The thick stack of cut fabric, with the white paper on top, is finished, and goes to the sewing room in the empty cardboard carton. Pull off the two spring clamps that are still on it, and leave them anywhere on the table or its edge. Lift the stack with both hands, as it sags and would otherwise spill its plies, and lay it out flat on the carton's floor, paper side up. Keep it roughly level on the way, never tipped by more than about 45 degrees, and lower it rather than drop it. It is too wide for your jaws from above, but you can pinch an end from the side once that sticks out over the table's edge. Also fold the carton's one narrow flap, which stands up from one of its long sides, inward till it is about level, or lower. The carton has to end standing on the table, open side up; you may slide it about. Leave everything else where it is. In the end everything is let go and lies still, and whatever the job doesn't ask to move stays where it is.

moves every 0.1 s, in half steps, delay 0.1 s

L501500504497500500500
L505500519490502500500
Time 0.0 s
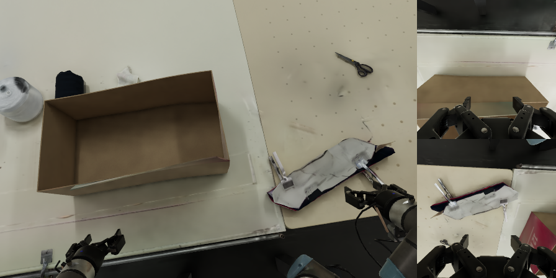C571 R605712280491588547402500481088 L405714244492588546402500483087

L509502541479502499500
L513504570466504498500
L518512597452504496500
L519526621441504495500
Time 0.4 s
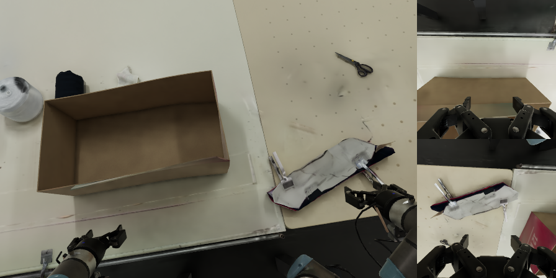C571 R605712280491588547402500481088 L406714248493592539401499484087

L520542638434504492500
L517560648430504491500
L514576650430502488500
L511588643433502488500
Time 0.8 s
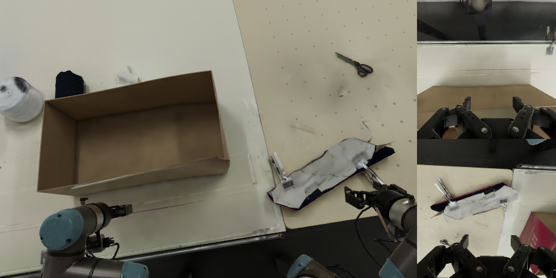C571 R605712280491588547402500481088 L409718263496599514401498486087

L507592631439500489500
L504588608449500489500
L501570580461500492500
L500548550475500494500
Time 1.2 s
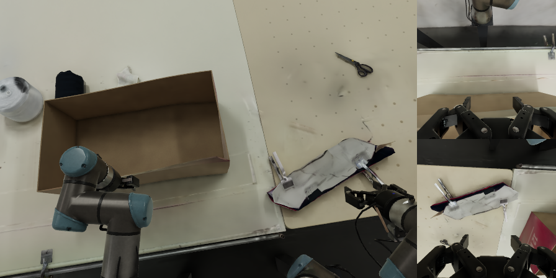C571 R605712280491588547402500481088 L410728279500599488401499487087

L500530530485500497500
L499516516493500498500
L499508508
L498504504
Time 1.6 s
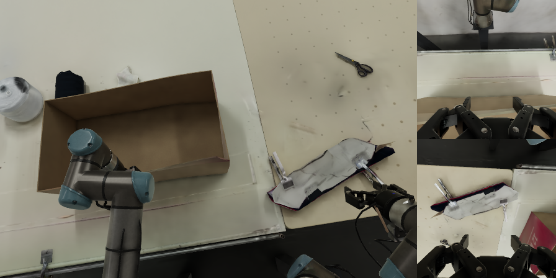C571 R605712280491588547402500481088 L410733284502598480401500487087

hold
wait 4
L500504510
L499510521
L499514531
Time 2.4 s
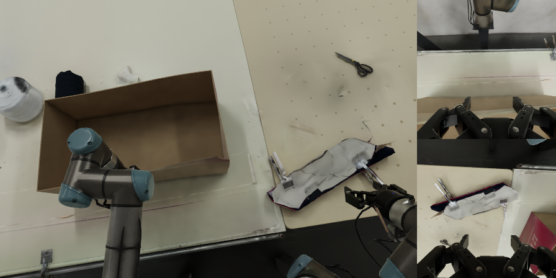C571 R605712280491588547402500481088 L410733285503598480401500487087

L497518540
L497518540
L496518541
L494518542
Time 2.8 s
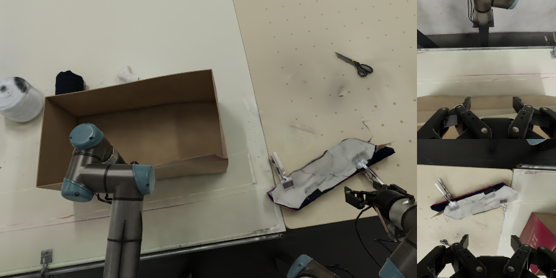C571 R605712280491588547402500481088 L409735289503598480401500487087

L493518543
L494520545
L495516539
L495518539
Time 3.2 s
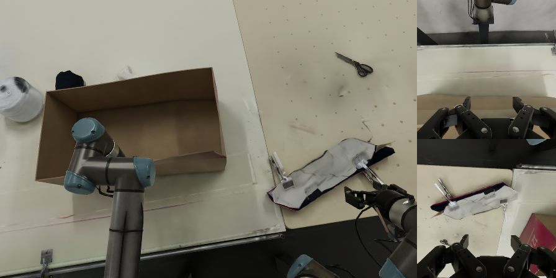C571 R605712280491588547402500481088 L409738294503598480401500487087

L495520539
L495524539
L493526540
L495524536
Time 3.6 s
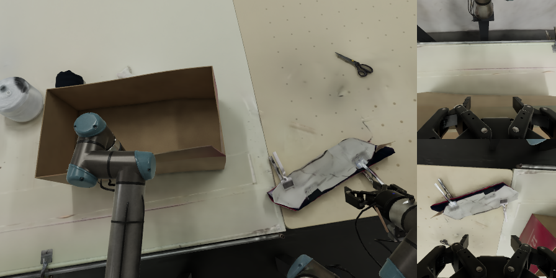C571 R605712280491588547402500481088 L408740298503598480401500487087

L494528532
L496532528
L497538525
L495542524
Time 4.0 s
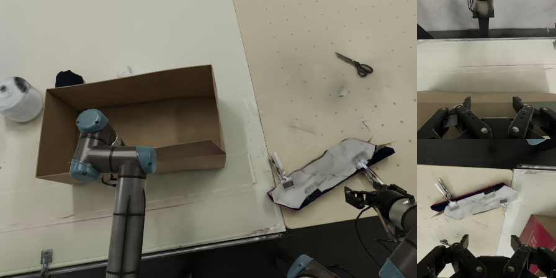C571 R605712280491588547402500481088 L408743302503598480401500487087

L497540522
L498544517
L498546511
L499548508
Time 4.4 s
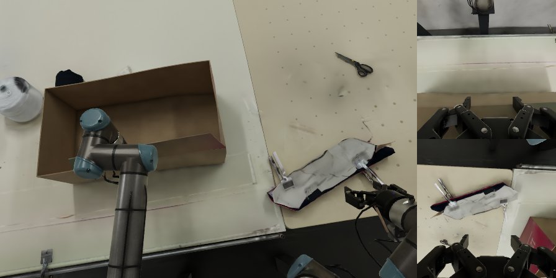C571 R605712280491588547402500481088 L407748305503598480401500487087

L498550507
L499548506
L499492498
L501434492
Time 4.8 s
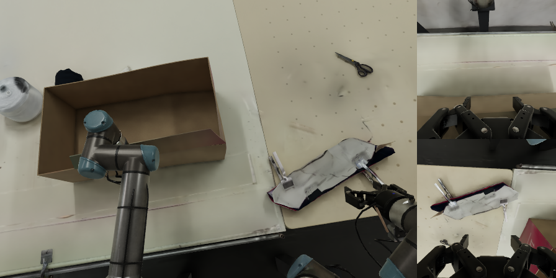C571 R605712280491588547402500481088 L407753306503598480401500487087

L527400477503496500500
L555378463507494502500
L564394462507492502500
L563420464507494502500
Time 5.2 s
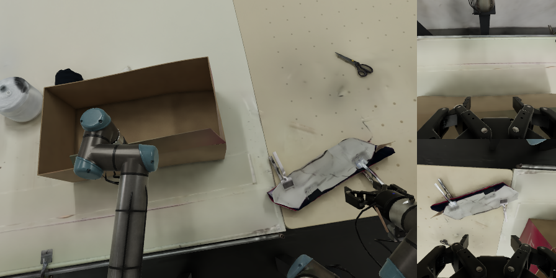C571 R605712280491588547402500481088 L409744304503598481401500486087

L554442469507494502500
L548458474506496501500
L545468476506496501500
L543472477506496501500
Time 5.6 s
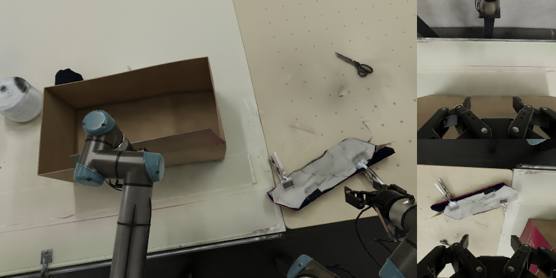C571 R605712280491588547402500481088 L416736300502599483401499483087

L541474479506496501500
L538476481506496501500
L537476482506496501500
L538476481506496501500
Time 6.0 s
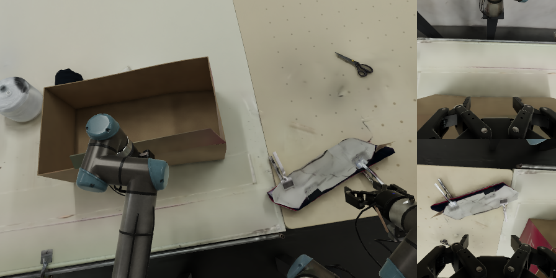C571 R605712280491588547402500481088 L421733298502599486402500481087

L538476481506496501500
L540476480506496501500
L540474480506496501500
L540474480507496502500
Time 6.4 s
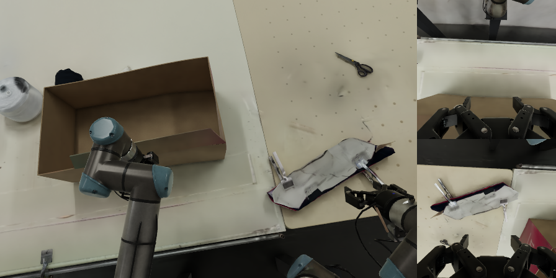C571 R605712280491588547402500481088 L425730296502599488402500480087

L540474480505496504500
L537476482504496502500
L537478482504496502500
L537478479
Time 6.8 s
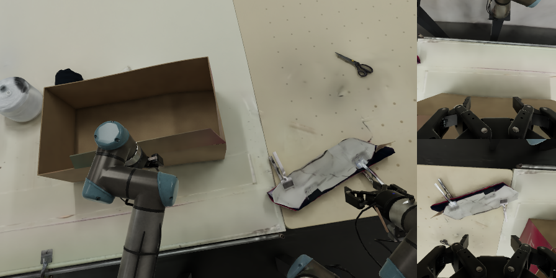C571 R605712280491588547402500481088 L429727294502599490402499478087

L539476478506498501500
L539476478506498501500
L539474478507496502500
L540474480507496502500
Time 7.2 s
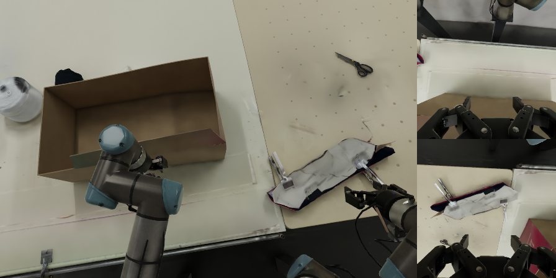C571 R605712280491588547402500481088 L434724292501600492403499477087

L540474480507496502500
L535478481504496502500
L535478481504496502500
L535478481
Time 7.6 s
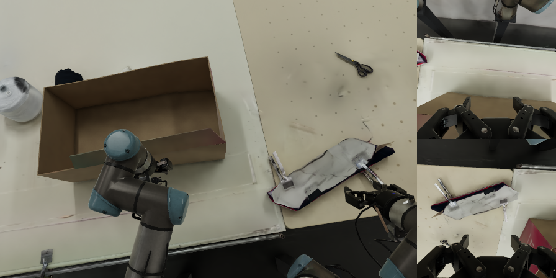C571 R605712280491588547402500481088 L439721290501600495403499475087

L537476479504496502500
L539476478506496501500
L539476478506496501500
L539476478506496501500
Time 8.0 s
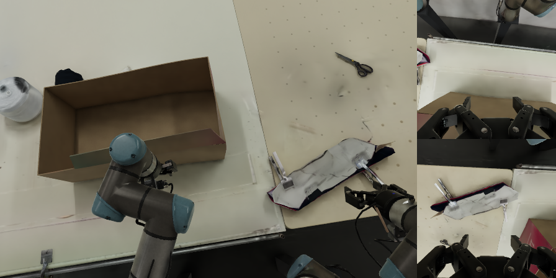C571 R605712280491588547402500481088 L443719288500600496404499473087

L540474480506496501500
L537476482506496501500
L537476482506496501500
L535478481504496502500
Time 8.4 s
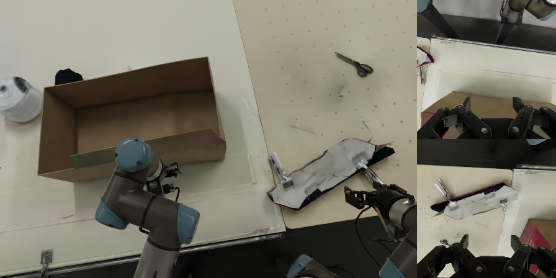C571 R605712280491588547402500481088 L447716286500600499404500472087

L537478479504496502500
L539476478504496502500
L539476478505496504500
L539474478507496502500
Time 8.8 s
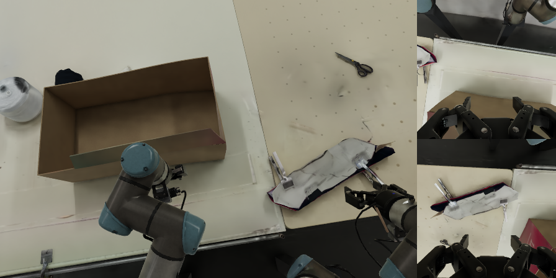C571 R605712280491588547402500481088 L452713283499600501405500470087

L539474478507498502500
L535476481506498501500
L533480480
L529482483504498502500
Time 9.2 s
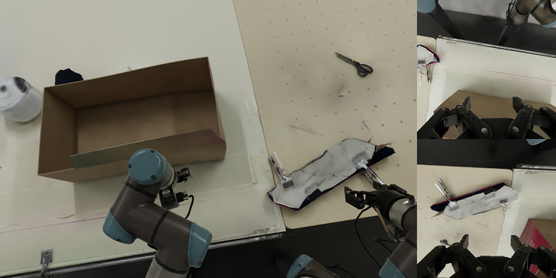C571 R605712280491588547402500481088 L456710281499600503405500469087

L528482484
L526482485504496502500
L525482486
L523484487
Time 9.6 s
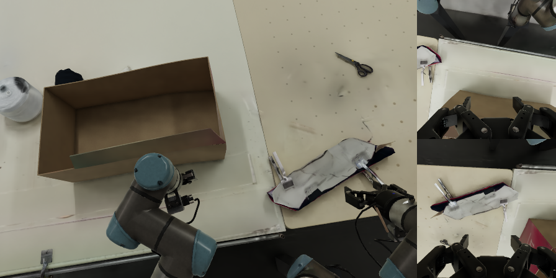C571 R605712280491588547402500481088 L460708279498600505405499468087

L519486488
L517486489503498500500
L516488491
L516488491
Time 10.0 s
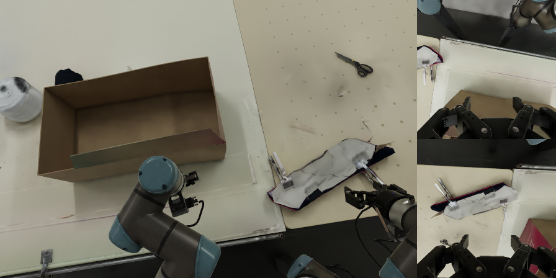C571 R605712280491588547402500481088 L462707278498600505406500467087

L514490492
L511490492
L510492493503498500500
L510492493
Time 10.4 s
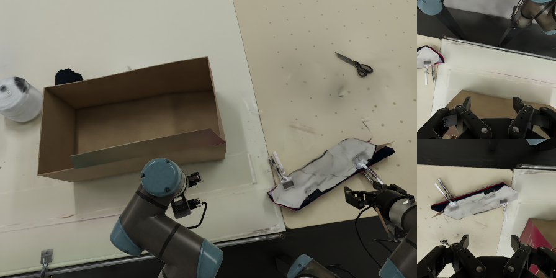C571 R605712280491588547402500481088 L464706277498600506406500466087

L508492494
L508494494
L508494494
L508494494
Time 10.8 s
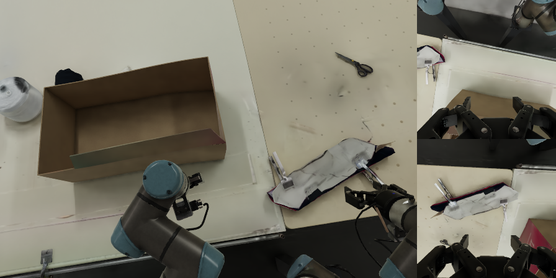C571 R605712280491588547402500481088 L465705277497600507406500466087

L508494494
L508494494
L506494495
L506494495
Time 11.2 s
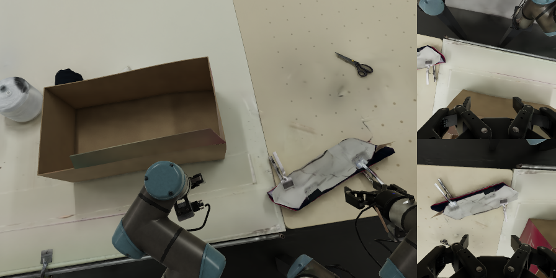C571 R605712280491588547402500481088 L466704277497600507406500466087

L506494495503500500500
L506494495
L506494495
L505496496
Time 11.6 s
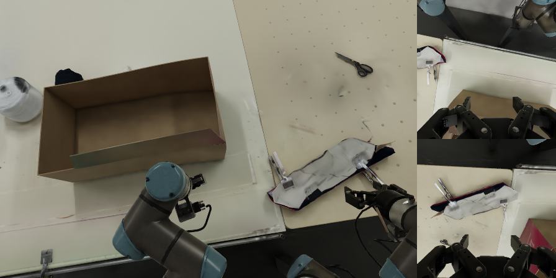C571 R605712280491588547402500481088 L466704276497600507406500466087

L503498498
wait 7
L493502508
L477510530498502501500
L450524566498506501500
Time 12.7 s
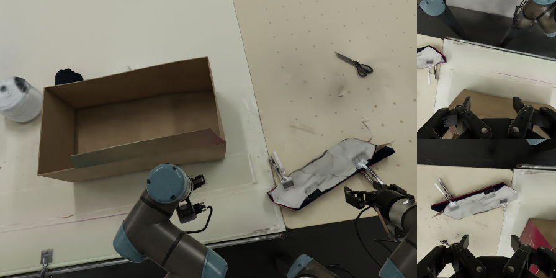C571 R605712280491588547402500481088 L467703276497600508406500466087

L414540605497512500500
L374556639497516500500
L334572662494520499500
L360560629497516500500
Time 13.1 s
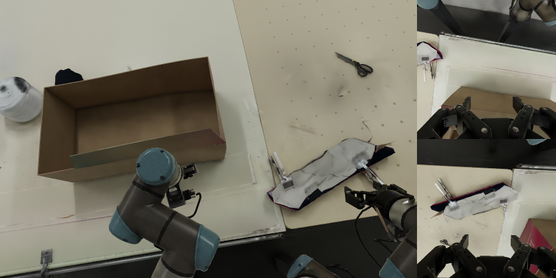C571 R605712280491588547402500481088 L458707287497600507405500470087

L333570634497518500500
L311578631497518500500
L285588631496520498500
L325572600499516498500
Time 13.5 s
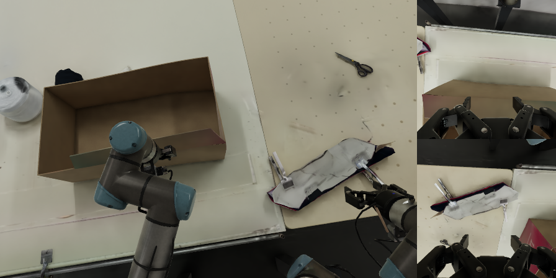C571 R605712280491588547402500481088 L438716303498600506403499477087

L323572587499514498500
L341564568499512498500
L367554553499510498500
L404538535499508498500
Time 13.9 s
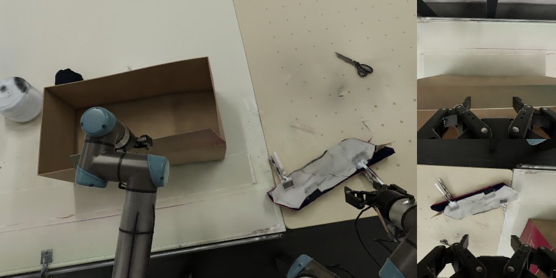C571 R605712280491588547402500481088 L417725315499600505401500483087

L440524520
L468514511
L485506507
L491504504
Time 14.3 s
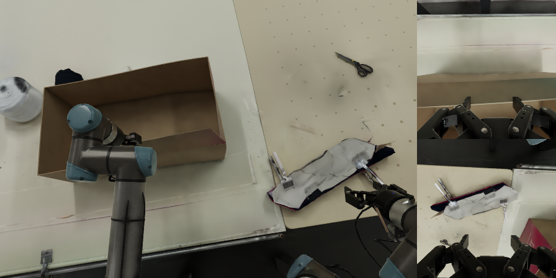C571 R605712280491588547402500481088 L408728318499600505401500486087

L495502504
L497502502
hold
hold
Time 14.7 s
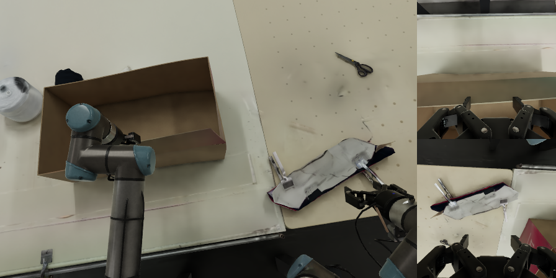C571 R605712280491588547402500481088 L407729318499600505401500486087

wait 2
L499508506
L500516513
L497526520
L498532524
L495534526
L496532528
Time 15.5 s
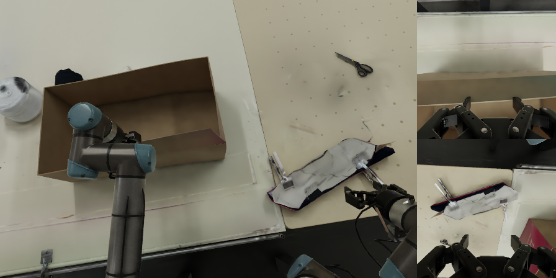C571 R605712280491588547402500481088 L407731321499600505401500486087

L495532529
L495532529
L495536526
L495542524
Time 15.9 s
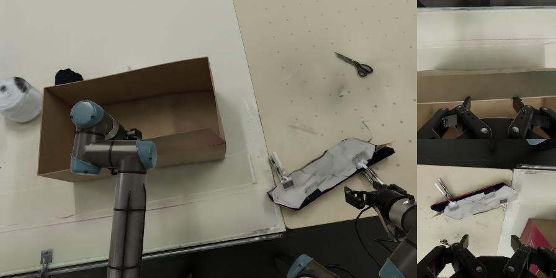C571 R605712280491588547402500481088 L406734324499600506401500486088

L497542522
L497544522
L498546517
L498550511
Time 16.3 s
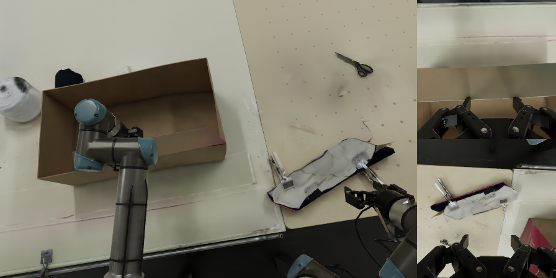C571 R605712280491588547402500481088 L406739327499600506401500486088

L499546506
L498546501
L500548500
L499544498
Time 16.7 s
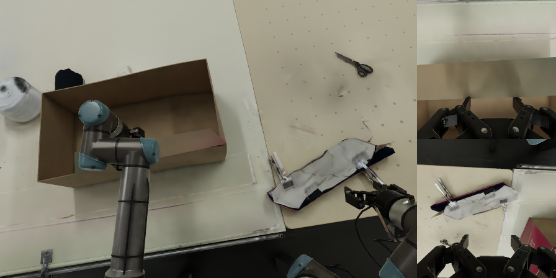C571 R605712280491588547402500481088 L406744329499600506401500486088

L500546497
L501548494
L501548494
L501548492
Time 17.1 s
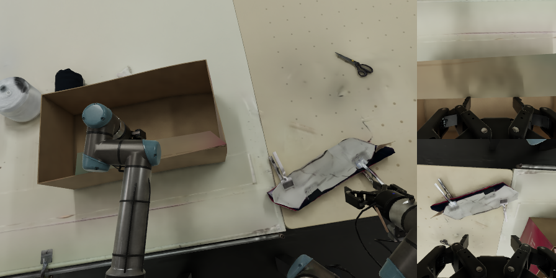C571 R605712280491588547402500481088 L406749329500600505401500486088

L500548490
L502544489
L504534479
L504522469
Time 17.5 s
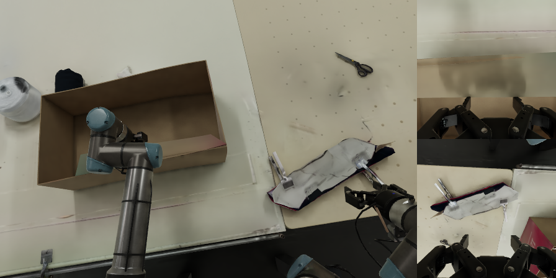C571 R605712280491588547402500481088 L406755328499600505401500486088

L505514471
L506506465
L508504461
L506500465
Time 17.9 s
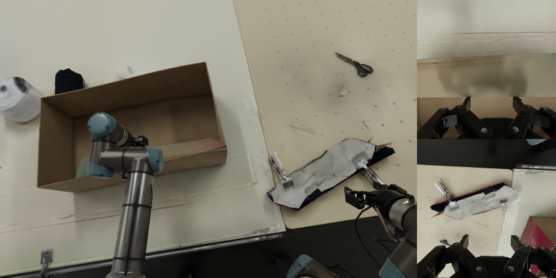C571 R605712280491588547402500481088 L406758325500600505401500486088

L508500461
L509500458
L507500462
L507500460
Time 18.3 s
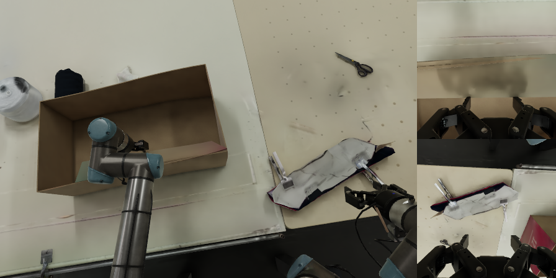C571 R605712280491588547402500481088 L407758320500600505401500486088

L507498457
L507498462
L507454472
L507410482
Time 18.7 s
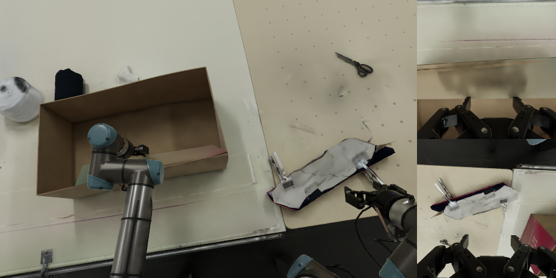C571 R605712280491588547402500481088 L407757316500600505401500486088

L529382475500496500500
L553364467501494502500
L581366451501490502500
L601370438503488500500
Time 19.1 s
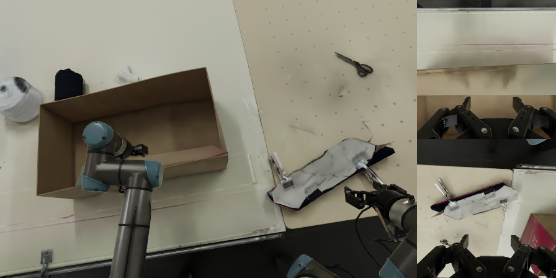C571 R605712280491588547402500481088 L410746313499600505401500485088

L615376427503486500500
L591406441503490500500
L594410439503490500500
L598408438501490502500
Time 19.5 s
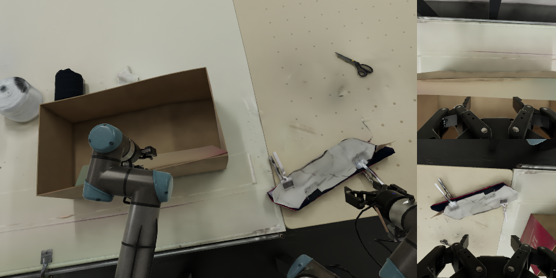C571 R605712280491588547402500481088 L422731306499600506402500480088

L611400431501488502500
L619392425501486502500
L623388421503486500500
L594414439503488500500
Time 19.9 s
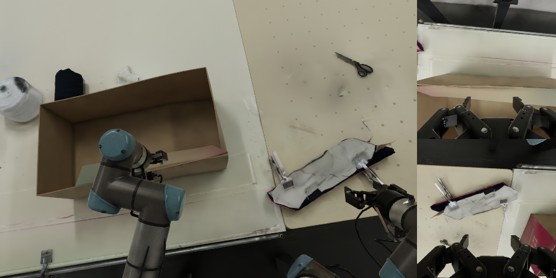C571 R605712280491588547402500481088 L435720298498600506403500475088

L596412437503488500500
L599410435503488500500
L609400429503488500500
L619392425503486500500
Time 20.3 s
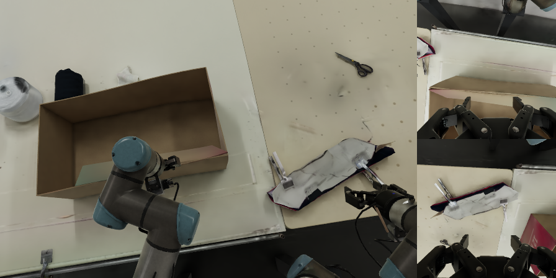C571 R605712280491588547402500481088 L446711292498600507404500471088

L592416440501490502500
L563440457501494502500
L535466473
L516482485
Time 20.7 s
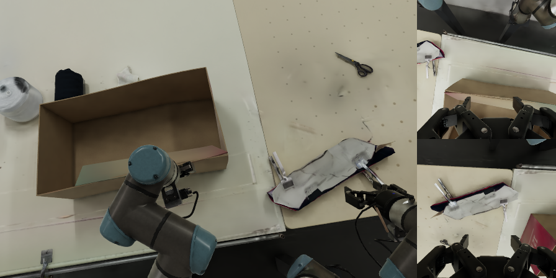C571 R605712280491588547402500481088 L459699284497600508406500466088

L508490491
L504494495
L500496497
hold
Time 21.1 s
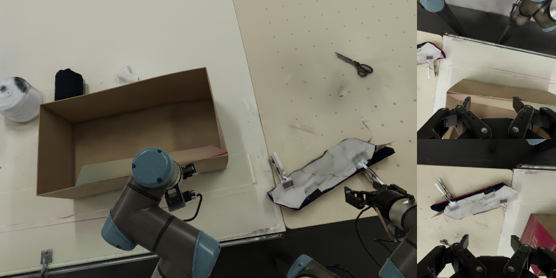C571 R605712280491588547402500481088 L461697282497600508406500466088

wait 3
L510510510
L538532534503496500500
L585568571506492501500
L642614608510486503500
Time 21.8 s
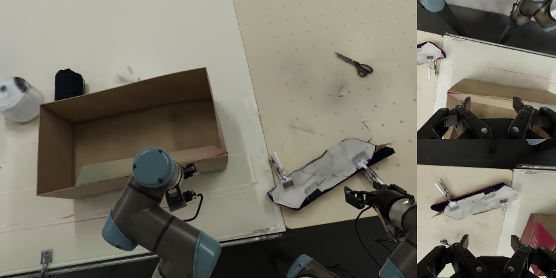C571 R605712280491588547402500481088 L462698283497600509406500465088

L701664636514482505500
L672640610511484504500
L712676613515482503500
L661636579511486502500
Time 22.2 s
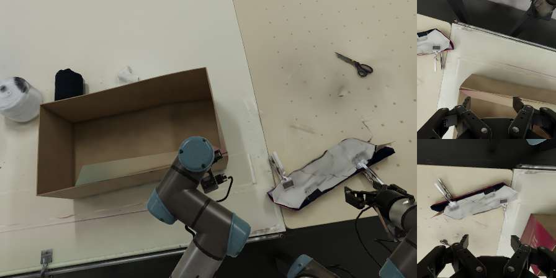C571 R605712280491588547402500481088 L481713297495599513409500459088

L707678581514482502500
L659640557511486502500
L711688556514482499500
L662648538512486499500
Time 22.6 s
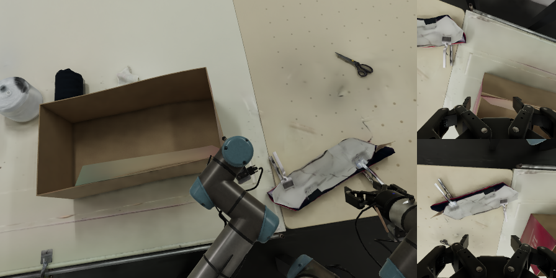C571 R605712280491588547402500481088 L503731307493598518411502454088

L707694531516482498500
L660652519513486498500
L698694505516484495500
L650650499512488496500
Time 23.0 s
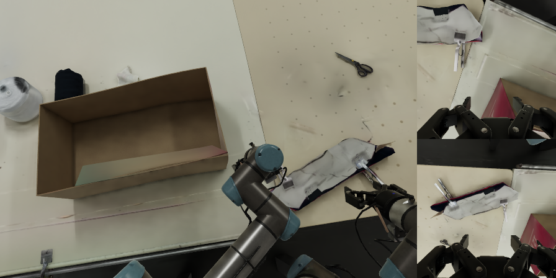C571 R605712280491588547402500481088 L525751312492597524415506448088

L679686484516484495500
L689706471517484492500
L652670472514486495500
L649672462512486493500
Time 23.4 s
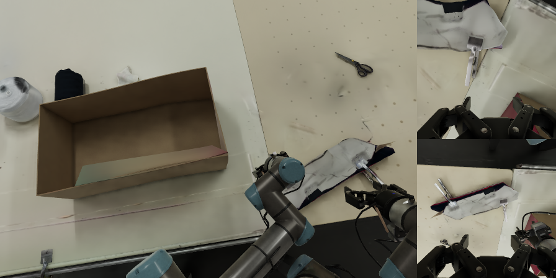C571 R605712280491588547402500481088 L546772311493595530418511443088

L628654457512488493500
L604628461511490494500
L573592470508492497500
L543558480503496498500
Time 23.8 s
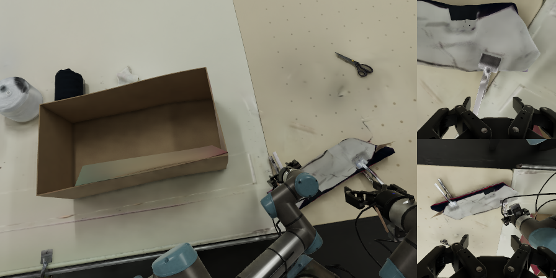C571 R605712280491588547402500481088 L561788307494594534421516440088

L522534489
L510520493
L505514496
L502510496
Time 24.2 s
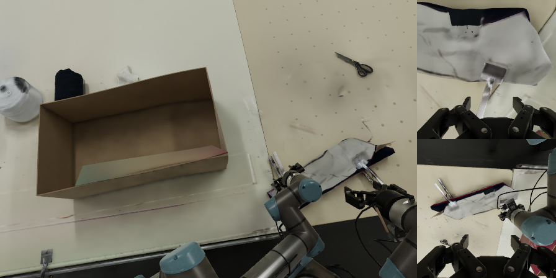C571 R605712280491588547402500481088 L566794305494593535423518439088

L500508497
L500504497
L500502500
hold
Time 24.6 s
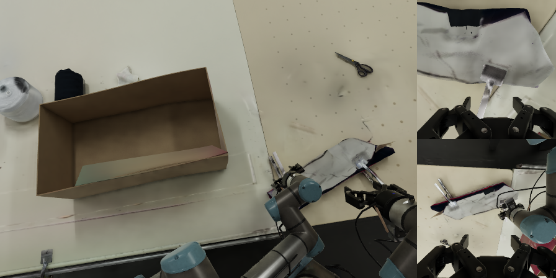C571 R605712280491588547402500481088 L567796304494594535423518439088

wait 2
R501504504498500501500
R499514518492498503500
R497530540484496505500
R492550566474494505500
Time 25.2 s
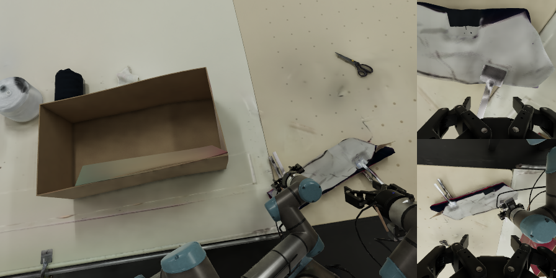C571 R605713281491588546402499481088 L567796304494594535423518439088

R483578593464492505500
R467610618454488505500
R446642637446486501500
R423676649439484496500
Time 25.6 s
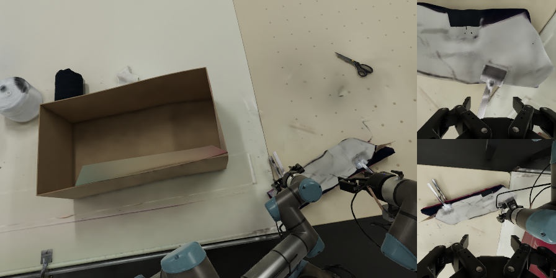C571 R603721291487593533403494478088 L567796305494594535423518439088

R431646618454486495500
R410670616452486489500
R390694609451484485500
R407658583462486486500
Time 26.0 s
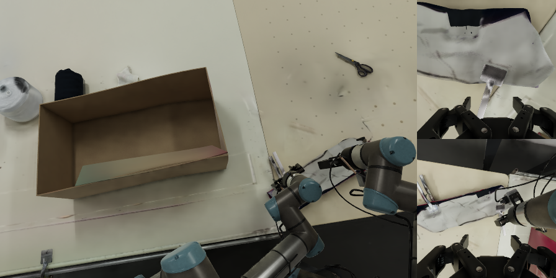C571 R595741307487599511404490474088 L567796305494594535423518439088

R387682579461484482500
R374698569461482479500
R361716558461482475500
R389672542470486480500
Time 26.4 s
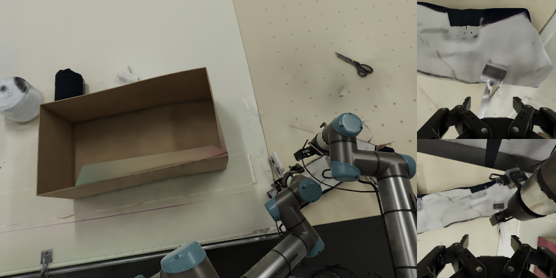C571 R584759316493600495405491470088 L567796305494594535423518439088

R393664528474486479500
R408642517478488481500
R426616511483490485500
R448580507489492488500
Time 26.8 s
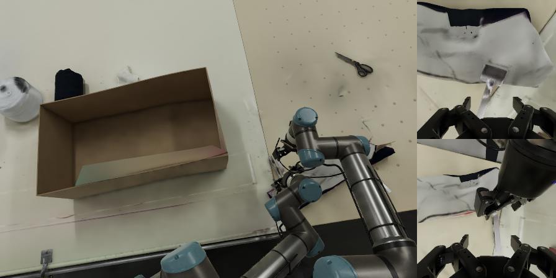C571 R568783321503598480407496464088 L567796305494594535423518439088

R468550504494494492500
R482526503
R491512502
R496506501
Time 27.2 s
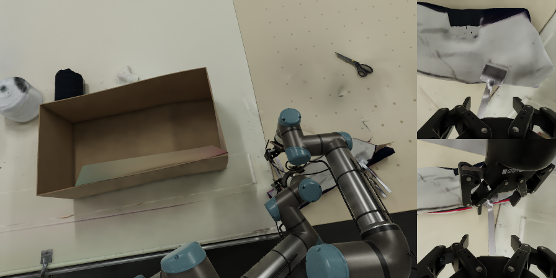C571 R563791322508597477408498462088 L567796305494594535423518439088

hold
hold
hold
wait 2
R500510500500500500460 L502510503
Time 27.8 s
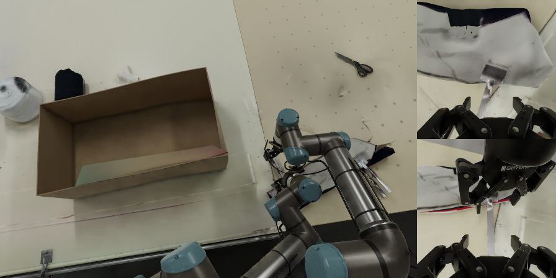C571 R563791322508597477408499461088 L567796305494594535423518439088

R498522501500500500460 L505520506
R497534500500500500460 L508530511
R496540498 L508538514
R496542498498500501460 L509538516
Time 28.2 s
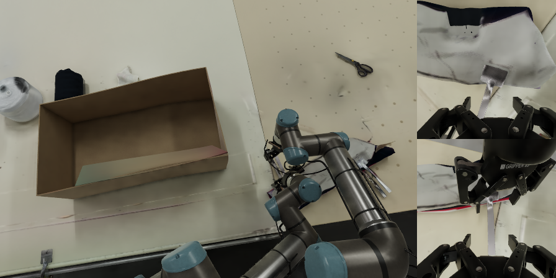C571 R563793322508597477408499461072 L567797305494593535423518439088

R496540498498500501460 L508536514
R498530497498500501460 L507534510
R498520497498500501460 L506532508
R500510497500500500460 L505532504
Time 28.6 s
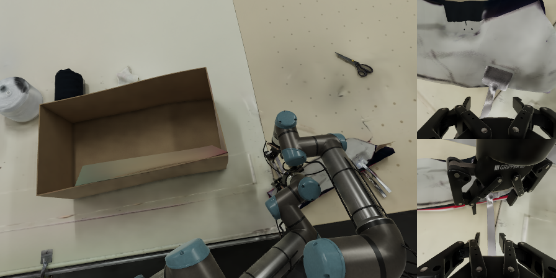C571 R562798322508597477408499461039 L568801307494593535423518439088

R500506497500498500467 L504530502
R500504497500498500482 L504528502
R500502497500498500483 L503526500
R500502497500500500483 L501524502
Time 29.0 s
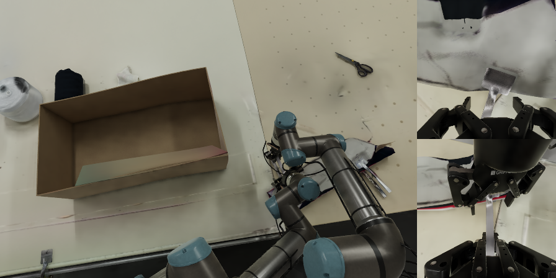C571 R562798323508597477408498461017 L569804307494593535423518439088

R502502496500500500483 L500522500
R502502496 L500520500
R502502496 L500520500
R502500496 L502518499
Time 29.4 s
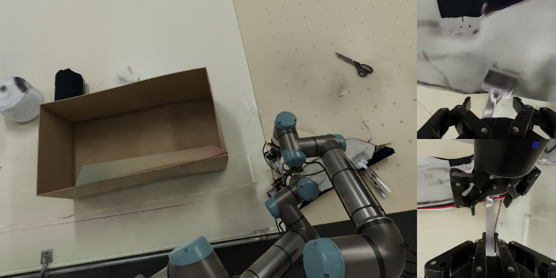C571 R562798323508597478408499461017 L569806307495593535423518439088

R502500496 L502518499
R502500496 L502518499
R502500496 L502516499
L500516500
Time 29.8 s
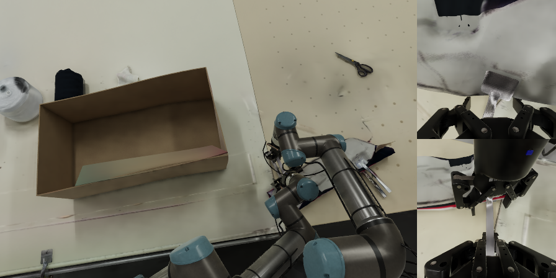C571 R562798323508597478408499461017 L569807307494593535423518439088

L502514499
L502514499
L502514499
L502514499
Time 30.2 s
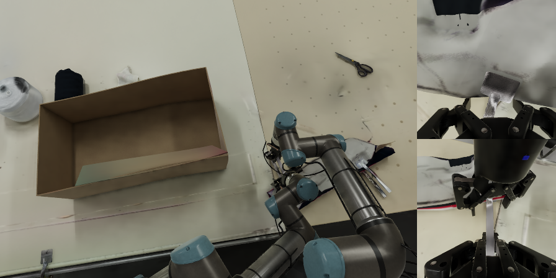C571 R562798323508597478408499461017 L569808307494593535423518439088

L502514499
L502514499
L500514497
L500514497
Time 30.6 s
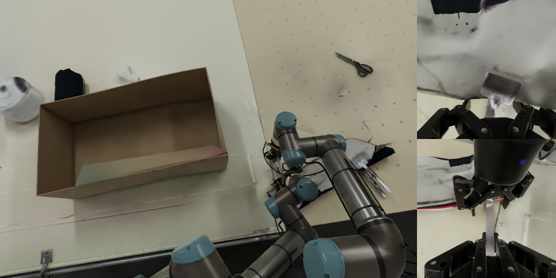C571 R562798323508597478408499461017 L569809307494593535423518439088

L500512497
L500510497
L500510497
L500510497
L500510497
L500510497
L500510497
L500510497
R498498501 L500510497
R498494504 L500510497
R496490508 L500510497
R494490512 L499510498
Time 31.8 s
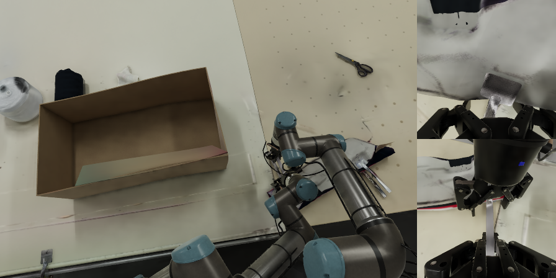C571 R562798322508597477408499461017 L569810307495593535423519439088

R492488516 L500510497
R492488516 L500510497
R490488520 L500510497
R491488522 L501510494
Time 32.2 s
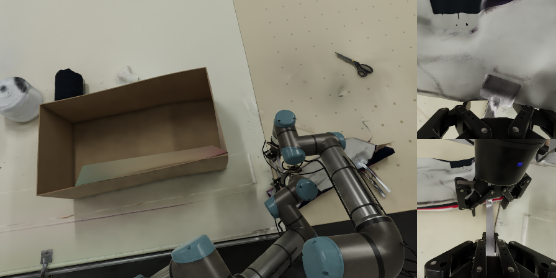C571 R562798323508597476408498461017 L569810308494593536423519439087

R491486524 L502510493
R489486526 L504510492
R490486523 L504510492
R488484527 L504510492
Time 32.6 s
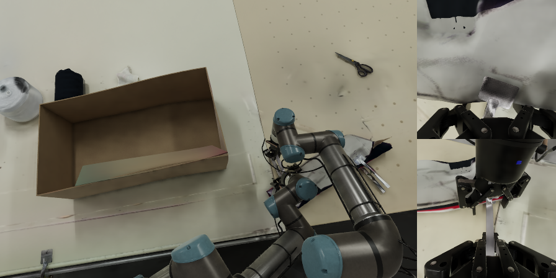C571 R561797325508597476408498461017 L569810308494593536423519439087

R489484528 L506510491
R488486527 L506510491
R488484527 L506510491
R486482531 L506510491
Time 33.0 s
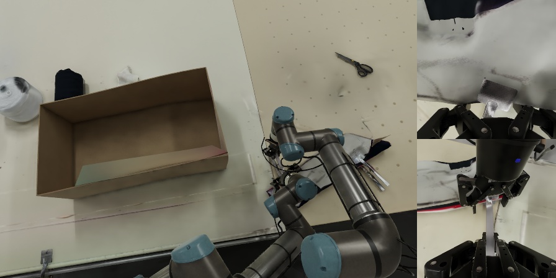C571 R561797326509597476408498461017 L568810309494593536423519439087

R487480532 L506510491
R485480534 L506510491
R483478538 L506510491
R482476539 L506510491
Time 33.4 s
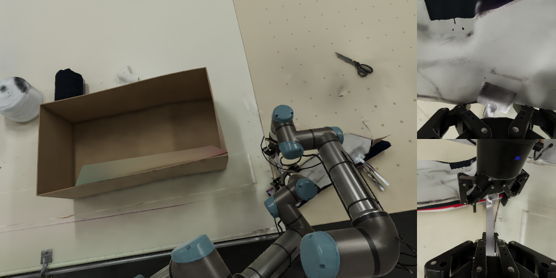C571 R560796327509596475408498461017 L568810309494593536423519439087

R482476539 L506510488
R481474542 L506512488
R481476542 L511512484
R483476541 L512512483
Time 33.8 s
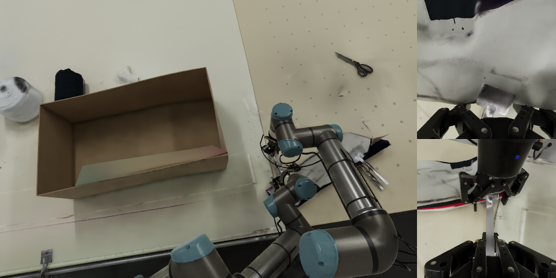C571 R560796328509596475408498461017 L568809309494593536423519439087

R480474543 L512512483
R481474542 L512512483
R480472543 L512512483
R482476539 L514514479
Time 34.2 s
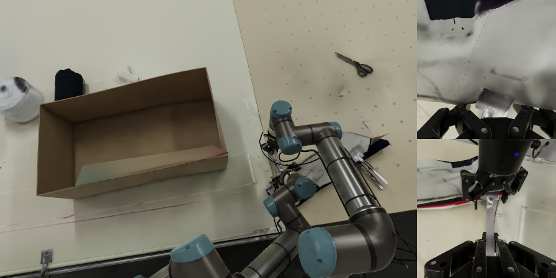C571 R559795331509596475408498461017 L567809310494593537423519439087

R483478538 L516514478
R482476539 L516514478
R483478538 L516514478
R488486524 L514512482
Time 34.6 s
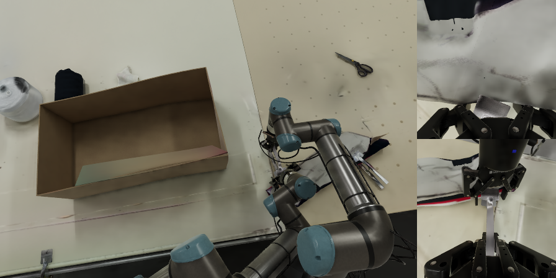C571 R557793334508597477408499461018 L568810309494593536423519439087

R494498512 L502510493
R494500509 L501508494
R495500506 L500506497
R495502506 L500506497
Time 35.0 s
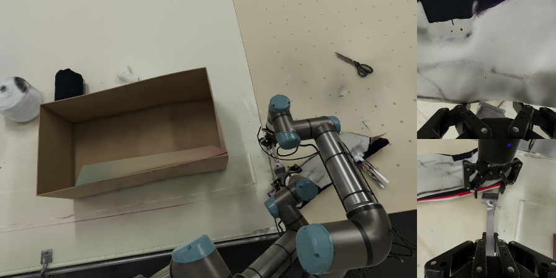C571 R556792337508597478408499461017 L569810308495593535423518439087

R496502505 L500504497
R496502505 L499504498
R498502504
R498502504
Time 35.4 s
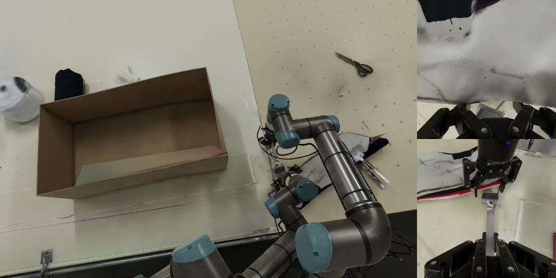C571 R556792337508597478408499461017 L569811307494594535423518439087

R498502504
R498502504
R496502505
R496502505
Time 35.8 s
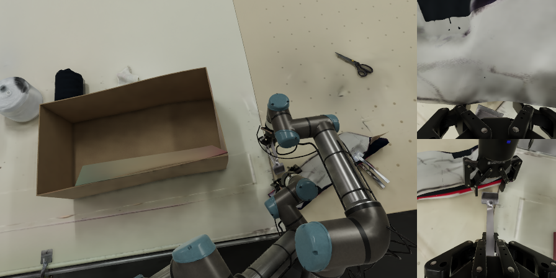C571 R556792338508597478408499461017 L569811307494594535423518439087

R495502504
R495502504
R497504502
hold
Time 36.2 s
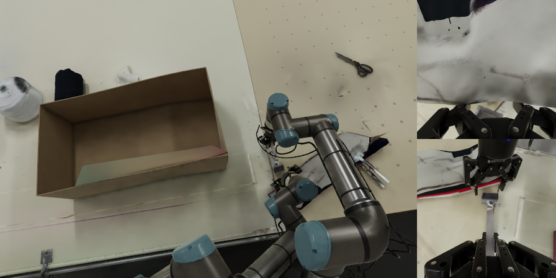C571 R555793339508597478408499461017 L569811307494594535423518439087

hold
R500504500
R500504500
R500500500
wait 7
R507462525 L490460500498500487500
R510426550 L478420501493498475500
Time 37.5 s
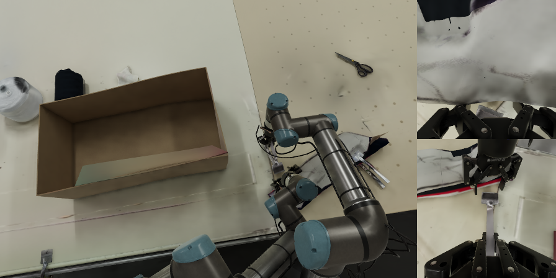C571 R555793339508597477408498461017 L569811307494594535423518439087

R520412563 L473406491489490466500
R528412567 L471404482485480461500
R534430557 L475426474483472465500
R534446547 L479446469484468469500
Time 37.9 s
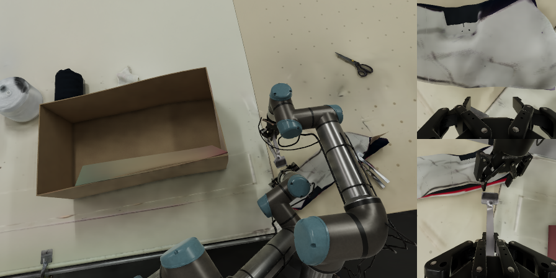C571 R557784345508597477408498461017 L566802306504595531428524436087

R533460540 L483460468482468473500
R526472528 L488472474487474480500
R525476526502500499490 L489478476485474481500
R527478525 L489478476487474482500
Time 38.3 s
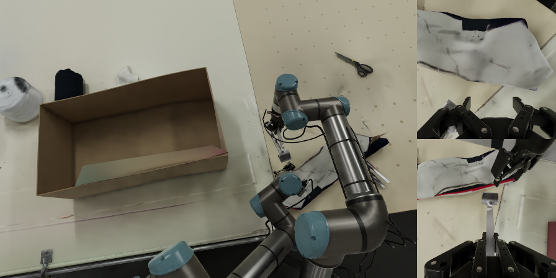C571 R560778350508597477408498461017 L564797303511596526438527426087

R528476527 L489478473485472481500
R524482522 L490482477488476484500
R525480523 L491482474487476482500
R527480525 L491480474487474482500
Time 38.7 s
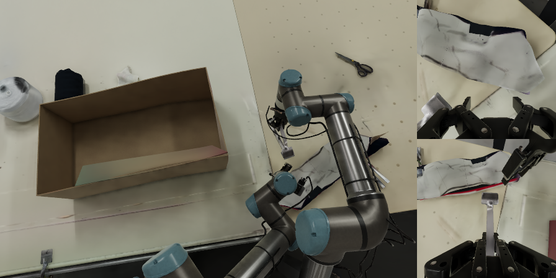C571 R563775353508597478408499461017 L563795300515596522449527418087

R528478527503500500490 L488480471485472481500
R523482523 L490482477488478484500
R524480525 L489482476487476482500
R524480525 L489480476487476482500
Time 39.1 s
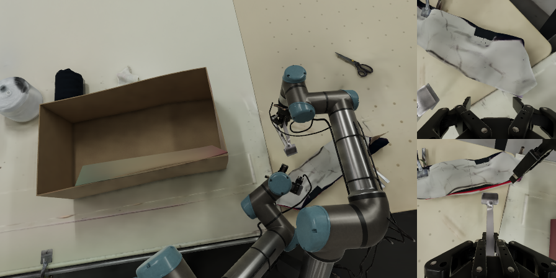C571 R567773356508597479408499461017 L561793297521596518461525411087

R528478527 L489478473485472481500
R524482522 L490482477488476484500
R525480523 L492480476487476482500
R525480523 L491480474487474482500
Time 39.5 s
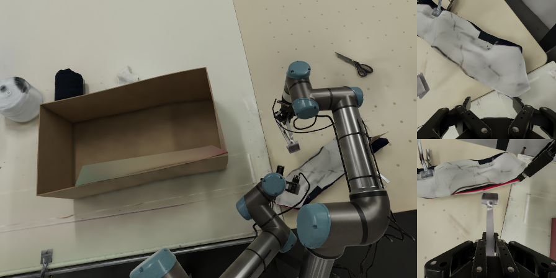C571 R569770358508597479408499461017 L560791294526595515472522407087

R528478527 L489480473485472481500
R523482523 L490482477488476484500
R523482523 L490482477487476482500
R523482523 L490482477487476482500
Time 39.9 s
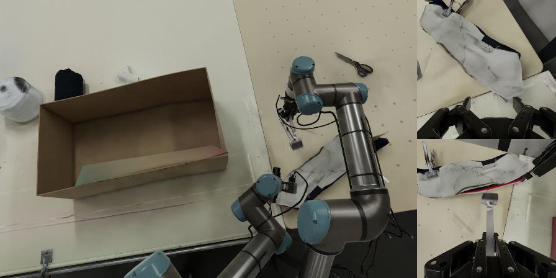C571 R572767361508597479408499461017 L559790291531594513484519403087

R524480522502500499490 L489482476487476482500
R524482522 L490482477488476484500
R523482520 L490482477488478484500
R520484520 L491482479491480484500
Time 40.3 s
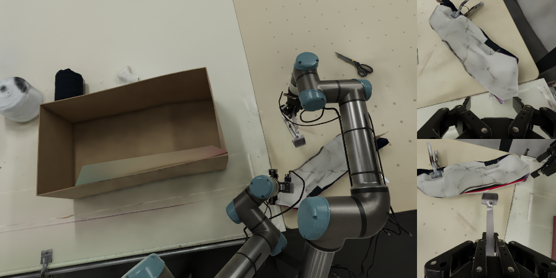C571 R575765364508598479408499461017 L557788288536593511495514401087

R519484518 L493484480492480486500
R519486518 L494484482492482486500
R518488517 L495486484492484489500
R515490516 L495488486493486490500
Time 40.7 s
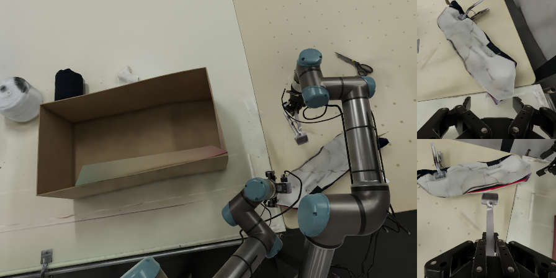C571 R577763366508598480408500461017 L556786286540591511504510401087

R512492513 L496488488494488492500
R511492512 L494490489494490492500
R510492510 L496490491494490492500
R510494510 L496490491495490494500
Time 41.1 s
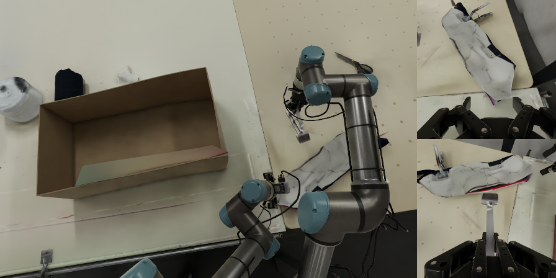C571 R579762367508598480408500461017 L556785285543590511510507401087

R509494508503500500490 L497490492495492494500
R509496508 L498492491495492494500
R509496508 L498492491496492495500
R508494507 L497492492496494495500
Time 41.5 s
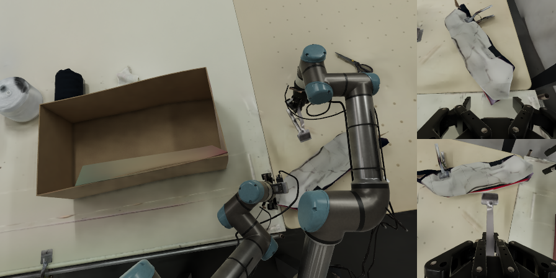C571 R580761368508598480408500461017 L555785284545589510513505401087

R506494505 L498492494496494495500
R505494506 L498492494496494495500
R505494506 L498492494496494495500
R505496506 L498494494496494495500
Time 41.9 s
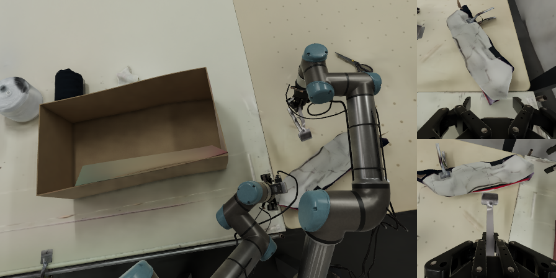C571 R580760369508598481408500461017 L555784283546588510516503401087

R505498506 L498494494499494496500
R505498506 L498494494499494496500
R506498505 L498494494499496496500
R506496505 L498492494498496497500
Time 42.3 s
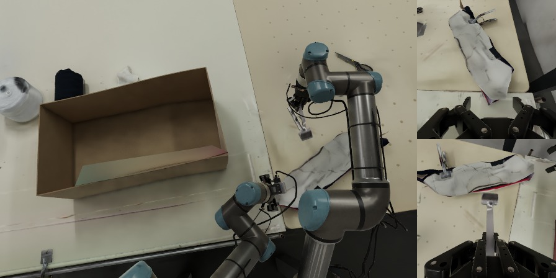C571 R581760369508598481408500461017 L555784282547587510519502402087

R506496505 L500492493496496495500
R505498506 L499494496
R504500505 L500494497
R502500503 L500496497
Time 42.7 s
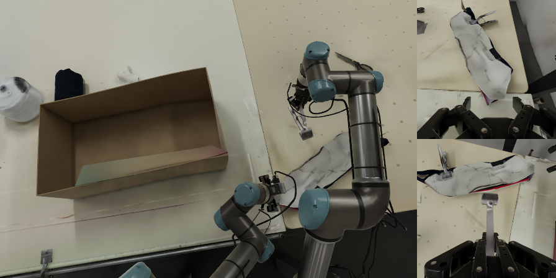C571 R582759370508598481408500461017 L555783282548587510520500402087

L500496500
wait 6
R502506503500496500490
R511522514500488500490
R523546527501474502490
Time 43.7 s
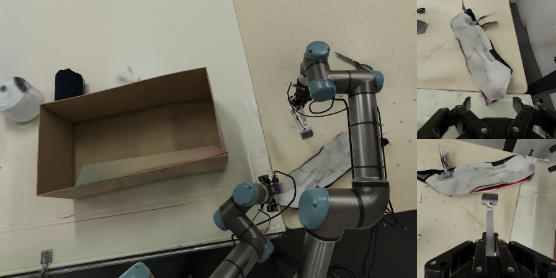C571 R582759370508598481408500461017 L555783282549586510521500402087

R536574541501458502490
R548602554501442502490
R559624561501430502490
R566638563501424502490
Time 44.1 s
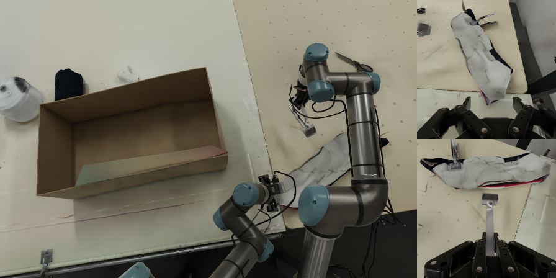C571 R585765374510598483413500450017 L554783282549587510521500402087

R570644562500420500490
R570642555499422498490
R566630548499426498490
R556612538498438497490
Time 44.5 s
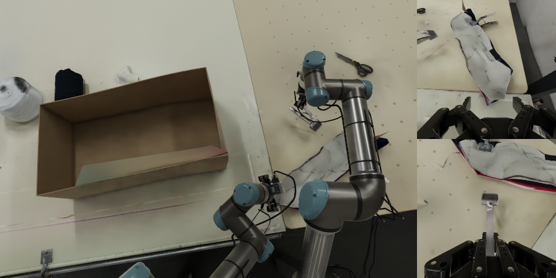C571 R594783383515598488437500423017 L554783282549587510521500402087

R542584526498452497490
R529556515499468498490
R516534508499482498490
R508518504500490500490
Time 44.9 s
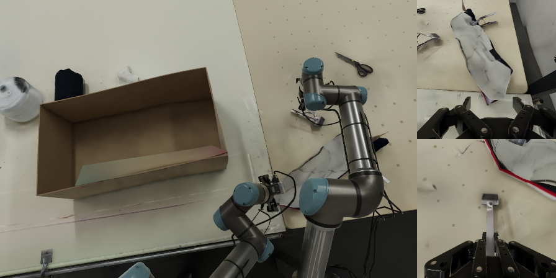C571 R600794386518598491455500411017 L554783282549587510521500402087

R503510500
R502508499
R502508496
R502506496
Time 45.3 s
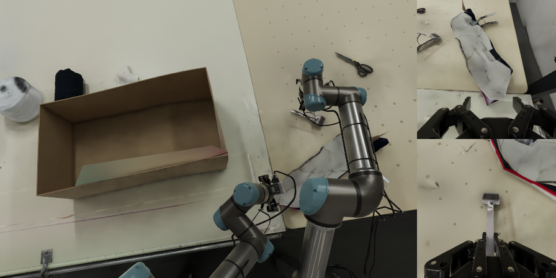C571 R600795387519598492458501409017 L554783282549587510521500402087

R502506496
R502506496
R501504494497502500540
R501500494497502500540
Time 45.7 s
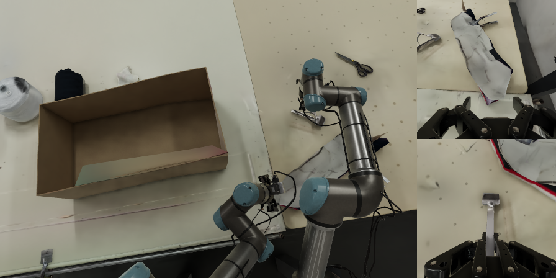C571 R600795387519598492458501409017 L554783282549587510521500402087

R501476494497502500540
R500452497497500500540
R516428491501496504540
R531410481504492509540
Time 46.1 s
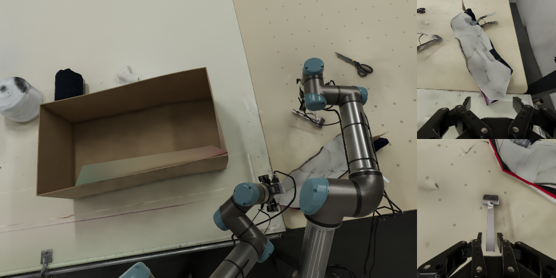C571 R600794387519598491458500409035 L554783282549587510521500402087

R561400464506484518538
R584398449508476524530
R604398438510470530529
R615398430511468534521
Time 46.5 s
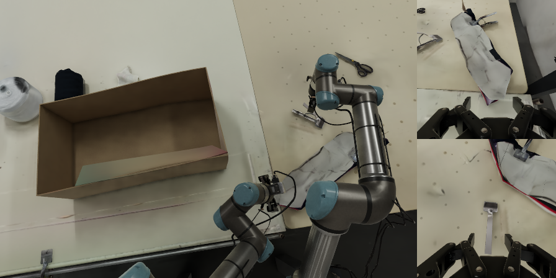C571 R605784384515599493462499408067 L554783282549587510521500402087

R620398426512466536507
R623398424512466536500
R594422441511474527500
R563446460506482518500
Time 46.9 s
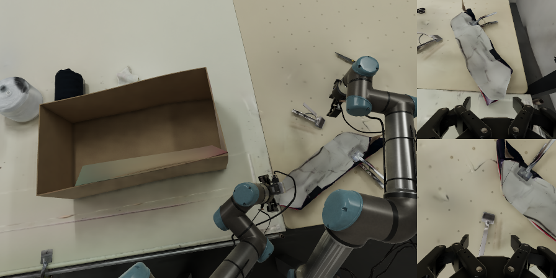C571 R621770375499600499476499403087 L554783282549587510521500402087

R535468476504490509500
R516482488502494506500
R507490492
R502494496
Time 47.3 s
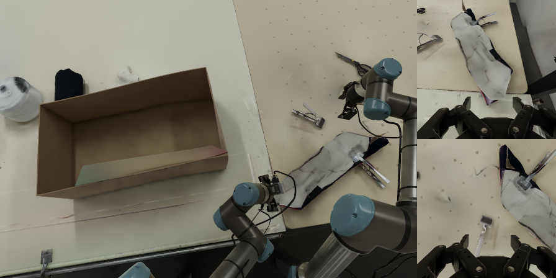C571 R627765371494600501482500402087 L554783282549587510521500402087

R499498496
R499500498
hold
hold
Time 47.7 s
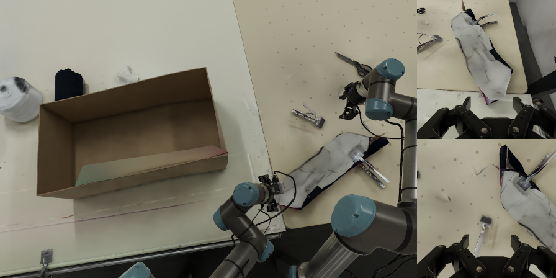C571 R628765371493600501483500401087 L554783282549587510521500402087

hold
R518510497
R569538485498498507500
R641576463495494516500
R714614435495490526500
R688604440497492525500
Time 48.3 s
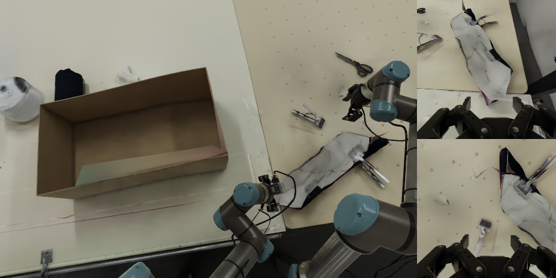C571 R635768369490600500484499401087 L554783282549587510521500402087

R724622415499490531500
R666592434501494524500
R694608408505492529500
R705614389509494531500
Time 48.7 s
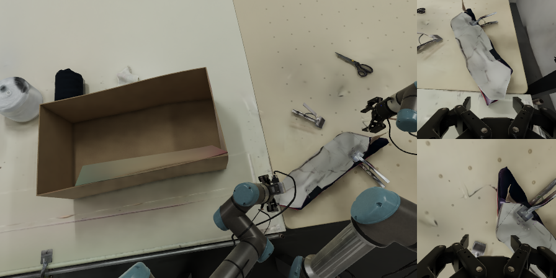C571 R660781361479598499488496401087 L554783282549587510521500402087

R665592407508494527500
R659590402509496526500
R622570420509496521500
R586550442507498515500
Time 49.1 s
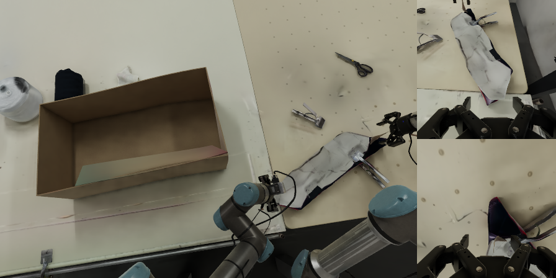C571 R681793349468595501491498400087 L555783282549587510521500402087

R554534462504498509500
R529520478502500506500
R514512489
R506508495
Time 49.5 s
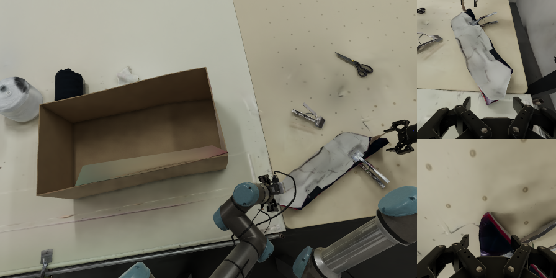C571 R689797344463593503491500400087 L555783282549587510521500402087

R503506498
R502504499
hold
hold
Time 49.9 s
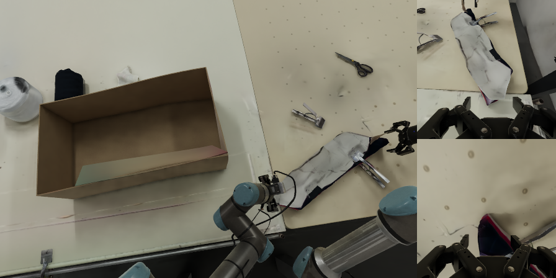C571 R690798343462593503491500400087 L555783282549587510521500402087

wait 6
R497502500 L503512498500500503500
R497506500 L508522497
R496508501 L512534496499498506500
R494510499 L516540495499498506500
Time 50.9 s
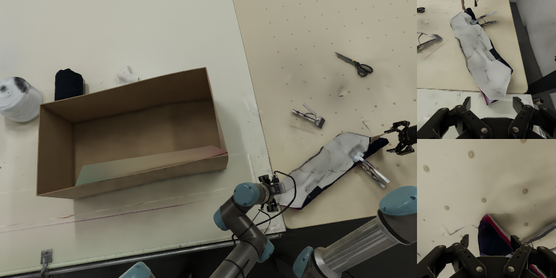C571 R690798343462593503491500400087 L555784282549587510521500402087

R494512499 L516544495499498506500
R494514499 L518546494499498506500
R496512498 L516540495
R496514498 L516540495499500506500
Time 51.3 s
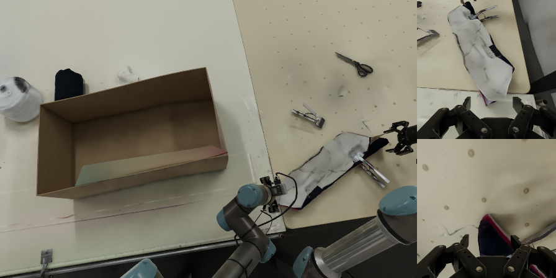C571 R689799343463593503491500400087 L556789281546588510522500402087

R495516496 L516540498
R493518498 L516542498499500506500
R493520498 L518544497
R493520498 L518546497499500506500
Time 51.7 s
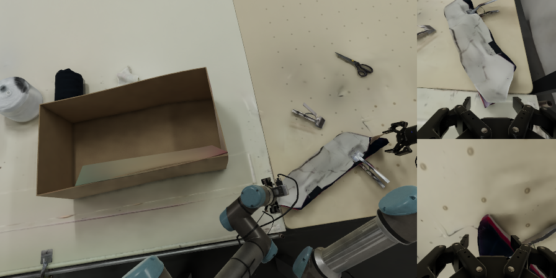C571 R689800343463593503491500400087 L558794280544589510522500402087

R494520499 L518546497
R494518499 L516540498499498506500
R494522499 L514540499
R493526498 L516540501
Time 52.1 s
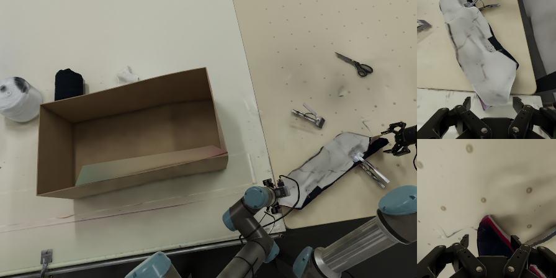C571 R689802343463593503491500400087 L560799280542590510522500402087

R493530498 L514544502
R493534498 L514546502
R493536498 L514546502
R493536498 L514546502
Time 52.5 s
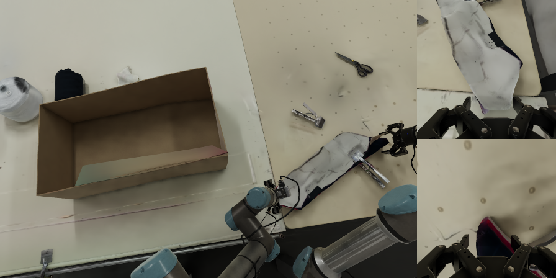C571 R688805343463593503491500400087 L561805280541590510522500403087

R493532498 L513540500
R484524495 L511530502
R473516491 L508518501
R463510488 L508510501
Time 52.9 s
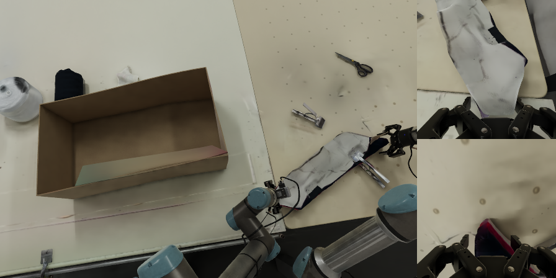C571 R687809343463593503491500400087 L563810280541591510523500403087

R464504489 L506504501
R462500489 L499502498
R460500487 L490500497
R456500486 L484500495
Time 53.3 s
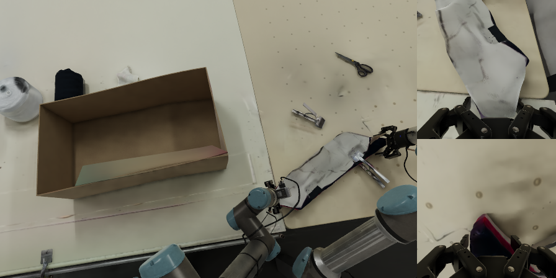C571 R684810342462593503491500400087 L563810280541591510523500403087

R462500486 L482500496
R460500487 L474498495
R459500486 L468496494500502500500
R455500484 L464496492
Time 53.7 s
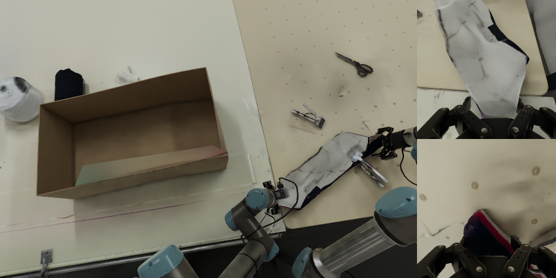C571 R679810340463593503491500400088 L561811279541591510522500403087

R452500484500502500500 L461496492
R449500483 L458496491
R449500483 L456498491
R448500482 L454498490
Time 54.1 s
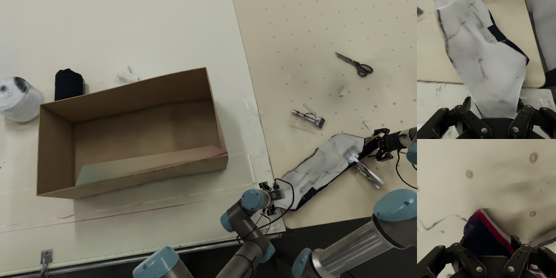C571 R674810338463593503491500400088 L556811278541591509522500402088

R448500482 L454496490
R448500482 L454496490
R448502482 L454496490
R448502482 L453496491500502500500
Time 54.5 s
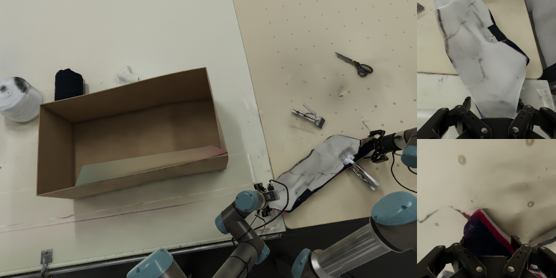C571 R668810337463593504490500400088 L551811277541591509522500402088

R447502483501502502500 L453496491
R449502483 L456496491
R449502483 L456496491
R449502483 L456496488
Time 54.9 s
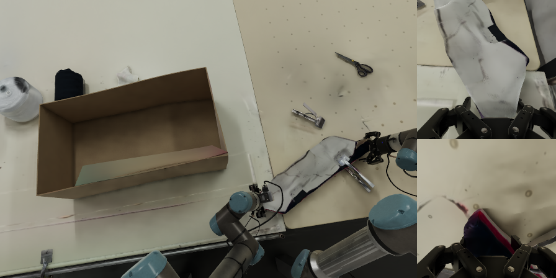C571 R663810335463593504490500401088 L545811276541591509521500402088

R448502482 L456496488
R500500500 L500500500
R500500500 L500500500
L508500501
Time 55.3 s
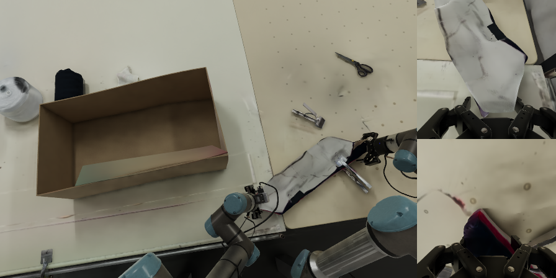C571 R660809334463593504490500401088 L541811275541591509521500402088

R496502498 L507500502
R496502498 L506500501
R496502498
R498502497
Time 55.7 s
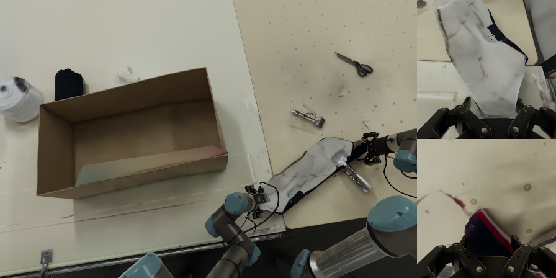C571 R661809334463593504490501401088 L541811275541591509521500402088

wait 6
R496502498 L497500500
R492502496 L494500499
R492502496 L494500499
R489502496 L494500499
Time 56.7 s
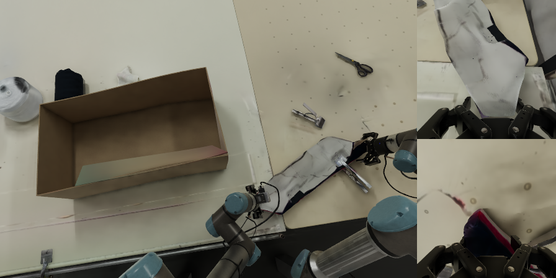C571 R660809334463593505489501401088 L542811275541591509521500402088

R488502494 L493500498
R488502494 L493498498
R488502494 L494498499
R488502494 L494496499
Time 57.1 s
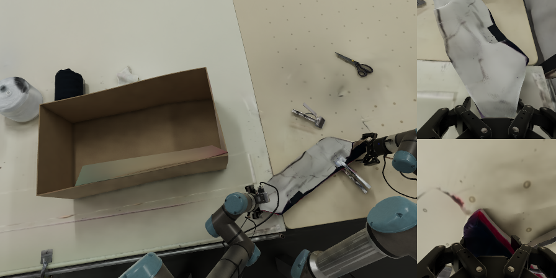C571 R659810334463593505489501401088 L541811275541591509521500402088

R488502494 L497496500
R489502496 L497496500
R488502494
R488502494 L498496501
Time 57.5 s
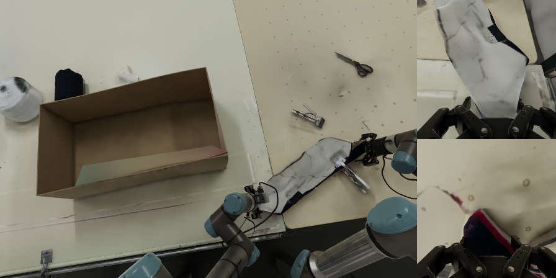C571 R658810333463593505489501401088 L540811275541591509521500402088

R488502494
R486502495 L498496501
R486502495
R486502495
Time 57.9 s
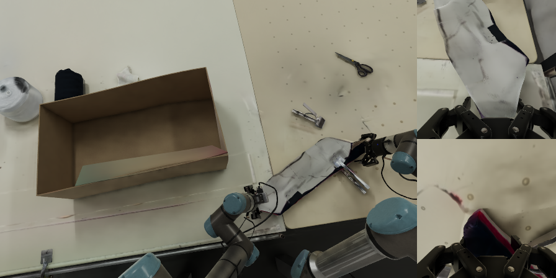C571 R658809333463593505489501401088 L540811274541591508521500402088

R485504494 L501496502
R485504494 L501496502
R484504492 L501496502
R500500500500500500500 L500500500
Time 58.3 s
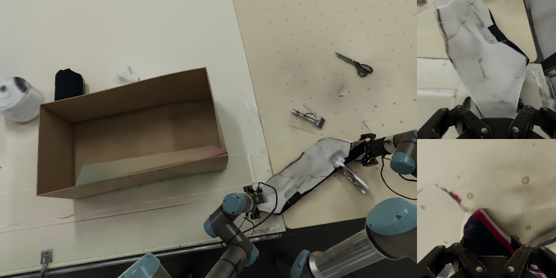C571 R657809333463593505489501401088 L539811274541591508521500402088

hold
hold
hold
hold
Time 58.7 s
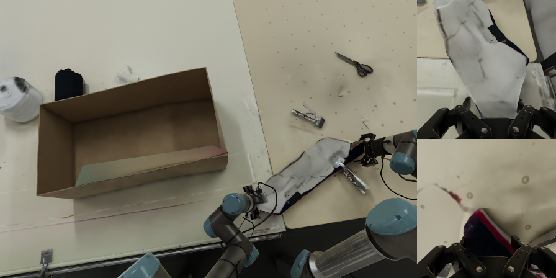C571 R657809333464593505489501401088 L539811274541591509521500402088

hold
R497500500 L496498498
R496500498498498501500 L490496493
R490502497 L483496491
R486502495 L476496488
R481502495 L472496489
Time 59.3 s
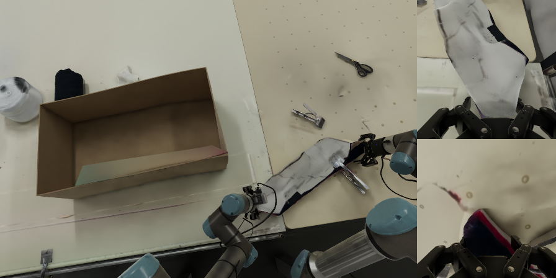C571 R657809333463593505489501401088 L539811274541591509521500402088

R476502491 L470496490
R469500489 L466498491
R468500487 L466498491
R462500486 L460498490
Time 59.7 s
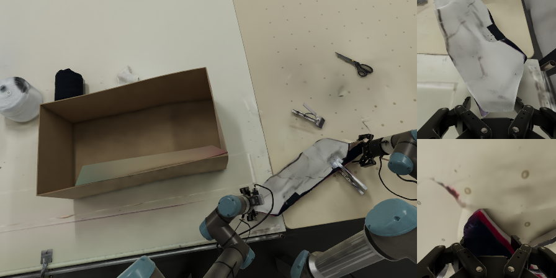C571 R655810332463593505490501401088 L535811272541591509521500402088

R458500484498502501500 L457498490
R455500484 L454498490
R452500484 L452498489
R500500500 L500500500
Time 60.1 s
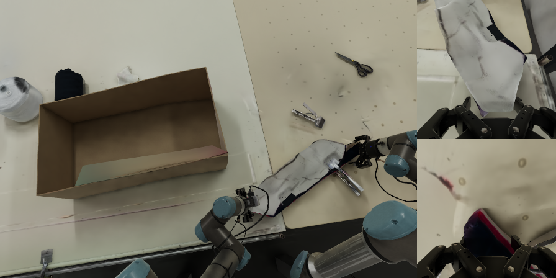C571 R650810330463593504489500401088 L530810271541591509521500402088

R500500500 L500500500
R507500502 L508500501
R507500502 L506500501
R507500502 L503502500
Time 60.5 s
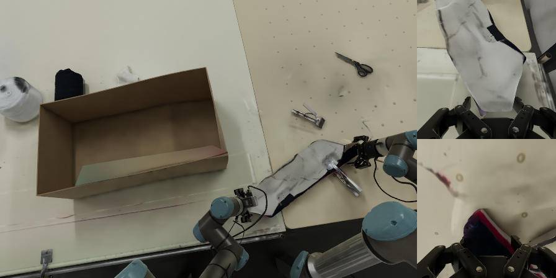C571 R649810330462593504489500401088 L529810271541591509521500402088

R507500502
R506500501
R506500501
hold
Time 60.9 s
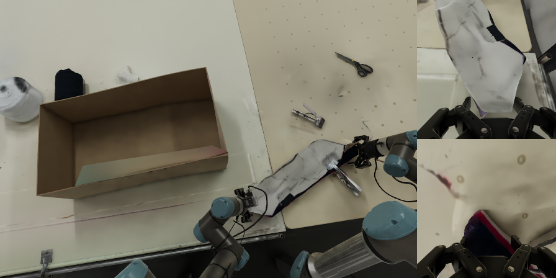C571 R650810330462593504489500401088 L530810271541591509521500402088

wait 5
R493500498 L497500500
R490500497 L493500498
R482500493 L485500497
R476500491 L476500495
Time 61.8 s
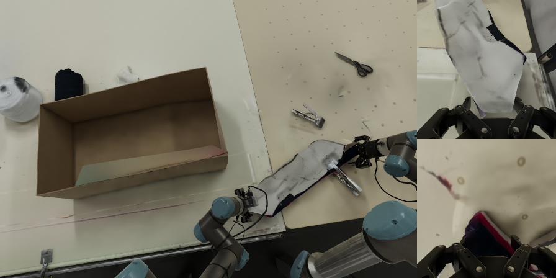C571 R650810330463593504489500401088 L530811271541591509521500402088

R467498490 L468498494
R459500486 L461498492500502500500
R464500489 L468498494
R462500489 L464498492
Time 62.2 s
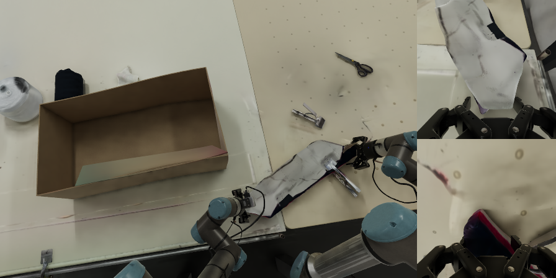C571 R647810329463593504489500401088 L526811270541591508521500402088

R460498487 L462498493
R463498488 L464498492
R459498486 L461498492
R458498487 L458498491
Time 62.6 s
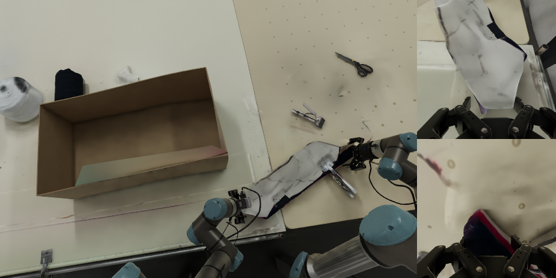C571 R644810328463593504489500401088 L523811270541591508520500402088

R458500487 L461498492
R456500486500502500500 L458498491502502499500
R453500485 L456496491
R456500486 L458496491
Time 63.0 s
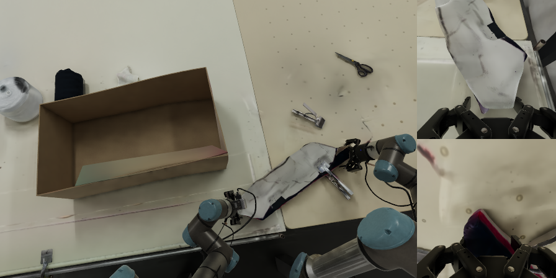C571 R639810326463593504489500401088 L517811268541591508520500402088

R453500485 L456496491
R452500484 L454498490
R455500484 L457498490
R453500485 L456498491
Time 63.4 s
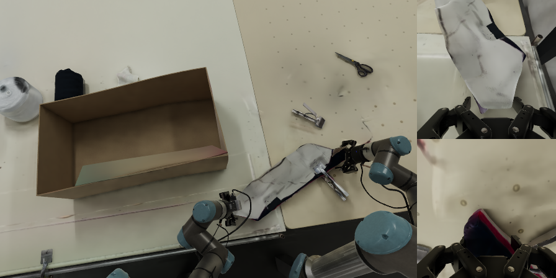C571 R634810325463593505488500401088 L512811267541591508519500402088

R452500484 L456498491
R456500486 L458498491499502498500
R455498484500502500500 L457498490
R452500484 L456498491
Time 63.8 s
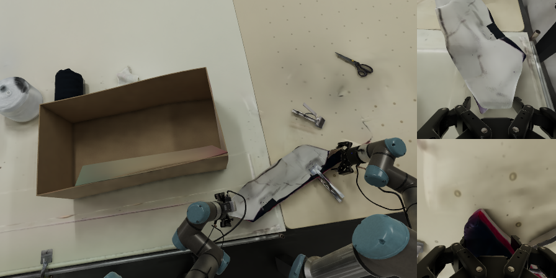C571 R629810323463593505488500401088 L507811266541591508519500402088

R455500484 L457498490
R453500485 L454498490
R452500484 L454500490
R456500486 L457500490
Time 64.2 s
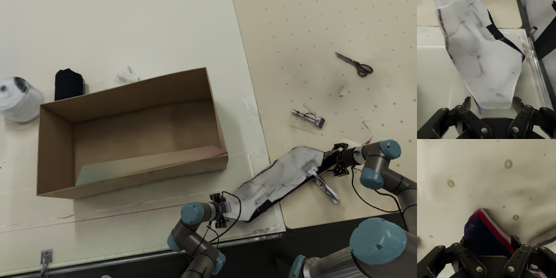C571 R625810322464593505487500401088 L503811265542591507518500402088

R455500484 L456500488
R453500485 L454498490500502500500
R455500484 L457498490
R455500484500502500500 L456498491
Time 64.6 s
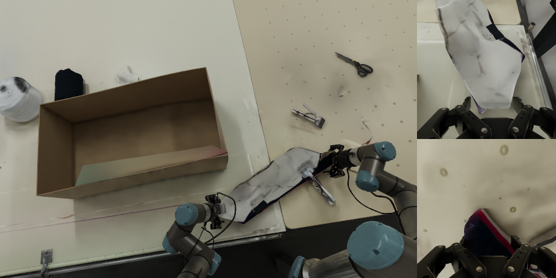C571 R619810320464593505487500401088 L497811264542591507518500402088

R452500484 L454500490
R455500484 L457500490
R455500484 L456500488
R452500484 L454498490
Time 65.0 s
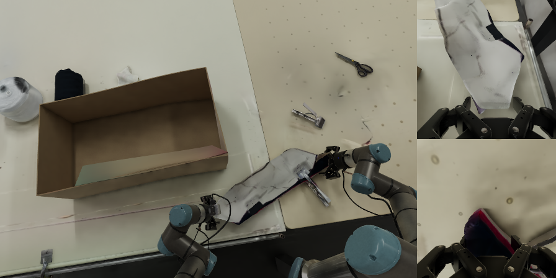C571 R614810318464593505487501401088 L492811263542591507517500402088

R455498484 L457498490
R455498484 L457498490500502500500
R452498484501502502500 L454500490
R456498486 L457500490
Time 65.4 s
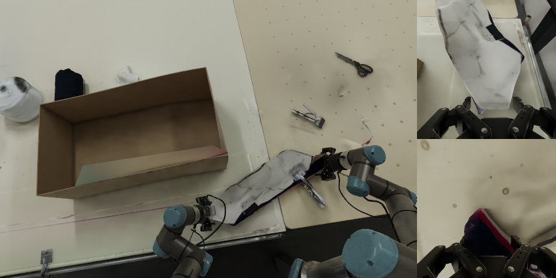C571 R610810316464593505486500401088 L487811262542591507517500402088

R455500484 L456500488
R452500484 L456500488
R455500484 L457498490
R455500484 L456498488
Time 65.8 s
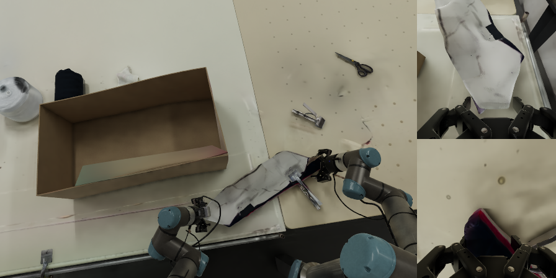C571 R605810315464593506486501401088 L481811261542591507517500401088

R452500484498502501500 L454498490
R456500486 L457500490500502500500
R455500484 L456500488
R455498484 L456500488
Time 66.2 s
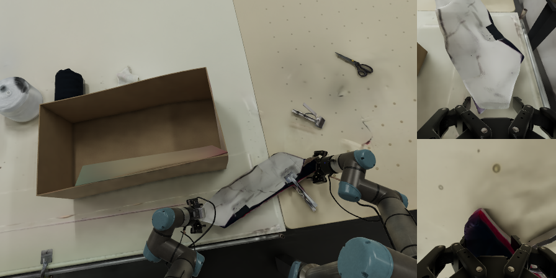C571 R600810313464593506485501401088 L476811259542591507516500401088

R456498486 L459500489
R455498484 L456498488
R452498484 L456498488
R456498486 L457498490
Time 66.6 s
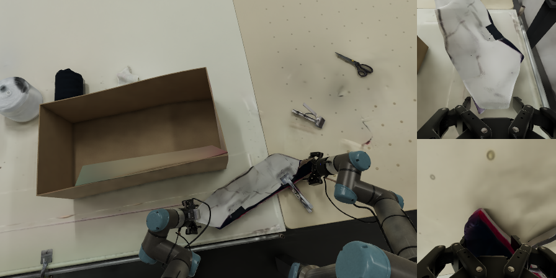C571 R595810311464593506485500401088 L471811258542591506516500401088

R455500484 L456500488
R455500484500502500500 L454500490500502500500
R456500486 L457500490
R455500484 L456500488
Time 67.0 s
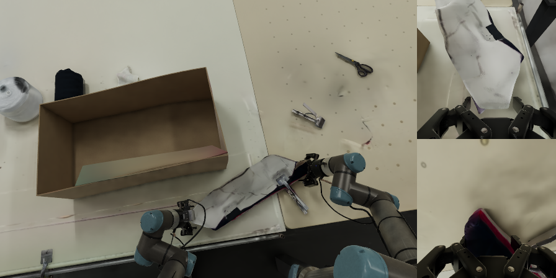C571 R590810310464593506484500401088 L466811257542591506515500401088

R454498482 L456500488
R457498483 L459500489
R455500484 L457498490
R455500484 L457498490
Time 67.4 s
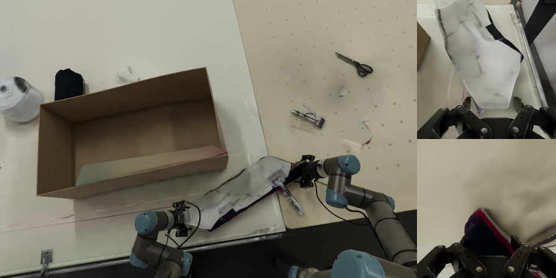C571 R585810308464593506484500401088 L461811256542591506515500401088

R455500484 L457498490
R458500484501502502500 L460500490500502500500
R461500485 L463500491
R463500485 L466500491
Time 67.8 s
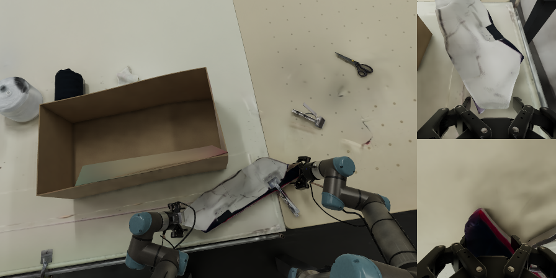C571 R580810306464593506484500401088 L456811255542591506514500401088

R468498487 L468500491
R472498489 L474500492
R474498489 L477500493
R476498491 L480498493
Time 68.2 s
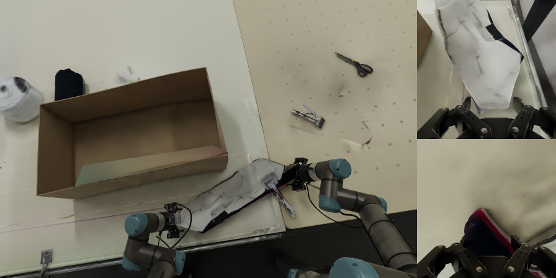C571 R577810305464593507483501401088 L452811254542591506514500401088

R478500491 L480498493
R480500493 L481498495
R480500493 L481500495
R481500492 L484500495
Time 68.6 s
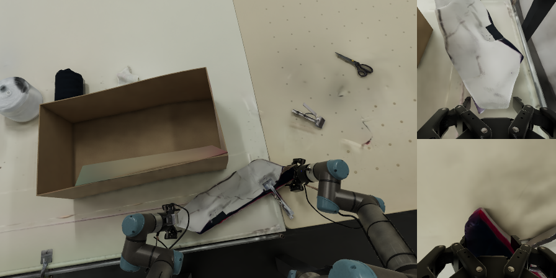C571 R575810304464593507483501401088 L450810254542591506514500401088

R482500493 L485500497
R484500492 L486500495
R485500494 L489500496
R488500494 L490498497
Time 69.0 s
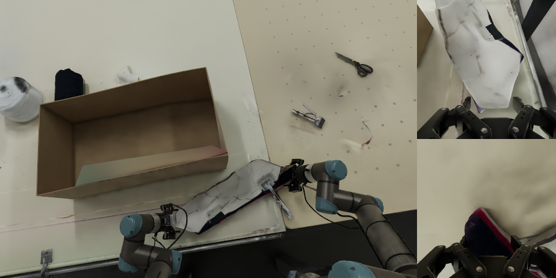C571 R573810304464593507483501401088 L448811253542591506514500401088

R488500494 L492498496
R488500494 L492498496
R488500494 L490500497
R488500494 L490500497
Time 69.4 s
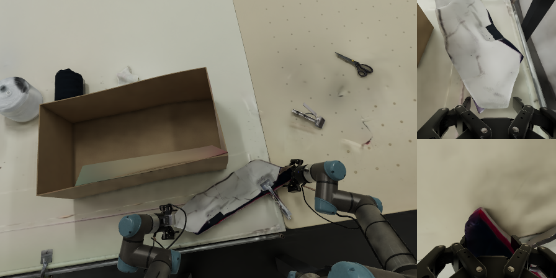C571 R572810303464593507483501401088 L447810253542591506514500401088

R488500494500502500500 L490500497
R488500494 L490500497
R488500494 L492500496
R488500494 L492500496
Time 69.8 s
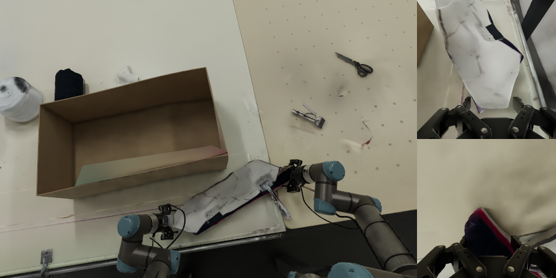C571 R571810303464593507482501402088 L446811253542591506514500401088

R488500494 L492498496
R488500494 L492498496
R491500494 L492498496
R494500495 L495500496
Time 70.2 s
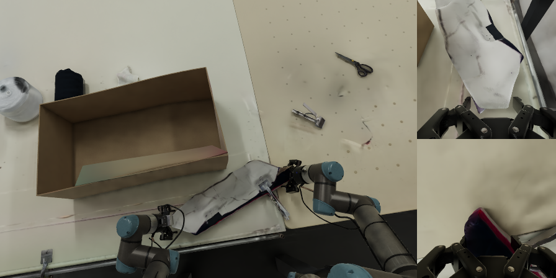C571 R570810303464593508482501402088 L445811253542591506514500401088

R494500495 L496500498
R495500496
R495500496
R495500496
R498500497
R498500497
R498500497
R491500494498500501500
R487500492497500502500
R477500490 L492500499500502500500
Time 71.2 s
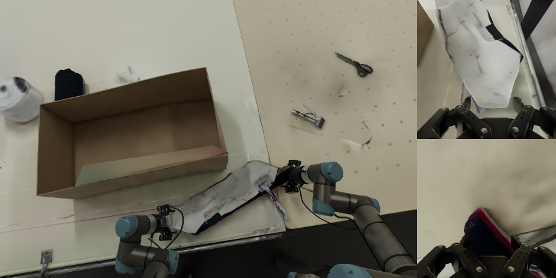C571 R569810303464593508482501402088 L445811252542591506514500401088

R469500486 L483500498
R462500483 L472500493
R457500483 L467498493
R462500483 L468498494
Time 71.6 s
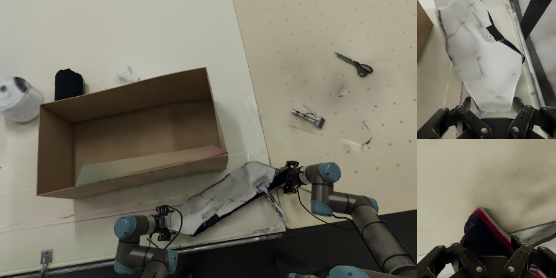C571 R567810301463593507482500402088 L443811252542591505513500401088

R462500483 L467498493
R463500481 L466498491
R463500481500502500500 L466498491500502500500
R461500479 L463498488
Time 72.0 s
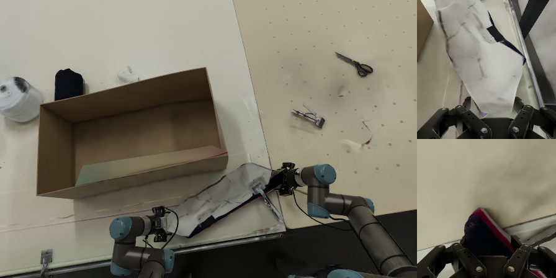C571 R562810299463593506482500402088 L439811250542591505513500401088

R460500477 L462498486
R462500476 L465498487
R462500476 L463498485
R461500475500502500500 L461500485502502499500
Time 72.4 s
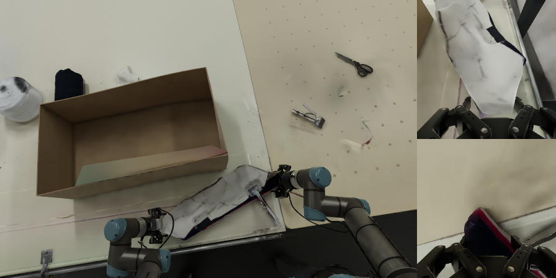C571 R558810297463593507481500402088 L435811249542591505512499401088

R463498475 L463500485
R462498473 L461500485
R462498473 L459500483
R463500475500502500500 L462500483500502500500
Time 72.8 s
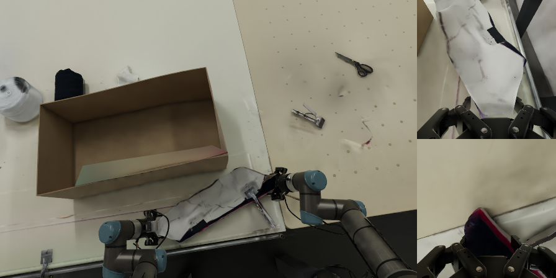C571 R553810294463593507481500402088 L430810247542591505512500401088

R462500476 L459500483
R461500475 L459500483
R462500476 L461500485
R461500475500502500500 L461498485500502500500
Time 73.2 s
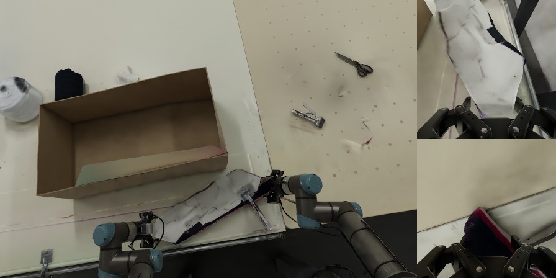C571 R548810291463593507480500402088 L425811244542591504511500401088

R461500475 L458498484
R463500475 L462498486
R463500475500504500500 L460498487500504500500
R464500472 L459498489
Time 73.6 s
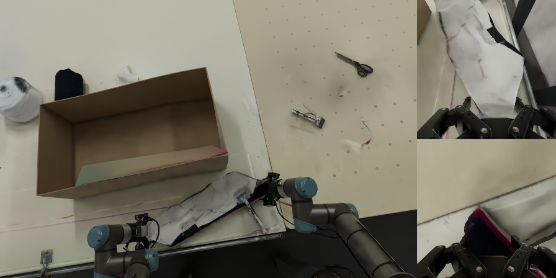C571 R544810288463593507479500402088 L420811242542591504510499401088

R465500474 L460500490
R500500500500500500500 L500500500
R500500500 L500500500
R506500505 L507500502
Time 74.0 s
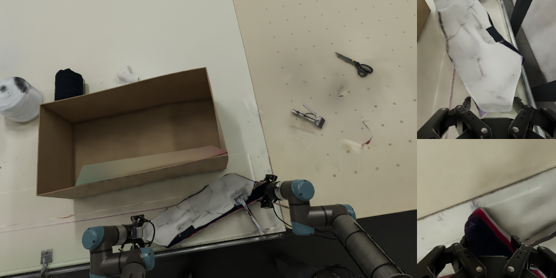C571 R541810286463593508479500402088 L416810241542590503509500400088

R506500505 L506500501
R505500504
R502500503
hold
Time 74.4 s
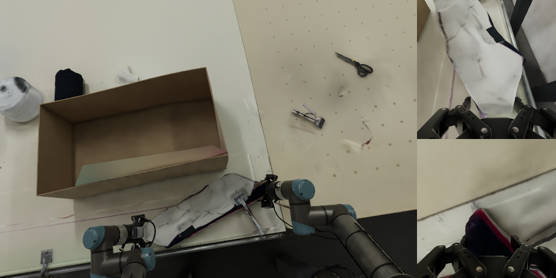C571 R542810286463593507479499402088 L417810241542591503509500400088

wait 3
R499500498 L496500501
R498500497502502499500 L488500501
R492500493502504499500 L480500500
R488500487 L473500501
R481500479500506500500 L464500499500502500500
R479500473500506500500 L462500499500504500500
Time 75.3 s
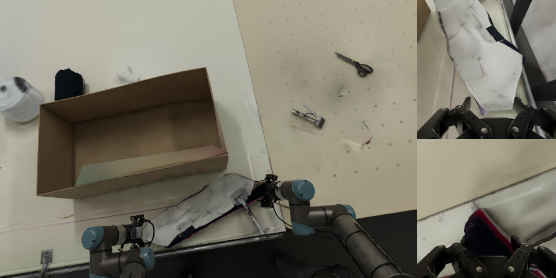C571 R542810286464593508478500403088 L416810241542591503509500400088

R473500468500506500500 L456500498500506500500
R469500463500508500500 L456500498500508500500
R473500468 L463500498500506500500
R472500466500506500500 L463500498500506500500
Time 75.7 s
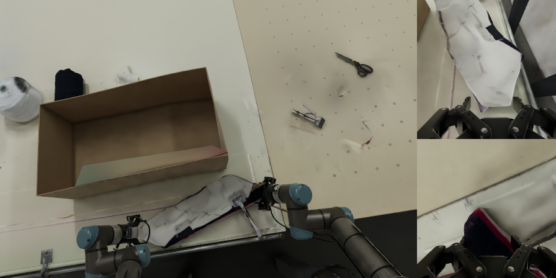C571 R539810283464593510475500403088 L411810241542590503506500400088

R473500465500506500500 L462500499
R477500470 L466500498500504500500
R475500467500506500500 L464500499500506500500
R472500466 L463500498500506500500
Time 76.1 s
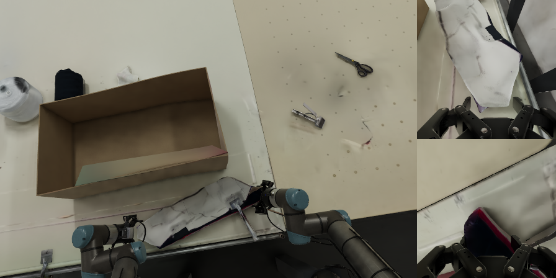C571 R536809280464593511473500404088 L407810241543590502504500400088

R474500469 L469502499
R473500468498506501500 L466502498500506500500
R472500466498506501500 L463502498500506500500
R476500468 L469500499
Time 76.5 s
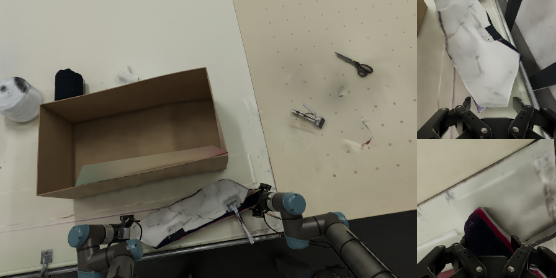C571 R533809277464593511471500404088 L403810241543590501502500400088

R475500467500506500500 L466500498500506500500
R472500466500506500500 L463500498500506500500
R474500469 L469500499
R473502468500506500500 L466500498498506501500
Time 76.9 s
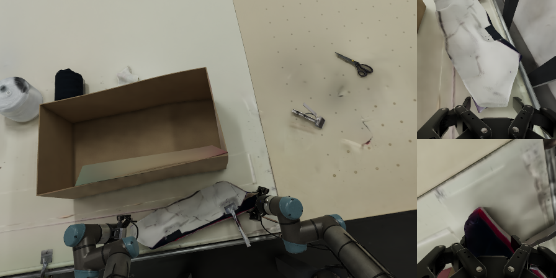C571 R530809273465593512468500405088 L399810240543590500499500400088

R472502466500506500500 L465500497498506501500
R476502468 L469502499
R475500467500506500500 L466502498500506500500
R473500465500506500500 L465502497500506500500
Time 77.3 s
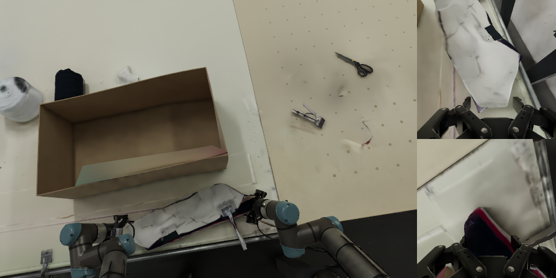C571 R527809270465593513466500406088 L396810240542591499497500400088

R476500468 L469500499
R473500468500506500500 L468500497500506500500
R472500466498506501500 L465500497500506500500
R474500469 L469500499
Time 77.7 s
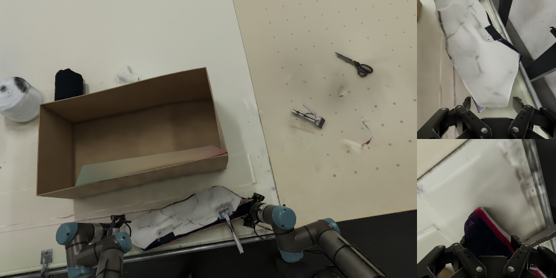C571 R524809266465593514464501407088 L392810240542591498494500400088

R474500469498506501500 L468502497500506500500
R473502468 L469502499
R507476472 L464466499
R540450477 L463430501
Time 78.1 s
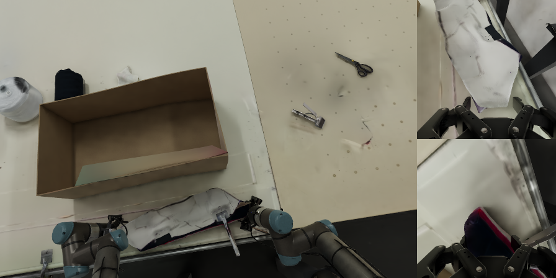C571 R521809263465593514462500408088 L389810240542591497492500400088

R555420470498508494500 L472402493501510504500
R559398465496514491500 L482382486502516509500
R549384452492522483500 L497378477501526514500
R538374444490526480500 L509378468502532519500
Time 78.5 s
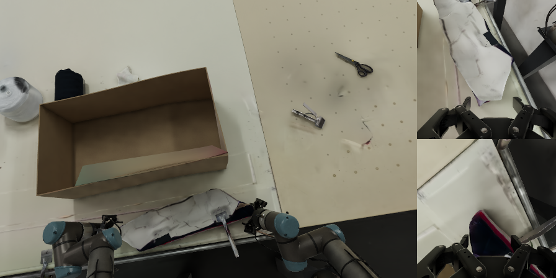C571 R526801260467593515459500409088 L385800239541591496489500401088

R525400453492522483500 L512408473502528516500
R513428465494516489500 L510438480501520512500
R507458477498508494500 L504464489502512506500
R503478488 L502482496500506503500
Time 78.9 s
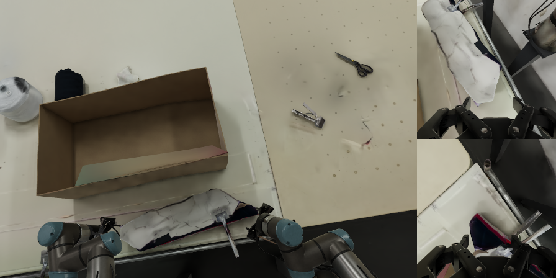C571 R530789255475596514451500413088 L386789236534594492478500403088

R502490493 L499490498
R500496497 L500494500
hold
hold
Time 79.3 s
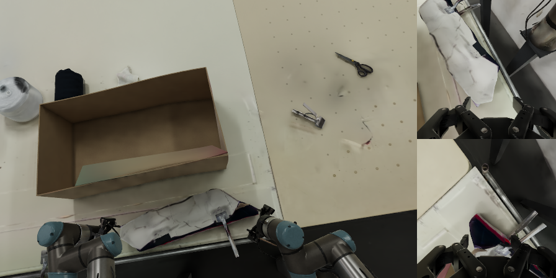C571 R530787254476596514450500414088 L387787236533594491476500403088

hold
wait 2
L504504502
L514506509500504503500
L533508520499510506500
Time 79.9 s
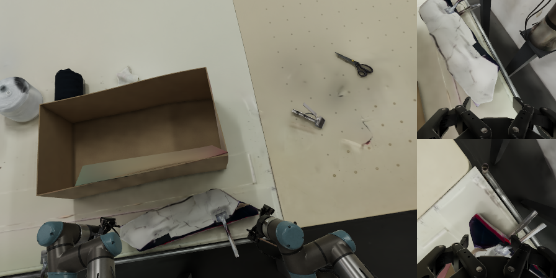C571 R530787254476596514450500414088 L387787236533594491475499403088

L559514531497516510500
L586518543497524512500
L613520552496530518500
L638522559497536522500
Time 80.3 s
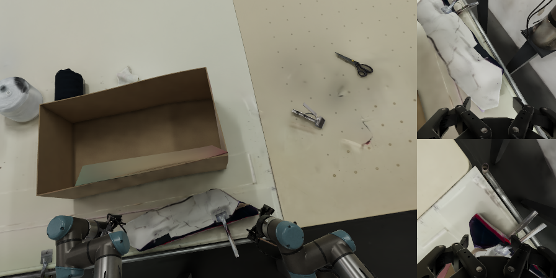C571 R530787254476596514450500413088 L391788239530595489471498404088

L663524562499540526500
L685526558501544527500
L706528552505548529500
L723528542507550530500
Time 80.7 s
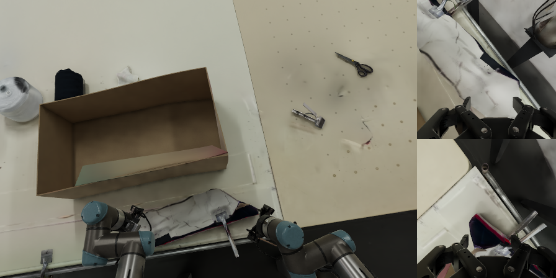C571 R530787254476596514450500413088 L411791247517597484455493411088

L737526528513554530500
L748524512517554529500
L755522495521556527500
L759520477525554523500
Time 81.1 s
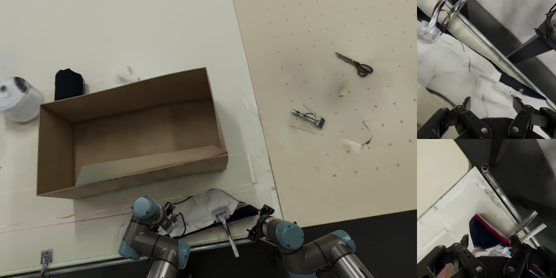C571 R530787254476596514450500413088 L439794252501599486438490423088

L754518457527554519500
L748516439529552515500
L737512425530550513500
L720510413529548508500
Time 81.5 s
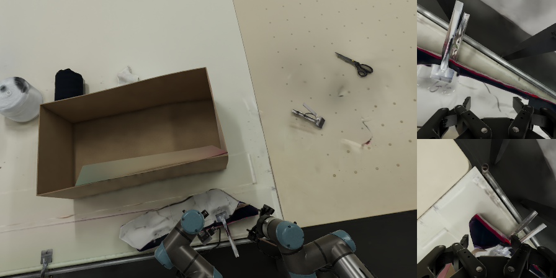C571 R530787254476596514450500413088 L470796248490600498422491438088

L701508405528544504500
L679506402526540501500
L656504404524536499500
L629502412520530497500
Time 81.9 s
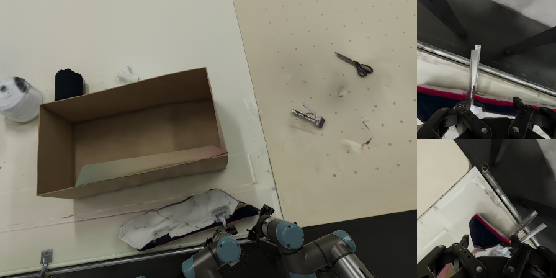C571 R530787254476596514450500413088 L495797237489599511412495453088

L600502426516524498500
L570502444510516497500
L546500465506510498500
L524502479504506499500
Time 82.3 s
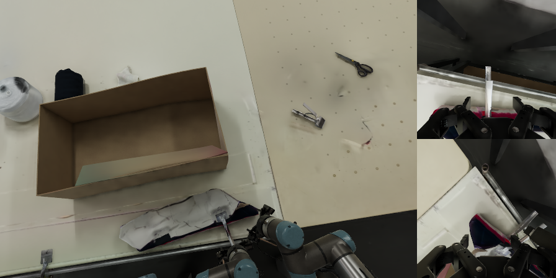C571 R530787254476596514450500414087 L508797229491598519408499462087

L512502489
L504502495
hold
hold
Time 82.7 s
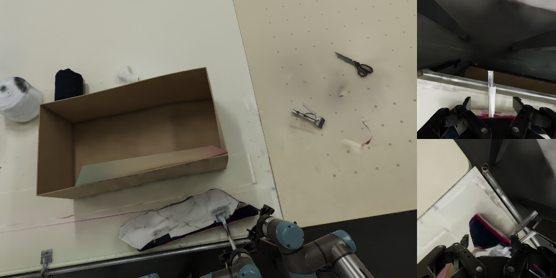C571 R530787254476596514450500413087 L511797226492597521407500464087

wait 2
R497500500497502500500
R490500500492508499500
R479502499482516496500
R464504499472528493500
R452508499464538489500
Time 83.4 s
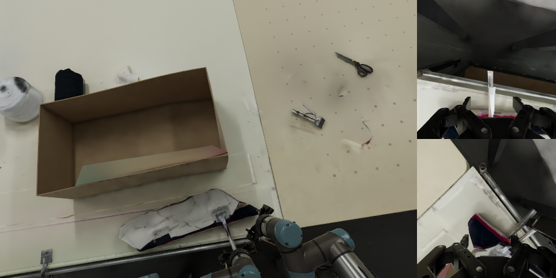C571 R529787254477597512447497415087 L511797226492597521407500464087

R438512497457546483500
R428516495453554478500
R420520488450560470500
R417524483451562465500
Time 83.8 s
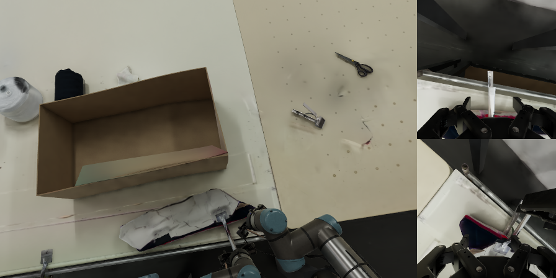C571 R522788253483599498432487427087 L511797226492597521407500464087

R416526479454562460500
R418528475459560456500
R424528473466556455500
R431526472470550457500
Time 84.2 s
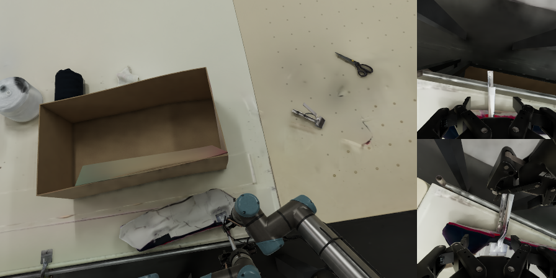C571 R512791251496598481414487450087 L511797226492597521407500464087

R443522475478540464500
R460516480484530472500
R475510487491518482500
R487506492496510488500
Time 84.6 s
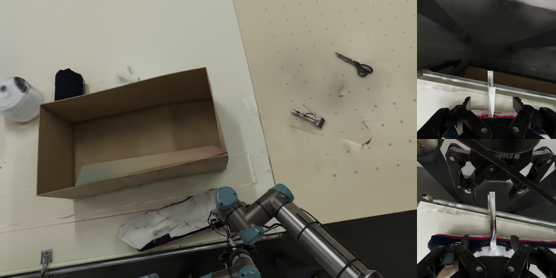C571 R505794248507595471405497467087 L511797226492597521407500464087

R493504498498506494500
hold
hold
hold
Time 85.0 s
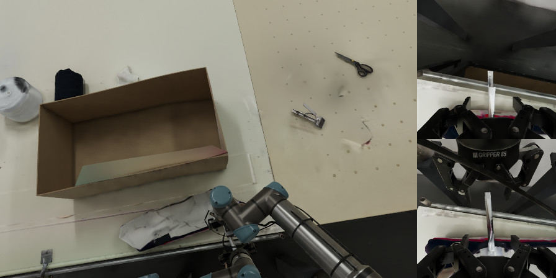C571 R503795247509595469404500471087 L511797226492597521407500464087

hold
hold
hold
R500510497 L502512499500500500460
R501520494 L502524499500500500460
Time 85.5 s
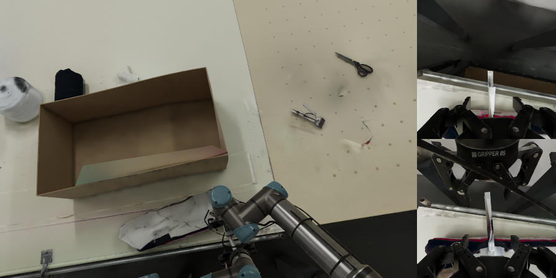C571 R503795247509595469404500471087 L511797226492597521407500464087

R502528493 L502532499500500500460
R503534490 L502538499
R503534490 L500540497500500500460
R501526492 L500532497500500500460
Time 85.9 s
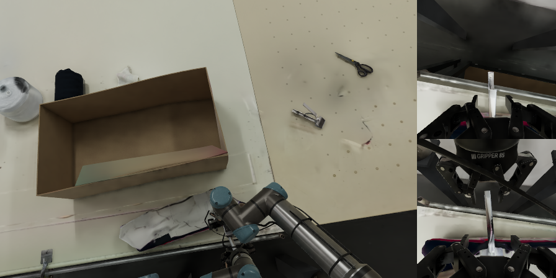C571 R503797247509595469404500471087 L511800226492597521407500464054

R501526492 L500522497500500500460
R501524492 L499512498500500500460
R501526492 L500504500500500500460
R501526492 L500502500500500500471
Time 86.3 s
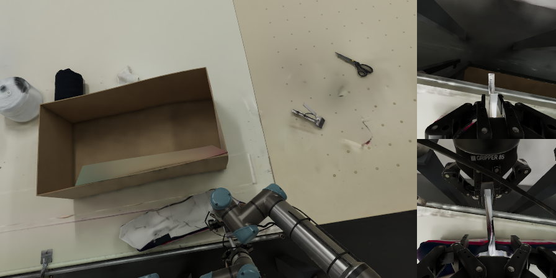C571 R503800246509595469404500471087 L511803226492597521407500464023

R501524492 L500500500500500500483
R501522492 L500498500500500500483
R502518493 L500498500500500500483
R502518493
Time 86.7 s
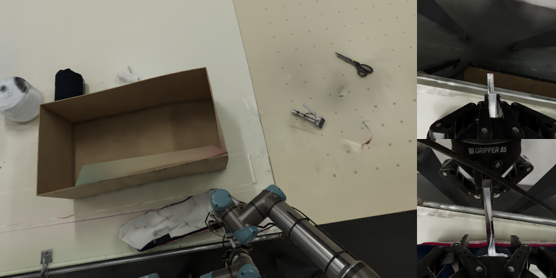C571 R503803245509595469404500471087 L511803226492597521407500464017

R502516493
R502516493
R501514494
R501514494
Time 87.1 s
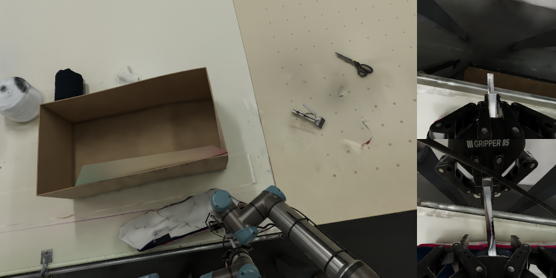C571 R504805245509595469404500471087 L511803226492597521407500464017

R501512494
R501512494 L500498500
R501510494
R501510494
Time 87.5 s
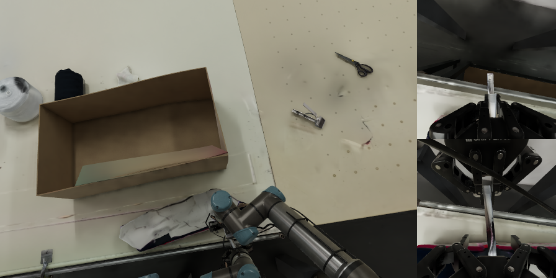C571 R504806245509595469404500471087 L511803226492597521407500464017

R501510494
R501510494
R501510494
R501510494
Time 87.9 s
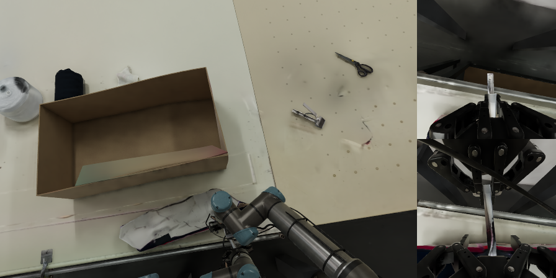C571 R504807244509595469404500471087 L511803226492597521407500464017

R502510496 L500498500
R502510496
R500510497
R500508497
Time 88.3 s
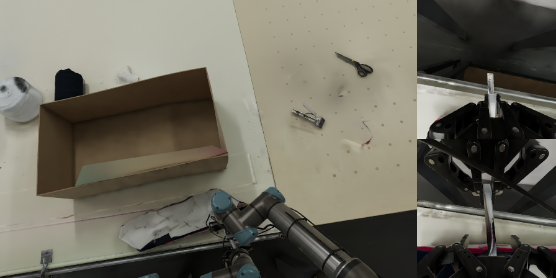C571 R504808244509595469404500471087 L511803226492597521407500464017

R500506497
R500504497
hold
hold
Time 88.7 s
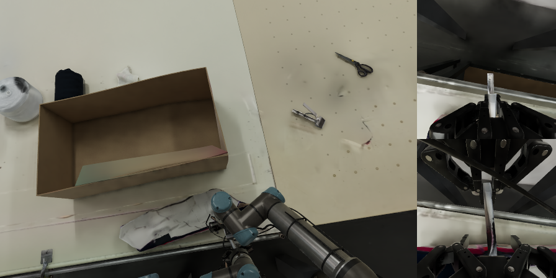C571 R504809244509595469404500471087 L511802226492597521407500464017

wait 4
L502498496
L504498492
L506496488
L506496485
L508496484
L507496482
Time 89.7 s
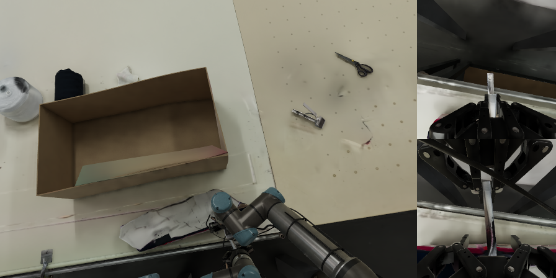C571 R504809243509594469404500471087 L511802225492597521407500464017

L508496481
R499498506 L509496478
R498498507 L510496477
R499498508 L510496477
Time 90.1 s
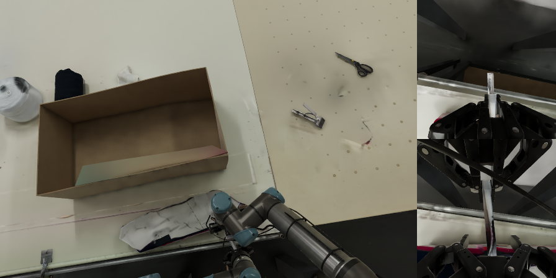C571 R504809243510594468404500471088 L512802224491597522407500464017

R499498508 L509496476
R499498508 L509494473
R497498510 L511494469
R497498512 L511494469
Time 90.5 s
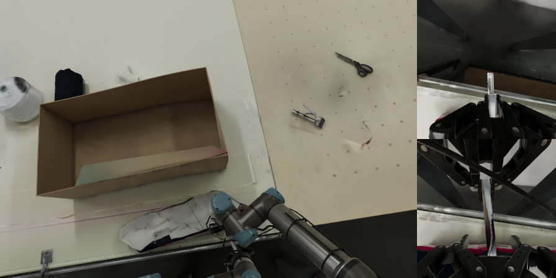C571 R504809242510594468404500471088 L512801223491597522407500464017

R497498515 L511496472
R497498515 L511496472
R497498515 L513494468
R497498515 L513494468
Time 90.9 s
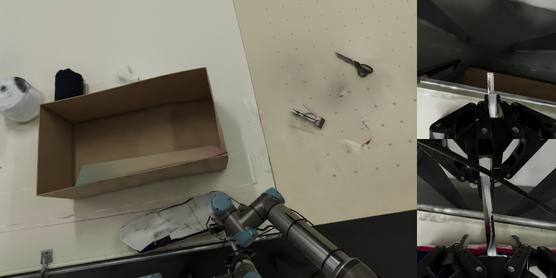C571 R504809242510594467404500471088 L513801222491597522407500464017

R497498515 L515494463
R497498515 L516492458
R497498515 L516492458
R497498515 L515494463
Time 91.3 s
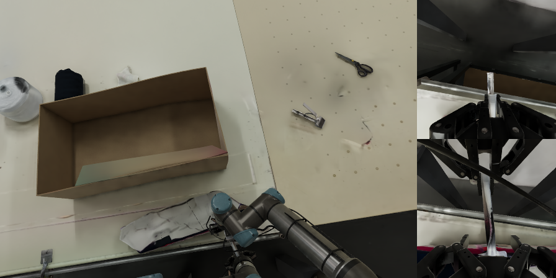C571 R504809242510594467404500471088 L514800220491597522407500464017

R497498515 L514492459
R495498516 L514494462
R496498518 L511494469
R496496521 L509496473
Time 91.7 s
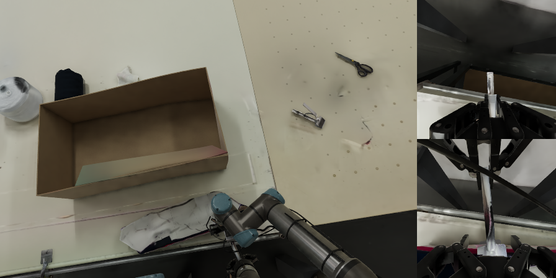C571 R505810241510594467404500471088 L515800217492597522407500464017

R494496522 L511494472
R494496522 L513494470
R495496519 L511496474
R497498515 L509496476
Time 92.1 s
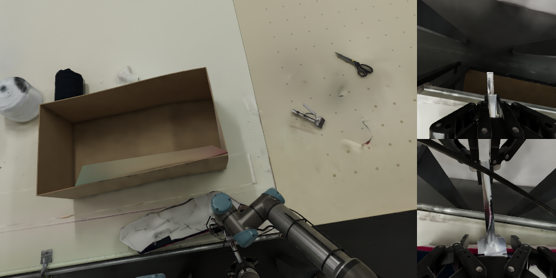C571 R504810242510594467404500471088 L516799215492597522407500464017

R497498515 L511494472
R497498515 L511494472
R497498510 L505498484
R498498507 L505498486
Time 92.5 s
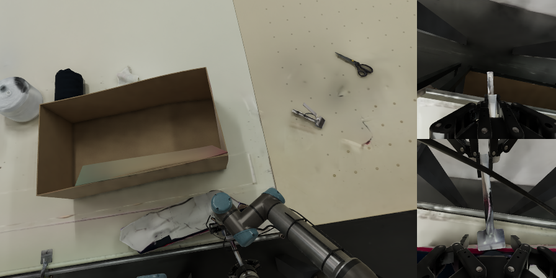C571 R504809243509594468404500471087 L517799212492597521407500464017

R498498507 L503500488
R499498506 L504500489
R499498506 L501502492
L501502492
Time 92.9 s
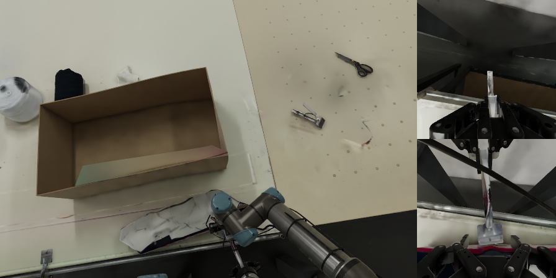C571 R504809243509594469404500471087 L517798211492597521407500464017

L501504492
L501504492
L501504492
L500506493
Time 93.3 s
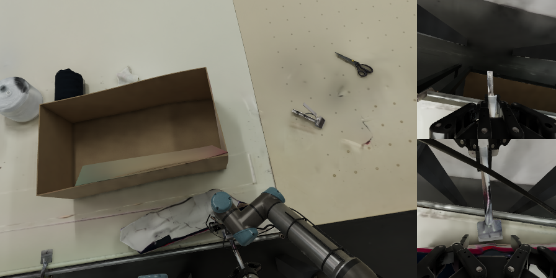C571 R504809244509595469404500471087 L518798210492597521407500464017

L500506493
L499508496
L499508496
L500508493
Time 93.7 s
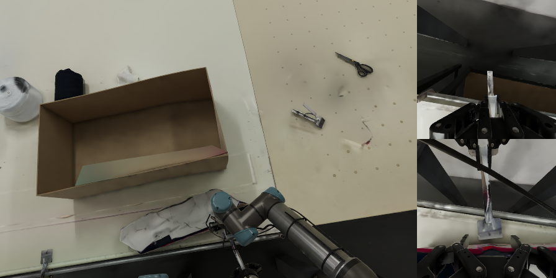C571 R504809244509595469404500471087 L518799209492597521407500464017

L500508493
L500508493
L500506493
L500506493
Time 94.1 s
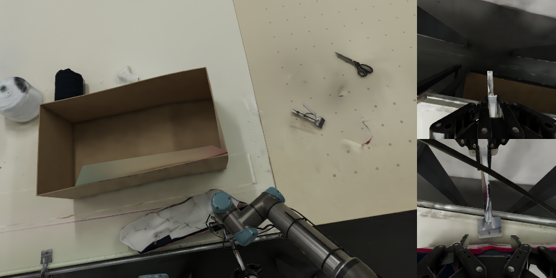C571 R504809244509595469404500471087 L518799209492597521407500464017

L500506493
L498506494
L499508496
L498508497
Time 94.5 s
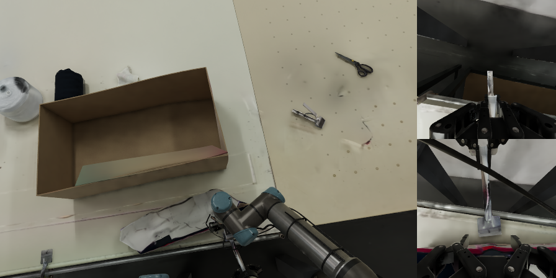C571 R504809244509595469404500471087 L519799208492597521407500464017

L497508500
L500500500
hold
hold
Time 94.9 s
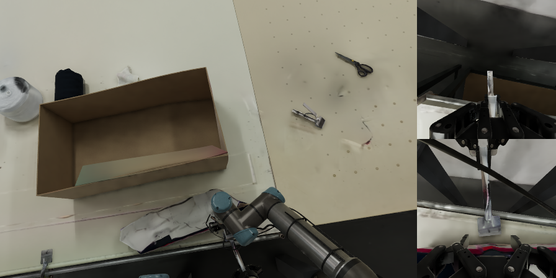C571 R504809244509595469404500471087 L519800208492597521407500464017

hold
hold
hold
hold
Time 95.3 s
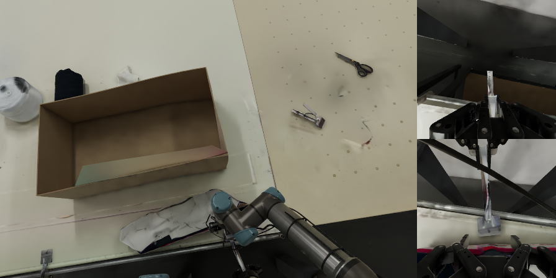C571 R504809244509595469404500471087 L519800208492597521407500464017

hold
R500458510 L493460500
R500416520 L487418500500498500490
R511392524505494504500 L451394502499492498490
R522380526510490507500 L417384503499484498490
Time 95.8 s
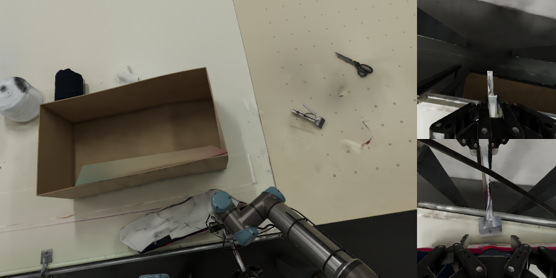C571 R504805244509594469404500471087 L518796208492597521407500464017

R533384520514484509500 L382386504498478497490
R541388517516480511500 L360392504498474497490
R547392515518478511500 L345396505498472497490
R537420509513484508500 L377424503499478498490
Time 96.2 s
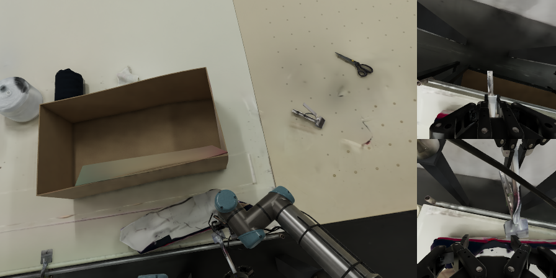C571 R507793247508596473406499467087 L508783208491598520409500458017

R539422508514482509500 L374426503499476498490
R542420509514482509500 L368426502499476498490
R544414509516480511500 L357416503498474497490
R547406509517478512500 L347408503498472497490
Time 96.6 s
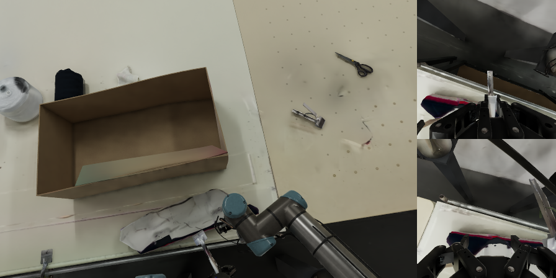C571 R511783248506598479409497459087 L492773208490598518414501449017

R538426507512484509500 L380428504498478497490
R539424508514484509500 L376426502499476498490
R540422507514482509500 L371424503499476498490
R544414509516480511500 L358414502499474498490
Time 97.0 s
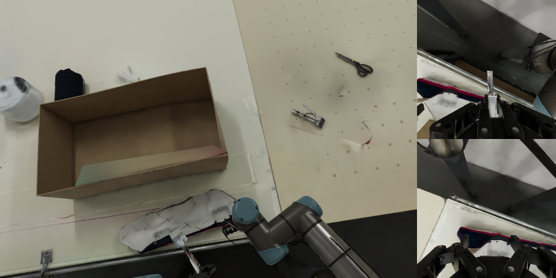C571 R517771249503599486413496451087 L474762209489598516420501439017

R547406509516478511500 L347408503498472497490
R550402510518478511500 L340404504498470497490
R539426508513482508500 L376426502498478497490
R539424508514482509500 L376426502498476497490
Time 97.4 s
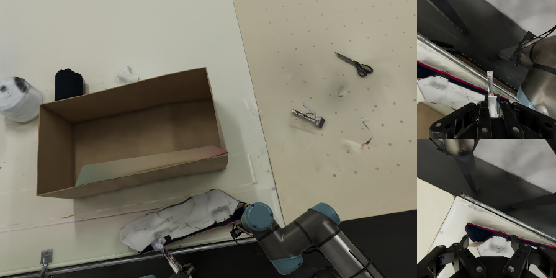C571 R522762249500600492417495444087 L459752210489598514427501432017

R539420508514482509500 L373422501499476498490
R543410510516480511500 L358414502499474498490
R547404509517480512500 L348406502499472498490
R536424508514484509500 L380428501499478498490
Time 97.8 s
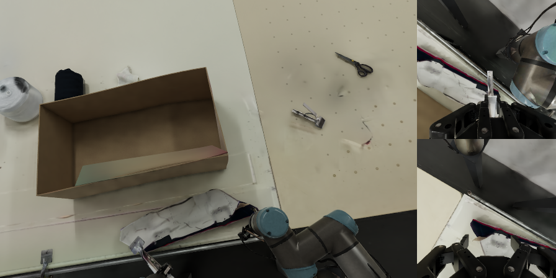C571 R527752250496600499423496437087 L441742210488599512435501424017

R538422507514484509500 L377426500498478497490
R539420508514482509500 L373424501496476498490
R542410509516480511500 L358414502496474498490
R546404510517478512500 L347408503496472498490
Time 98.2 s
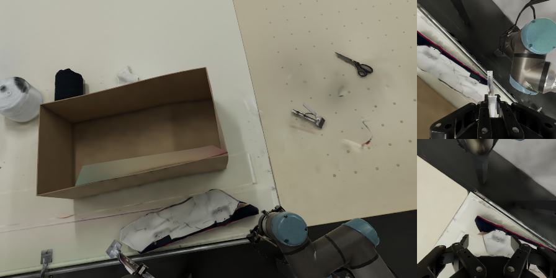C571 R532742251492600504428497431087 L425732211488599510443501418017

R547398509518478511500 L341404503498470497490
R538422507514482509500 L377426503499478498490
R538420507514482509500 L374424503499478498490
R526442505510488507500 L411446502499484498490
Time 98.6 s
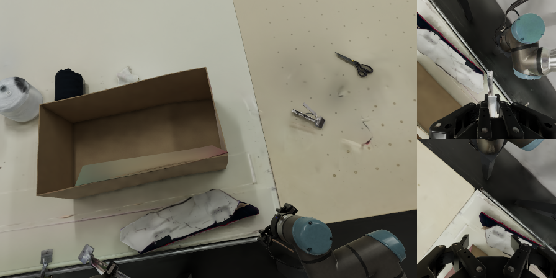C571 R537731252487599510434499425087 L408721211488599507453500412017

R518460504506492505500 L438462502500488500490
R511474504505496504500 L464478502500494500490
R507486502 L481490502
R504492502 L491496502
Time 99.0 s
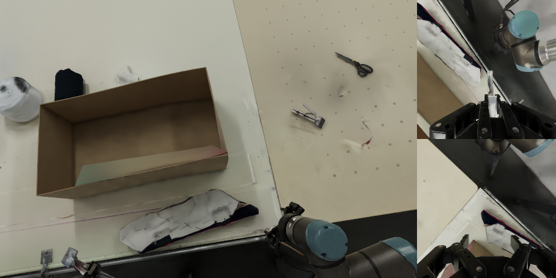C571 R540726253484598512437500422087 L399716211488599506458500409017

R501494502 L497498502
R501496502
hold
hold
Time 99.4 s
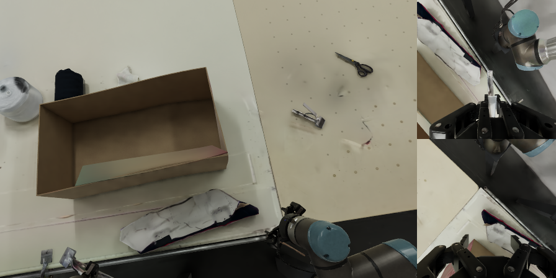C571 R540725253484598513437500422087 L398716211488599506458500409017

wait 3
L498504507
L487512532500498500490
L468528567499496498490
L440552606499494498490
L405580640499492498490
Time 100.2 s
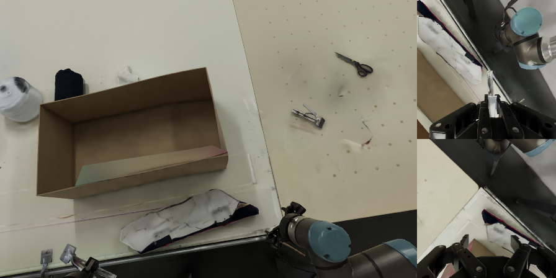C571 R540725253483598513437500422087 L398716213488599506458501409017

L362614663499490498490
L380598629499492498490
L343628627499490498490
L303658615499488498490
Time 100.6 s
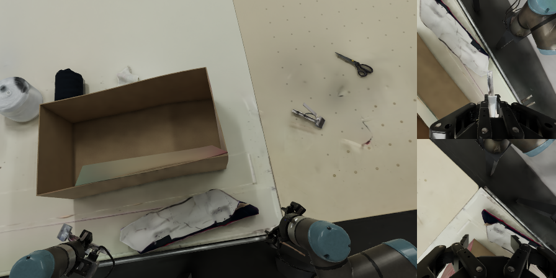C571 R540725253483598513437500422087 L384727233488599506462501408017

L334634586499490498490
L295668571499490498490
L346630542499492498490
L308664525499492498490
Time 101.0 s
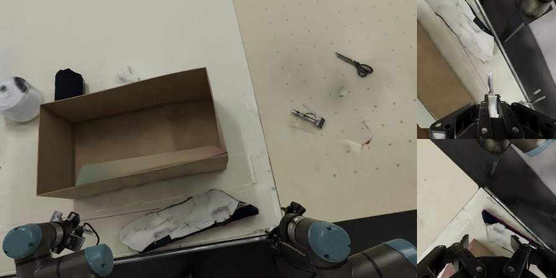C571 R540725253484598513437500422087 L363744245488599505466500406017

L280696499499490498490
L317664491500492500490
L302688465500492500490
L357640463500494500490
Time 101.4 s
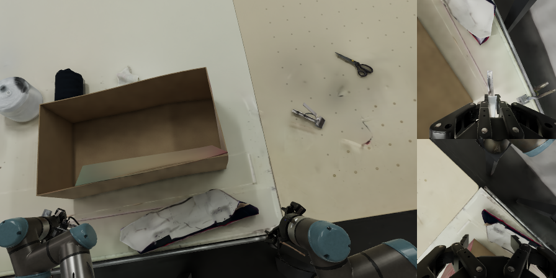C571 R540725253484598513437500422087 L340764247489599504469500405017

L348656445500494500490
L351660430500494500490
L359656424500494500490
L387630430
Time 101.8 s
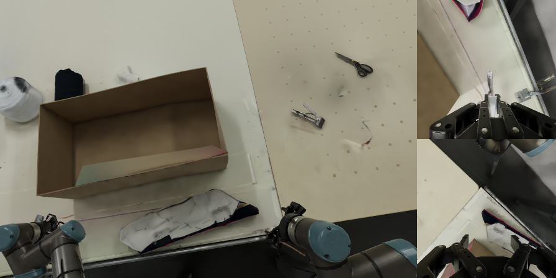C571 R540725253484598513437500422087 L321782242488599504471500404017

L423590448
L456556466
L477530480
L489516488
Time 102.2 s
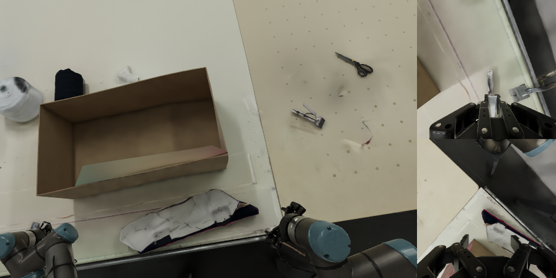C571 R540725253484598513437500422087 L310795236488599504473501404017

L494508492
L498506494
L499504496
hold
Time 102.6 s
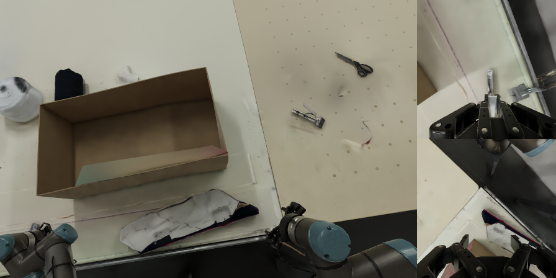C571 R540725253484598513437500422087 L309796235488599504473500404017

hold
hold
hold
L500496500500498500540
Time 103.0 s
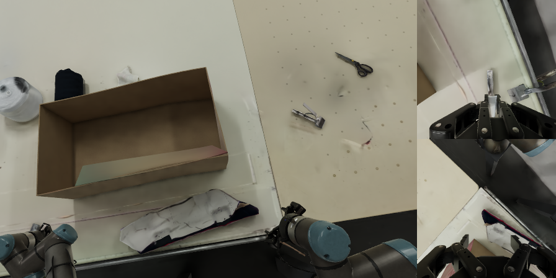C571 R540725253484598513437500422087 L309797234488599504473500404017

L500492500500498500540
L500472500500498500540
L500450500500500500540
L507430502500504500540
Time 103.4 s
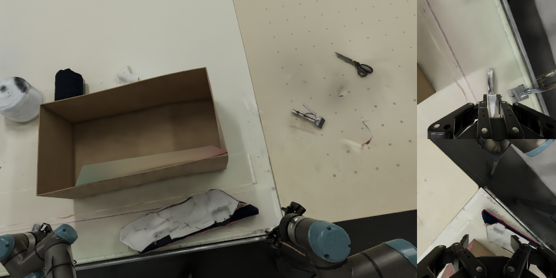C571 R540725253484598513437500422087 L310796234489599503474500404030

L516418501500506500540
L547412499499518498533
L576410500498526497531
L600408499496536495528
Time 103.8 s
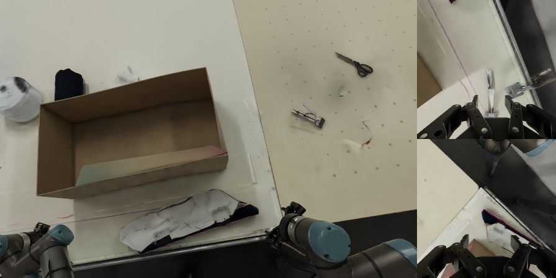C571 R540725253484598513437500422087 L312787234489599504471500404065

L616410497497540492517
L625410496497544492500
L629410495497546492500
L599432495498534494500
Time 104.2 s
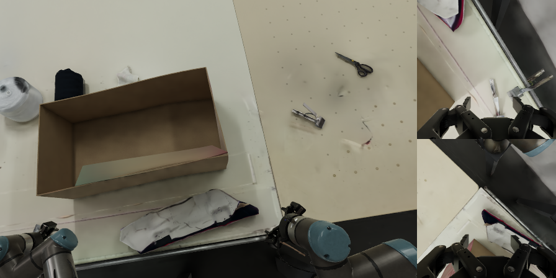C571 R540725253484598513437500422087 L325776234492600504456500410087

L569454495498524497500
L540474497499514498500
L520488497500508500500
L510494500
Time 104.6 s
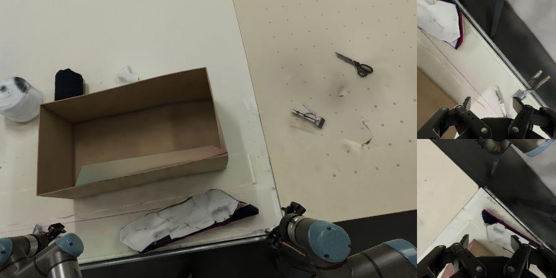C571 R540725253484598513437500422087 L334770233494600504447500416087

L506496501
hold
hold
hold
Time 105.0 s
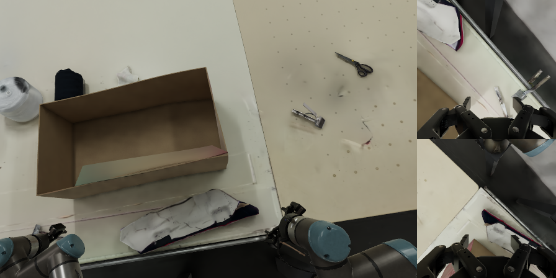C571 R540725253484598513437500422087 L335769233494600504445500417087

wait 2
L508510511500502500500
L541532541502512503500
L590564582505526506500
L649598620508540511500
L705624641512554516500
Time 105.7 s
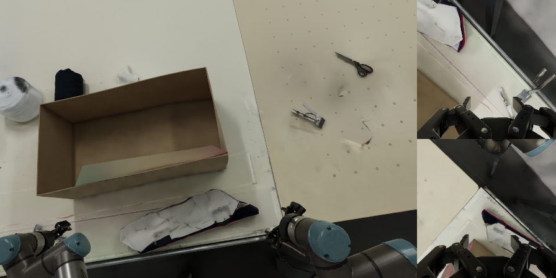C571 R540725253484598513437500422087 L340772238493600505441500419087

L675602611511544514500
L705610601514550515500
L720608581515554513500
L678584558513542510500
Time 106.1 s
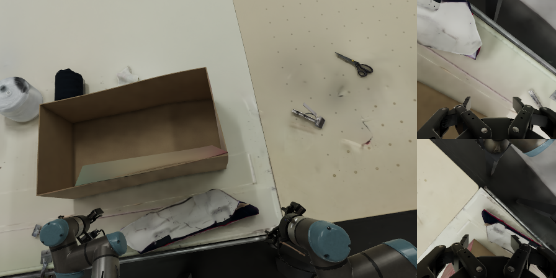C571 R540725253484598513437500422087 L363786253489599511426500433087

L684582543514544509500
L666572527513540508500
L641558516512534506500
L599540508508524504500
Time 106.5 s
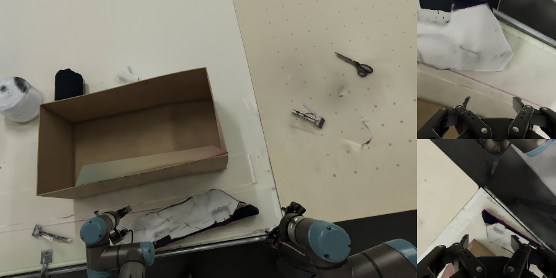C571 R540725253484598513437500422087 L385796259488597519414500448087

L561524504506514501500
L531512501503508500500
L514506502
L506502501
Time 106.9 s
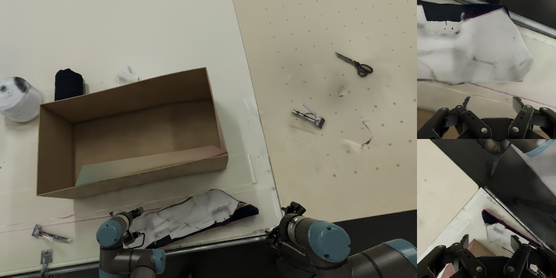C571 R540725253484598513437500422087 L395800260489597523411500455087

hold
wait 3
R498506504
R491526517500496500500
R481556535500494503500
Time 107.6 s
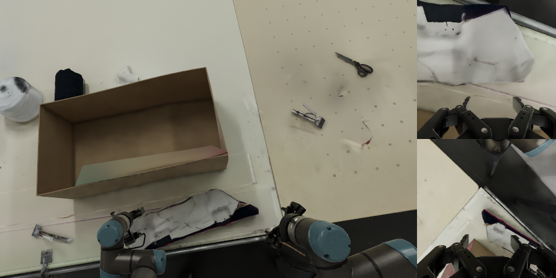C571 R540725253484598513437500422087 L395800260489597523410500456087

R473596553501488504500
R465632567503484508500
R461666575503482510500
R460694573504480512500
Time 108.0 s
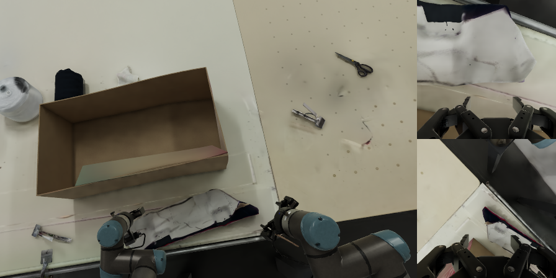C571 R538732258482597513440500420087 L395800260489597523410500456087

R461714565504478512500
R468726550507476512500
R475728529507474512500
R482720509507474512500
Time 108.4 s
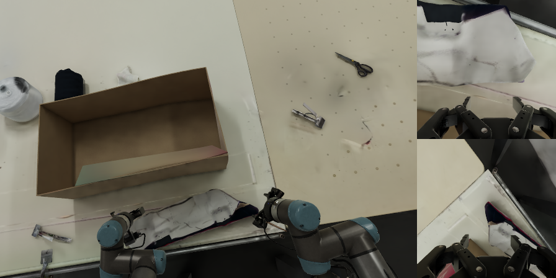C571 R533756267476596513447499415087 L395800260489597523410500456087

R487704490507476512500
R493682475508478511500
R497654467507480510500
R501622464506484508500
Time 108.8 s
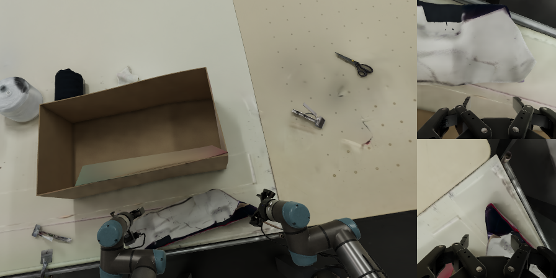C571 R530782268470594513456499410087 L395800260489597523410500456087

R501588469505488506500
R501556479502492503500
R502532486
R501516492
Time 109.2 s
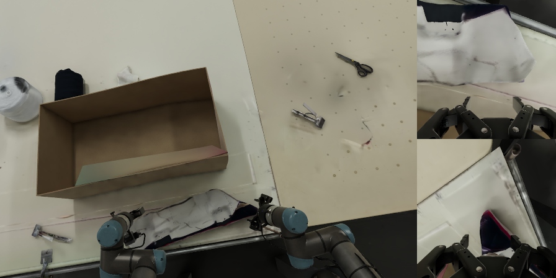C571 R530796264466593514462500407087 L395800260489597523410500456087

R499508496
R500504497
hold
hold
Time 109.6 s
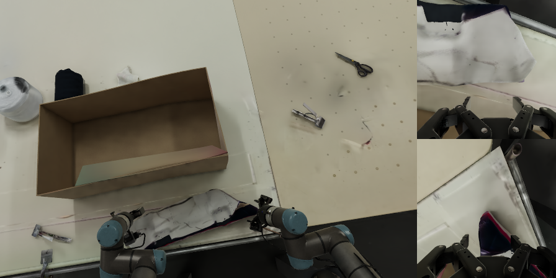C571 R530798263465593514463500407087 L395800260489597523410500456087

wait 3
R497512500 L500512500
R496524501 L501524502
R494534502 L500534500
R491542502 L500544500
R493538500 L500540500
R488540501 L500540500
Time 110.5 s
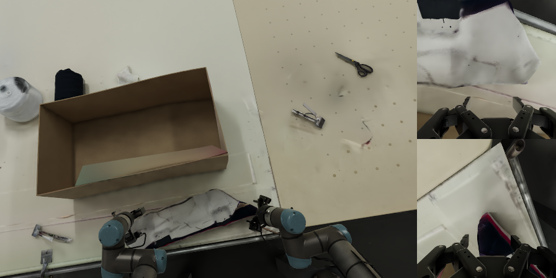C571 R530801263465593514463500407087 L395804260489597523410500456087

R486540501 L500542500
R483542501 L500542500
R483542501 L499544498
R476532501 L502534493
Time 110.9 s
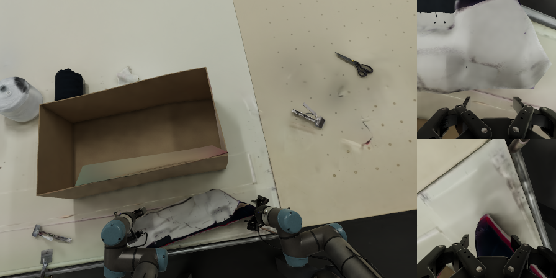C571 R528806264465593514463500407087 L395808261489597523410500456087

R467522500 L503524488
R464512502 L505514484
R460504500 L498508481
R458500497501502502500 L493504480
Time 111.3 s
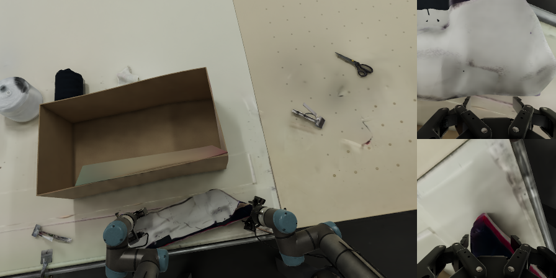C571 R525810263465593513463500407087 L395812259489597523410500456087

R462498493 L486500485
R466498491 L480500487500502500500
R469498489500504500500 L477500490
R469498486 L474500492
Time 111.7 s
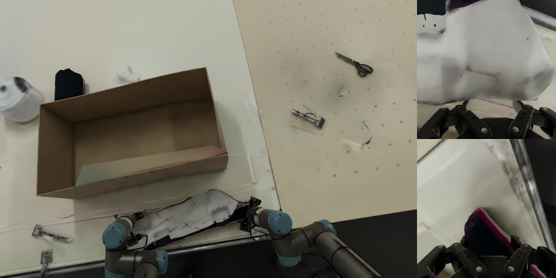C571 R520810262465593514463500407088 L394812258489597523410500456087

R468498484 L471500492500504500500
R467498483500504500500 L468500491
R464498479 L467500493
R462498476500504500500 L464500492500504500500
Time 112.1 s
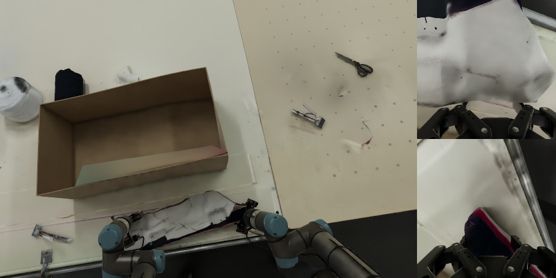C571 R517810260466593514462500408088 L391812257489597523410500457087

R471498482 L472500493
R470498480500504500500 L471500495
R469498479 L470500493500504500500
R470498480501504502500 L470500493
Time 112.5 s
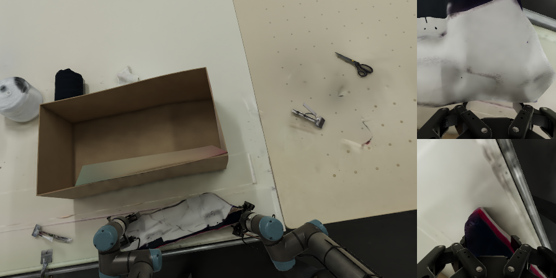C571 R513810258466593514460499408088 L387812256489597523409500458087

R466498478503504500500 L467500493500506500500
R463498475503506500500 L467500493
R467498477 L470500493
R465498474 L470500493500506500500
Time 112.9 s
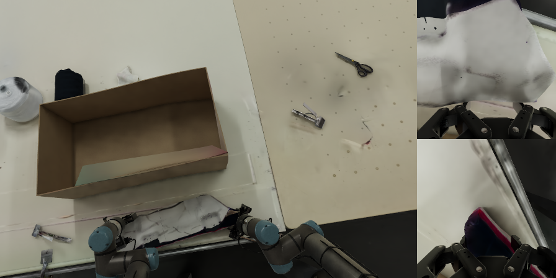C571 R510810255466593515459500409088 L384812255490597524408500460087

R465498474500506500500 L468500491
R468498474 L470500493
R467498473 L470500493500506500500
R467498473500506500500 L468500491
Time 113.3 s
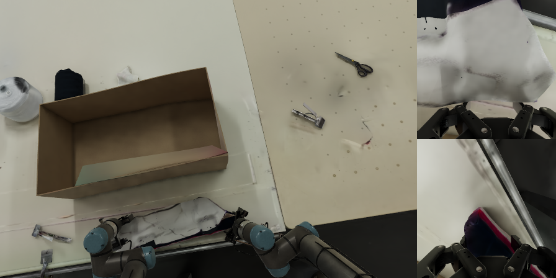C571 R505810251467593516457500410088 L379812254490597524408500462087

R468498474 L470500493
R467498473500506500500 L470500493500506500500
R467498473501506502500 L470500493500506500500
R469498473 L472500493
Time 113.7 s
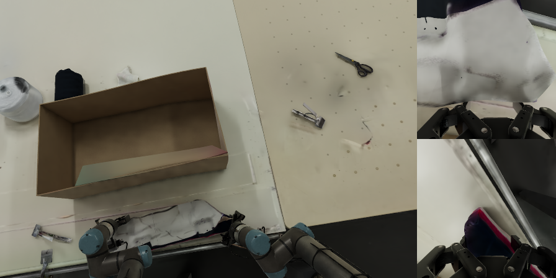C571 R502810248467593517455500411088 L376812253491597524407500463087

R468498471501506502500 L471502492500506500500
R467498470500506500500 L471502492500506500500
R469496473 L474502492
R468496471500506500500 L474500492500506500500
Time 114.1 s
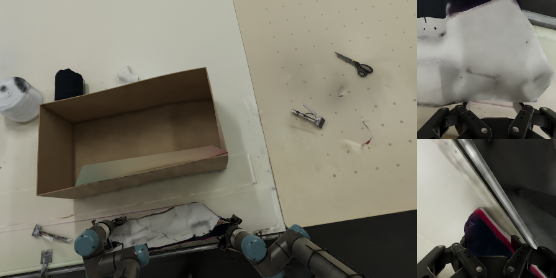C571 R499810245467593517453500412088 L373812253491597524406500466087

R469498469500506500500 L474500492500506500500
R471498472500506500500 L475500494
R470498470501506502500 L474500492500506500500
R469498469501506502500 L474500492500506500500
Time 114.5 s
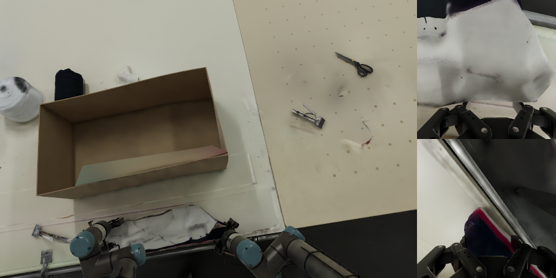C571 R495810240468593518451500413088 L369812252492597525405500468087

R471498472501506502500 L476502491499506498500
R469498469500506500500 L476502491499506498500
R469498469500506500500 L476502491499506498500
R471498469500506500500 L477502493500506500500
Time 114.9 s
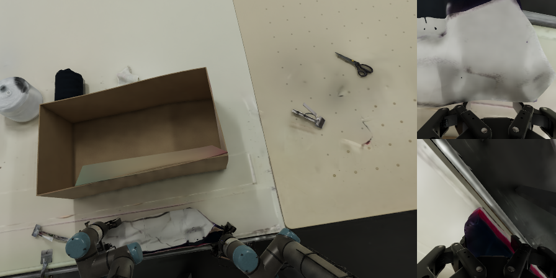C571 R491810237468593519449500414088 L366812251492597525404500470087

R471498469500506500500 L477500493500506500500
R470498467500506500500 L476500491500506500500
R473498471500506500500 L478500491500506500500
R470498467500506500500 L478502491500506500500
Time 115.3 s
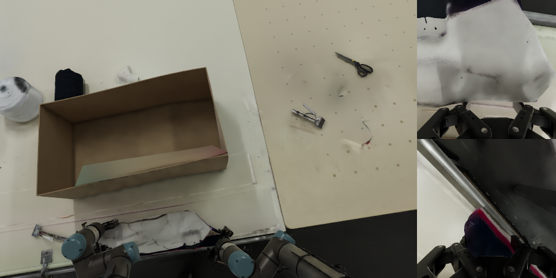C571 R488810233469593520447500415088 L363812250493597525404500473087

R470498467501508502500 L478502491500506500500
R471498469501506502500 L480502493500506500500
R472498466501506502500 L478502491499506498500
R472496466500506500500 L478500491499508498500
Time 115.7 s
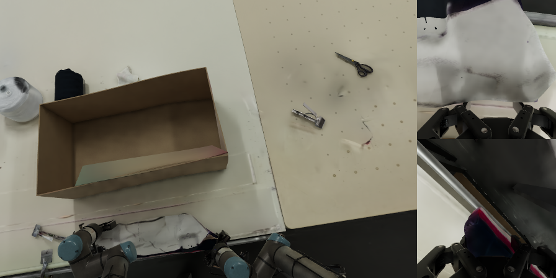C571 R485810229469593521445500417088 L361812249493596526403500475087

R473496468500506500500 L480500493499506498500
R473496468500506500500 L480500493500506500500
R474498469500506500500 L481500492500506500500
R475498471500506500500 L482502493
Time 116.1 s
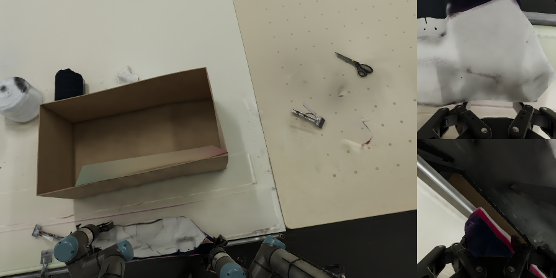C571 R482810225470593521443500418088 L358812249495597525402500478087

R479498476 L485502494
R480498477501506502500 L488502494500504500500
R481498479 L488502494
R481498482 L488500494500504500500
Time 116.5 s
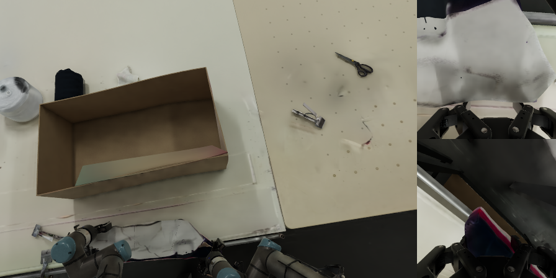C571 R480810222470593522441500419088 L356812248495596526402500480087

R481498482501504502500 L488500494500504500500
R482498483 L491500494
R485498487 L492502496497504500500
R488498487 L494502495
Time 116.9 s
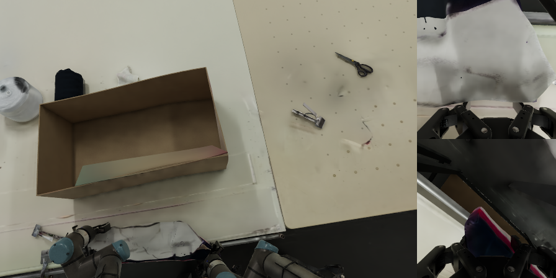C571 R478810219470593523440500420088 L355812247495596526402500481087

R489498488500504500500 L495502496
R489498488 L495502496500504500500
R489498488 L495500496
R490498490 L495500496
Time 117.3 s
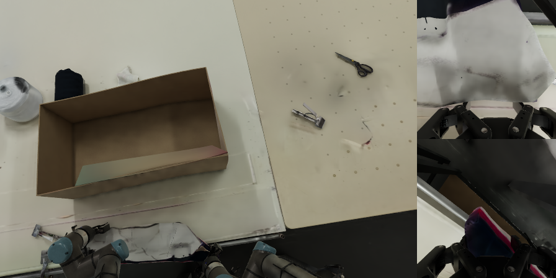C571 R477810218471593523439500421088 L354812247495597525402500482087

R490496490 L495500496
R491498492 L495502496
R491498492 L495502496
R492498493 L496502498
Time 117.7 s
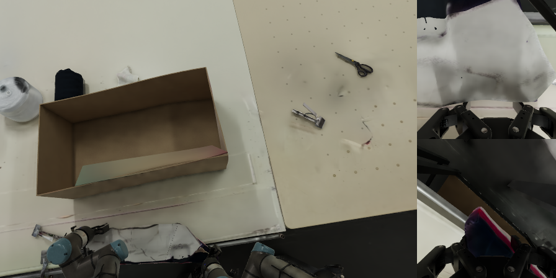C571 R476810216471593523438500421088 L354812247496597526401500483087

R492498493 L496500498
R494498495500502500500 L496500498
R492498493 L496500498500502500500
R492498493 L496500498
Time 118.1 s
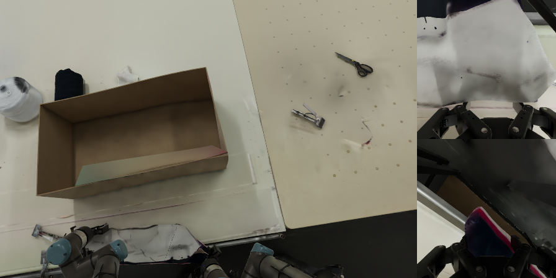C571 R476810216471593523438500421088 L353812247496597526401500483087

R492498493
R492498493
R492498493500502500500 L496500498
R492498493
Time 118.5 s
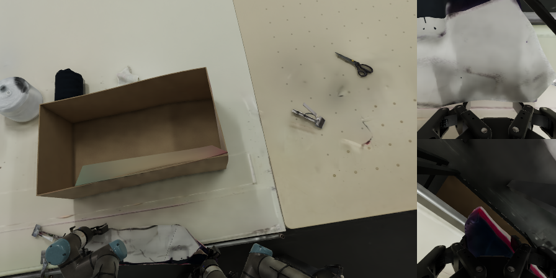C571 R475810215471593524438500422088 L353812246496596526401500484087

R494498495
R495498496
R496498498
R496498501
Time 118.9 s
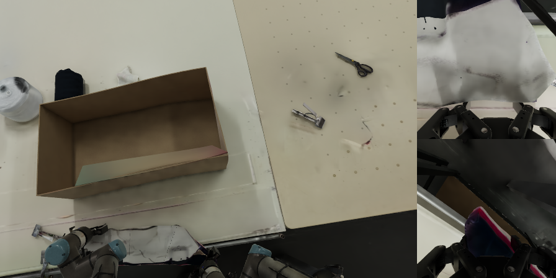C571 R474810214471593524437500422088 L352812246496597526401500484087

R496498501
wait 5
R510494497500502503500
R521488494
R531484491498502504500
R540482487495502504500
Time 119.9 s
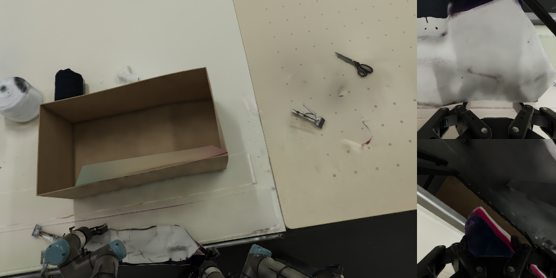C571 R474809214471593524437500423088 L352812246496597526401500484087

R543480487495502504500
R543480487495502504500
R542480489485504514500
R540482490476508521500
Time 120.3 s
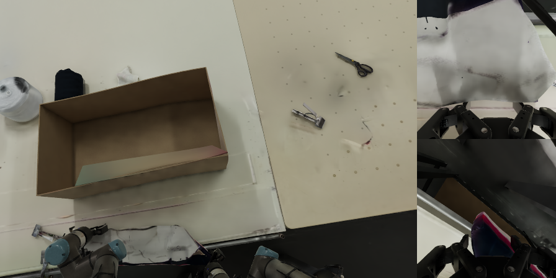C571 R479807212469593522436497423088 L352812246496597526401500484087

R537480492466512531500
R535480493461514537500
R534478495457516540500
R532478496456516541500
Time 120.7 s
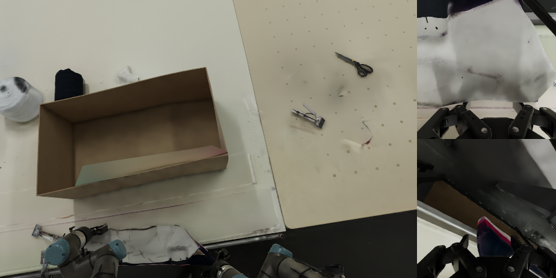C571 R483804212460591512434481427088 L352812246496597526401500484087

R532476496454516542500
R532476496454516542500
R532476496454518542500
R532476496456518544500
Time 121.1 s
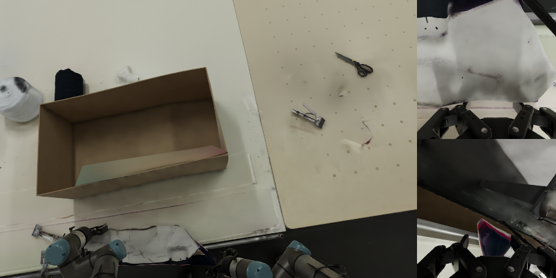C571 R487802211445583499435456438088 L352812246496597526401500484087

R532474496456518544500
R532474496456518544500
R526480495465512534500
R518486497477508523500
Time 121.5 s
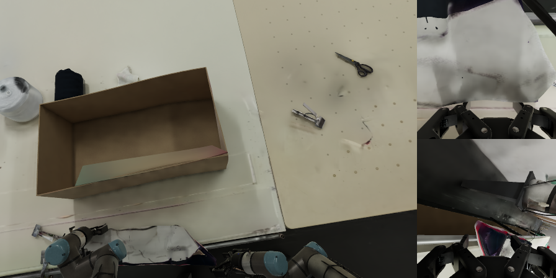C571 R490799211430571489441435453088 L352812246496597526401500484087

R510492497487504512500
R506496498492502506500
R503500498
R503500498
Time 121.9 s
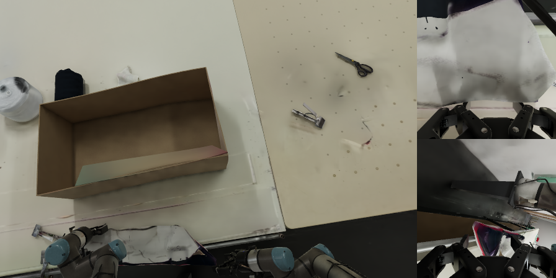C571 R492797211425564486445427459088 L352812246496597526401500484087

R503502498
hold
hold
hold
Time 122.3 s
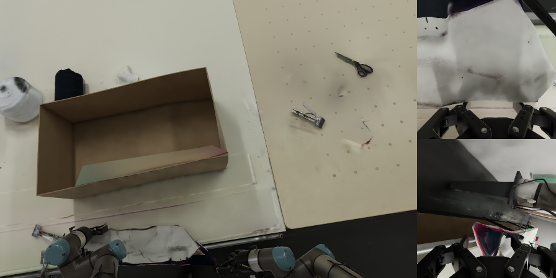C571 R492798210425564485445426460088 L352812246496597526401500484087

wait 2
R498504501
R498512504495502504500
R498526507489502508500
R497538510479504516500
R500548510471506522500
R503552510468508527500
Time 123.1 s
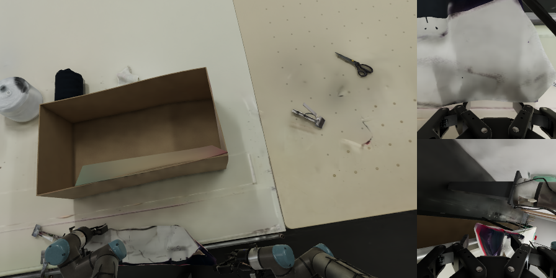C571 R492800211423561483447423464088 L352812246496597526401500484087

R509548508464510532500
R512540506464512535500
R517528502465514537500
R518518501468514534500
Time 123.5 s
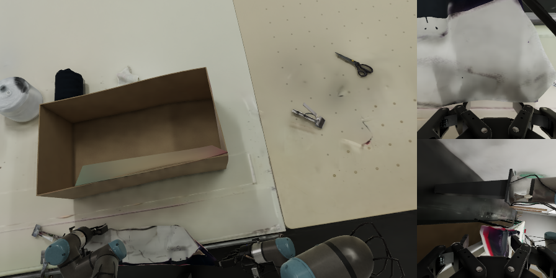C571 R493807212415549478456413478088 L352812246496597526401500484087

R517508499473512531500
R514502499480510523500
R510498500487506515500
R506498501492504509500
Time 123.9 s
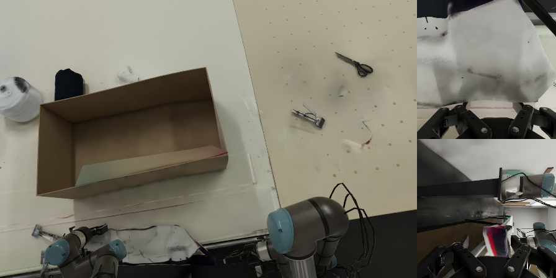C571 R495809212409535478467406490088 L352812246496597526401500484087

R503498500496502505500
hold
hold
hold
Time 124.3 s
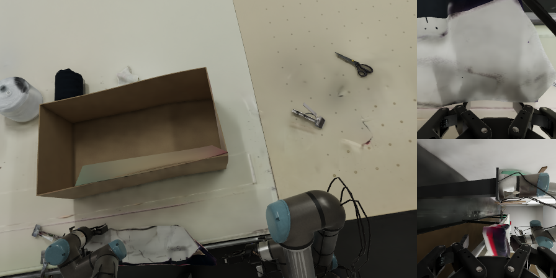C571 R495808212408532478469405493088 L352812246496597526401500484087

hold
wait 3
R496500501
R488504501500498497500
R474510499
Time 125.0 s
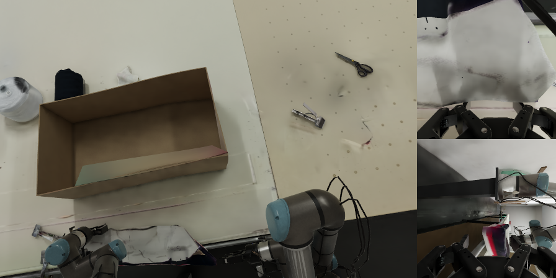C571 R495808212408531478470405493088 L352812246496597526401500484087

R457514500504498495500
R443516498
R430514493
R422508489
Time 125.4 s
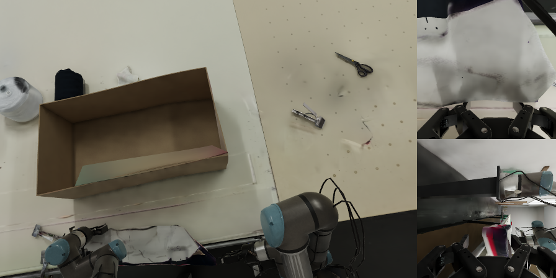C571 R491810212408533478468406492088 L352812246496597526401500484087

R421500485500502503500
R428496482
R442494484
R460494487
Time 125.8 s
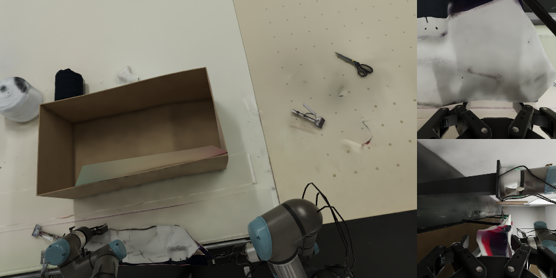C571 R482810211408533478468406492088 L352812246496597526401500484087

R477496493
R488498497
R494500499
hold
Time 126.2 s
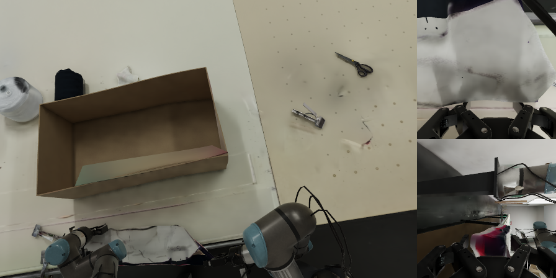C571 R478810209408532479469405492088 L352812246496597526401500484087

hold
hold
R500498500498500501460
R500496500498500501460
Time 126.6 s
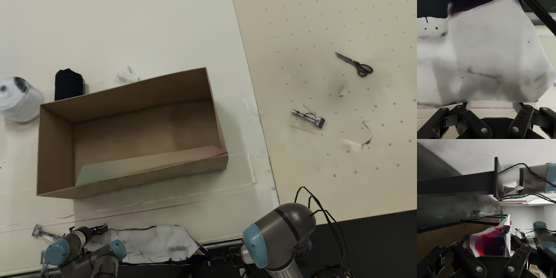C571 R478809209408532479469405492088 L352812246496597526401500484087

R500486500498500501460
R500478500
R500470500500500500460
R500464500500500500460
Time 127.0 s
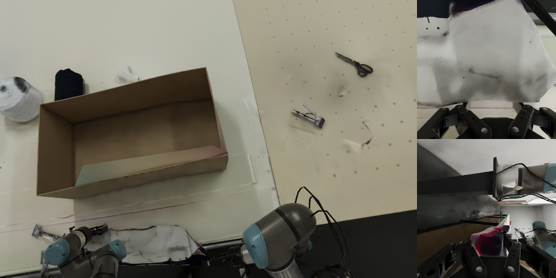C571 R478808209408532478469405493058 L352812246496597526401500484087

R500470500500500500460
R502478499500500500460
R502486499500500500460
R502492499500500500460
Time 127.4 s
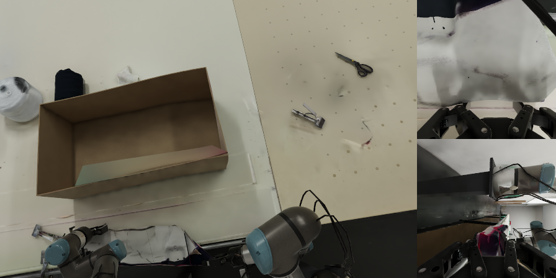C571 R478805210408532478469405493048 L352812246496597526401500484087

R502494499
hold
hold
hold
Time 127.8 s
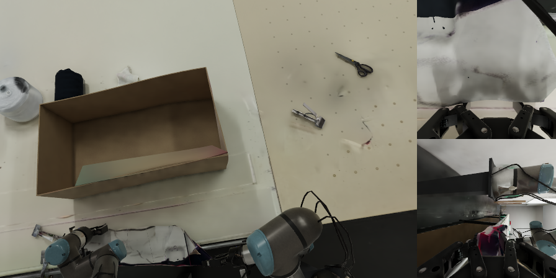C571 R478804209408532478469405493048 L352812246496597526401500484087

hold
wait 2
R502496506502498499490 L502500499
R504492512500496497490 L503500498
R507486520502494496490 L502500496500498500500
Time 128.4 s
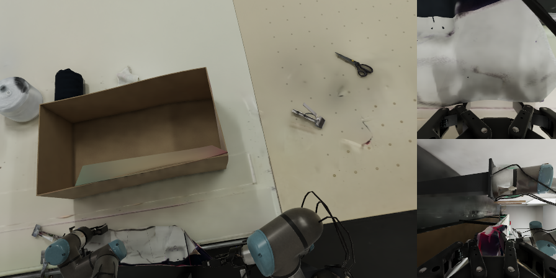C571 R478804209408532478469405493047 L352812246496597526401500484087

R510484523501492494490 L504502495499496498500
R513484528502492496490 L507502492497494500500
R516484531500490497490 L507502490497492500500
R518486534502490499490 L509502486496490498500
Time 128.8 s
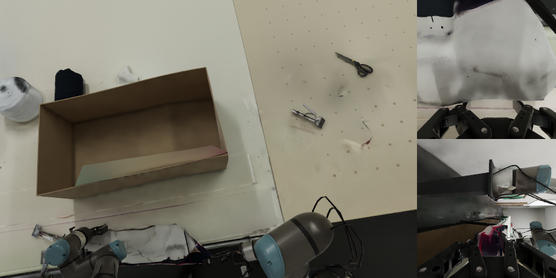C571 R479802212409534476467406491047 L353812246496597526401500483087

R519486538500488500490 L511500482494488499500
R517488532500490500490 L511500484496490498500
R518488534500488500490 L512500483496488498500
R519488535500488500490 L512502483496488498500
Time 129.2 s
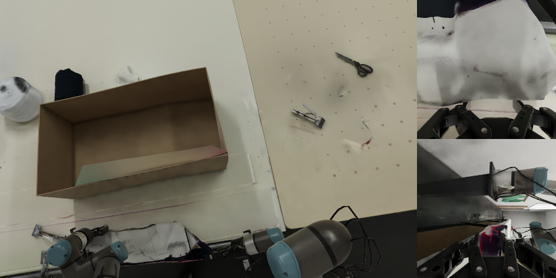C571 R482801216410534472467406489046 L354812244495597524402500478087

R521488537500488500490 L513502480496488498500
R520488540500488500490 L513502480494488499500
R519486541500488500490 L514502479494488499500
R519486541500488500490 L514500479494486499500
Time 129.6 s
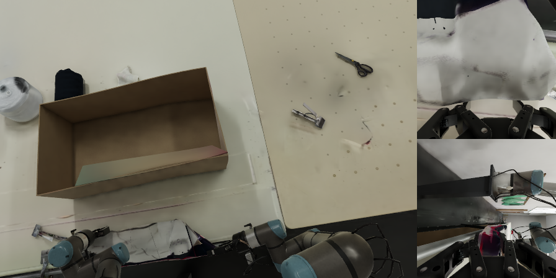C571 R484799221412535467468406488045 L355812242494597522404500474087

R520486543500486500490 L515500476494486499500
R520486543501486502490 L516500475496486498500
R520486540501486502490 L516502475496486498500
R520486540501486502490 L518502474496486498500
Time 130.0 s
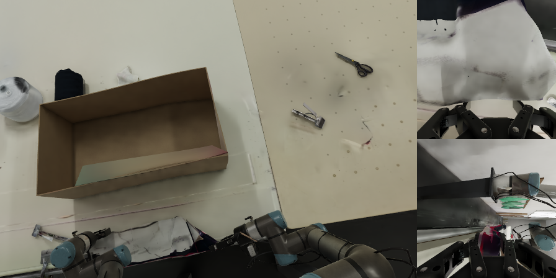C571 R486798226414535462468406486045 L357812239493598520405500468087

R519486541500486500490 L519502473496486498500
R517486539500486500490 L518502474496486498500
R517486539500486500490 L519500473496486498500
R519484541500484500490 L521500471494486499500
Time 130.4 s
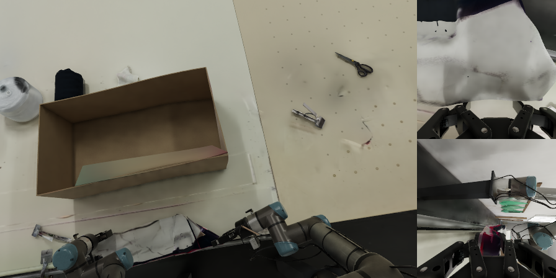C571 R489797230416534457469406485045 L359812236493598518407500462087

R518486537500486500490 L519500473494486499500
R517484539500484500490 L521502469493486498500
R517484539500484500490 L525502466493484498500
R515486533500486500490 L521502469495486496500
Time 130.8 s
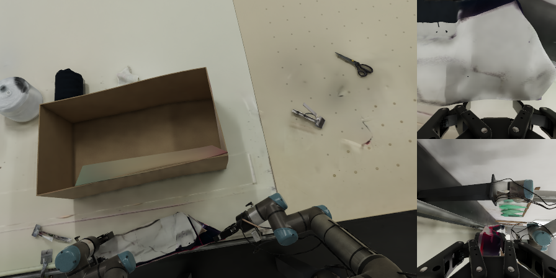C571 R491795234419534453470406483045 L361812234493598516409500458087

R514486535501486502490 L525502466495486496500
R515486536500484500490 L526502465495486496500
R514490532500486500490 L524502469495488496500
R514490532500486500490 L525502466495486496500
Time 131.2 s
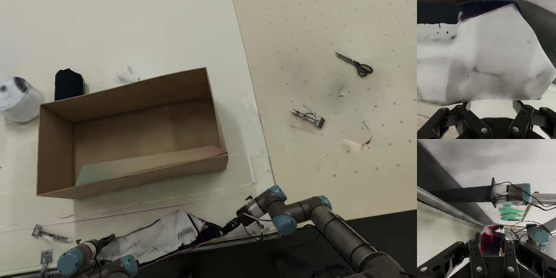C571 R493793239422534447472406481045 L364812229493599513412500452087

R514490532500486500490 L526502465493486498500
R512492529500486500490 L524500469495486496500
R513492530500486500490 L525500466495486496500
R513492530500486500490 L526500465495486496500
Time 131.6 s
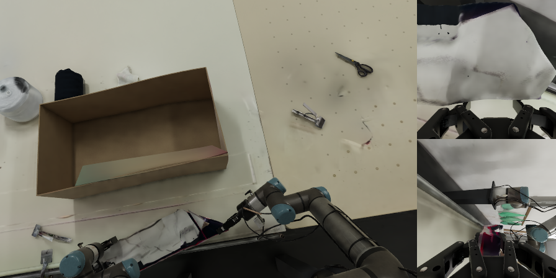C571 R494792242425534444473406480045 L366812226494599511415500447087

R512494529500486500490 L526502468496488498500
R512494529500486500490 L527502467496486498500
R513494530500486500490 L529502465496486498500
R511494527500488500490 L526502468496488498500
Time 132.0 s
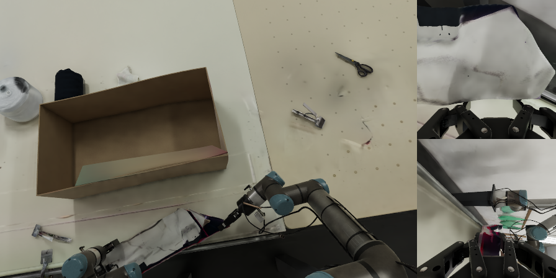C571 R496791246428534439474406478045 L370812222494599509419500442087

R509496521500490500490 L516490478498492497500
R505498514500494500490 L507480490500496493500
R503498508 L499470498501498492500
R501500504 L494466505504500492500
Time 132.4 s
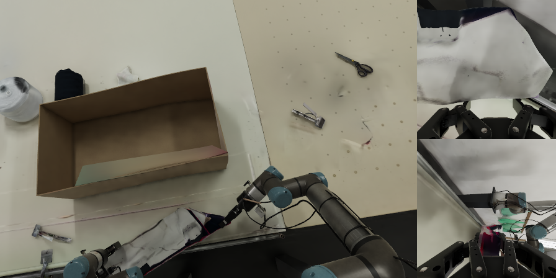C571 R497791248431534436475406477045 L372811219495600508421501439087

L492464509504500492500
L492466509504500492500
L491470504509502486500
L488472501513502480500
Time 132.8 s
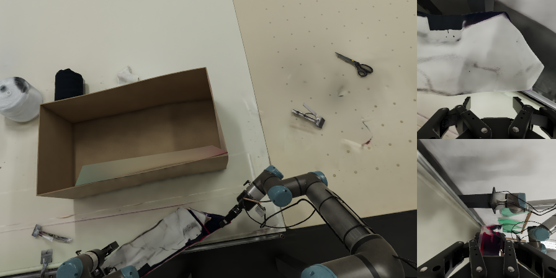C571 R497790249431534436475406477045 L371807220499600509421505439087

L489476498515502476500
L490478497515504476500
L490482497515504476500
L492482496513504478500
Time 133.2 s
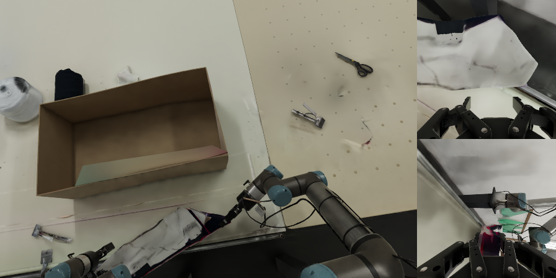C571 R497791249431534436475406477045 L370804220508599515421515440087

L492484496513502478500
L492486496513502480500
L492488496511502482500
L493488498509502483500
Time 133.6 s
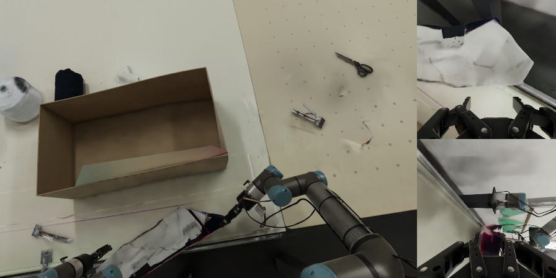C571 R497791249431534436475406477045 L369802219516597519422524442087

L493490498508502487500
L496492498508502487500
L496492498507502490500
L496494498507502490500
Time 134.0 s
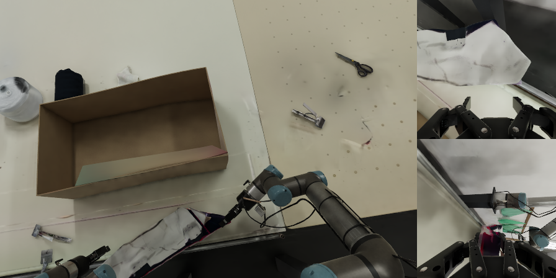C571 R497791249431534436475406477045 L368801219522595523423532444087

L496494498507502490500
L496494498506502491500
L496494498504502489500
L496494498504500489500
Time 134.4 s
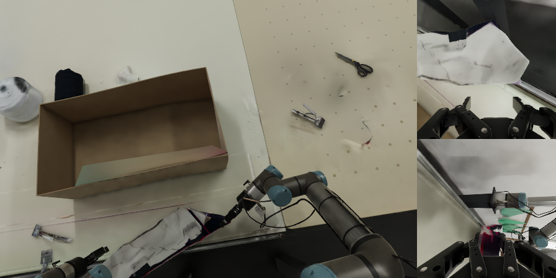C571 R497791249431534436475406477045 L368800219527593526424537446087

L496494498504500489500
L496492498507500490500
L496492498507502490500
L496492498507502490500
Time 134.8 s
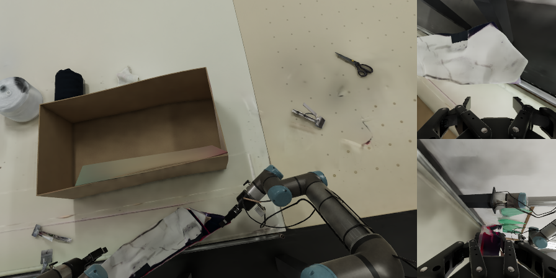C571 R497791249431534436475406477045 L367799218531591528426541447087

L496494498506502491500
L497496500502500493500
hold
hold
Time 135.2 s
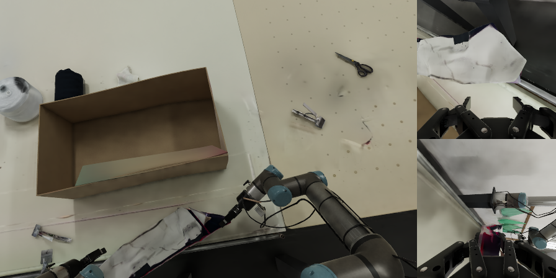C571 R497791249431534436475406477045 L367798218534589530427545448087

hold
hold
hold
hold
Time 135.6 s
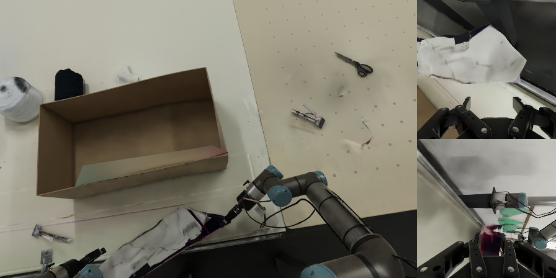C571 R497791249431534436475406477045 L367798218535589530428546448087

hold
L500502497
L500508490499504496500
L500518477499508488500
L501528464497514480500
L501534452500518470500
L502540440501520462500
L504540432506520452500
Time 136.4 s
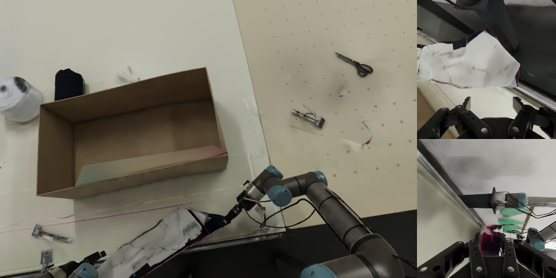C571 R497791249431534436475406477044 L367801214543586527429551451087

L505538428512518446500
L506534425519516443500
L504528426527510439500
L499520430532504440500
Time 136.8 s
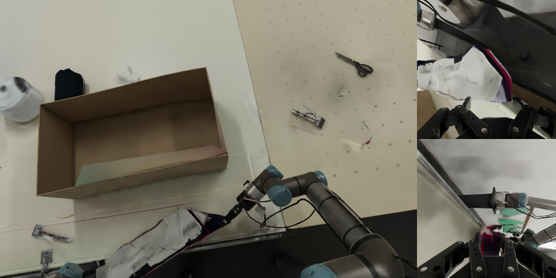C571 R497791249431534436475406477044 L368806206563574526438567459087

L495514434538498441500
L490508440540492444500
L486504445542488450500
L482500453542484456500
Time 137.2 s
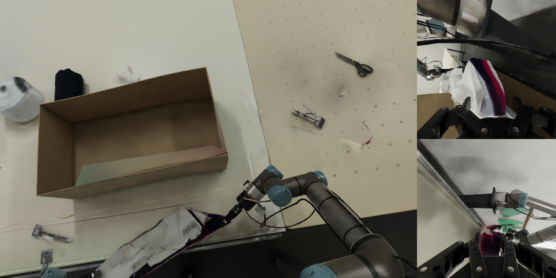C571 R497791249431534436475406477044 L367808198579552534457585470087

L480500460538482464500
L481498469531482471500
L485500477523486480500
L489500486515490486500
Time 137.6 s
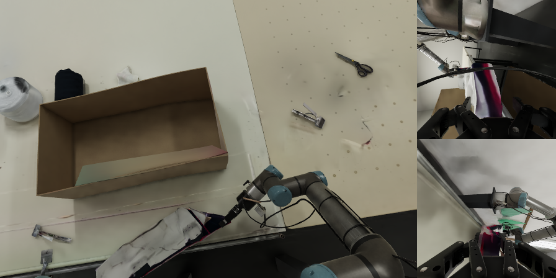C571 R497791249431534436475406477044 L365808193583532546473595482087

L494500492510494493500
L498500497505498496500
hold
hold
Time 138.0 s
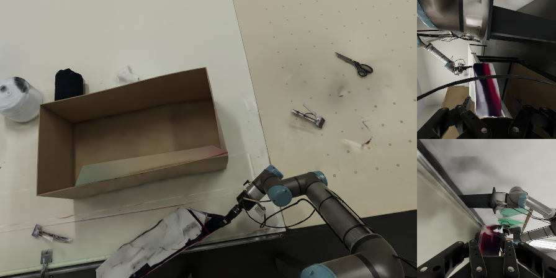C571 R497791249431534436475406477044 L364808191582526550478597486087

hold
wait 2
L529504518
L585506549500498500500
L614508561
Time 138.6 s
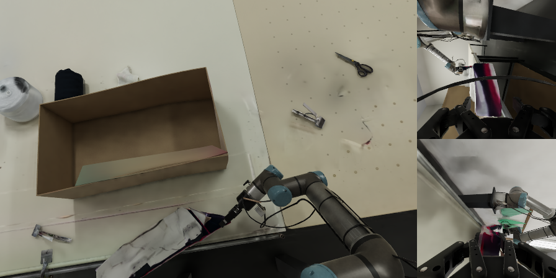C571 R497791249431534436475406477044 L365808192582525550478597487087

L601504554
L573502537
L543500520
L522500509
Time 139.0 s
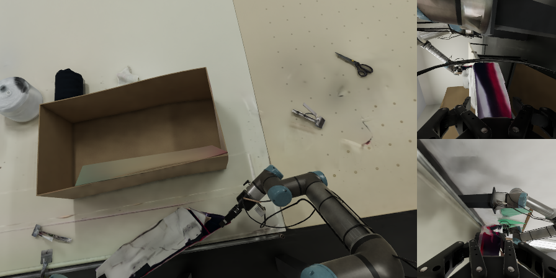C571 R497791249431534436475406477044 L376809198582525551478597487087

L511500504
L504500502
hold
hold
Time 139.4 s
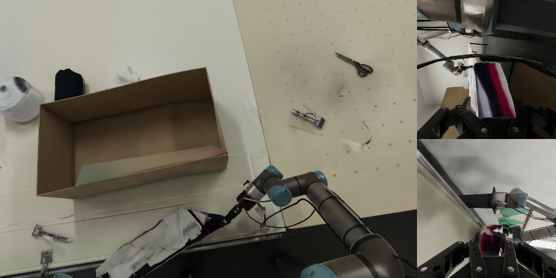C571 R497791249431534436475406477044 L379809199582525551478597487087

hold
L496500498
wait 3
L500498500500500500460
L500496500500500500460
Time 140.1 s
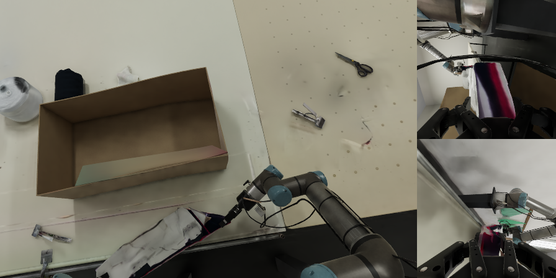C571 R497791249431534436475406477044 L378809199582526551478597487087

L501490502500500500460
L501482502
L501476502500500500460
L501470502500500500460
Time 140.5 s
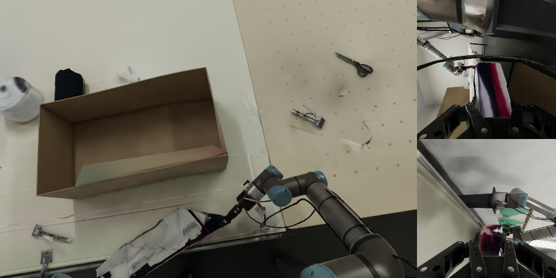C571 R497791249431534436475406477044 L378808199582526551478597487058

L501476502500500500460
L501482502500500500460
L501490502500500500460
L501494502500500500460
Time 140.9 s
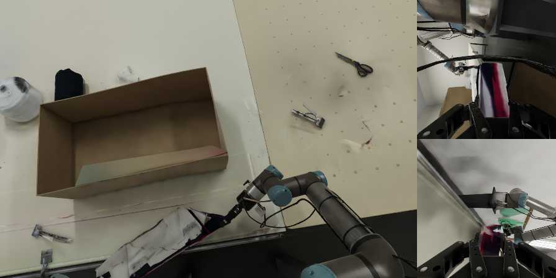C571 R497791249431534436475406477044 L378805199582526551478597487052

L501496502
hold
hold
hold
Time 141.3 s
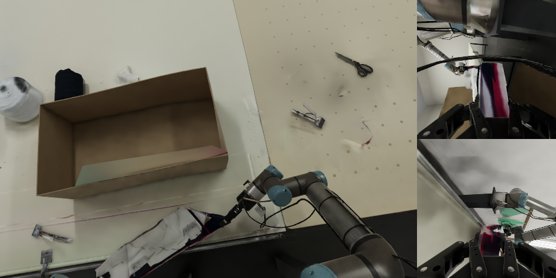C571 R497791249431534436475406477044 L378805199582526551478597487052

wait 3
R499486498503500498490 L503482500497500502490
R498474497506500495490 L503464500496498505490
R492452496513500488490 L505426504491498514490
R490436493520500480490 L508396507487496525490
R484420495525504473490 L509370521482496536490
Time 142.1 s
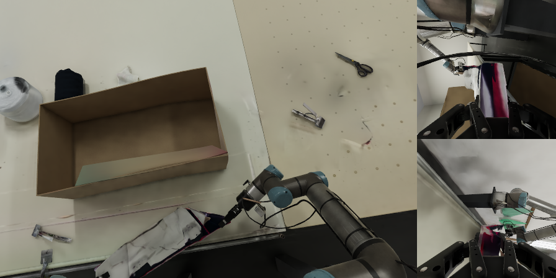C571 R497788249432537436473407474044 L379800199581529551476596485050

R479410496529506468490 L508354534478496544490
R473402498530510467490 L506348554478496550490
R470396500530512467490 L503346570477498553490
R465392504530516467490 L498350587480500553490
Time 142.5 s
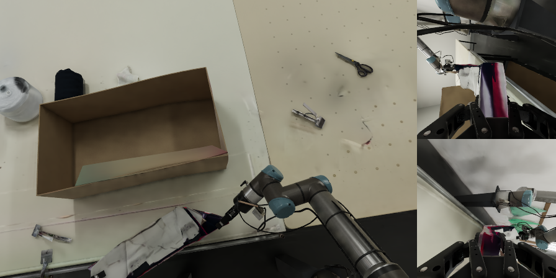C571 R494778248437552443462414465044 L379783203574546548460589476050

R460386507531520469490 L494352598483502553490
R469412506525516476490 L492388579489502541490
R469406509520518480490 L486388584492504536490
R467400510517518482490 L481386587496506531490
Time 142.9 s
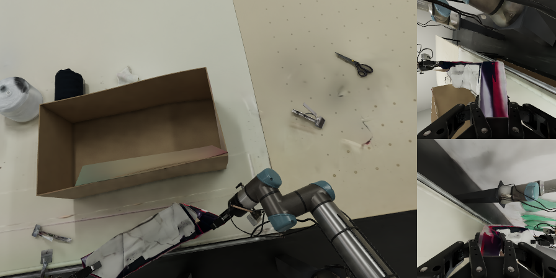C571 R490765249441566454449425459044 L379767214563564543443577470050

R465386514515520486490 L473376596499508526490
R462372516512522489490 L467366605503510520490
R462362519510524493490 L462360609505512516490
R471392515506518495490 L470392583504510512490
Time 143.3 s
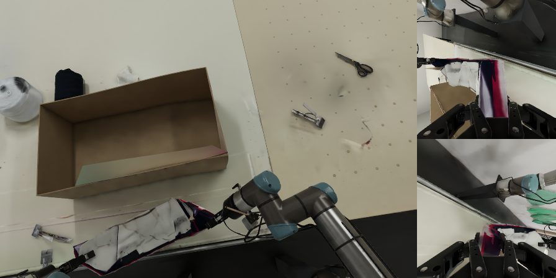C571 R486753250442572462441431459044 L377752225557571541434570471050

R471390515506520495490 L469392584504510509490
R471386515506520495490 L468390587504510509490
R468376517505522494490 L465378597504512509490
R465364519506522495490 L462366602506512511490
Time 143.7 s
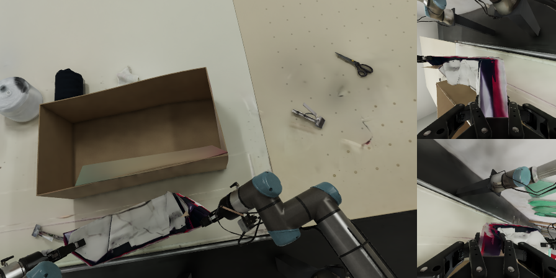C571 R482739252441574469436433462044 L373738235556573540430567476050

R464356522505522496490 L462360605507512510490
R463350528505518496490 L461352600508508507490
R463344533503516498490 L460348596508506507490
R465340539503514500490 L461344590509504506490
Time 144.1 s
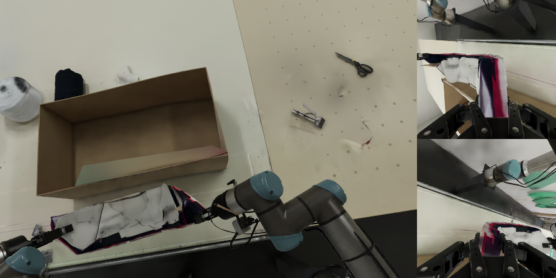C571 R478724254440576475432435466044 L369724246555574539427565480050

R473378531503510500490 L469380569508502504490
R473378533503510500490 L470380566507502502490
R474382548503508500490 L470384576507500502490
R471376565502508499490 L468378590507500502490
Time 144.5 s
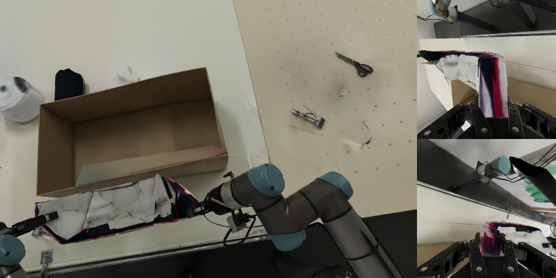C571 R474705259439576480430436469044 L365705257555573540425564484050

R471380595500506500490 L466382611
R471386617 L465388629
R473394636 L467396641
R471398647 L467400651
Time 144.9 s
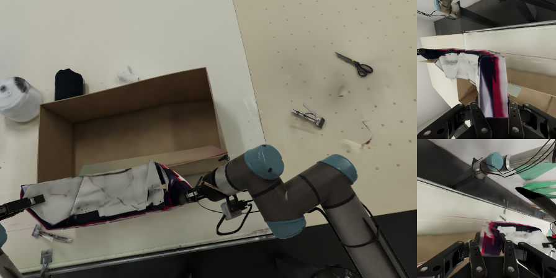C571 R470691269438577481429436471044 L361691269554573542425564485050

R479424614 L476426617
R488450580 L483452581
R494472545 L490476546
R498486524 L493490523
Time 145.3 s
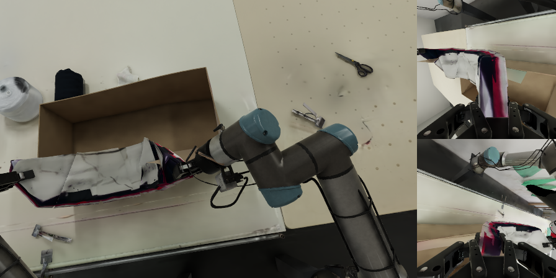C571 R467681283438576482429436471044 L358681284554573542425564486050

R500494513 L494496512
R500496507 L495500506
L495500504
L497502502
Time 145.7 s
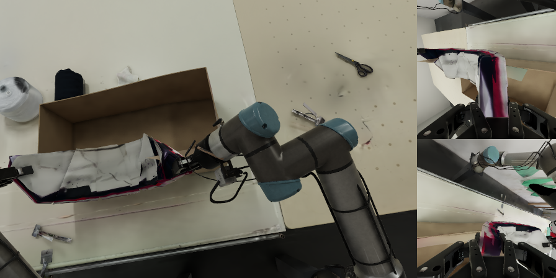C571 R467680285438576482429436471044 L358680286554573542425564486050

hold
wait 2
R499506508 L497506510
R497512520 L495510519
R495516529503500500490 L493516530
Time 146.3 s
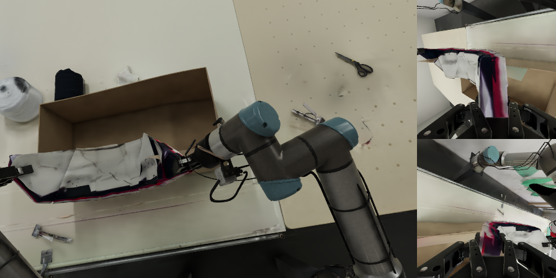C571 R467680286438576482429436471044 L358680286554573542425564486050

R493518538 L491518537503500500490
R491520542 L490520540
R493520543 L490520543
R493520543504500499490 L490520543
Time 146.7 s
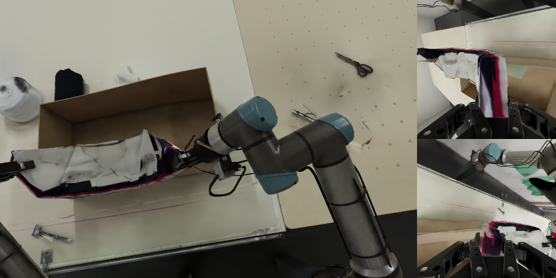C571 R466682289438576482429436471044 L357681290554573542425564486050

R493518538 L492518539
R493518538 L492518539503500500490
R492518539 L492518539
R493520540 L490518540
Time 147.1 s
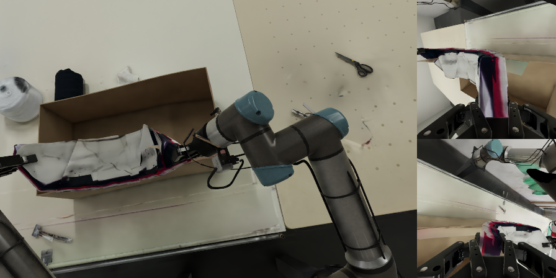C571 R465684295438577483429436470044 L356684295554572543425564486050

R493520543 L490520543504500499490
R493520543503500500490 L490520543
R493520543 L491520544
R493522543 L491520544
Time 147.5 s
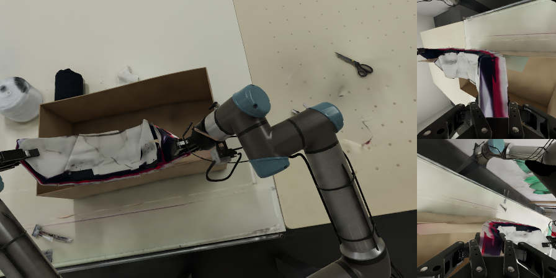C571 R464686300438577483429436470044 L355686301554572544425565487050

R493518538 L492516539
R493518538503500500490 L492518539
R493518538 L492518539503500500490
R493520540 L490518540
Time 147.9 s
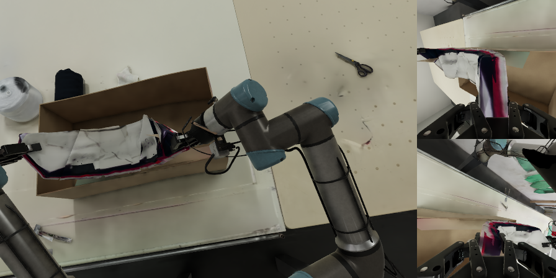C571 R463689305438577484429436469044 L354688306554571544425565487050

R493520543504500499490 L491520542
R493522543 L490520543504500502490
R493522543 L490520543
R491522544 L490522543
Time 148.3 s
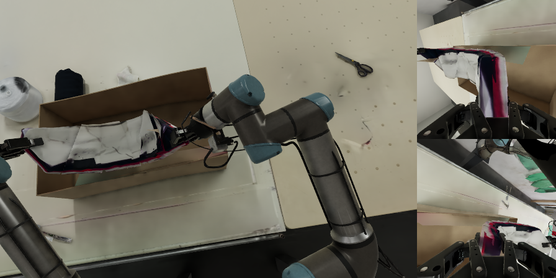C571 R462691310438577485429437468044 L353691311554571545425565488050

R493518538 L492518536
R495520536 L492520536503500500490
R494524535503500500490 L492522536
R494526535 L492526536
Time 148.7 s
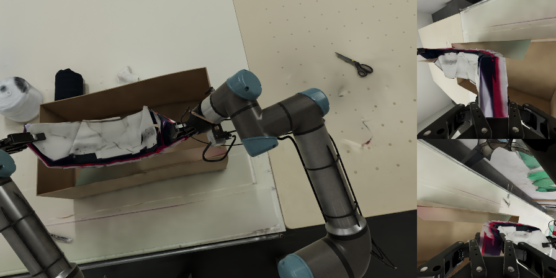C571 R461693315438577485429437468044 L352693315554571545425565488050

R493528538 L491528537
R492530539 L491528537
R492530539 L492528539503500500490
R492530539 L492528539
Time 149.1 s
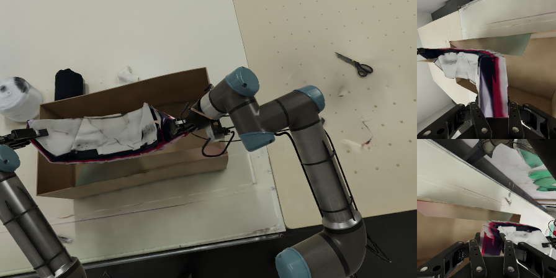C571 R460696319438577486429437467044 L351696320554571546425565489050

R494524532 L493522530
R495526529 L495524529
R495528526 L493528528
R495532529503500500490 L495532529
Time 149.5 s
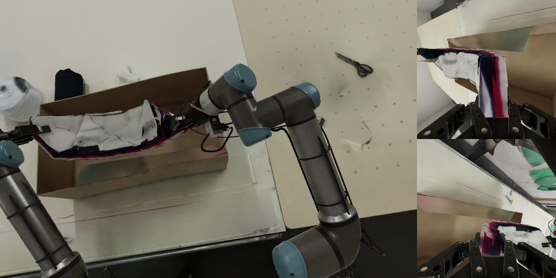C571 R460700324438577486429437467044 L351700324554570546425565489050

R495534529 L493534530
R493536530 L493536530503500500490
R493538530 L493536530
R494540532 L493536530
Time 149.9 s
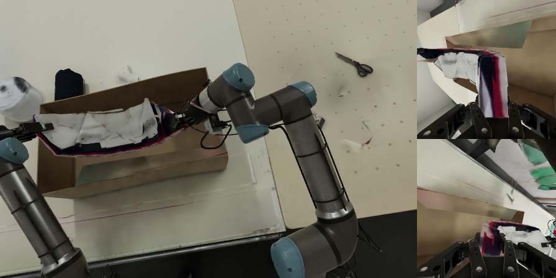C571 R459703327438577487430437467044 L350703328554570546425565489050

R495534524 L495532524
R495532524 L495532524
R494534522 L497534522
R495536524 L495538524
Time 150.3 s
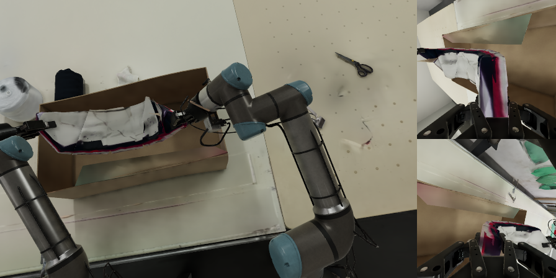C571 R458708330438577487429438467044 L349707331554570547425565490050

R495540524 L495542524
R495542524 L497544525
R495546524 L495544524
R494546525 L495544524
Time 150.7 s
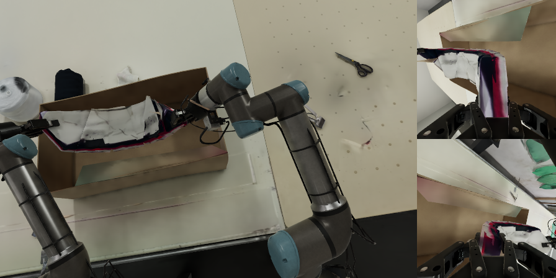C571 R457712333438577487429438466044 L349712334554570547425565490050

R495540519 L496540521
R495540519 L496540521
R495540519 L496540521
R495542519 L496542521
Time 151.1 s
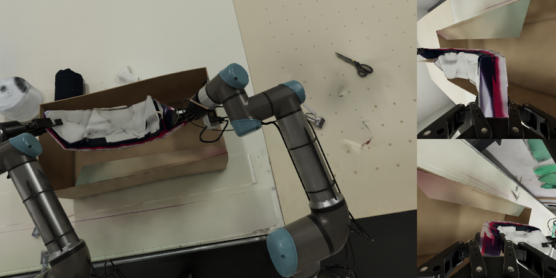C571 R457716336438577487429438466044 L348716337554570547425565490050

R494544522 L497544522
R494546522 L497546522
R494548522 L497546522
R493548520 L497546522
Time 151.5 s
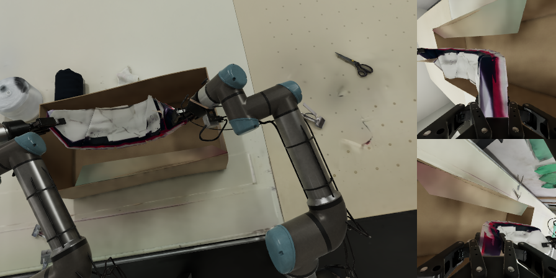C571 R456721339438577487429438466044 L348721339554570547425565490050

R495542516 L496540518
R494542515 L498540517
R495542514 L499542516
R495544514 L499544516
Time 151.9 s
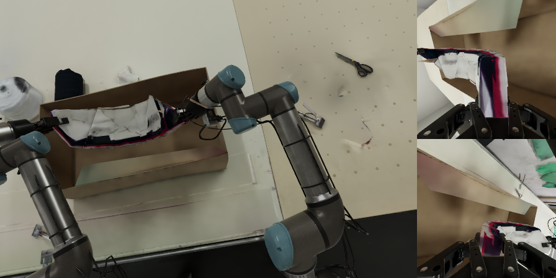C571 R456726341438577487429438466044 L348726342554570547425565490050

R494546515 L499546516
R494548515 L499548516
R494550515 L498548517
R494550515 L498548517
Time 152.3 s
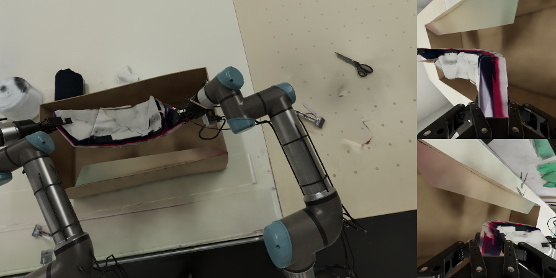C571 R455731344438577487429438466044 L347731344554570547425565490050

R496542511 L498540514
R496542508 L498542511
R496544508 L500542510
R495546506 L502546509
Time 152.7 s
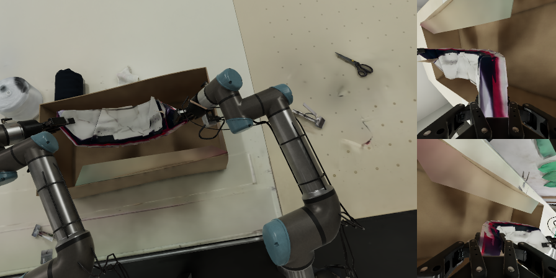C571 R455737345438577487429438466044 L347736346554570547425565490050

R495550506 L502548509
R495550506 L502550509
R495552506500500497490 L502550509
R495552506 L502550509
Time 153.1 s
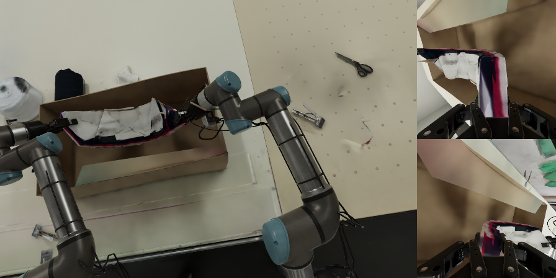C571 R454742347438577487429438466044 L347742347554570547425565490050

R496544505 L500544507
R495546504 L499544506
R496546501 L501544504
R496548501 L501546504
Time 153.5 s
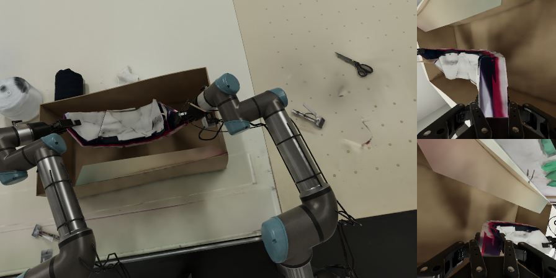C571 R454747348439578488429438466044 L347747348554570547425565490050

R494550499 L501550504500500503490
R494552499 L501550504
R494552499500500497490 L502552503
R494554499 L501552502
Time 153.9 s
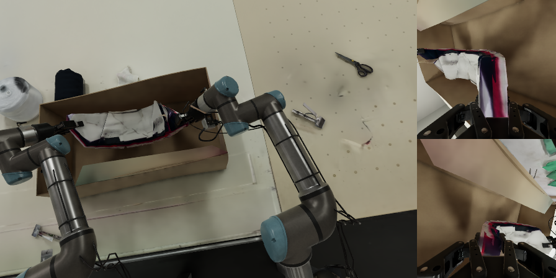C571 R454753348439578488429439466044 L347753349553570547424564490050

R494546499 L501546502
R496546498 L501546502
R496546498 L501544502500500503490
R495548496500502497490 L501546502
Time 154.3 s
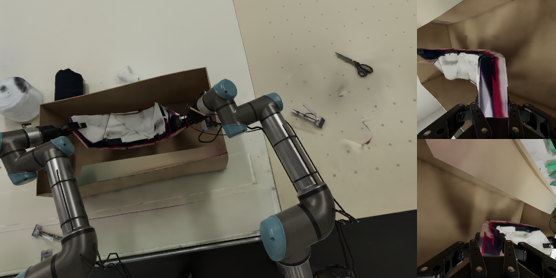C571 R453758349439579488428439466044 L348758350553571547424564490050

R495546496 L502544499
R496544495 L502542499
R498540497502500496490 L502540499500500503490
R498538497 L502538499
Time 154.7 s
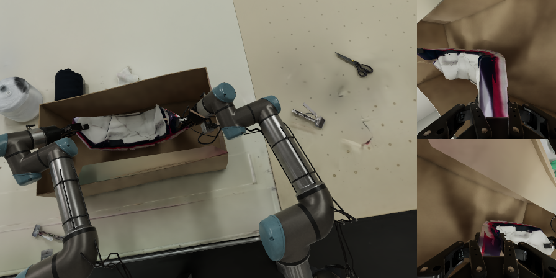C571 R453763349440579488427440466044 L348763350552571547423563490050

R498534497 L500534497
R498532497 L499532498
R498528497 L499528498500500503490
R498526497 L499526498
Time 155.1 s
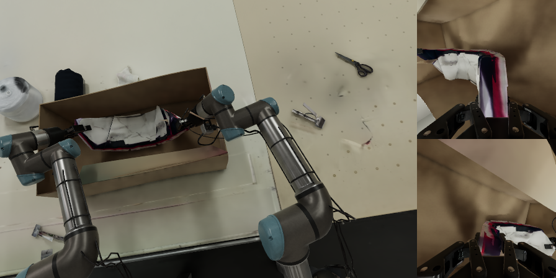C571 R453767349441580489427441466044 L348767350552572547423563490050

R499522496 L499522498
R500520497500500497490 L498520497501500504490
R502520496 L496518495
R505520496501500494490 L496518495499500506490
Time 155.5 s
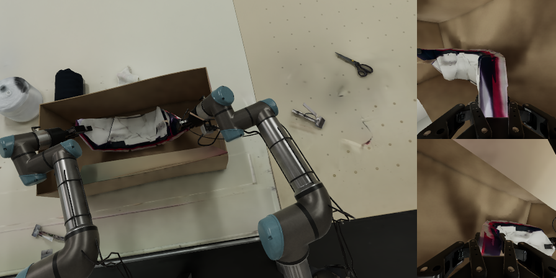C571 R452769349441580489427441466044 L348769350551572547422562490050

R504520495501500494490 L496516495
R505520494501500494490 L496514495499500506490
R502518493 L496512495
R502518493501500494490 L496510495498500504490
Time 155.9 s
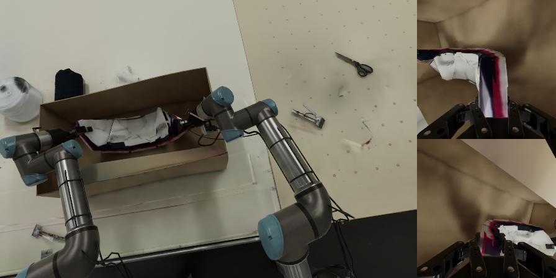C571 R453771350442581490426443465044 L347771350550573547421560489050

R502516493 L496510495498500504490
R502514493 L496510495
R502514493501500494490 L496510495498498504490
R502514493 L496510495
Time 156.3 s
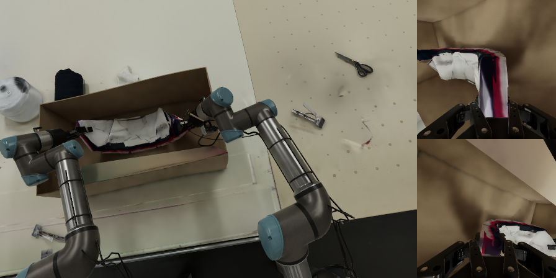C571 R454772350444582490425444465044 L347772350549574546420559489050

R502514493 L496510495498498504490
R502514493 L496510495
R502514493502500496490 L495512494499500506490
R504514495 L494512495
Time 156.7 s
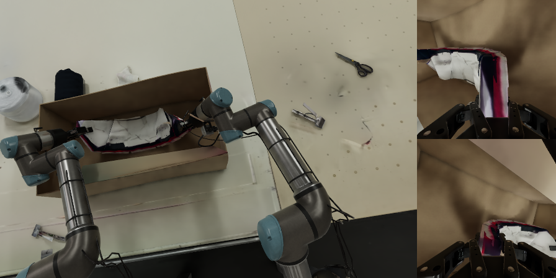C571 R454773350445583491424446465044 L347773350547575546419558489050

R504512495501500494490 L494512495
R501508494 L495508494
R501506494 L496508495
R501504494 L496508495
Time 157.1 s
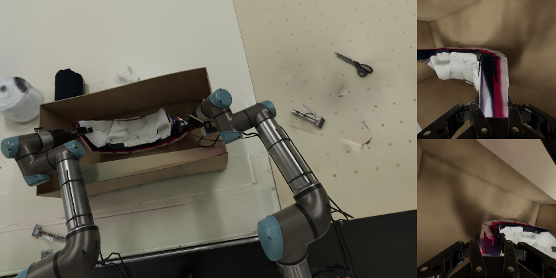C571 R455774350446584491423447464044 L346774350547575546419557489051

R499504496 L496506495
R499504496 L496506495
R499504496 L496506495
R499504496 L496506495
R499504496 L496506495
R499504496500500500523 L498506494497498502526
R499504496500500500523 L498504494498498501526
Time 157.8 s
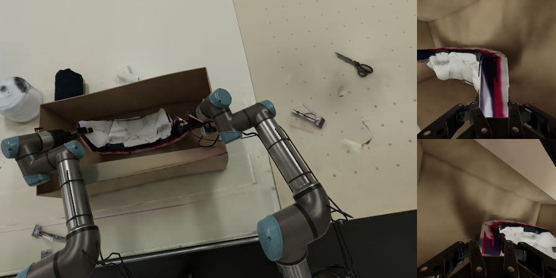C571 R455774350447584491423448464044 L346774350546576546418557489051

R499504496500500500523 L499502496498498501526
R499502496500500500523 L500500497498500501526
R499502496500500500523 L502500499500500500525
R499498496500500500509 L501496502500500500510
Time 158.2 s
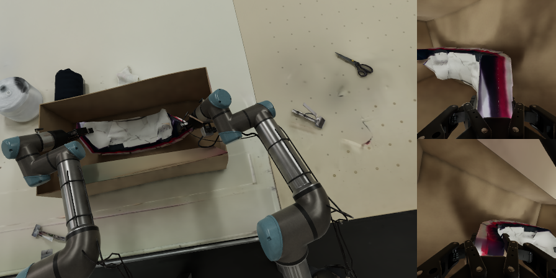C571 R455775349447584491423448464058 L346775349545577546418556488067

R499498496 L503496500
R500496497 L503496500
R499498498
hold
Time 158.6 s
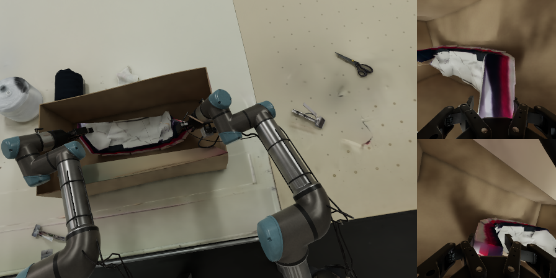C571 R455775349447584491423448464067 L346775349545577546418556488077

hold
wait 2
R506510501495500494500 L494512499492502506500
R512522503493500488500 L488522497481504512500
R515528503492500486500 L486524498478504514500
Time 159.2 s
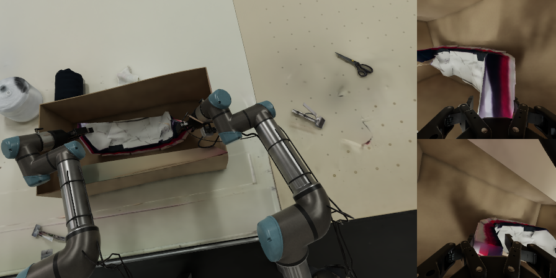C571 R455775349447585491422448465067 L346774349545577545418555487077

R519536505493500485500 L482534496479504516500
R521540504497500482500 L479538496482504516500
R522544506499500483500 L478544494485504517500
R524546505501500482500 L476546495485504517500
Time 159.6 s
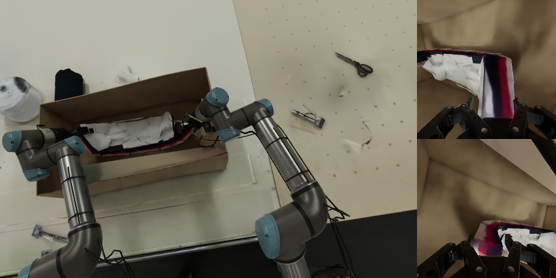C571 R457778349453587489419452466067 L344778349541583538414549484077

R524548505502500483500 L476548495488504517500
R519538505502500486500 L480540497490502513500
R519540505502500486500 L480540497490502513500
R518542504502500486500 L480542497490502513500
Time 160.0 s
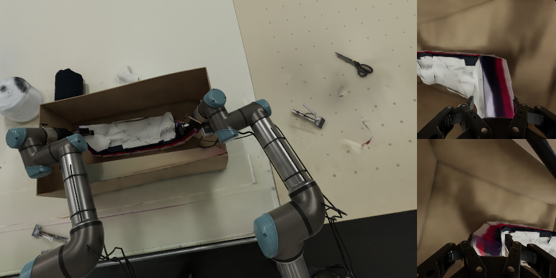C571 R459783350459591489416458466067 L342783348536588532411543483077

R519544505503500485500 L479544496491504514500
R521546504503500485500 L479548496489504516500
R521548504505500484500 L479550496489504516500
R521548504505498484500 L479548496489504516500
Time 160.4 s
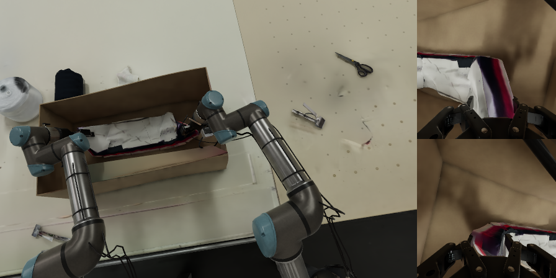C571 R461787350464593491414463465067 L339787348531591528409537482077

R515514503503498488500 L483512498491502512500
R511480502501500492500 L489478498495502506500
R507448502 L493446500
R504424502 L496424501
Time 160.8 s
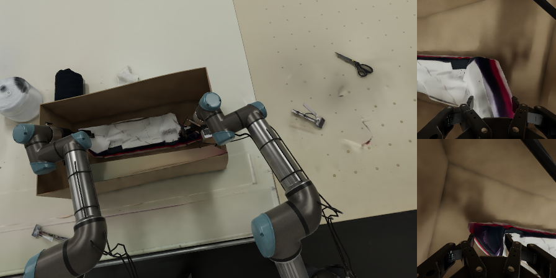C571 R463790350469595492412468464067 L338790347527593525407532482077

R498412497504490495500 L503412500
R491406492507480492500 L510402503
R485406484509468488500 L518398504
R480410477512458486500 L524398505
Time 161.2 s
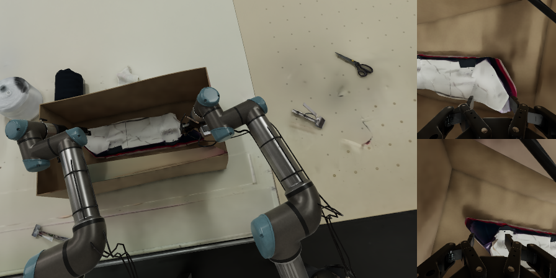C571 R463779350471595492413471461067 L338780347527593524407532482077

R484438482509466488500 L518422504
R489460486506474491500 L512446503
R494480492504486495500 L506470501
R498492497502492496500 L501484502
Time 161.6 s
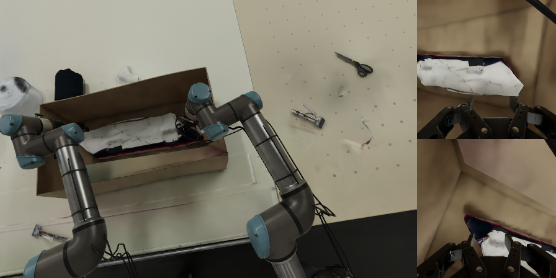C571 R460770348477597492418476448067 L341770348527593524407532482077

L500492500
L498496501
R501504502
R501504502
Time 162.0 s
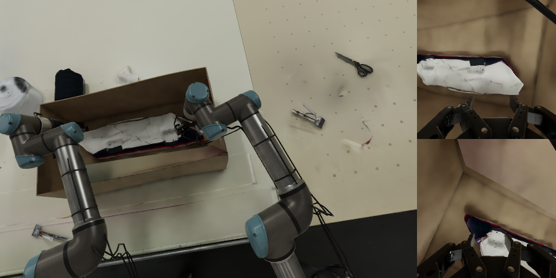C571 R460769347479597492419478446067 L341768348527593524407531482077

R501504502
hold
L500504500
L500504500
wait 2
L499504498
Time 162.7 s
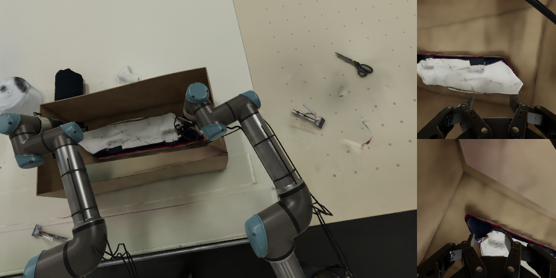C571 R460769347479597492419478445067 L341768348527593525407531482077

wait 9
R500512500
R499524498498500501500
R499536498497502500500
R499544496
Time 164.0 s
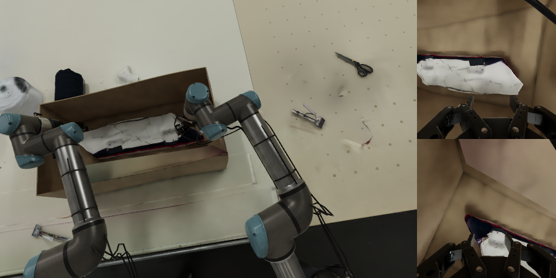C571 R460770347479597492419478446067 L340768348527593524407531482077

R499548496496502501500
R499550496
R499552496496502501500
R499548496
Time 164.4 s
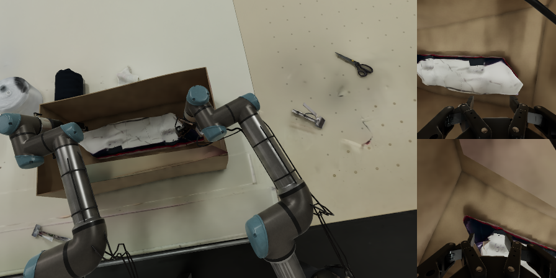C571 R460776347478597491419477447067 L340768348527593524407531482077

R500548497496502501500
R500548497
R500548497494502499500
R499552496
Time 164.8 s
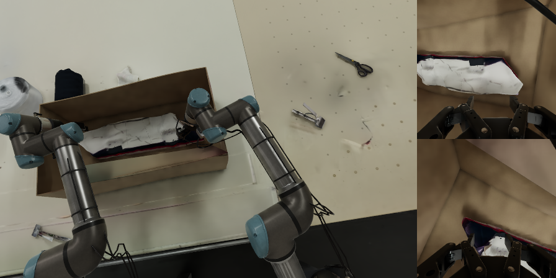C571 R460781347478597489418476447067 L340768348527593524407531482077

R499554496
R499560496494502499500
R499558496
R503558498
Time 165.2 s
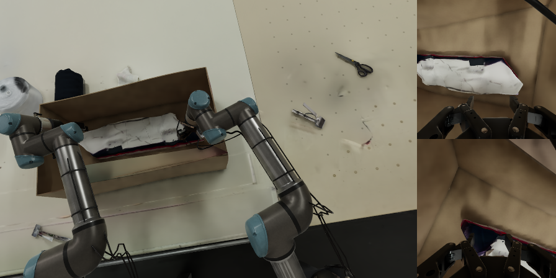C571 R460786346478597488418475448067 L340768348527593524407531482077

R506558498
R508556501
R510554500
R510552500
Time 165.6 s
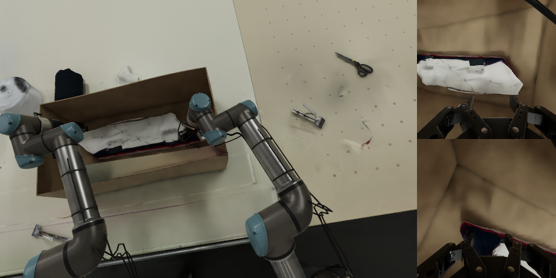C571 R460792346478597487418475449067 L340768348527593524407531482077

R510546500
R510540500
R500484500501502502500 L505470494502498503500
R490430497505502504500 L512440486505498506500
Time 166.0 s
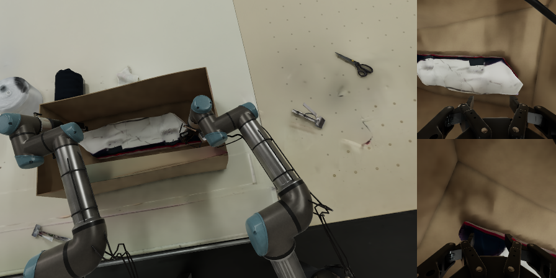C571 R461796346478597487418474449067 L340768348527593524407531482077

R485378497506504505500 L517410479506498508500
R476342495510504507500 L522390476507498510500
R476324491513504508500 L522380473507498510500
R476318488513506508500 L524376472508498511500
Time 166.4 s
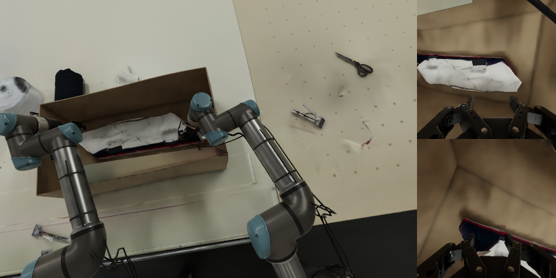C571 R460785346476597490418474450067 L342759346524593527406529482077

R483360488512504506500 L517404477506498508500
R490358480514508505500 L517404477506498508500
R498356471518510504500 L519402475506498508500
R502342463520512503500 L521392474507498510500
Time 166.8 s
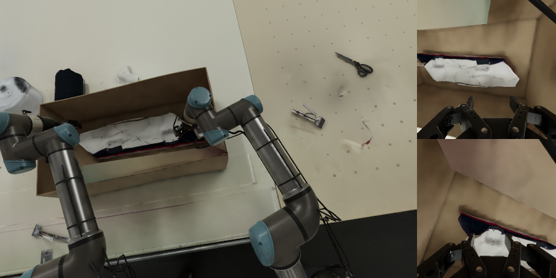C571 R458768345473596495417475450067 L344748343520593529405526482077

R504332456522514503500 L521382471508498511500
R506324455524516502500 L523378470507498512500
R506322452525516503500 L524374469507498512500
R505364464520512503500 L519404475506498508500
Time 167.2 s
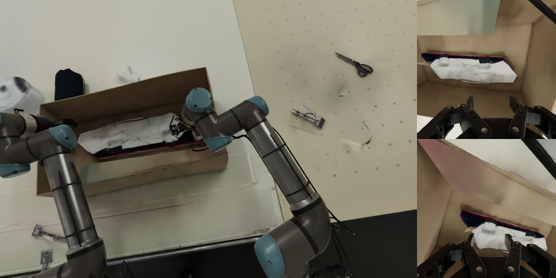C571 R458745340472596506415478453067 L346733340515593533404522482077

R505364464520512503500 L519400475506498508500
R507360462520512503500 L519398475506498508500
R504390469516510501500 L515418481505498506500
R503420478511508502500 L512440486504498505500
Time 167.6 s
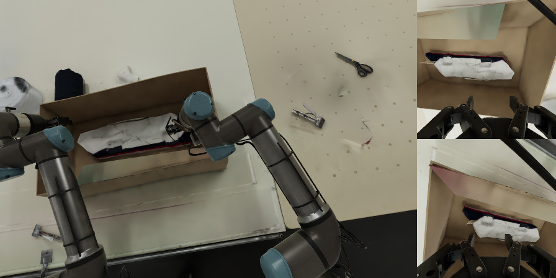C571 R459728336472595516412481456067 L348721337512593535404519482077

R500452487507504500500 L507464492
R500478493 L505480496
R499490496 L503490498
R499496498 L503494498
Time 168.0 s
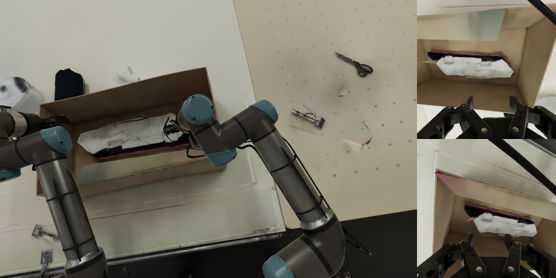C571 R460720334472594520411483457067 L349716336510593536403518481077

L502496499
hold
hold
hold
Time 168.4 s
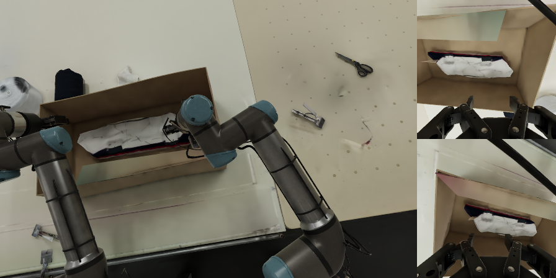C571 R460720334472594521411483457067 L350715336510593537403518481077

hold
hold
hold
hold
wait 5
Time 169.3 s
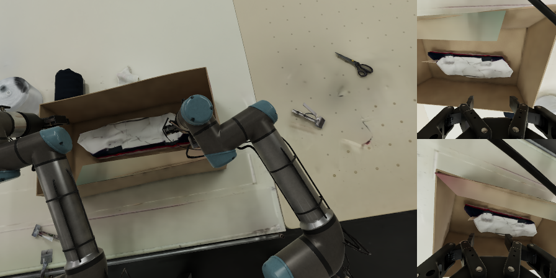C571 R459720334472594520411483457067 L350715336510593537403518481077

hold
hold
hold
hold
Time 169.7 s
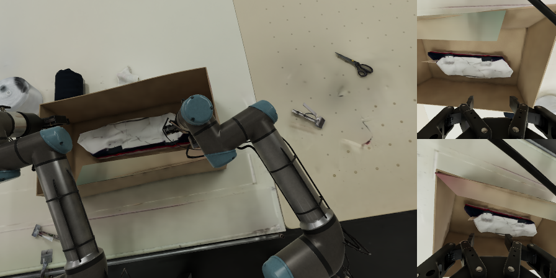C571 R459720334472594520411483457067 L350715336510593536403518481077

done
